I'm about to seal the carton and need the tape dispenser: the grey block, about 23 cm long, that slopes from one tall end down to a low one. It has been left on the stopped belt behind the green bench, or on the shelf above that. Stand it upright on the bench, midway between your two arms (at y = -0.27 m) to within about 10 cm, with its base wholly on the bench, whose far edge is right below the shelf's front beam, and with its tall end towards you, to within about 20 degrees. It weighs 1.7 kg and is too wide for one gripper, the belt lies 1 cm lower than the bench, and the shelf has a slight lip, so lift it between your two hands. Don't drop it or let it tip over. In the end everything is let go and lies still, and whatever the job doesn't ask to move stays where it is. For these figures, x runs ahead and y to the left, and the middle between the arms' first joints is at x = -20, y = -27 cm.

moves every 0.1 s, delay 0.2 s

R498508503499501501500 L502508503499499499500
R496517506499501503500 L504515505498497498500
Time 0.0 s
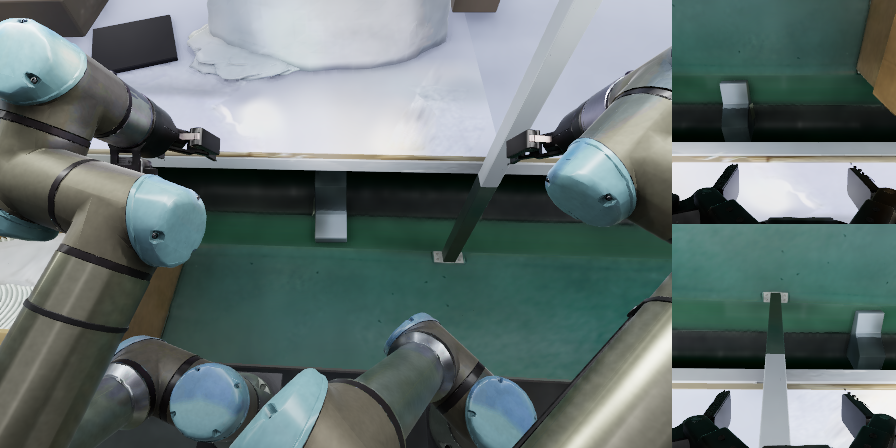C558 R584614353502589546400500504087 L434613358504588547400501506087

R490535511497502505491 L507533510496494495491
R486547514497503507491 L510544513495492493491
R480562518495505508483 L512559517493490491483
R478569519495506509492 L514563517493488491491
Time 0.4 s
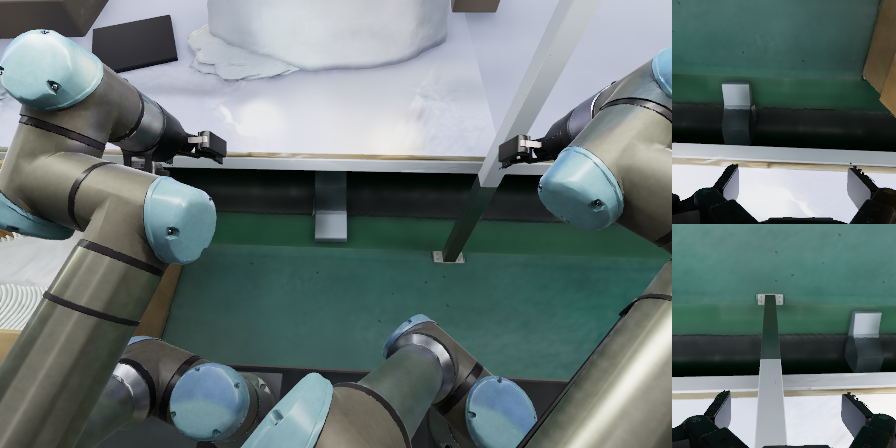C558 R582622355499590544400496505083 L435621361505589545400505501083

R475573518494507509484 L514567516492487490484
R475572516495507508491 L514567514493487490491
R472572514495508507483 L513569512493487489482
R470574513495509507490 L513571511493487490490
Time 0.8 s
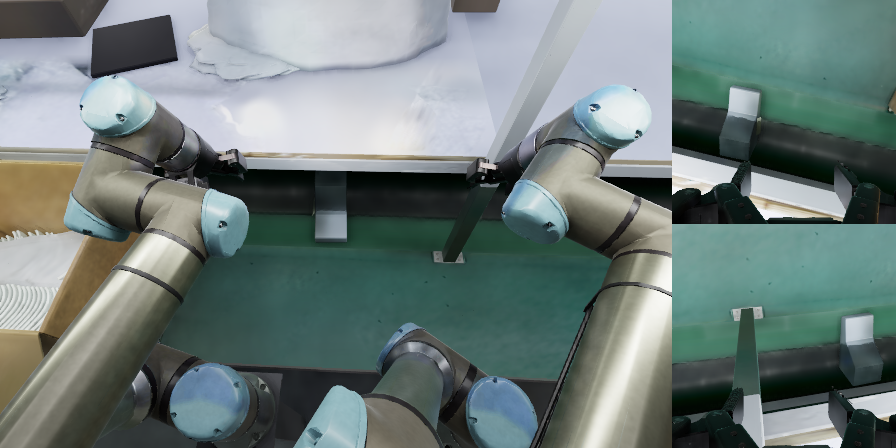C558 R574647362492592539402486514066 L440643367510592538402516486066

R468574511495511507481 L513572509493486489480
R468573510496512507490 L514572507493486490490
R466572511497513507479 L513572506493484489479
R464571512498514508489 L514571507493484489488
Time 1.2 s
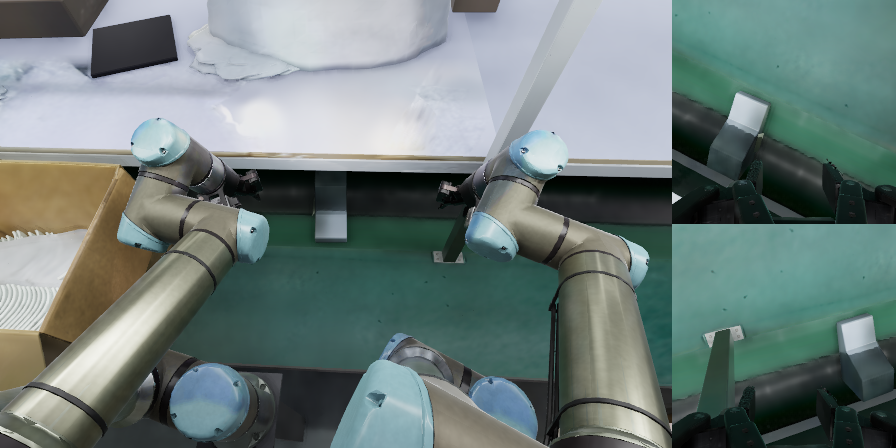C558 R563673367488593534406479526047 L445669371517593532409527468048

R462568518499517509477 L514570511494482488477
R462565523501519511488 L515569513495481488487
R462559533503522513476 L515565520496478488475
R461555539506524515487 L516563525496477487486
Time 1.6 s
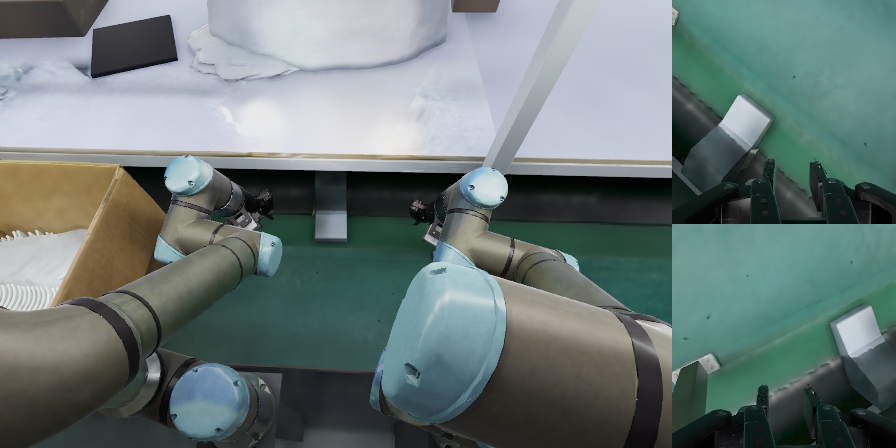C558 R550698372486592535415470544025 L450694374524593530423536448026

R462547545508524516481 L517556531497477487481
R465542547509523517493 L517551532499478487493
R468537548510521518494 L516545534500479487494
R468536547511521519500 L516544535500480486500
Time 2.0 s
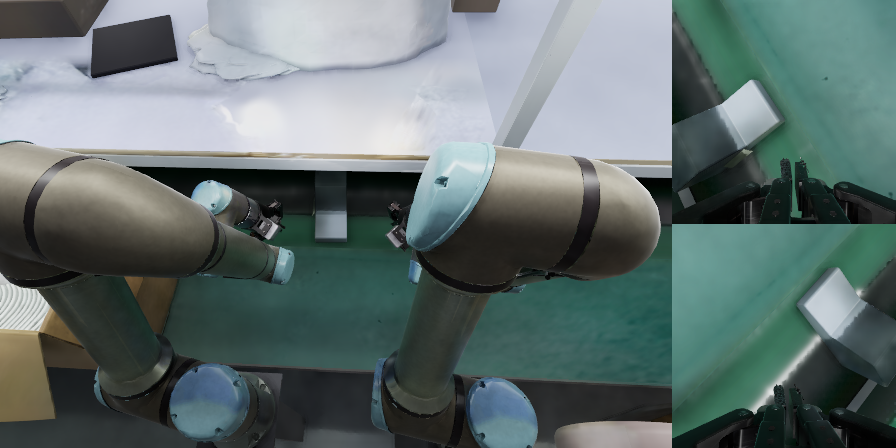C558 R536717387481586548439452563003 L456716384530589534448545427003

R469533543513519520500 L517539538500481486500
R470531540513518520500 L517535540501482486500
R474526532512514519500 L517526540501484488500
R478522526511511517500 L517520538500487489500
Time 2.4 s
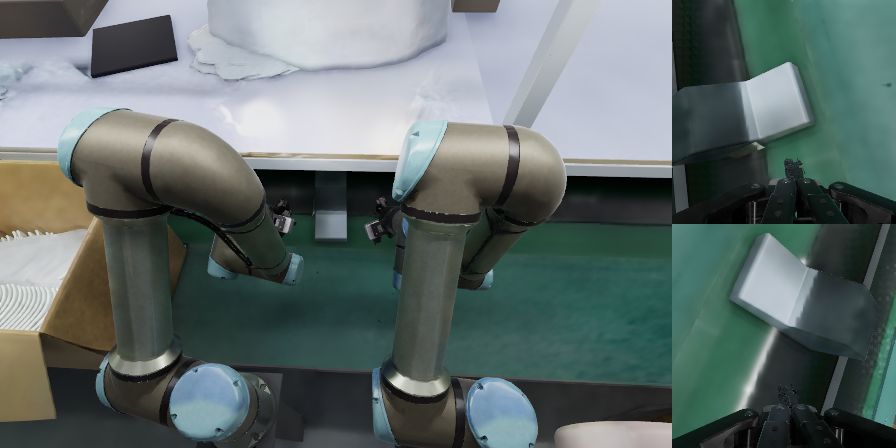C558 R525730404476572565470431566000 L462731397535584542476552418000

R484515517509508513500 L514512532500491492500
R487512513508506511500 L511509527500493494500
R492507507505504507500 L507505518500496496500
R496505505503502504500 L505503512500497497500
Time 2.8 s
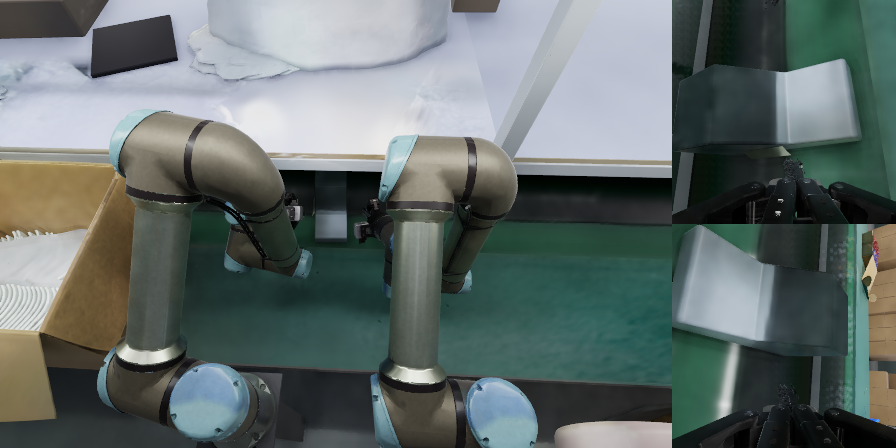C558 R518737413473557577494419558000 L468738410538579548495554416000

R498502502 L502502505
L501501502
hold
hold
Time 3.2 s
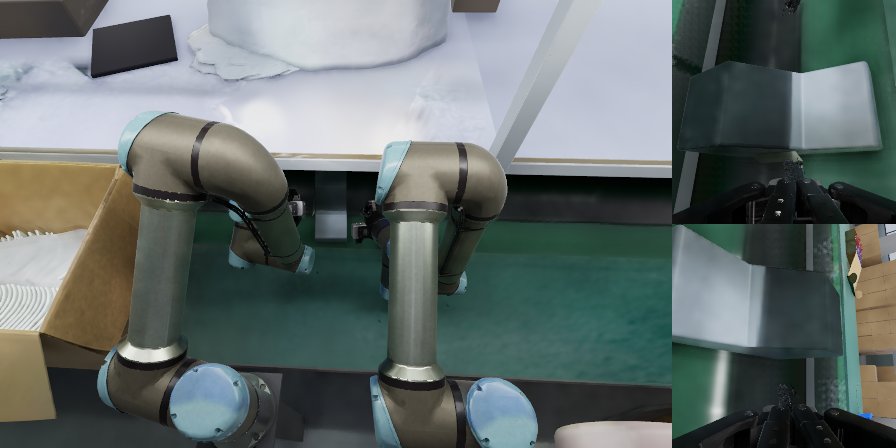C558 R516738414473553580499417555000 L469739414539577550500554416000

hold
R498504505 L500504505
R496507510 L500507511
R493513518500499501500 L500512520
R491517523 L499515525
R489519527 L499517529
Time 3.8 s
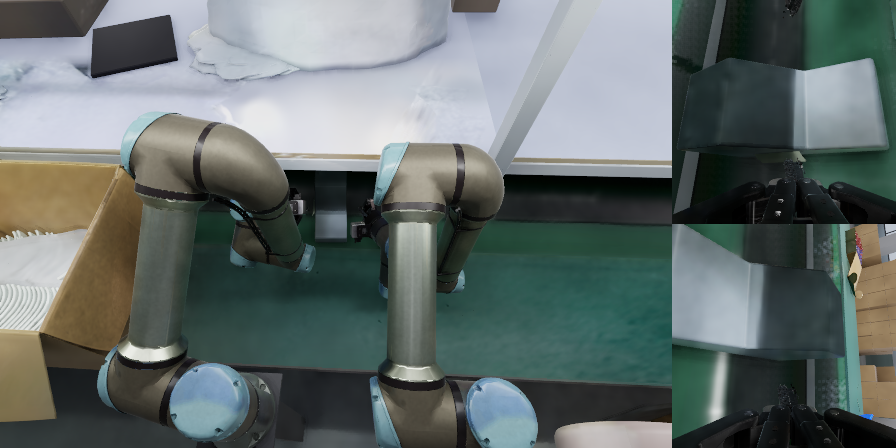C558 R515740417472553580500416555000 L469740417539577550500554416000

R489519527500499501500 L499518529
R489516523 L502515525
R489514519 L504513521501500500500
R489509513 L506509515
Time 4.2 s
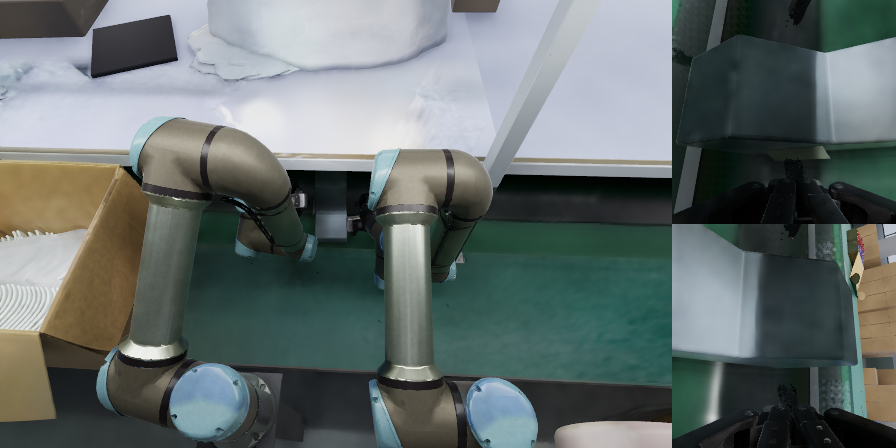C558 R511746426471552580500416555000 L469746427539577550500554416000

R491507510 L507507512
R492504506 L506504507
R493503504 L506503504
R496502502 L504502502
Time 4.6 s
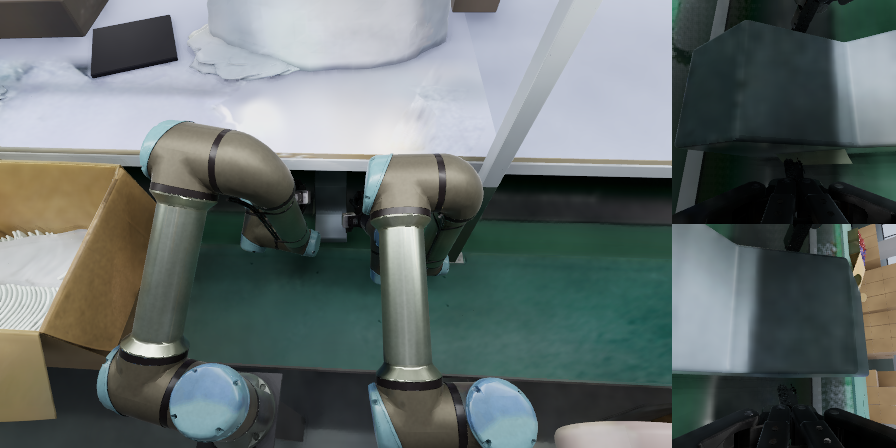C558 R508749431470552580500416555000 L471749432539577551500555417000

R497502501 L503501501
hold
hold
hold
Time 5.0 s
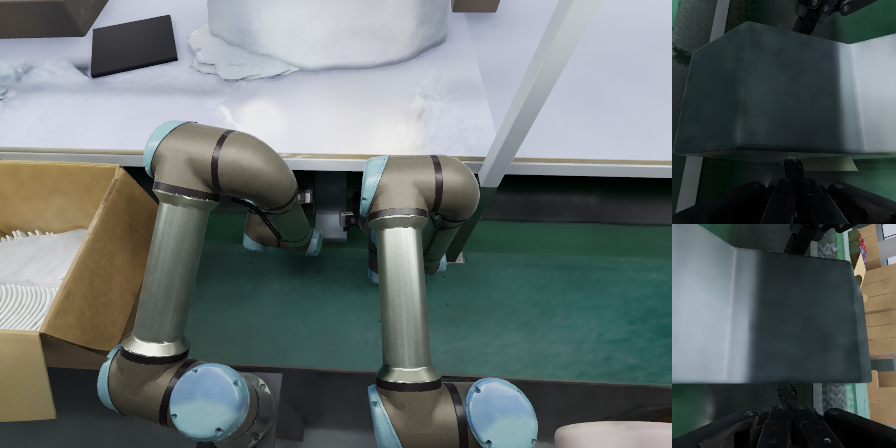C558 R506750432470552580500416555000 L473750433539577551500555417000

hold
R501500501 L500500500
R500499502 L502499501
R500498502 L502498502
R499497502 L503497503
R498496502 L502497502
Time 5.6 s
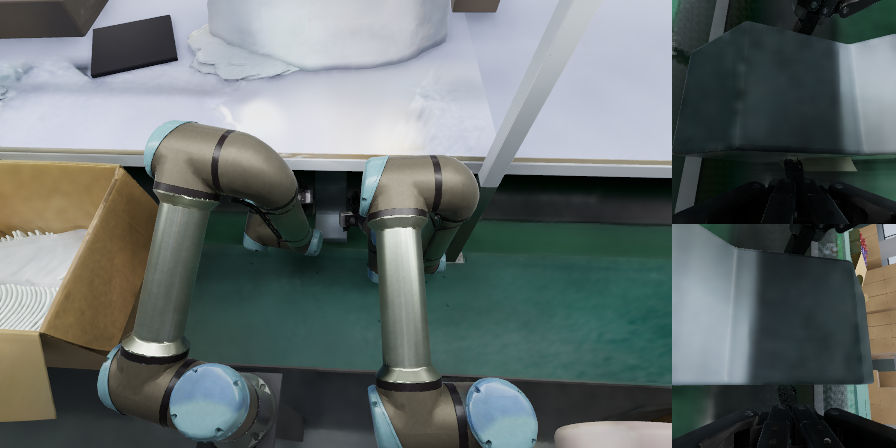C558 R506750432470553580500417555000 L473750433539577550500555416000

R498496502 L503496501
R498496501 L503496501
R498496501 L503496501
R498496501 L502497501
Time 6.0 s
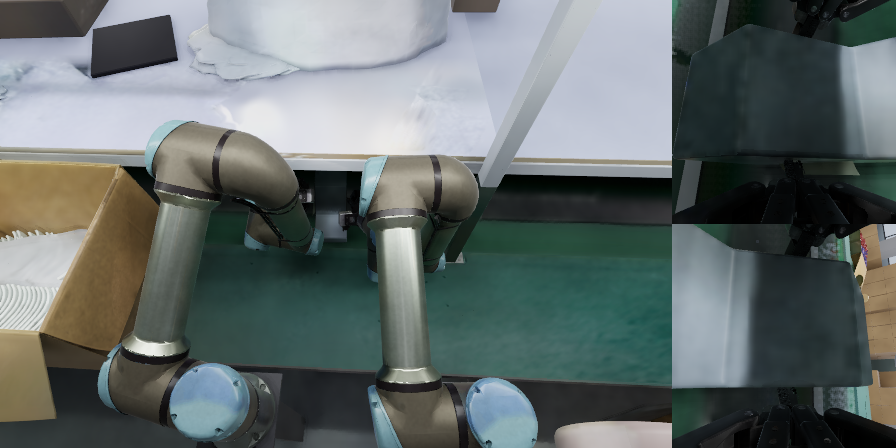C558 R506750432470553580500417555000 L474750434539577550500555416000

R498496501 L502496501
R498496501 L502496501
R497496501 L502496500
R497496501 L503497500
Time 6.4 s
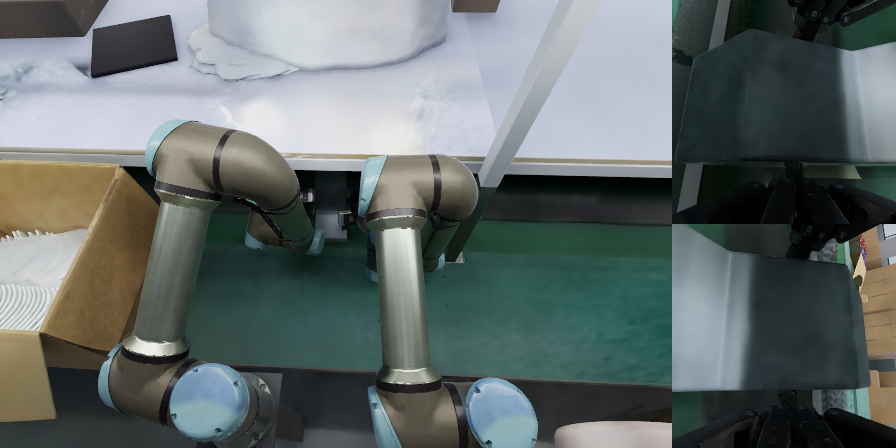C558 R505749433470553580500417555000 L475749434539577550500555416000

R497496500 L503496500
R496495500 L504496501
R496495500 L504495500
R496495500 L505495501
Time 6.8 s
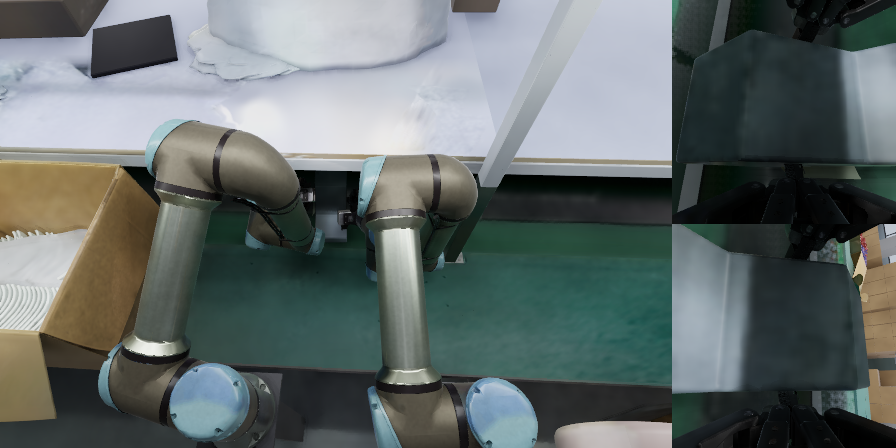C558 R505749433471553580500417555000 L475749434539577551500555416000

R495494500 L505495501
R495494501 L505494501
R495493501 L505494501
R495493500 L506493501
R494492500 L506493501
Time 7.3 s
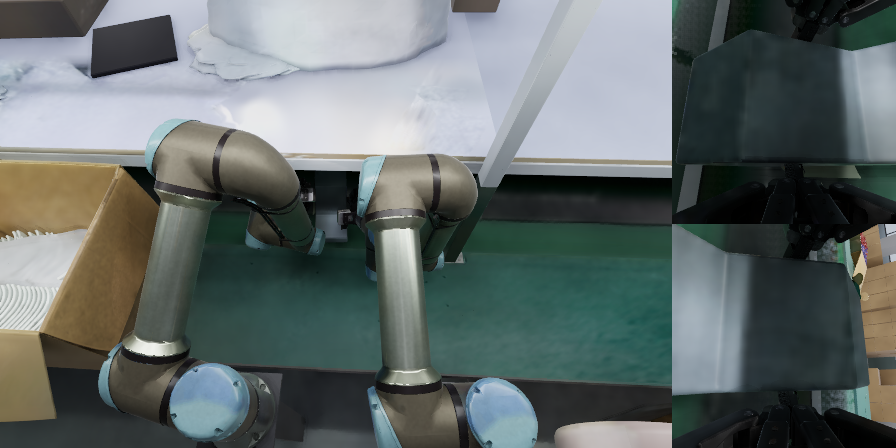C558 R505749433471553580500417556000 L475749434538577550500554416000

R494490500 L506490501
R494488500 L506487501
R494484498 L506484499
R494482496 L506482496
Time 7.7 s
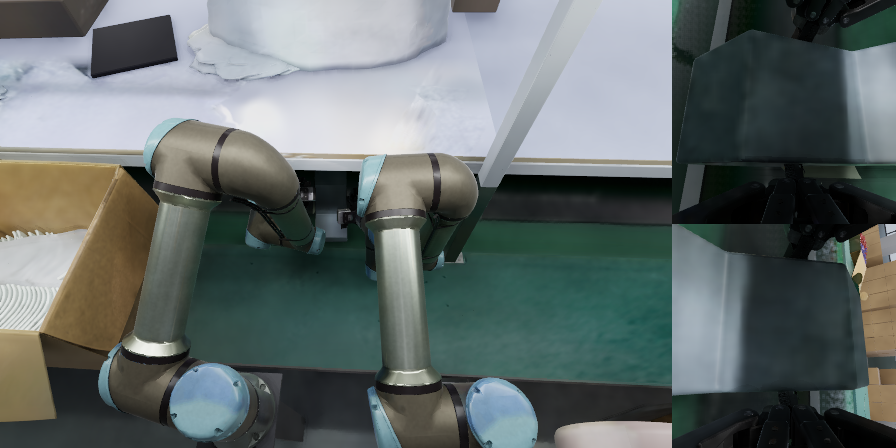C558 R505747433472553580500417556000 L475747434538577551501554416000

R493482492 L506482493
R493483490 L506483491
R493486489 L506486491
R493486491 L506488491
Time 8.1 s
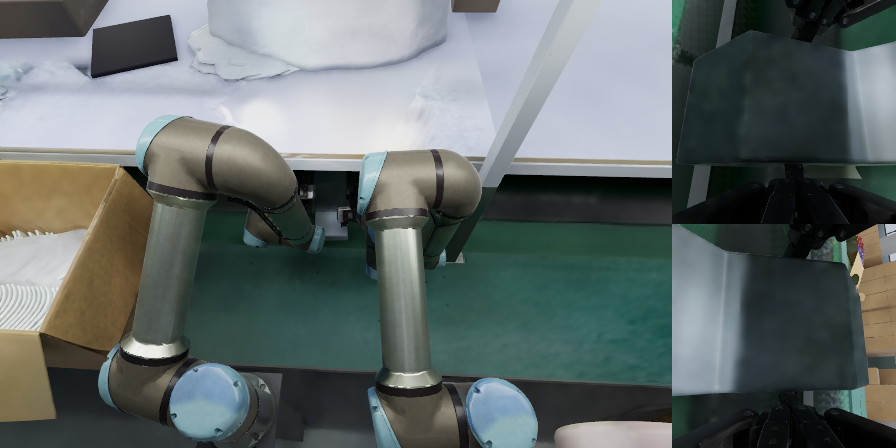C558 R505743431472553580500417556000 L475743432538578550501554416000

R493490495 L506491495
R493493498 L507493498
R494495500 L507494501
R494495500 L507495501
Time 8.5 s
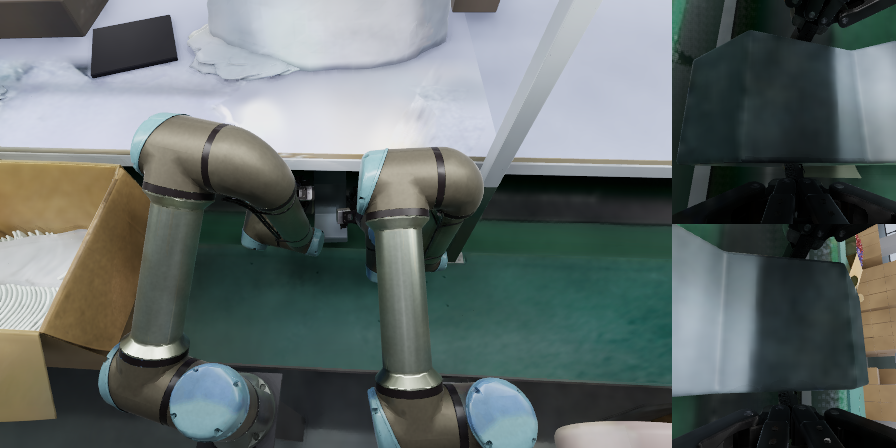C558 R505741428472553580500417556000 L474741429538578550501554416000

R493495500 L507495501
R493495500 L507495501
R493495500 L507495501
R493495499 L507495501
R493495499 L507495501
R493495499 L507495501
R493495500 L507495501
R493495500 L507495501
R493495496502495501500 L506495495501499499500
R492495493502492501500 L505495489501496499500
R492495490502490501500 L505495484501494499500
R492497490501491501500 L505495484501494499500
R493496490501491501500 L506495485501494499500
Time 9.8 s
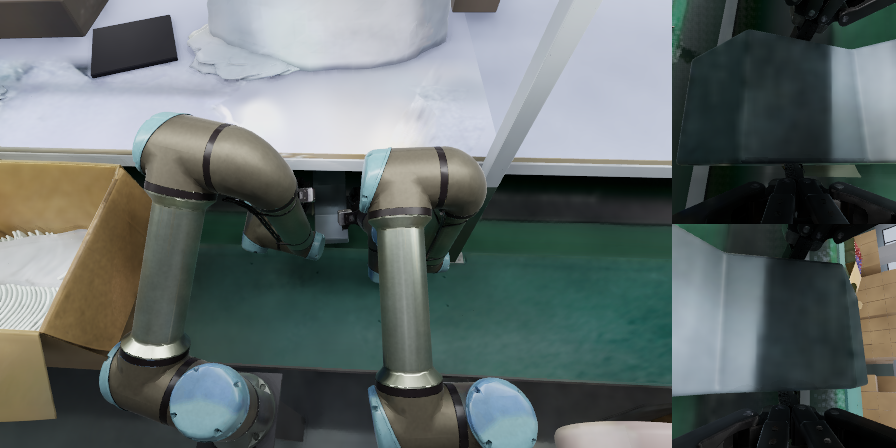C558 R504740427468553579498416555000 L474741426536578552504554416000

R493496490501491501500 L505495485501494499500
R494496492501493500500 L506495489501496499500
R493496492501493500500 L505494489501496498500
R493495492501493500500 L505494489501495498500
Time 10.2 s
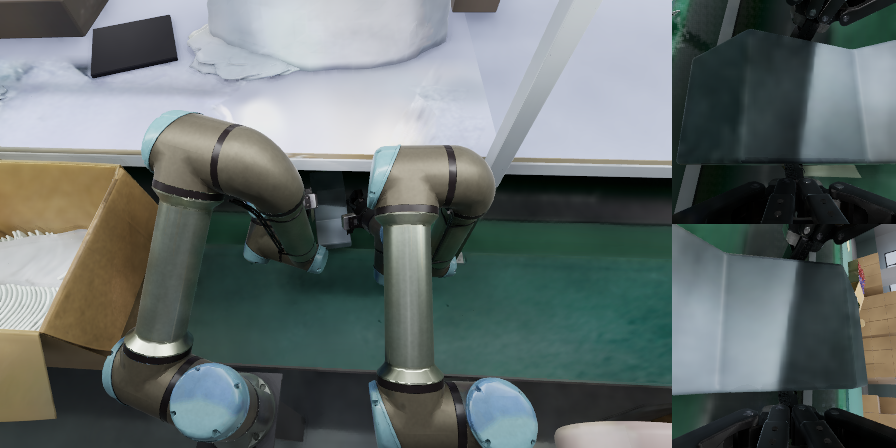C558 R504741424461552576493416554000 L474741421530578555511554417000

R492496490500491501500 L505495485501493498500
R492495489500491501500 L505495486501494499500
R492496489500491501500 L505495485501494499500
R492496489501491501500 L505494486501494499500
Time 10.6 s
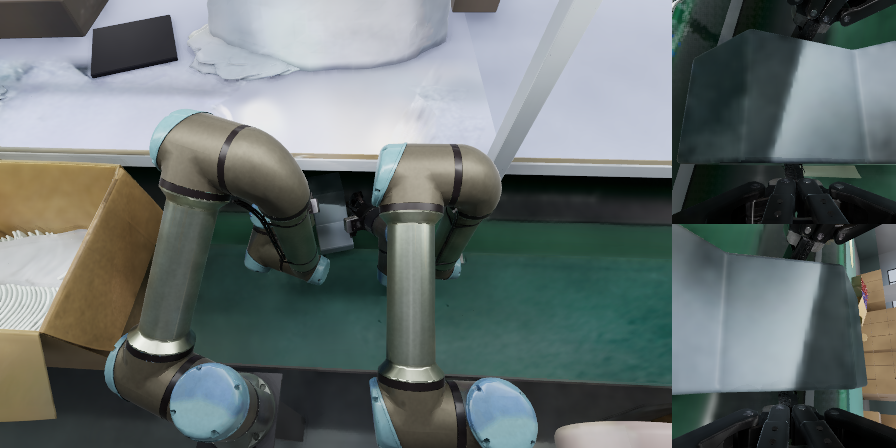C558 R503740421455553572488416554000 L473741416526578557518554418000

R493496492501493501500 L506494490501495499500
R493496491501493500500 L506494490502496499500
R493497490501493500500 L506495489502495499500
R492497488501491500500 L506495485501494498500
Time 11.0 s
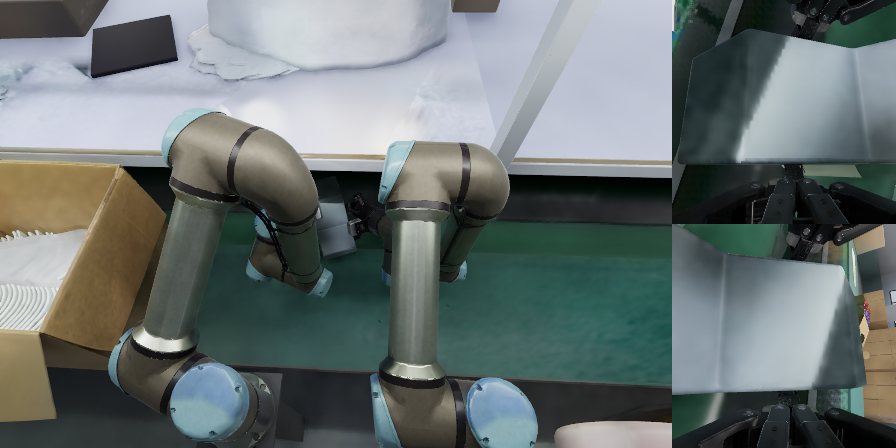C558 R502740418449552568484416552000 L473741410521578559525554420000

R492496488501491501500 L505496485501493498500
R492497488500491501500 L505495485501494498500
R492496488500491501500 L505495486502494499500
R493497490500493501500 L505496490501495499500
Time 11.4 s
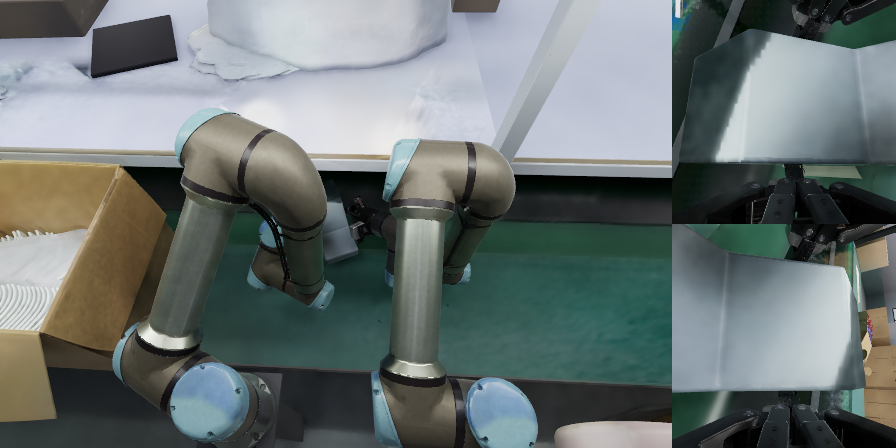C558 R502740415444552564479416550000 L473741405516578561532554422000

R493496490501493501500 L505496490501495499500
R493497489501493501500 L506496489501495498500
R492497487500491501500 L506496485501494498500
R492497487500491501500 L506495486501493498500
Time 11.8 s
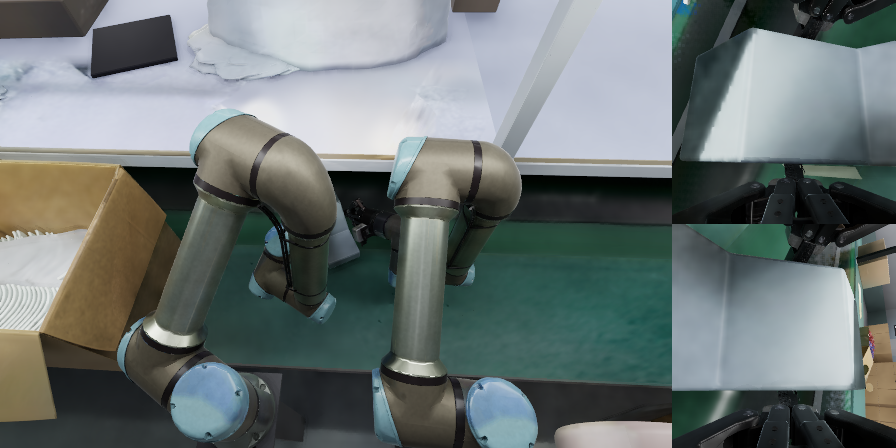C558 R501740412439552559475416549000 L473741400511578562537555425000

R492496488500491501500 L505496487501494499500
R492497488501492501500 L505496488501494499500
R493496489500493501500 L505495490501495499500
R494497492500495501500 L505496494501497498500
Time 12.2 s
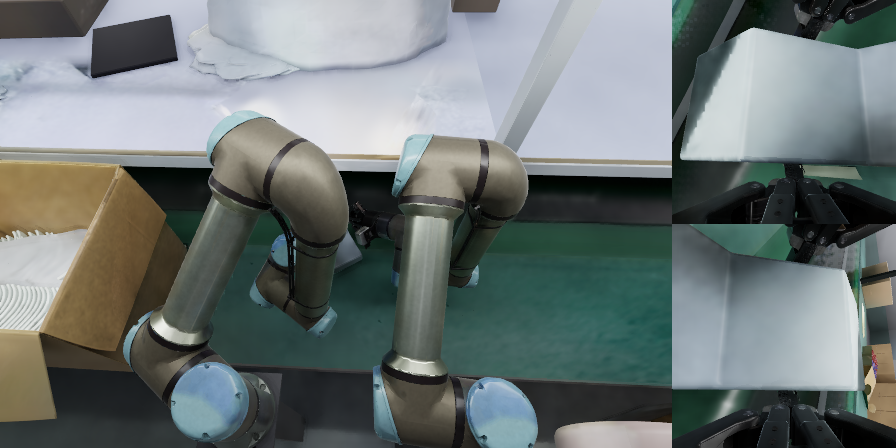C558 R500740408433552553471416546000 L473741394506578563544554428000

R494497492500496501500 L505496495501498498500
R494497492501496501500 L505496495502497498500
R493498491500495500500 L505496493501496499500
R493498491500495500500 L506496494501497499500
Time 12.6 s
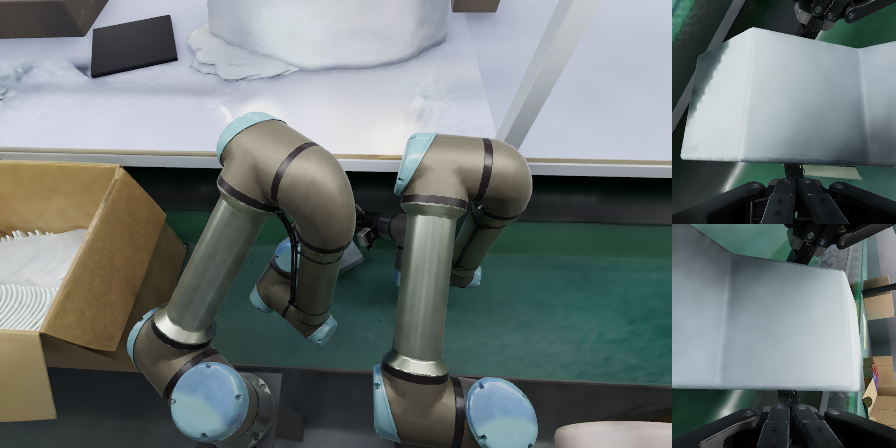C558 R499740406431552550469416545000 L473741390503578563547554431000

R493497492500495501500 L506496495501497498500
R493497492500495501500 L505496496502497498500
R494497493500496501500 L505496497502498498500
R494497493500496501500 L505496497501498499500
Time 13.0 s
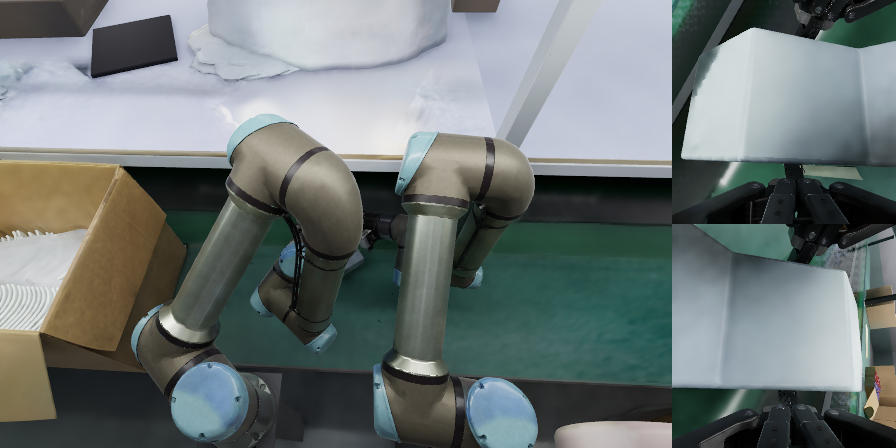C558 R498740404429553546466416543000 L473741387499578563551554433000

R494498493500497501500 L505496497
R495498493500497501500 L506496498501498498500
R495497494 L505496499
R495497494500497501500 L505496499
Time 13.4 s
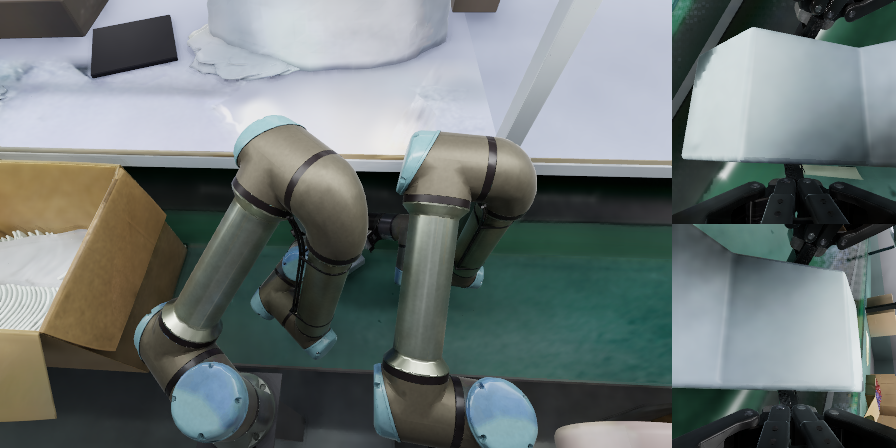C558 R498740403427553544465416542000 L473741385497578563552555435000

R494497494500497501500 L505496499501499499500
R495497494500497501500 L505496499
R495498495 L505496500501498499500
R495498495500498501500 L505496500
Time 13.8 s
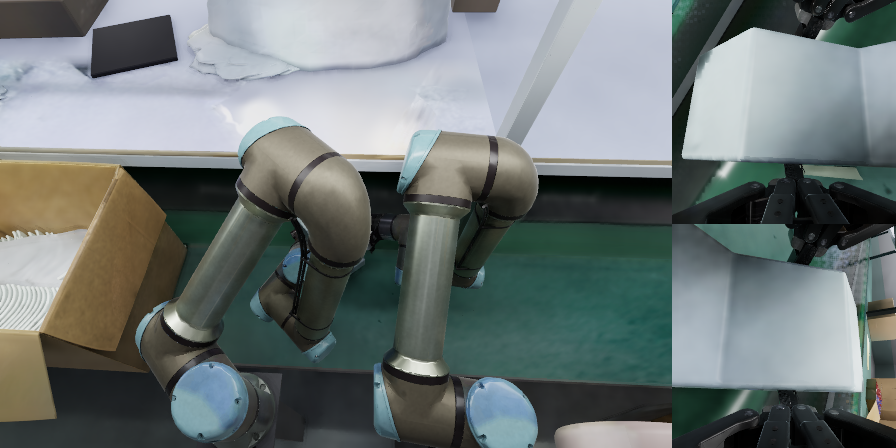C558 R497740402427553543464416541000 L473741384496578563554555435000

R495498495500497501500 L505496500
R495498495500497501500 L505496500501499498500
R495497495 L505496500
R495497495 L505496500
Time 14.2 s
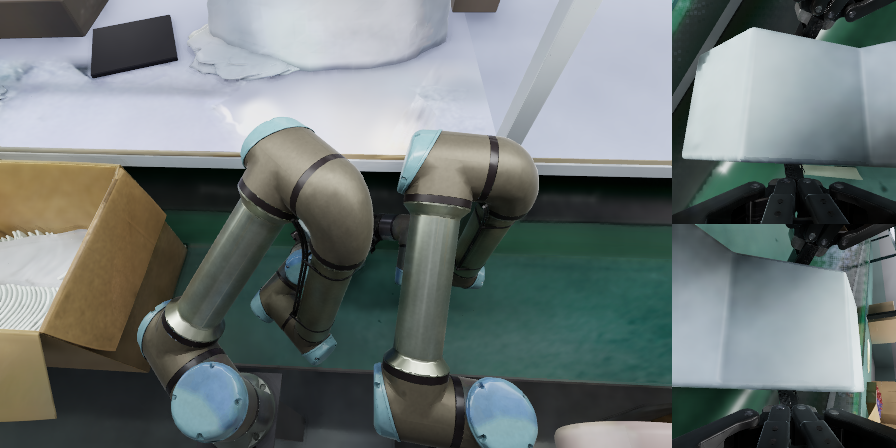C558 R497740401426553541463416540000 L473741383495578563554555436000

R495497495500498501500 L505496500502499499500
R495497495500497501500 L505496501
R495497495500497501500 L505496500
R495497495 L505496501
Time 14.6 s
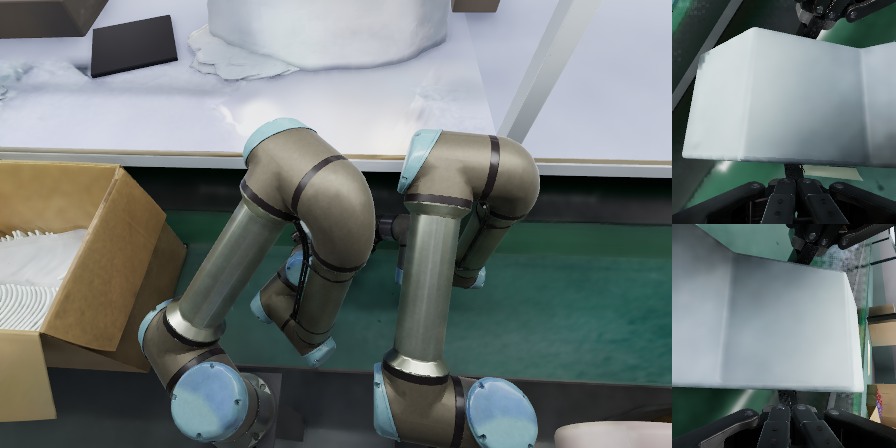C558 R497740401426553541462416540000 L473741382494578563556555437000

R495498496 L505496502
R496498497 L505496503
R496498497 L505496503
R496498497 L505496503
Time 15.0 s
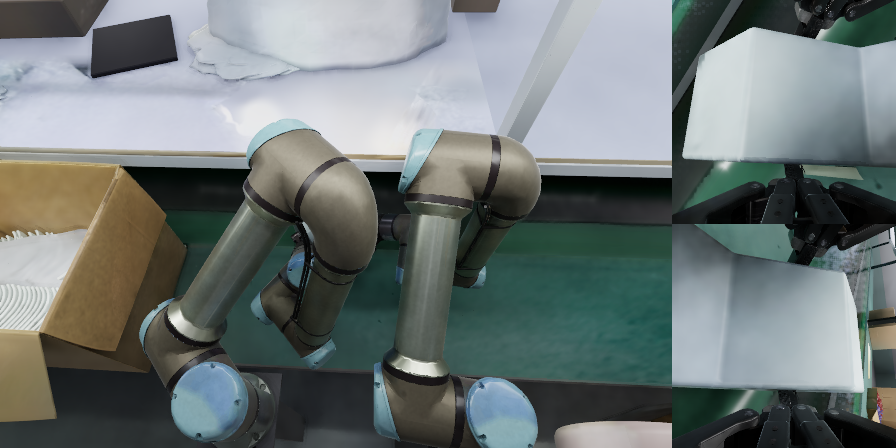C558 R497740400425553540462416540000 L473741381494578563556555438000

R496498497 L505496503
R496498497 L505496503
R496498497 L505496503
R496498497 L505496503
R496498497 L505496503
R496498497 L505496503
R496498497 L505496503
R494498493500497501500 L505496497501497498500
R492498489500494501500 L506496491501495498500
R491498486500492501500 L506496486501493498500
R492497486500492501500 L506496487501494498500
R492497485500492502500 L506496487501493498500
R492497485500492502500 L506496487501493498500
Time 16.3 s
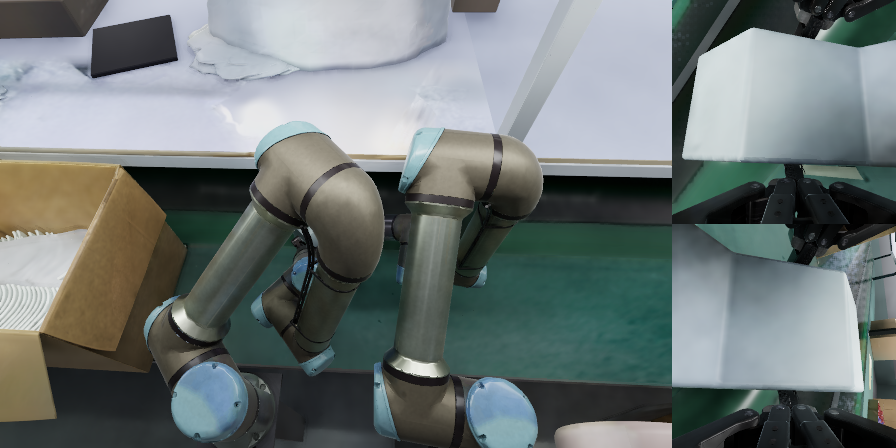C558 R496740398423553535459416537000 L473741377490578562560555441000

R492498486500493501500 L506496488502494498500
R492498486500493501500 L506496488502494498500
R492499485500493501500 L506497487502494499500
R491499484500492501500 L506497486501493499500
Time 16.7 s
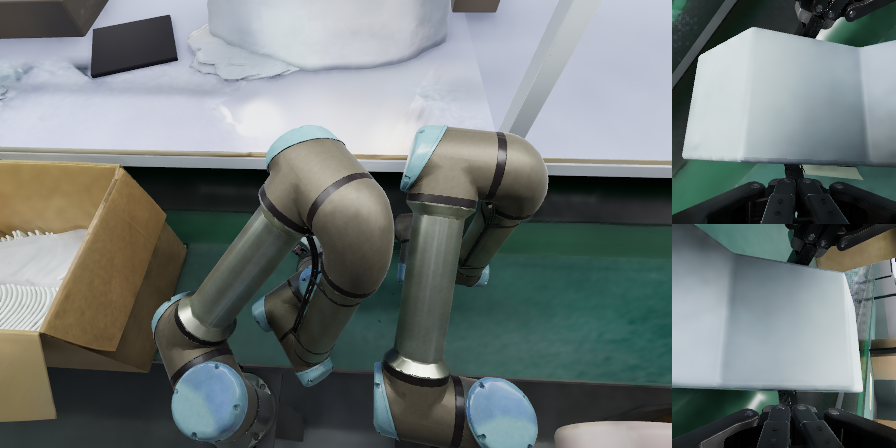C558 R494740394420553529457416533000 L473741371485578561565554446000

R491499485499492501500 L506497487501493498500
R491498485499492501500 L506497487501493498500
R491498485500492501500 L506497487502493498500
R492498486500493501500 L506497488502494499500
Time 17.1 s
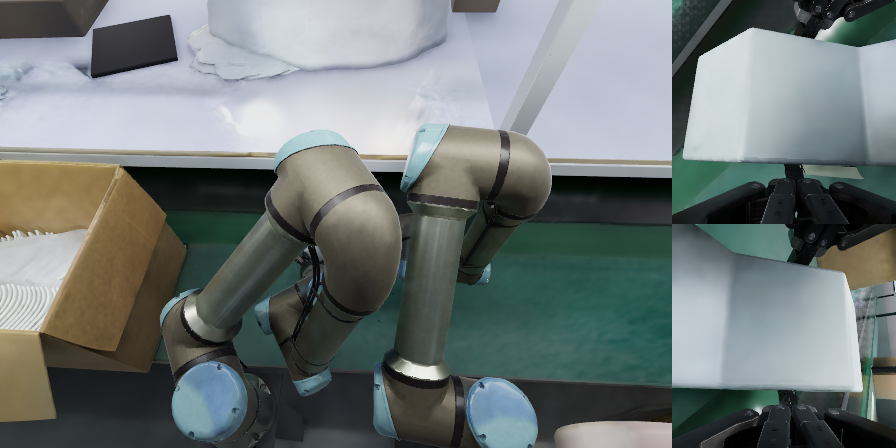C558 R493740390418552521454416529000 L474741365480578559569554452000

R491499485500493501500 L505497488501494499500
R491500484499493501500 L505498487501494499500
R491500483500493500500 L506498486501493498500
R492501483499493500500 L507499486502493498500
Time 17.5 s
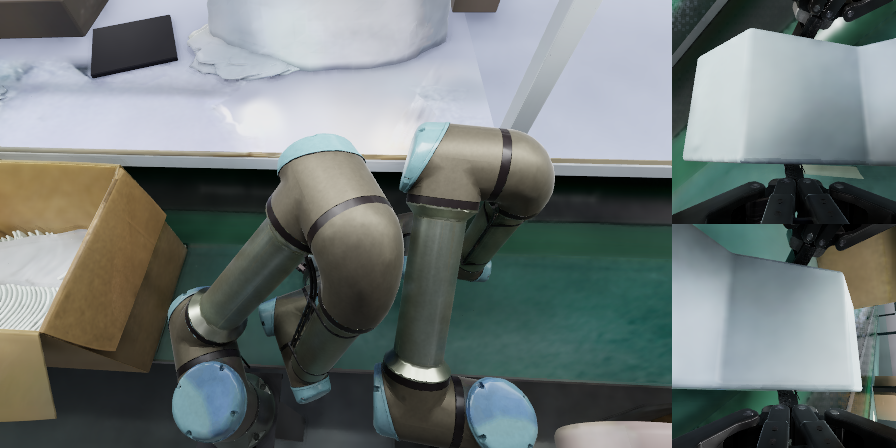C558 R491740386416552514452416525000 L474741360475578558572555458000

R492501483500493500500 L507499487501493498500
R492501483499493501500 L506499487501494499500
R492500485500493501500 L506499489501494498500
R494500488499495501500 L506498493501496498500
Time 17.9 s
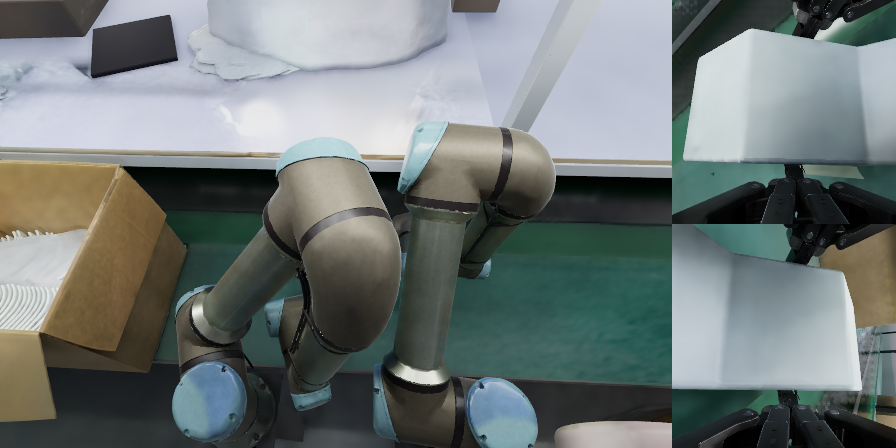C558 R489741381415552508450416521000 L475742354470578555576555465000

R494501489499496500500 L506499495501497498500
R494502489499496500500 L506499495501497499500
R494502488499495500500 L506500493502496499500
R494502488499495501500 L507500494502496499500
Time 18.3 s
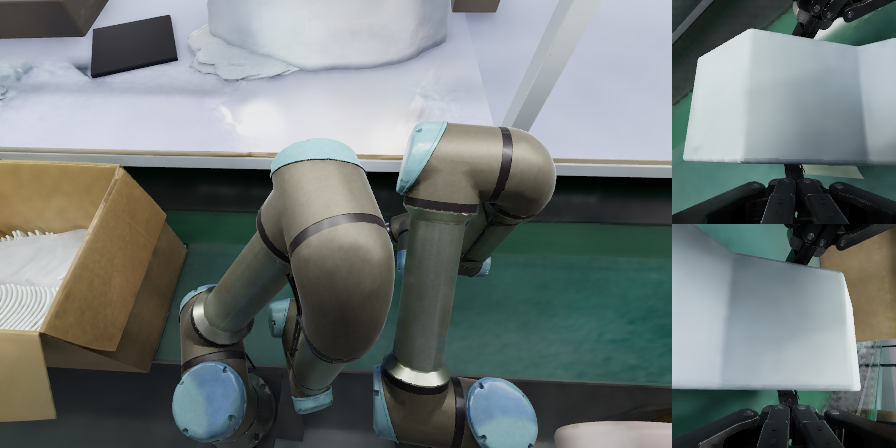C558 R488741378415552503449416518000 L475742350467578553578554469000

R494501489499496500500 L506500495501497498500
R495501490499497500500 L506500496501497498500
R495501490499497500500 L506499496501498498500
R496502490499497501500 L505499496501498499500
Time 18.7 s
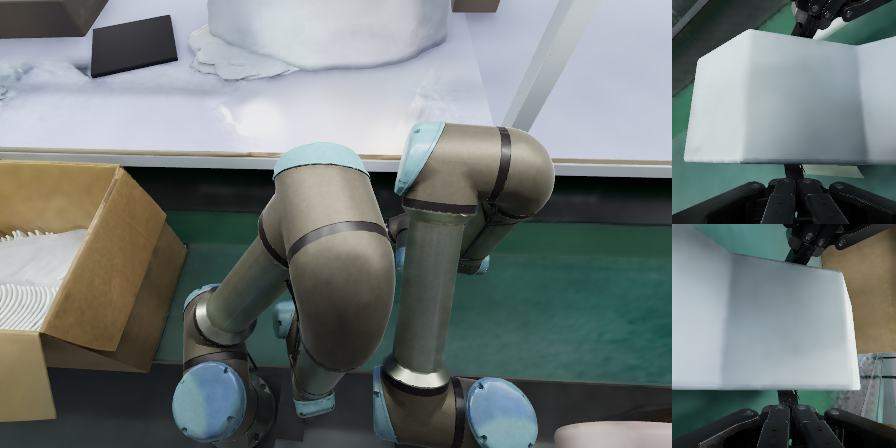C558 R487742376415552498448416515000 L476743347464578552579554473000

R495502491499497501500 L505499497
R496501492 L505499498501498499500
R496501492499498500500 L505499498
R496501492 L505499499501498499500
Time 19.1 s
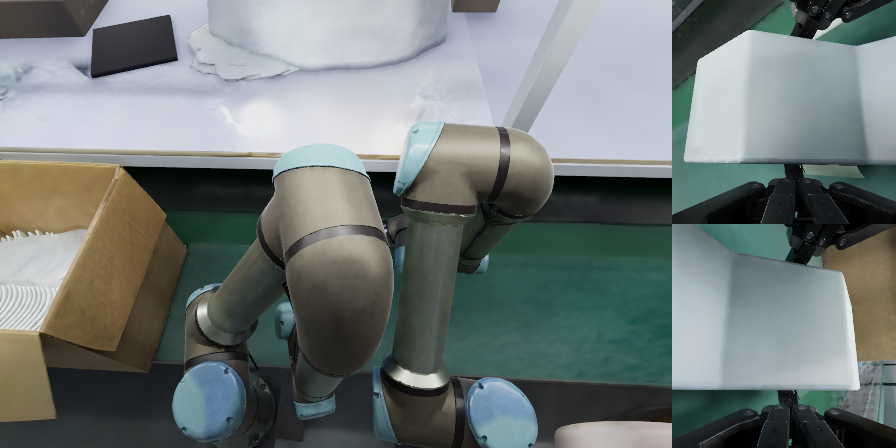C558 R486742374415552496448416514000 L476743344463578551580554475000

R496501492499498500500 L504500499
R496501493 L504499500501498499500
R497501492499498500500 L504499499
R497501493 L504499500
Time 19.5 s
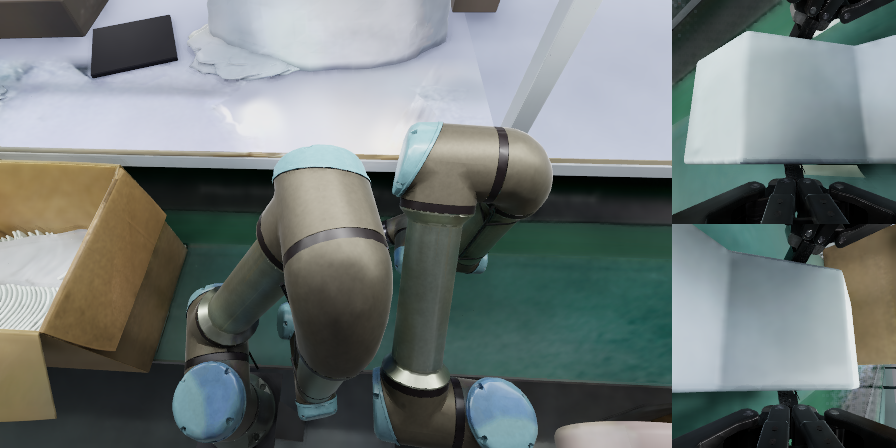C558 R486743373415552495448416513000 L476744343462578550581554476000

R497501492499498500500 L504499500
R496501493 L504499500501499499500
R496501492499498501500 L504499499
R496501493499498500500 L504499500
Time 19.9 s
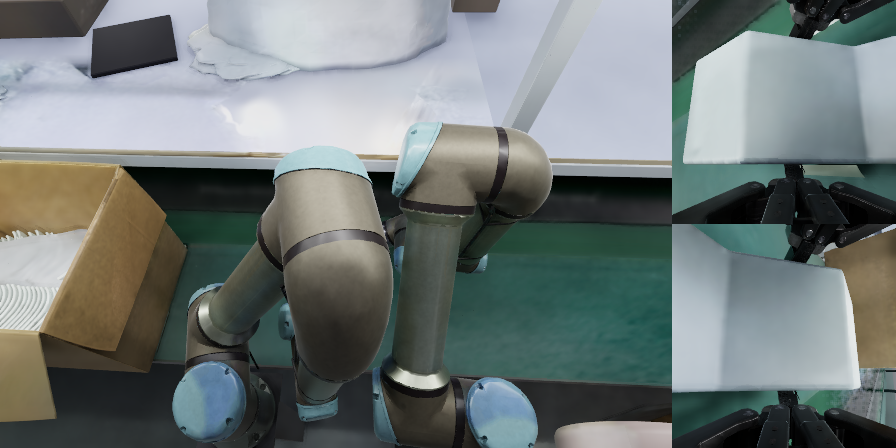C558 R485743372415552494447416512000 L477744342461578549581554477000

R497501493 L504499500501499499500
R497501493499498500500 L504499500
R497501493 L504499499
R497500493 L504499500501499498500
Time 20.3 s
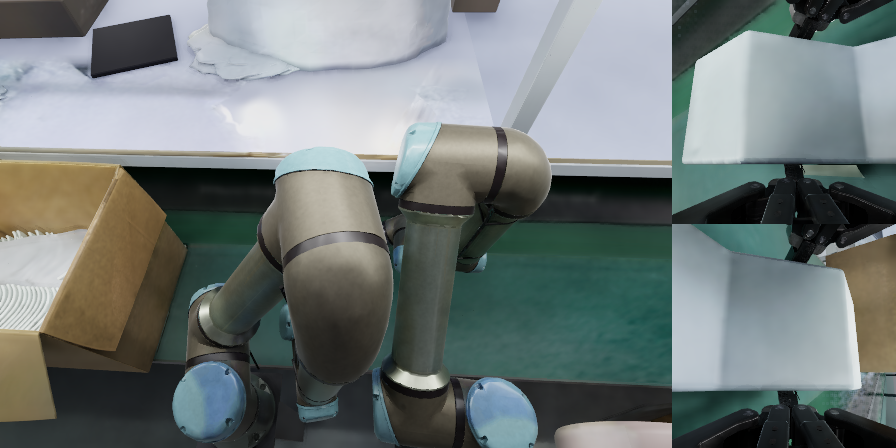C558 R485743371415552492447416511000 L477744341460578549581554479000

R497500494 L503499501
R497500495 L503499502
R497500495 L503499503
R498500495 L503499503
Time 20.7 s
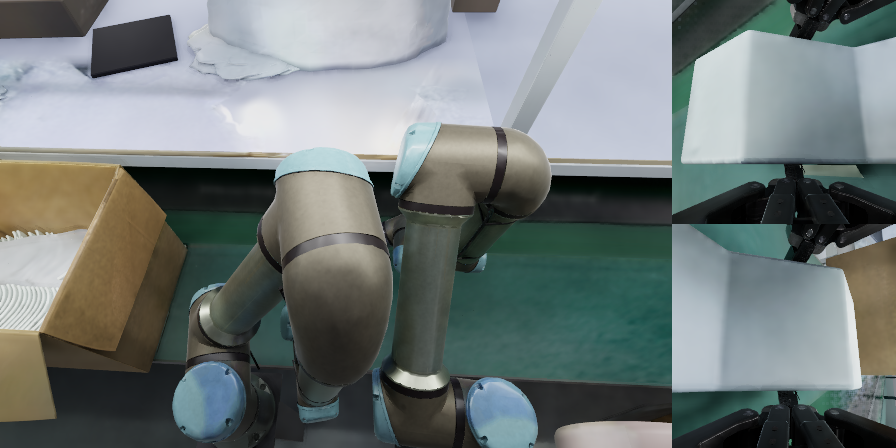C558 R485743371415552492447416510000 L477744340460578548582554480000

R498500495 L503499503
R498500495 L503498503
R498500495 L503498503
R498500495 L503498503
R498500495 L504499503
R498500495 L504499503
R498500495 L504499503
R498500495 L503498503
R498500495 L503498503
R498501495 L503499503
R498503495 L503501503
R498504496 L503502502
R500500500500500500500 L500500500500500500500
R500500500 L500500500
R500500499 L500498497
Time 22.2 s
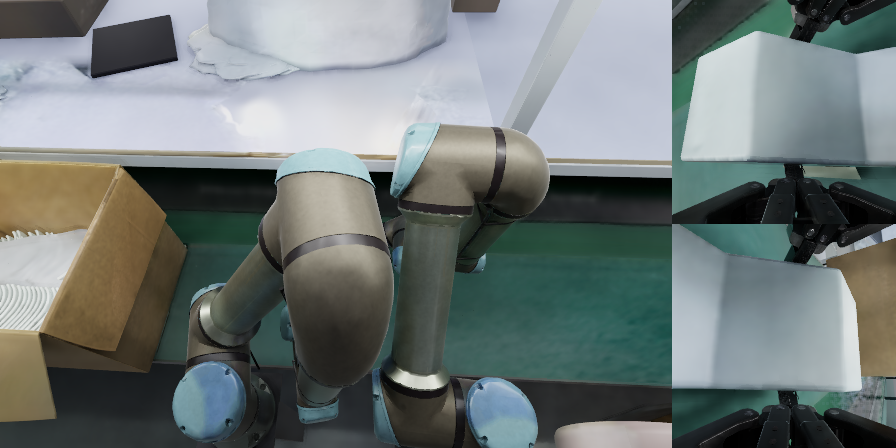C558 R484744370415552491447416511000 L477745340460578548582554480000

hold
hold
hold
hold
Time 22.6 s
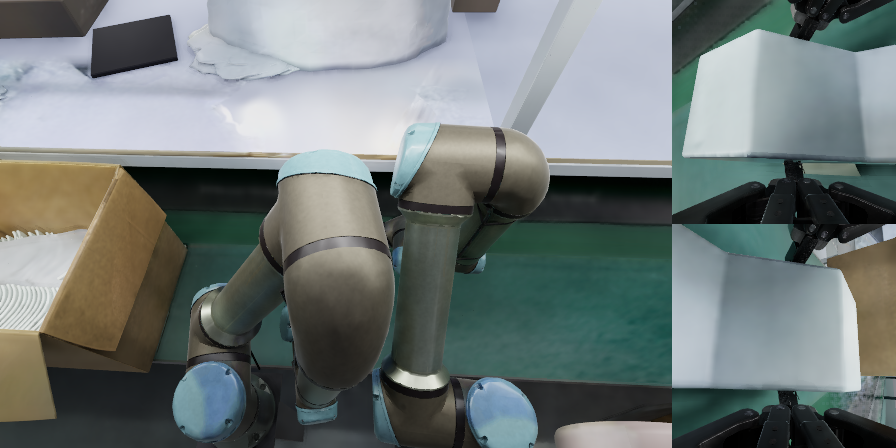C558 R484744370415552492447416510000 L477744339460578548582554480000

R501500501 L499499499
R501500503 L499499498
R502499507 L499499496
R503498511 L499499494
R506498511 L495500493497497499500
R508497510502501498500 L492500492494495498500
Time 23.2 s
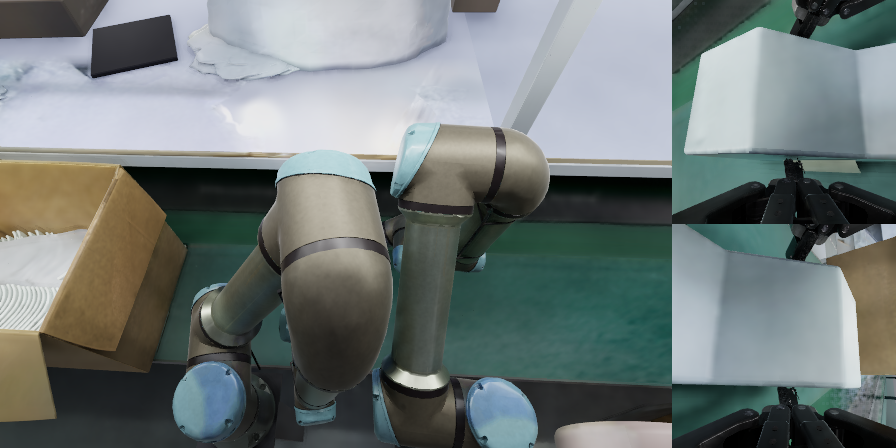C558 R485744371415552491447416511000 L476744338460578548582554480000

R511495509503503497500 L487500492490491496500
R512493510505504496500 L485498490488489495500
R515493509505504496500 L480496490486486493500
R515493507505504495500 L479495490486485492500
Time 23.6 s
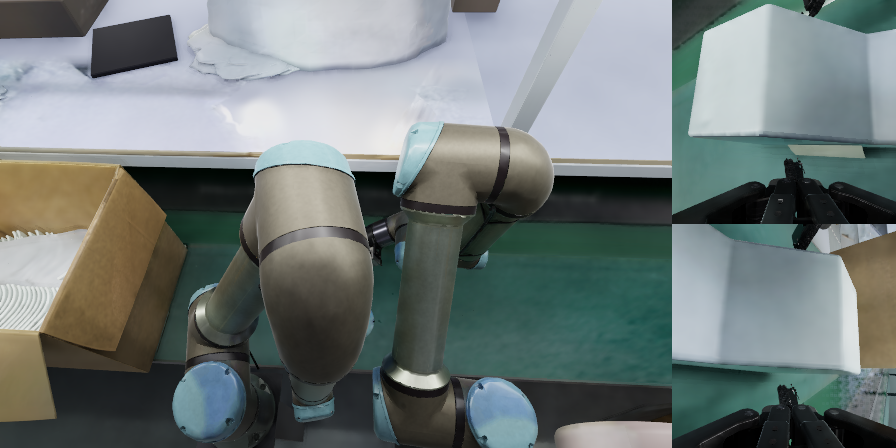C558 R488743374416554494445417510000 L473744335460583538585550482000

R515493503504504495500 L477494493487483490500
R514493500504504495500 L476493495488483489500
R513494496503504495500 L476491498490482488500
R511495493503504495500 L476490500491483488500
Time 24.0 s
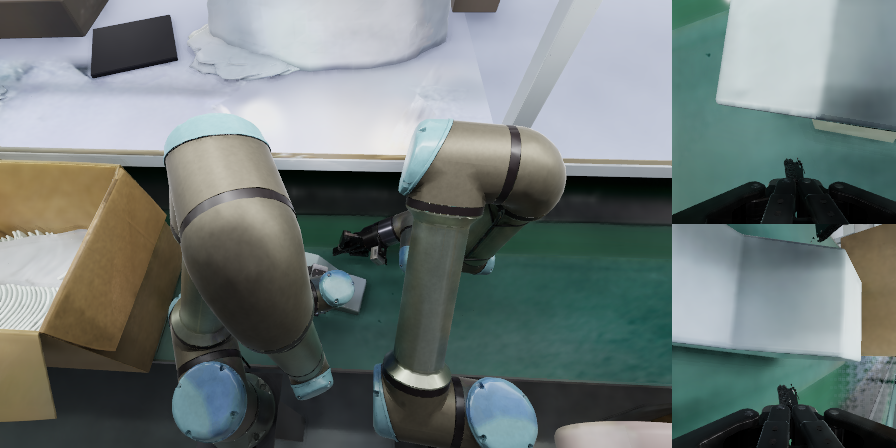C558 R493741376419559501441420509000 L465742332464592516592538492000

R509496488502503494500 L476489504492482487500
R507497485502503494500 L476490507492482486500
R505498479502503493500 L475491513494481485500
R503500474501503494500 L475493516495482485500
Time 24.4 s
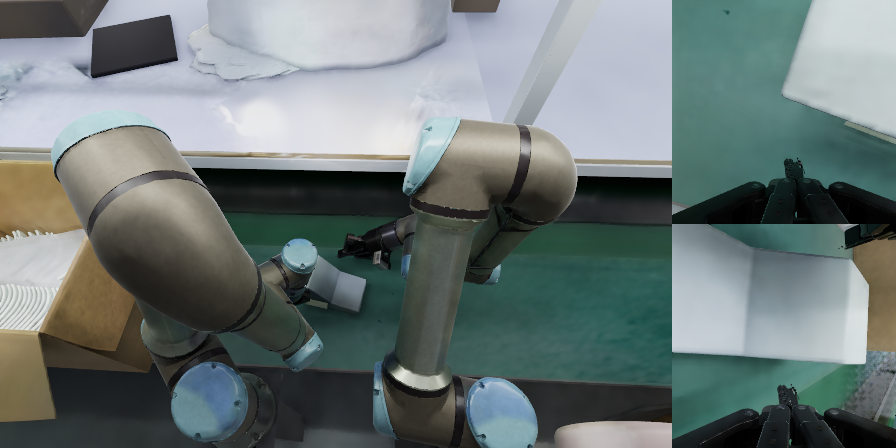C558 R497740373424565506436424509000 L456739332478597498597523510000

R500501468501501493500 L477497525496483484500
R498502464500501493500 L478501530496484484500
R495502461500500492500 L482509539496486483500
R495503459499501493500 L486515544497487483500
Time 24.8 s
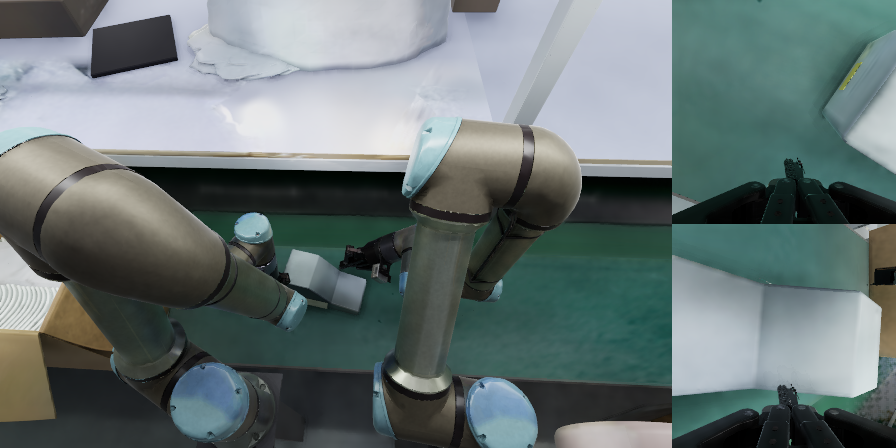C558 R497740362430571509430429510000 L448736339499599488595505531000

R495503461499500493500 L494522548497491483500
R496503462499500493500 L499524549497493484500
R496504465499499493500 L506525549498499486500
R497504467500499493500 L509523548498501488500
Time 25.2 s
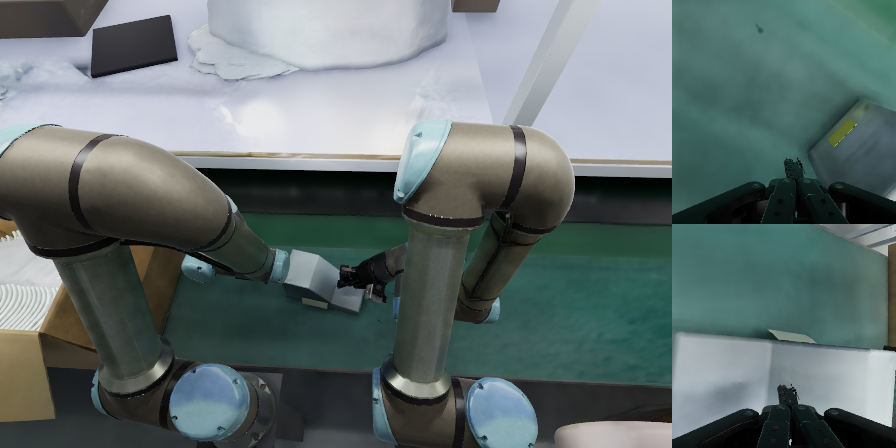C558 R496742348437577508424436512000 L443742355522597486589487545000

R498506469500499493500 L517519546499506490500
R499508470499499493500 L521515545500509492500
R502511473499499493500 L529509540501516494500
R504512475500499492500 L533505537500520496500
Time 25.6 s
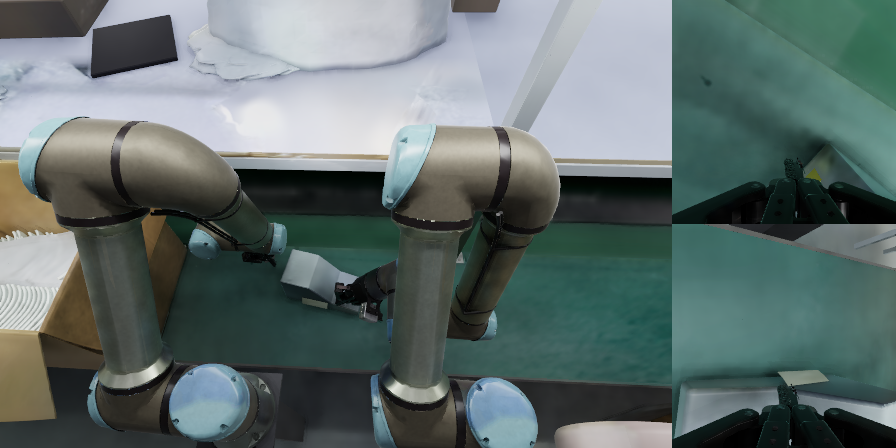C558 R495744335444582507418443511000 L448750372535592483587474543000

R506513481501499491500 L537501524498523498500
R507513487501499491500 L538500514497523499500
R508512495501499493500 L533500500496521500500
R508511498502500494500 L529500495495519500500
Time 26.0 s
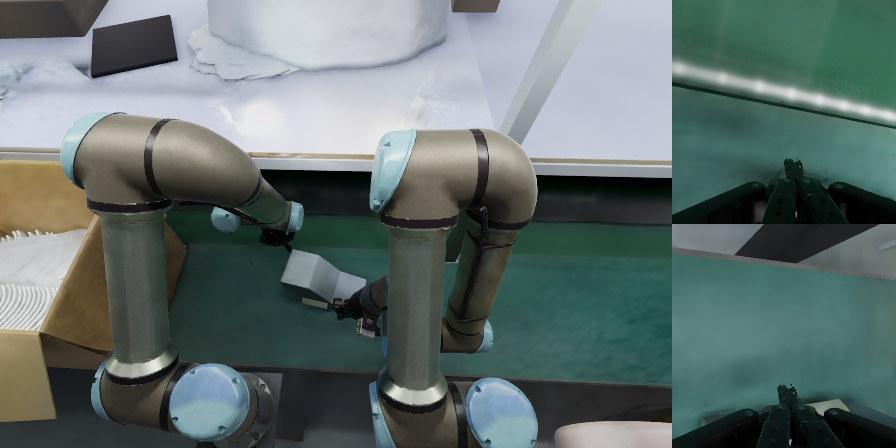C558 R496748327452588506413452510000 L460751384535590473593470520000

R507508502502500495500 L521501489494515500500
R506507503503500496500 L518501488495512500500
R505504504502500497500 L511502490496507500500
R503503503 L508502493497505500500
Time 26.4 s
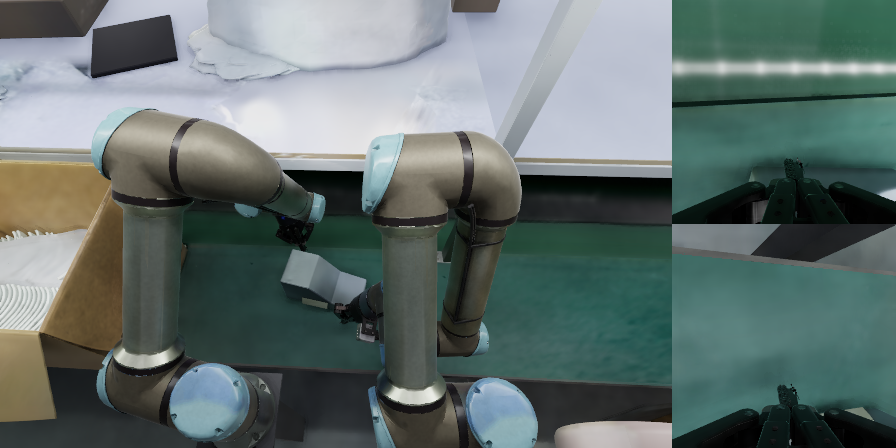C558 R499752326459591508409459509000 L470751382527588461596471501000

R501501502 L504502497
R500500502 L502501499
hold
hold
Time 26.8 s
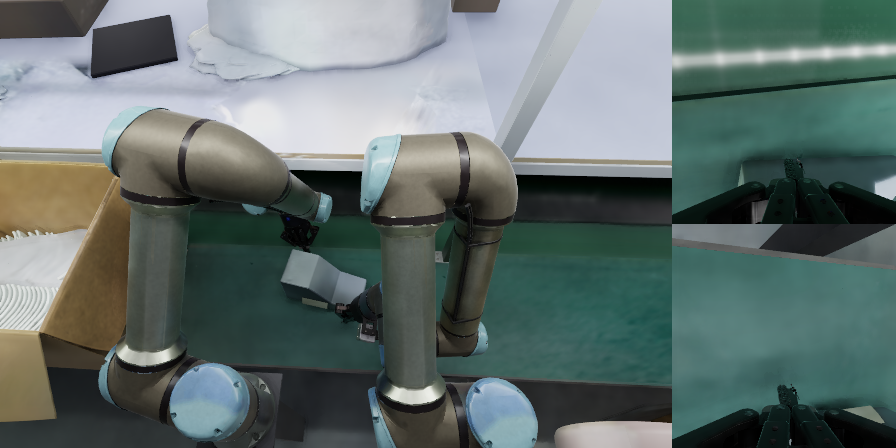C558 R500753327461592509409461509000 L472751379525586456595470496000

hold
R500502502 L500501499
R501505503501500499500 L499500498
R501510504502501498500 L499500496
R502513504502501497500 L498500495
R502514506501501497500 L498499494
R502512507 L498499494
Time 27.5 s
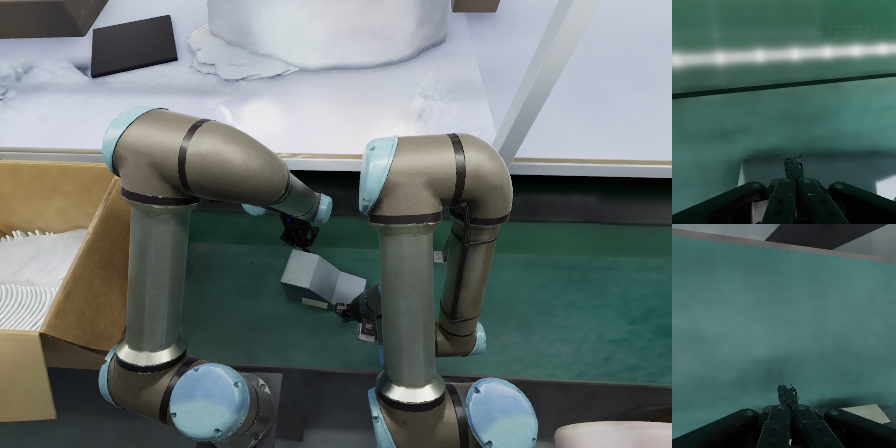C558 R501755328463592511408462509000 L472752378525586456595470496000

R502507508501500499500 L498499492
R502504508 L498499492
R504501508 L497499494500498501500
R506501507501500499500 L496499497500497502500
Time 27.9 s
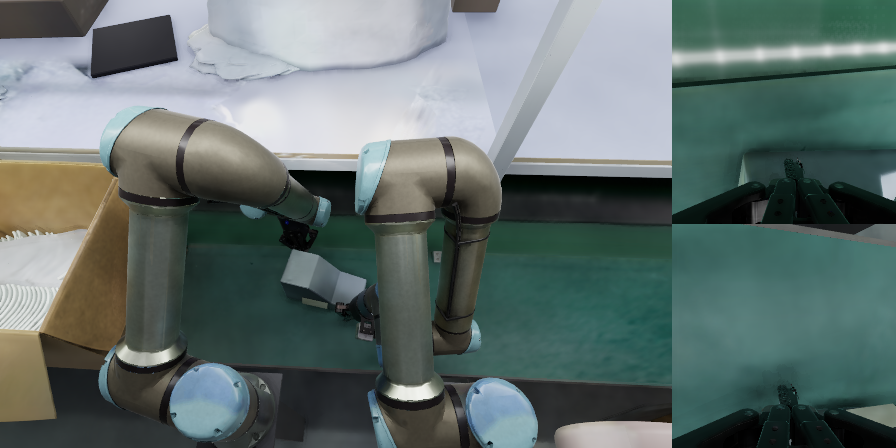C558 R501759331465593512407464509000 L471752376525586456595470496000

R509500509502501498500 L493499496499494503500
R511500513503501498500 L490499495498492503500
R513500516504501498500 L487499490496489504500
R514500518504500498500 L486500488496487504500
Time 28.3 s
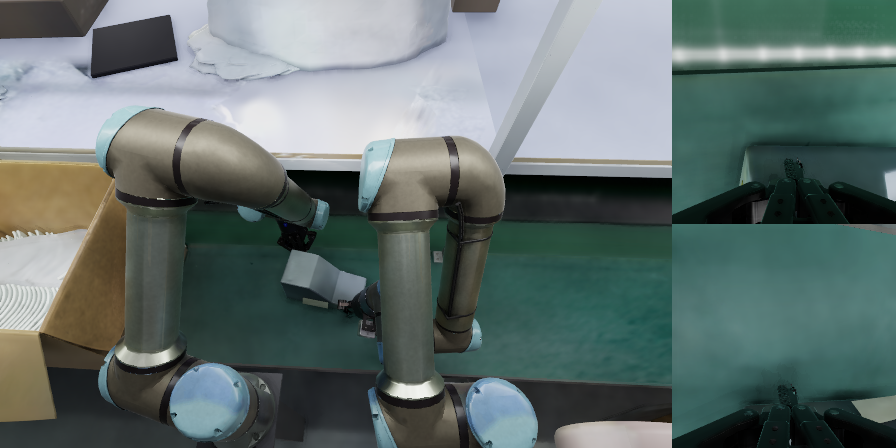C558 R503760333466593513407465509000 L470751374525587457596473501000

R514500519504500498500 L486500484495485505500
R514500521504500498500 L486500482495484506500
R514499522505500498500 L488499478494482507500
R513499522506500498500 L489499475493481507500
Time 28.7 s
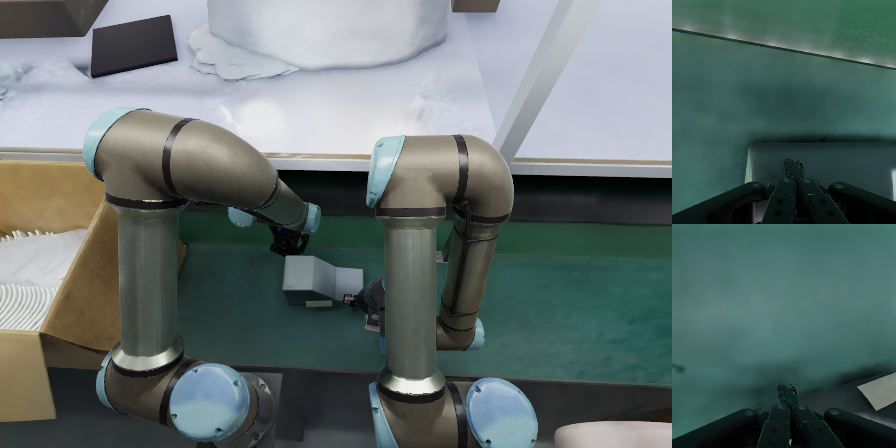C558 R508760339468593517406466507000 L465751370528586457596478518000

R512499520505499498500 L492499472493480506500
R511500518504499498500 L495499471493481506500
R511500517504499499500 L499500467493481506500
R510499516505499499500 L502499468494481506500
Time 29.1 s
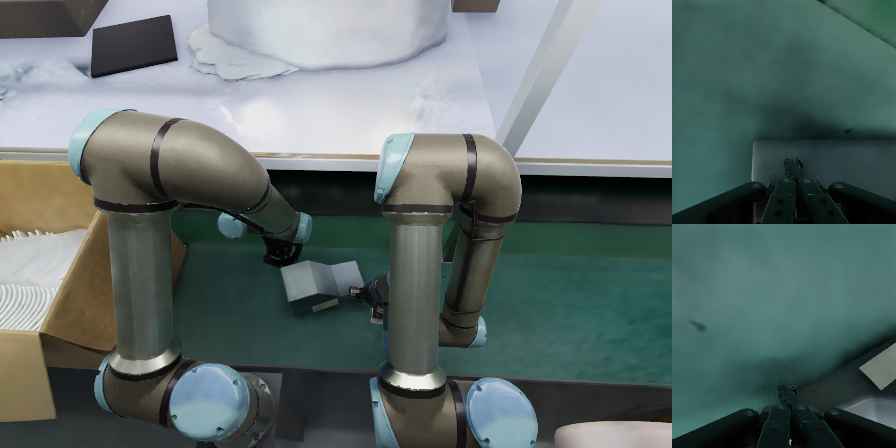C558 R512760346470593522405468505000 L461751362531585457590489542000

R510499515505498499500 L506499464493480505500
R510500515504498499500 L510499464493480505500
R510500514503498499500 L514500463492481505500
R500500500500500500500 L500500500500500500500
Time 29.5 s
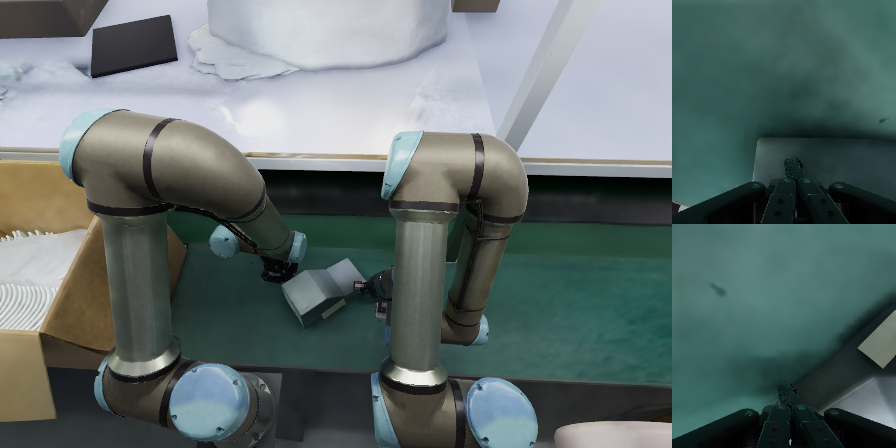C558 R516760351471592527405470501000 L462751351535584458579498562000

R500500500500500500500 L500500500500500500500
L490499531506511497500
R503500504 L496500513502505499500
L498500503
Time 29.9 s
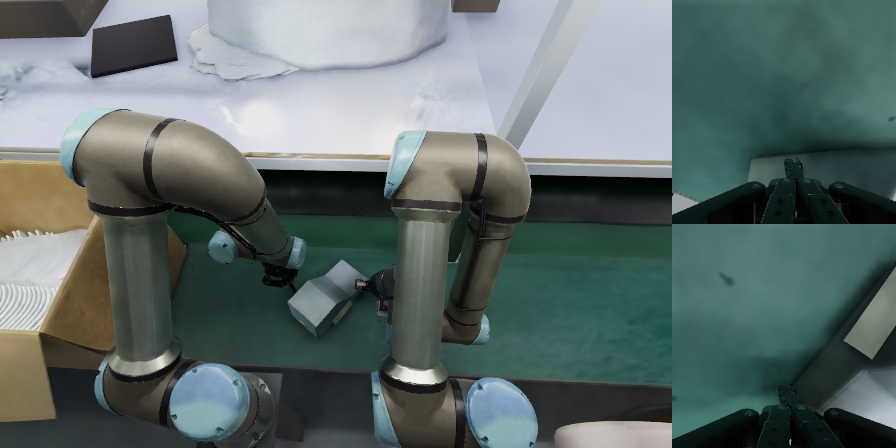C558 R517760353471592528405470500000 L463751350536584459576499565000

hold
hold
hold
hold
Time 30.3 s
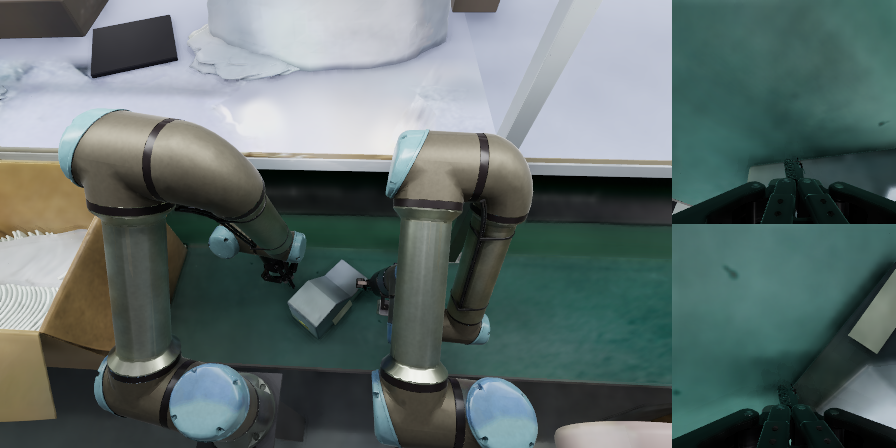C558 R518760353471591528405470500000 L462751352535584459578499563000

L499501496
L498502491
L498504486
L499504484
L500504484
L500503488
L501503489
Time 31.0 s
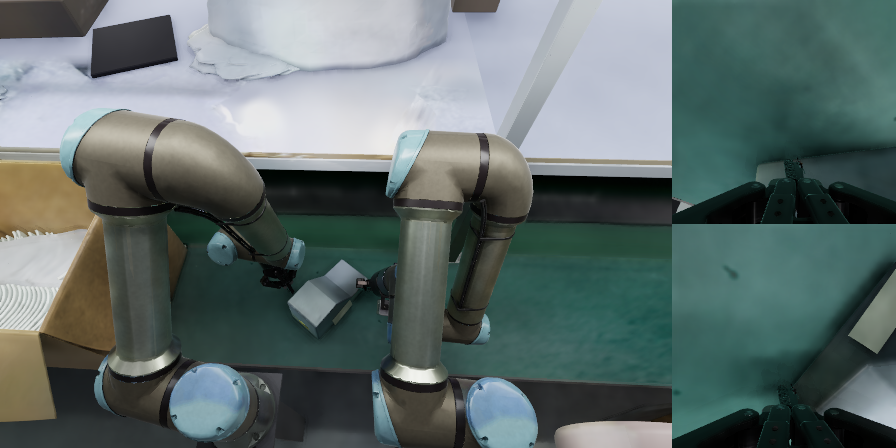C558 R518760353471592528405470500000 L461752347535584459578499563000

L502503487
L503502487
L504501490
L506501492
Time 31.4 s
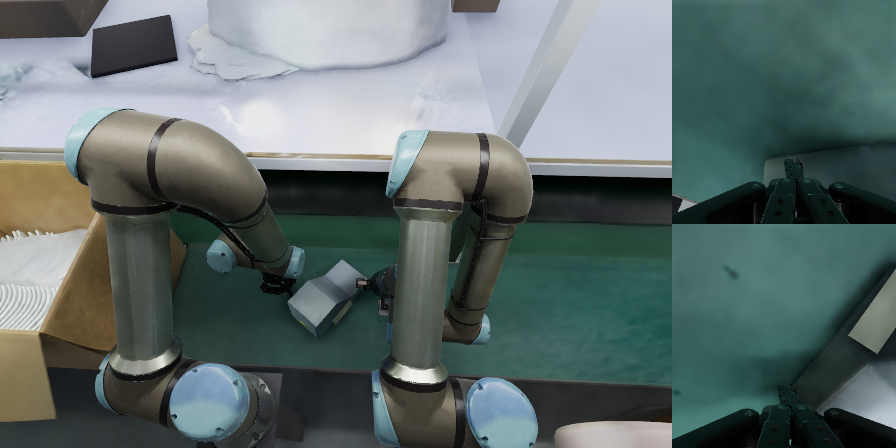C558 R518760353471592528405470500000 L462753343535584459578499563000

R500500501500498500500 L506501491498498500500
R501500503500497500500 L505500491497496500500
R502500505500494500500 L506500489496493501500
R503499507500493500500 L507500486495492501500
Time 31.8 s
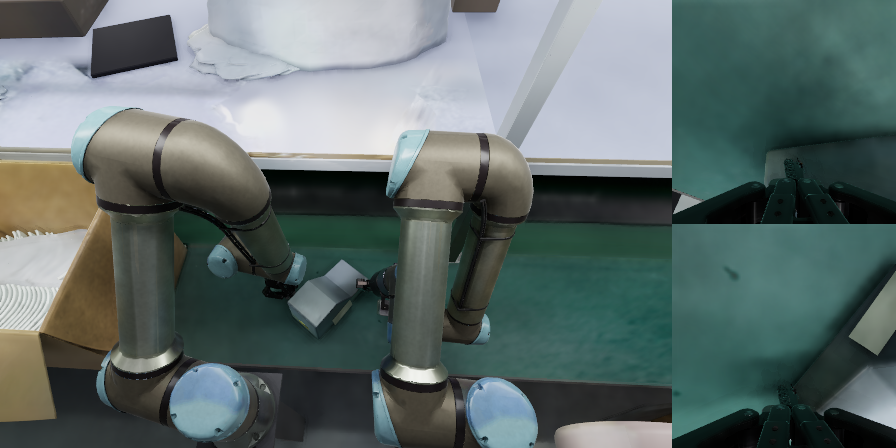C558 R518760353471592527405470499000 L464753340535584458577499564000

R502499505501495500500 L506500489496494501500
R501499506501496500500 L506500488496495501500
R501499506501495500500 L508500488496494501500
R501499506500493500500 L509500487495493501500
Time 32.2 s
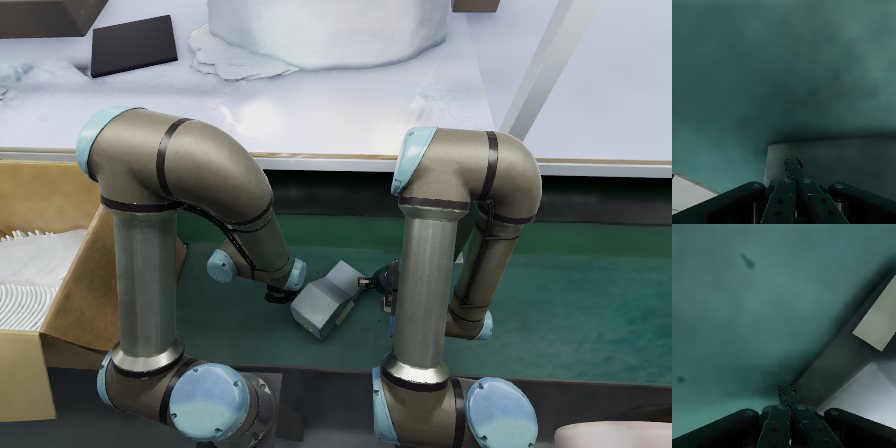C558 R518760355469592525405470492000 L466753337538582458571503570000

R500500500500500500500 L500500500500500500500
R500500500500500500500 L500500500500500500500
L492500512503504499500
L497501505
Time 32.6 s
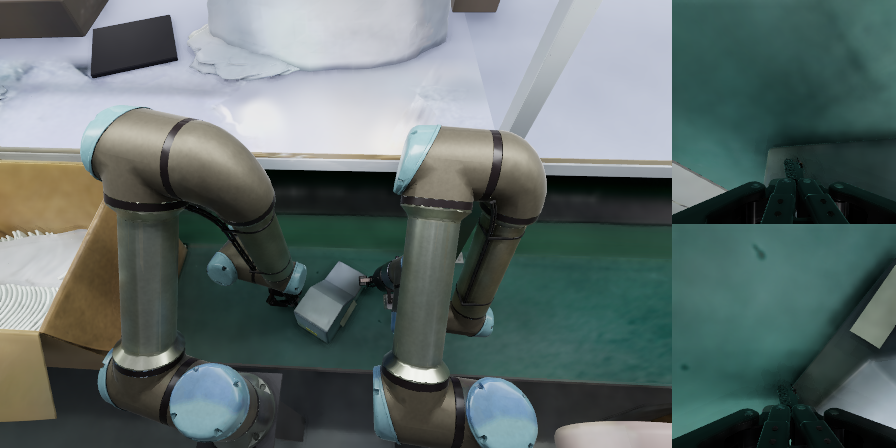C558 R519760356468592524405470489000 L466753335538582457569505572000

L497500503
hold
hold
hold
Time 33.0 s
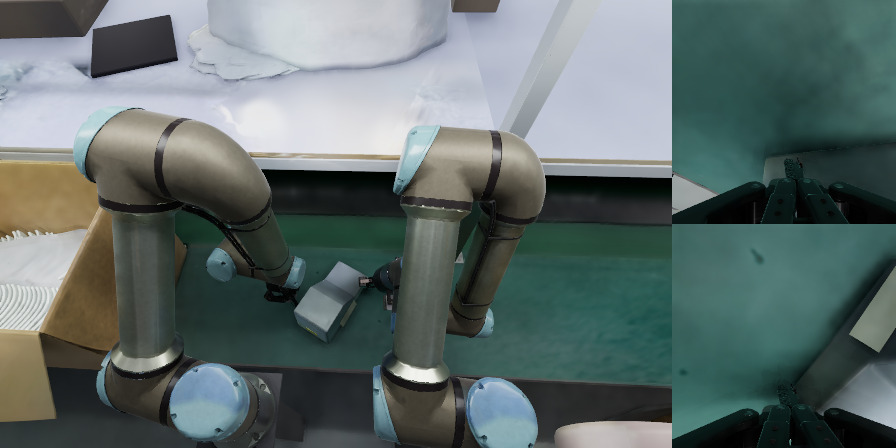C558 R519760356468592524405470488000 L465753338538582458571504570000

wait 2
R502499499 L500503498
R503498498 L500506496
R507495496 L499508495
R508492494 L499507495
R510489495 L499504496
R508487496 L500502497
R507488498 L500500498
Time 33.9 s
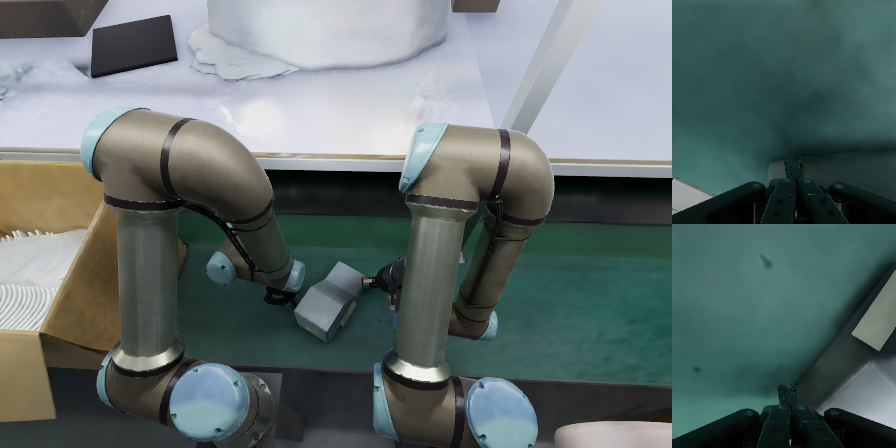C558 R521758355468592524405470488000 L465755336538582458571504570000

R505487500 L501499498
R505487502 L503499497
R504485504 L505498497
R504485503500500500540 L505498497499499500500
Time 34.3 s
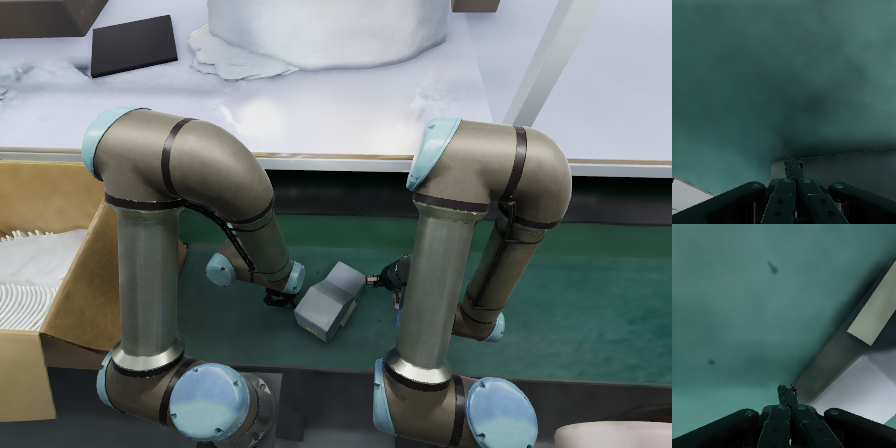C558 R524753355468592524405470488000 L465755335538582457571504570000

R503485504500500500540 L504497497
R503485503500500500540 L503498497499498501500
R502490502499500500540 L502498498
R502490502500500500540 L503499498499498500500
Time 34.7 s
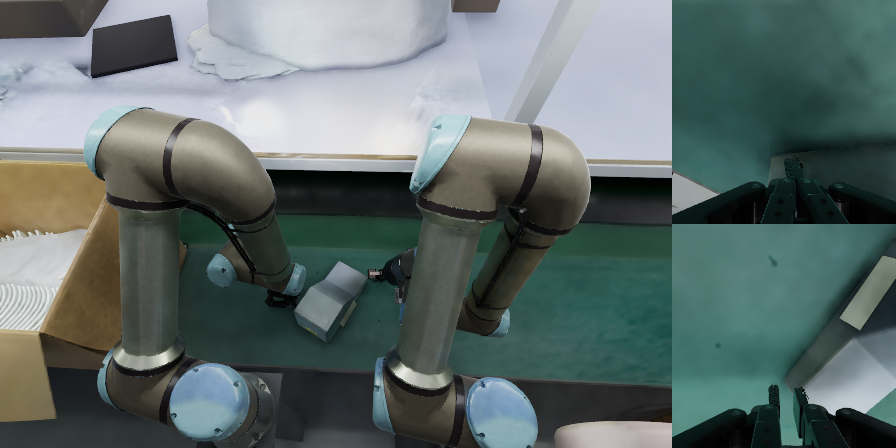C558 R525748356468592524405470488020 L466755334538582457570505571000

R503489503500500500540 L503498497499498500500
R504485504500500500536 L504498495498497500500
R503485504499500500524 L505498494498497501500
R503485504500500500512 L506498494498496500500
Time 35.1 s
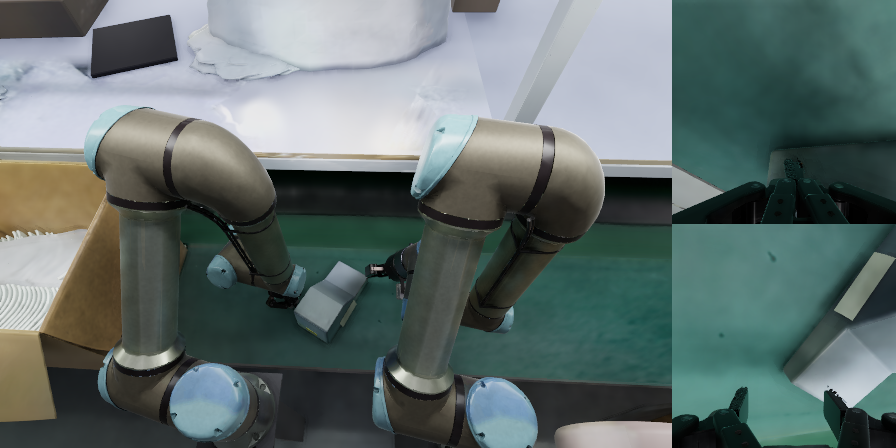C558 R526743357468592524405470488069 L467754333539582457568506573000

R503485505 L507498493498496501500
R500500500 L500500500500500500500
R500500500 L500500500
R500503499 L493502508
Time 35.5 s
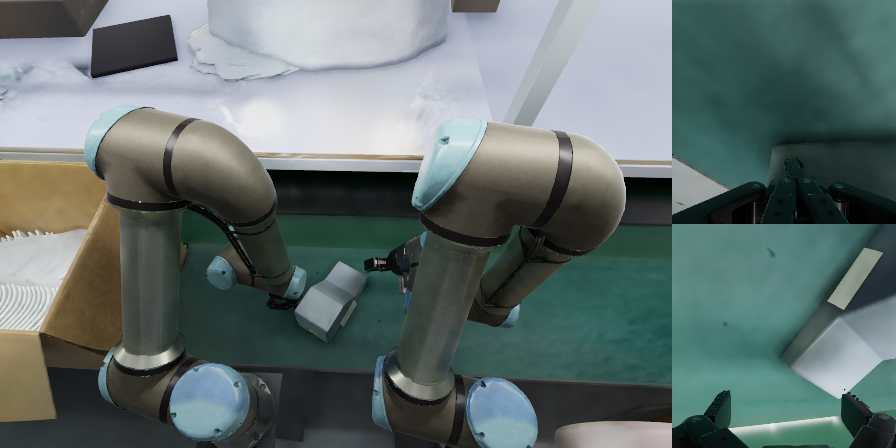C558 R527738359468592524405470488087 L468753332539581457566508575000

R501496500 L496503506
L497501503
hold
hold
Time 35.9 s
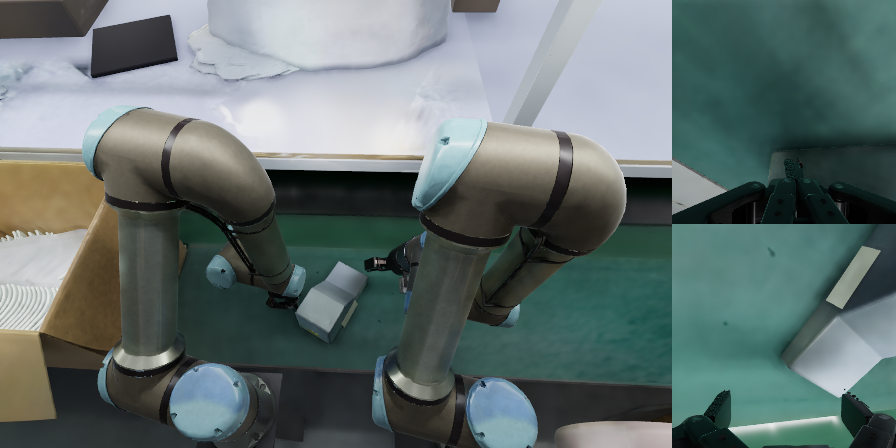C558 R527738359468592524405470488087 L467754333539581457566507574000

hold
hold
R497502495501496501460 L500499503
R495503491501493502460 L499498505501499500500
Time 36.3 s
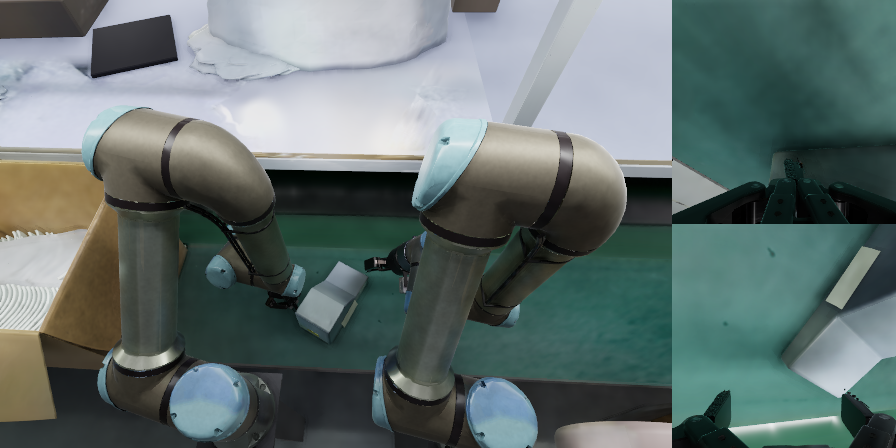C558 R527738359468592524405470488087 L466754333539581457566508574000

R491506482502486504460 L499497509502497500500
R488507477502482505460 L500496512502495500500
R484510469503476507460 L503495516503494500500
R482510467504473507460 L507494518503493500500
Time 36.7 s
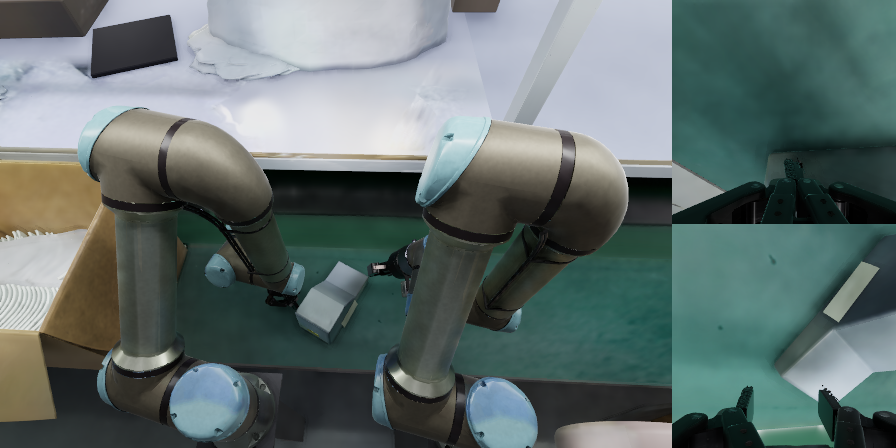C558 R525739355462590522408467477050 L466753335540582459565506576000

R482511464504471508470 L509494518504493500500
R482511464504471508485 L510494518503493500500
R481511464504472508495 L510494518503493500500
R480510465505472508500 L510494518503493500500
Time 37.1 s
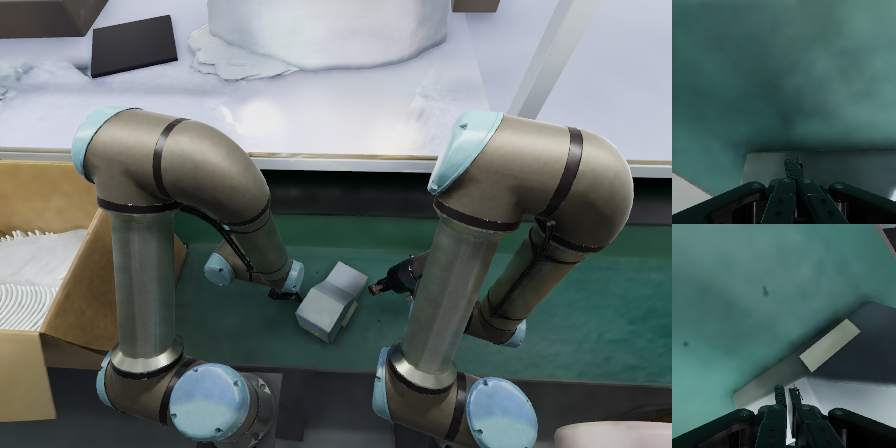C558 R519743344449585511425462446003 L468751342543584466558504581000

R480508471504477506500 L510494514503494500500
R481507477502483505500 L510495511502496500500
R482505487501492502500 L510496506
R484504492500496501500 L509497503
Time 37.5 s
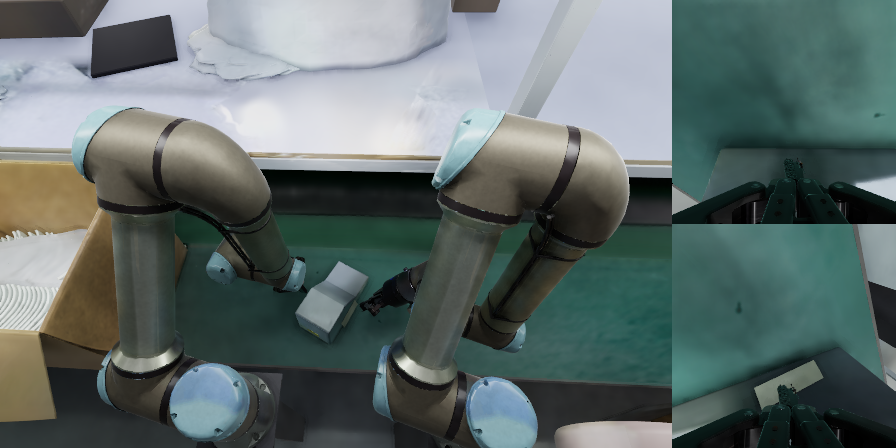C558 R512746332440580497450460424000 L472749347545585472551501586000

R488502496 L507498500
R491501497 L505498499
R494501499 L503499499
R495501499 L502499499
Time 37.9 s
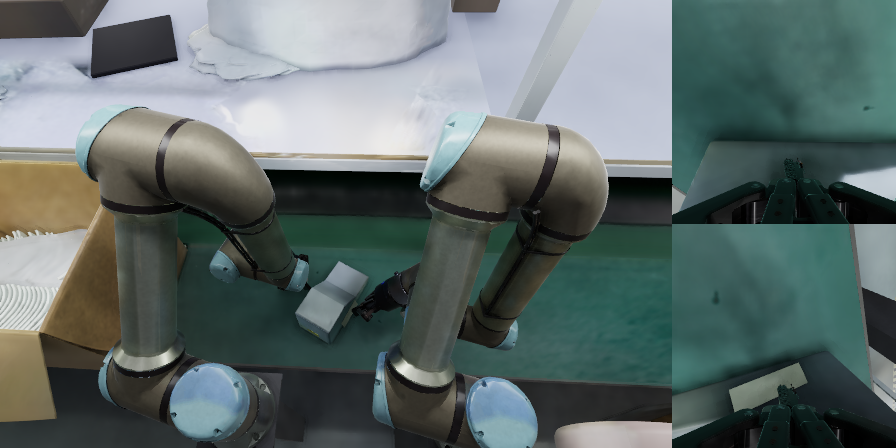C558 R507747329439579494455459421000 L474748349545585473550500586000

R498501500
hold
hold
hold
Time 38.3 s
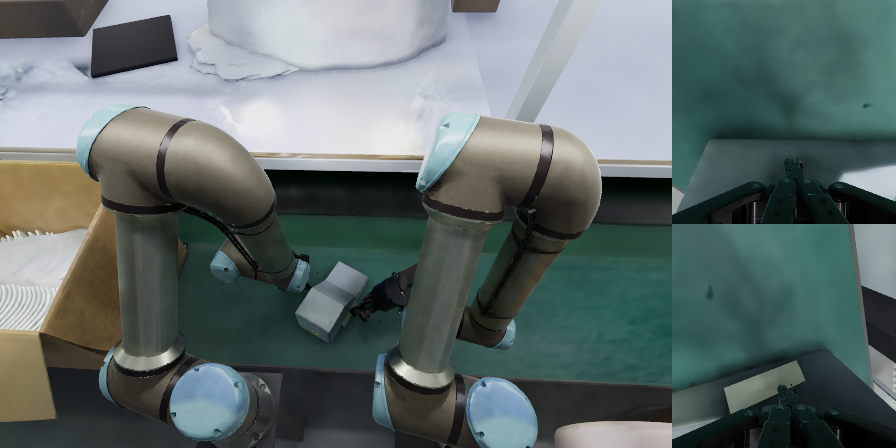C558 R506748329439579494455459421000 L475748348545585473550500586000

hold
R500499500 L502500499
R499499500 L504499498
R498498501 L506499497
R497498502 L506498497
R497498503 L505498498
R498498502 L503498498
R498498501 L502499499
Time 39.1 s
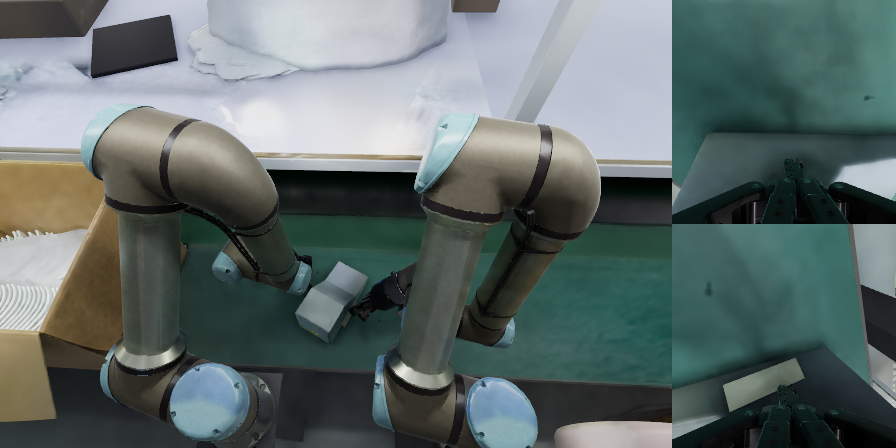C558 R505747330439579494455459421000 L477747347546585473550500586000

R499498501 L502499499
R498498501 L502499499
R499498502 L502498499
R498498501 L501498499
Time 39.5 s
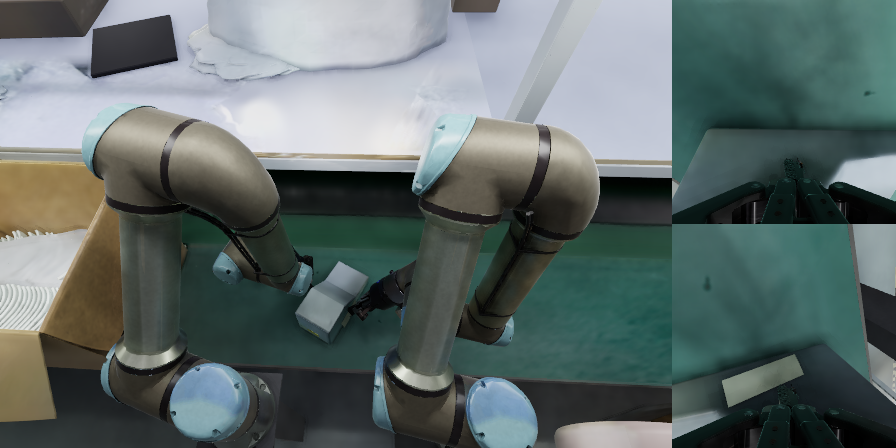C558 R504747330439579494455459421000 L478747347546585473550500586000

R499498501 L502498499
R498498501 L502498498
R498498502 L502498498
R497498502 L502498499
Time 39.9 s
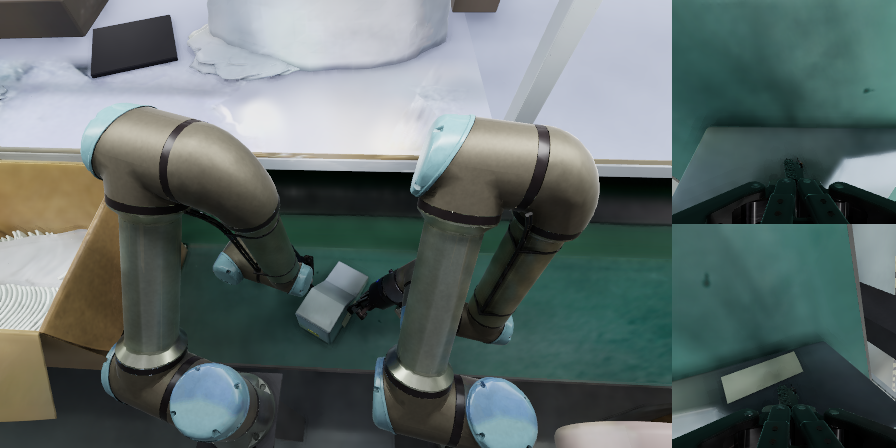C558 R504746330439579494455459421000 L478746347545585473550500586000

R498497502 L503498499
R498497502 L503497499
R498496502 L503497499
R498496502 L503497498
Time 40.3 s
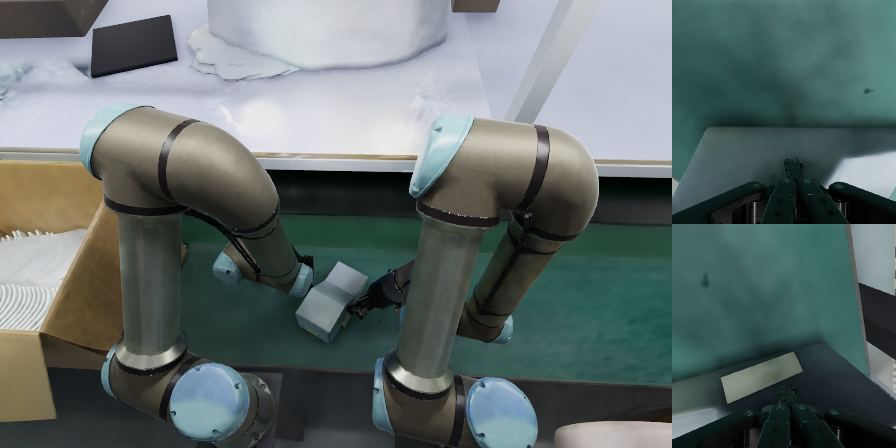C558 R504746330440580494454459421000 L478746347545585474550500586000

R498496502 L503498498
R498496502 L503497498
R498496502 L503496499
R498494502 L502495499
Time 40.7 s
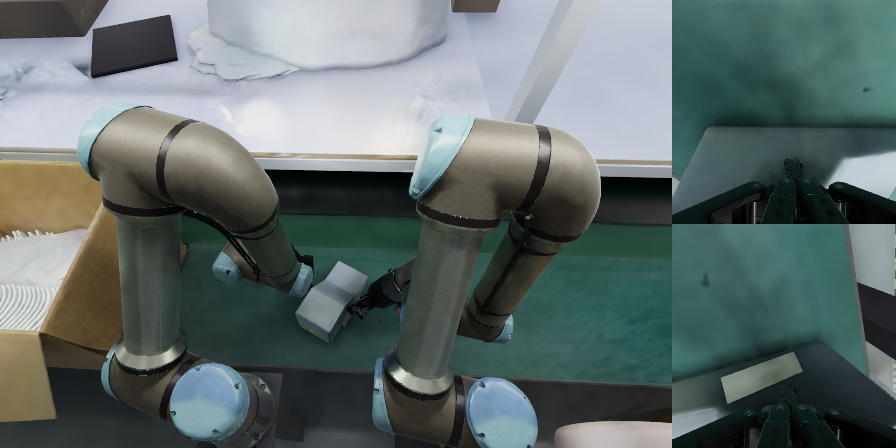C558 R504745330440580494454459421000 L478746347545585474550500587000

R498493502 L502494499
R498492502 L502494499
R498493502 L503494499
R498495502 L502496498
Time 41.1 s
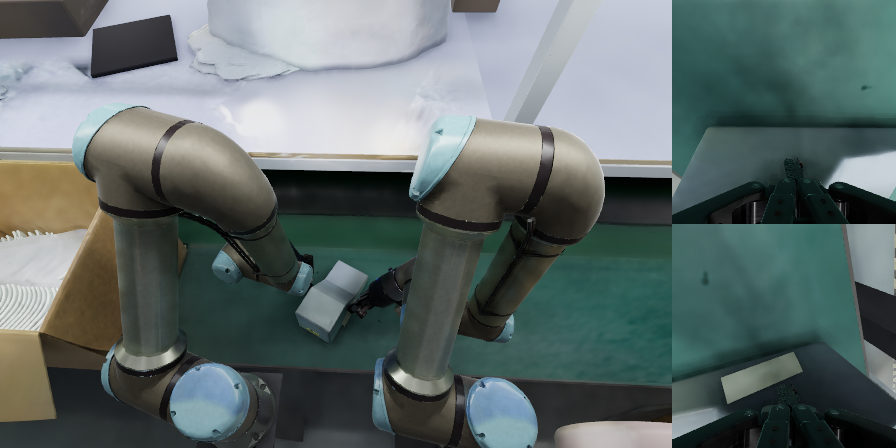C558 R504744330440580494454459421000 L478744347545585474550500586000

R498497502 L502497498
R498498501 L502499498
R498497502 L503499499
R498497502 L503499499
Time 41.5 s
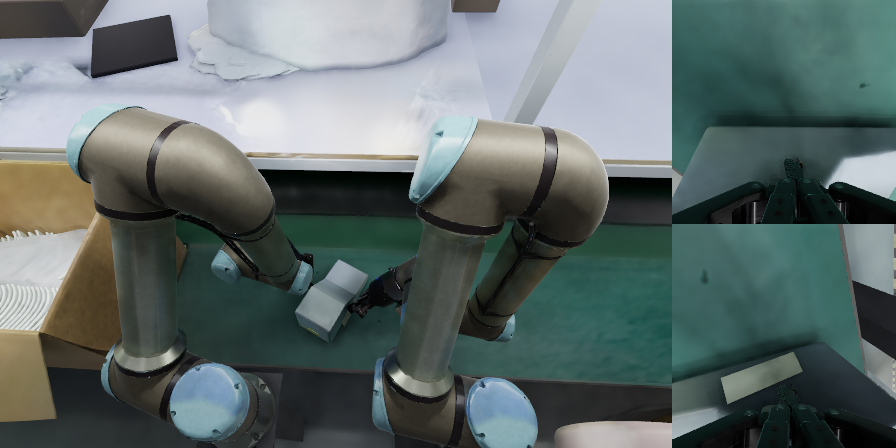C558 R504743330440580494454459421000 L478743347545585474550500586000

R498498502 L503499499
R498498502 L502499499
R498498502 L502499499
R498498502 L503499499
R498498502 L503499499
R498498502 L503499499
R498498502 L503499499
R503498505501497501500 L506499498500496499500
R509498508501493501500 L509499497500493499500
R513498511501490501500 L512499496499490499500
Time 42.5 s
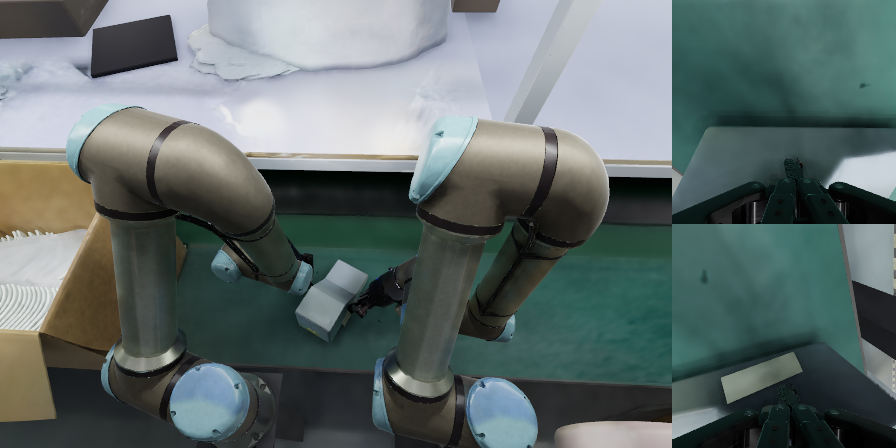C558 R504743330440579493455459421000 L478743347545585474550500587000

R513498510501490501500 L512499496499490499500
R512498510501490500500 L512499496499490499500
R512498510501490500500 L512500496499490499500
R511499511501490500500 L512500497499491499500
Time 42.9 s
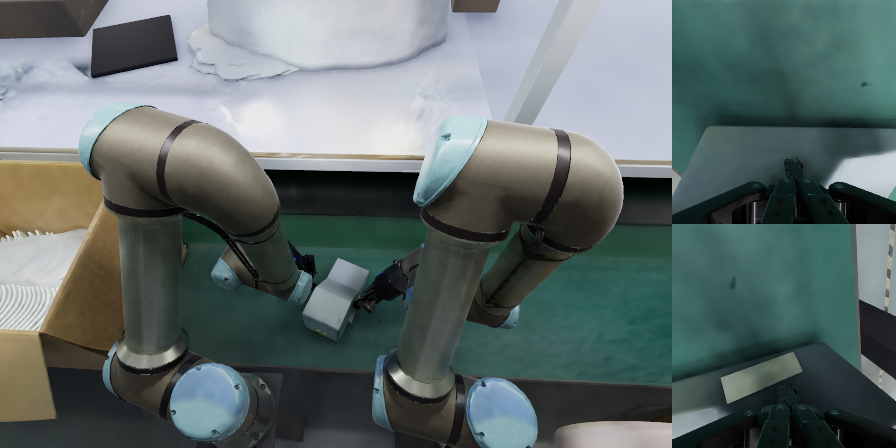C558 R508743333441579487464459416000 L481743346548585480539500592000

R510499510501491501500 L512500497499491499500
R507499508501493501500 L510499497500493499500
R506499507501494501500 L509500497500494499500
R505499507500495501500 L509500497500495499500
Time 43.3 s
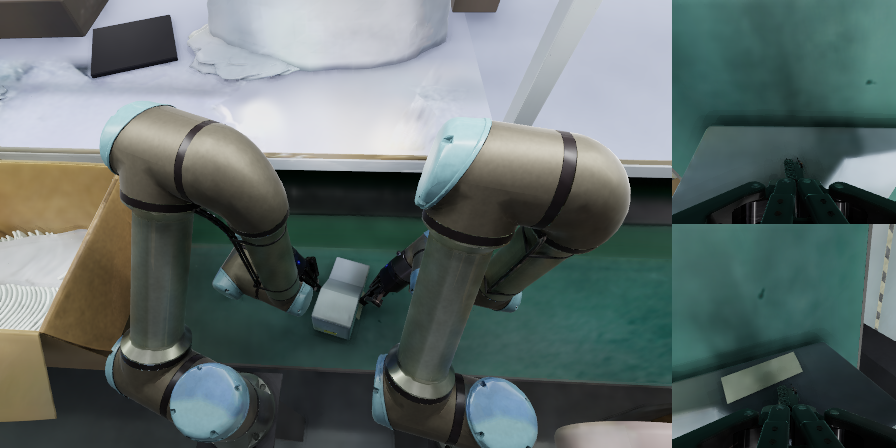C558 R513743336443580480474459412000 L484743345550585485528501596000

R506499507500494501500 L509500498500495499500
R505499507500495501500 L509500498500495499500
R504500506501495501500 L508500498500496499500
R503500505501496501500 L507500498499496499500
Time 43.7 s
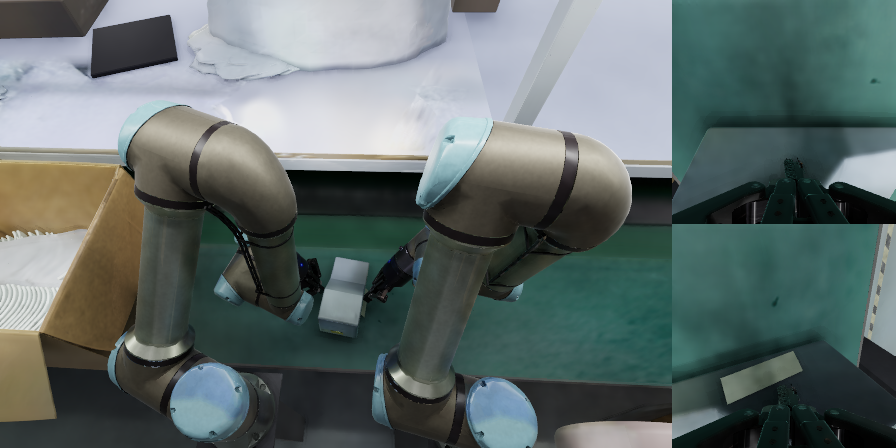C558 R516744338445580475481459411000 L486744345551585489520500598000

R503500504500496501500 L507499498499496499500
R503499504500497501500 L507499499500497499500
R502500503 L506499499500498499500
R500500502500498501500 L505500500500498499500
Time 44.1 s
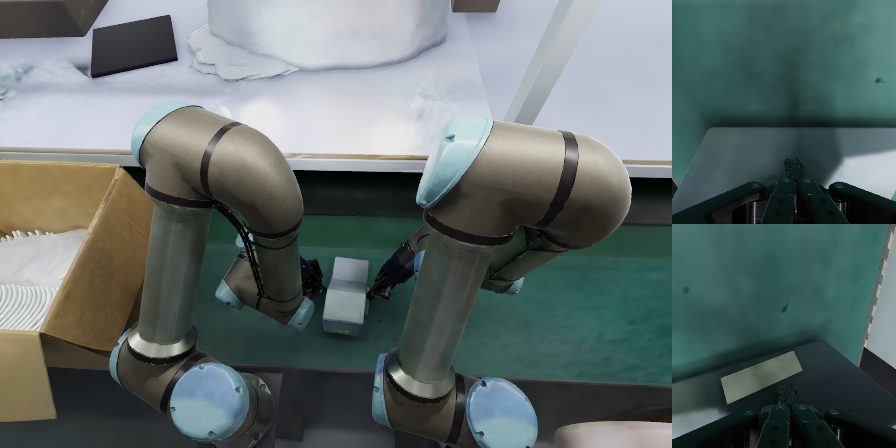C558 R518744340446580473486460410000 L488744344552585492515501599000

R500501502500498501500 L505500499
R501500503500497501500 L506501499500498499500
R500500502 L506500499
R500500503500498501500 L505500499500498499500
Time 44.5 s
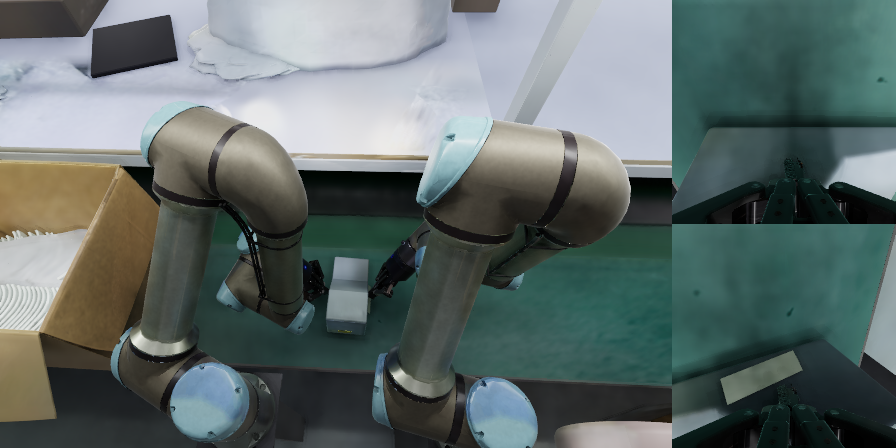C558 R519744340447580471489460409000 L489744344552585493512501599000

R499501502 L505499499
R499500502500498501500 L505500499500499499500
R499500501 L505500500500499499500
R499500501500498501500 L505500500
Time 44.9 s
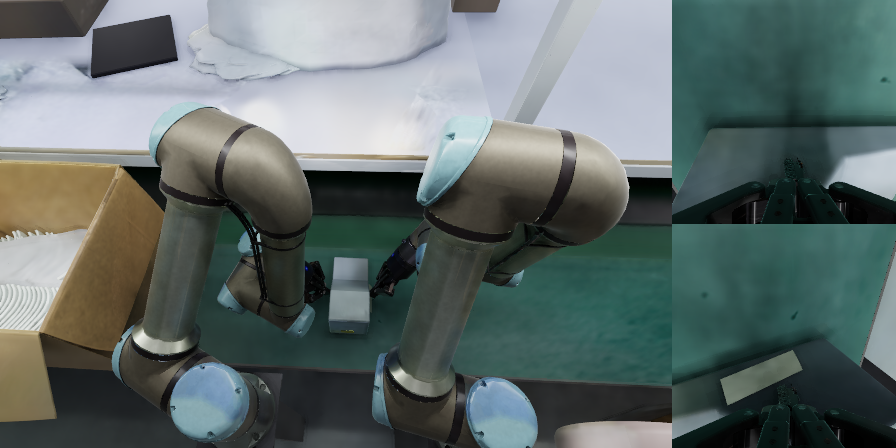C558 R520745341447580470491460409000 L490745344552585494509501600000

R499501501 L505499500500498499500
R499500501500498501500 L505499499
R499500501 L505500499
R499500501500498500500 L505500500501499499500
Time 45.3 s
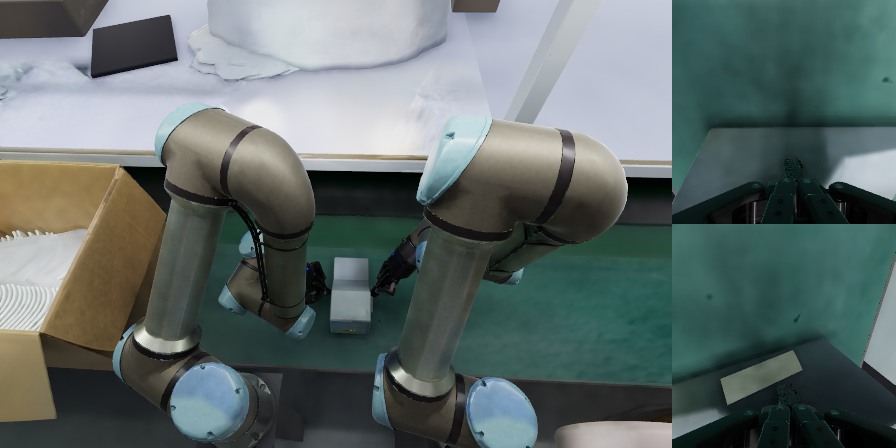C558 R521745342448580469493460409000 L490745344552585495507501600000

R499500501 L505500500
R499500501500498501500 L505499500
R498500500 L504499500
R498500500 L504498500
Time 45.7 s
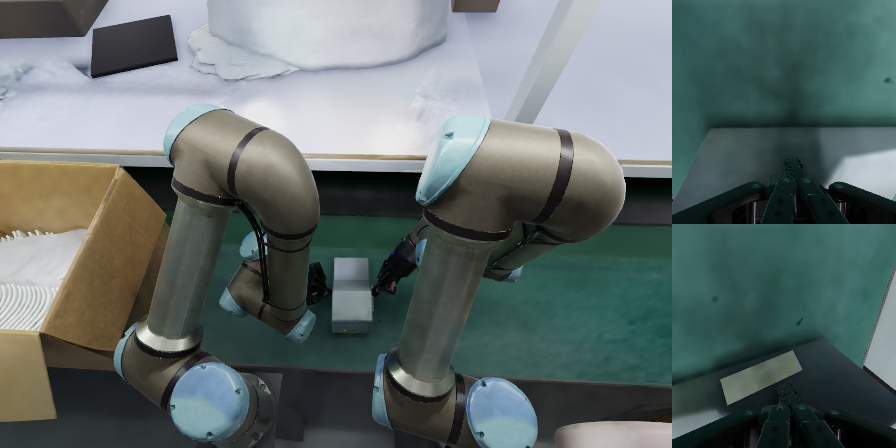C558 R521745342449580468495460409000 L491746344552585497505501600000

R497499500 L503498500
R497499500 L503498500
R497499500 L503499500
R497499500 L503499500
R497499500 L503498500
R497499500 L503498500
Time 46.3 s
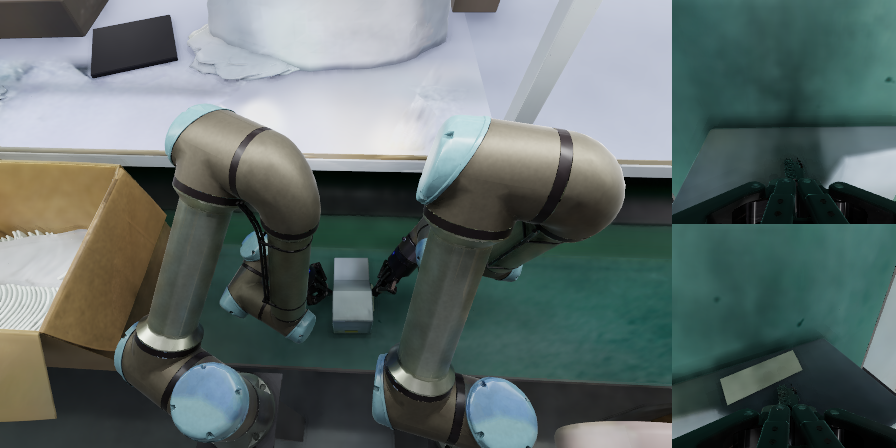C558 R522745342449580467496460409000 L491746344552585497505501600000

R497499500 L503498500
R497499500 L503498500
R497499500 L503498500
R497499500 L503498500
R498499500 L503499500
R498500500 L502499500
R499500500 L502499500
R499500500 L501500501
R501500500 L499500501
R502500500 L498500501
R506500499 L493500500
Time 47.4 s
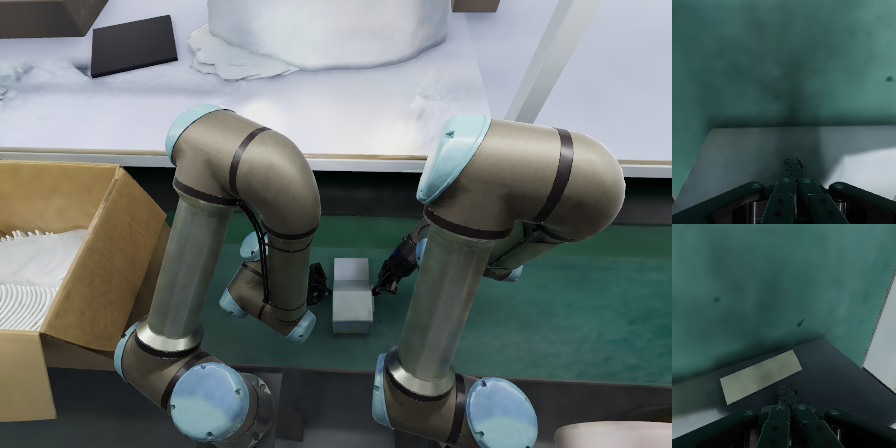C558 R522746342449579467496460409000 L491746344553585497505500600000

R508500499 L490501500
R514498498500500500540 L482496501500499500540
R518495497500500500540 L477492501500499500540
R519483493500500500540 L478476503500499500540
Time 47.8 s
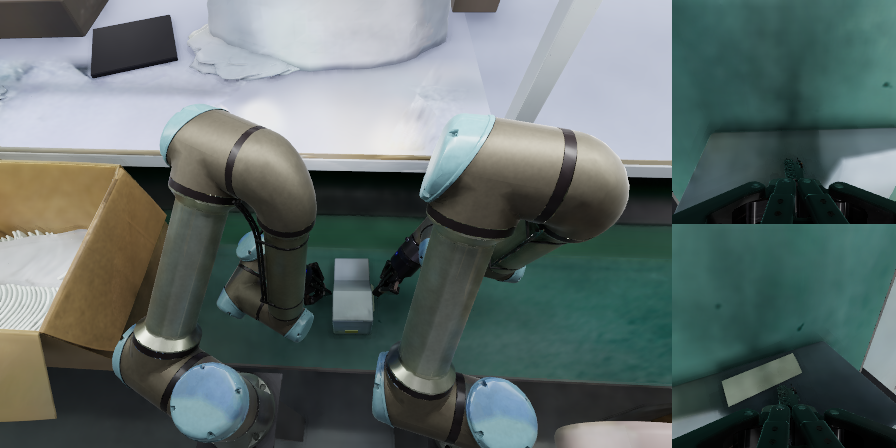C558 R524746342448579467496460409001 L489746344553585497505500600000

R517473490500500500540 L483464504499500500540
R511465487500500500540 L490453506500500500540
R507465487500500500540 L492453505500500500540
R503468488500500500536 L495458505500500500539
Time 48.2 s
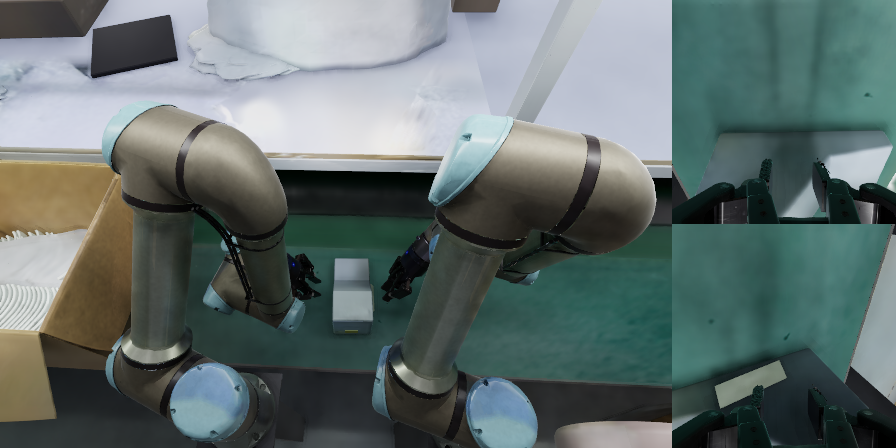C558 R530739340448579467496460409045 L482736345553585497505501600042

R503472490500500499524 L495463504500500500527
R503480492500500500512 L497473504500500500515
R502485494 L498480503
R501493496 L499491502
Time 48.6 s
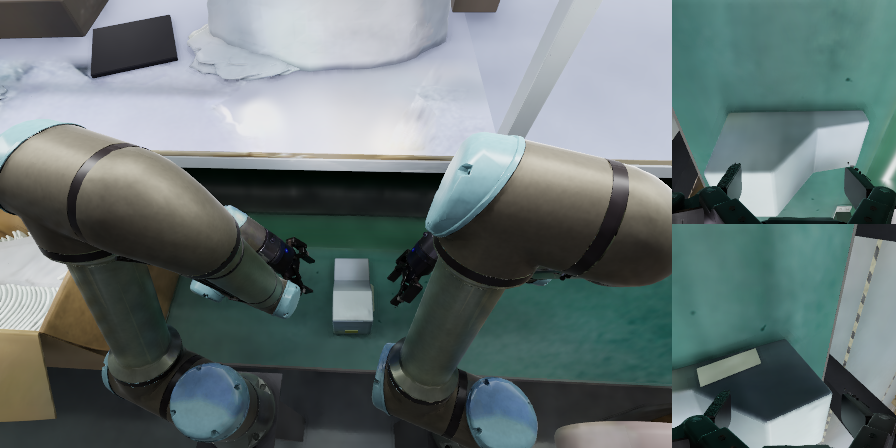C558 R531728336449579467496460409087 L480722346553585497505501600086

R500496498 L499496501
hold
hold
hold
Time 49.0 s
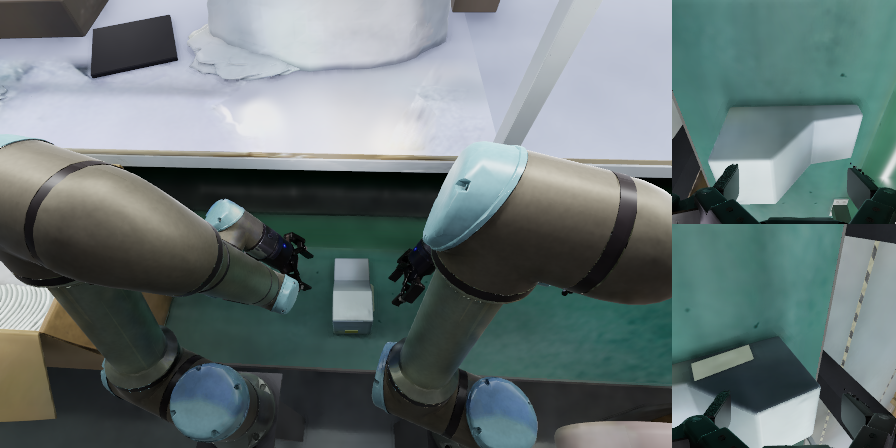C558 R532725335448579467496460409087 L479718347553585497505501600087

hold
hold
hold
hold
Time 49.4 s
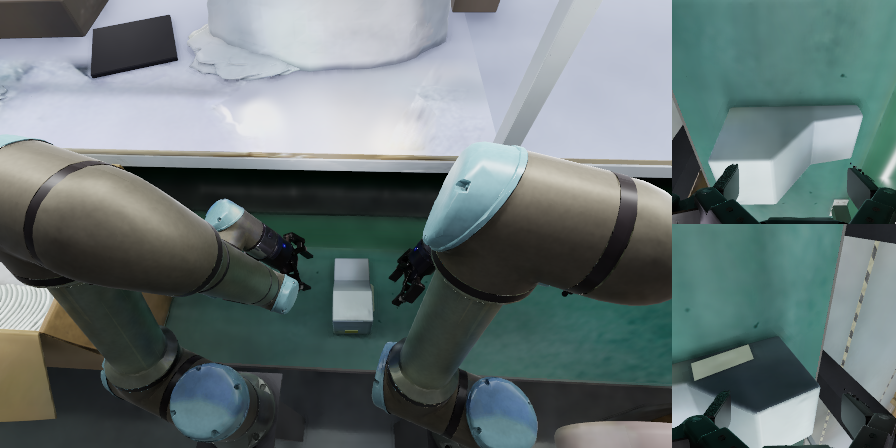C558 R532725335448579467496460409087 L479718347553585497505501600087

hold
hold
hold
hold
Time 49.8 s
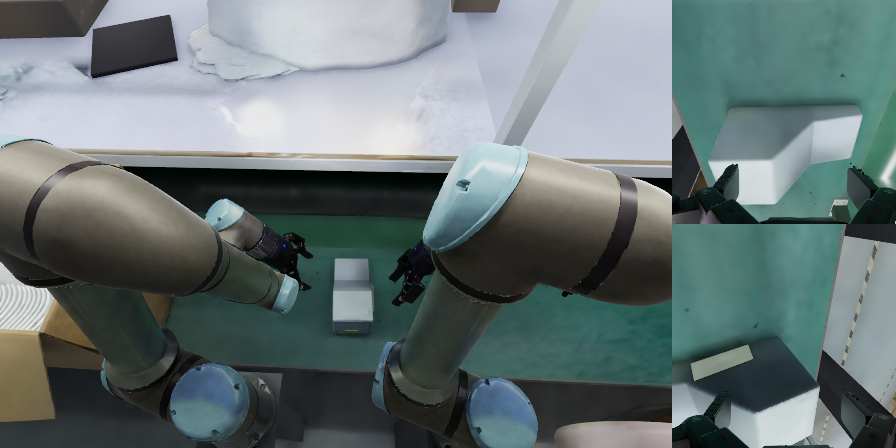C558 R532725335448579467496460409087 L479718347553585497505501600087

hold
hold
hold
hold
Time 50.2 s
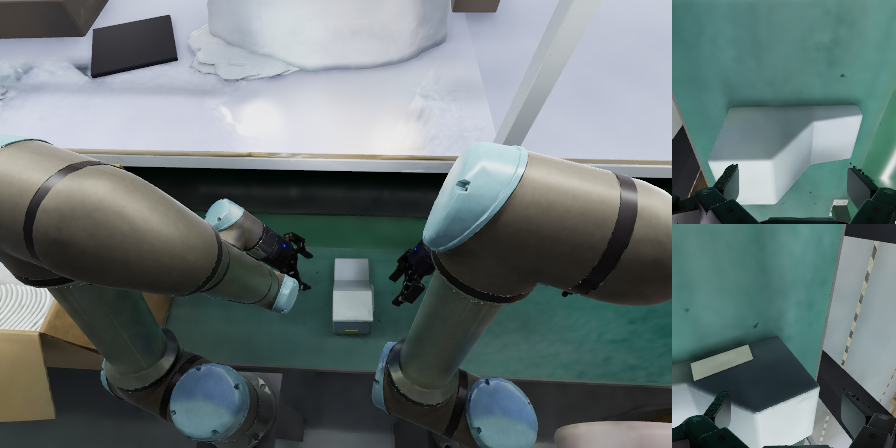C558 R532725335448579467496460409087 L479718347553585497505501600087

done
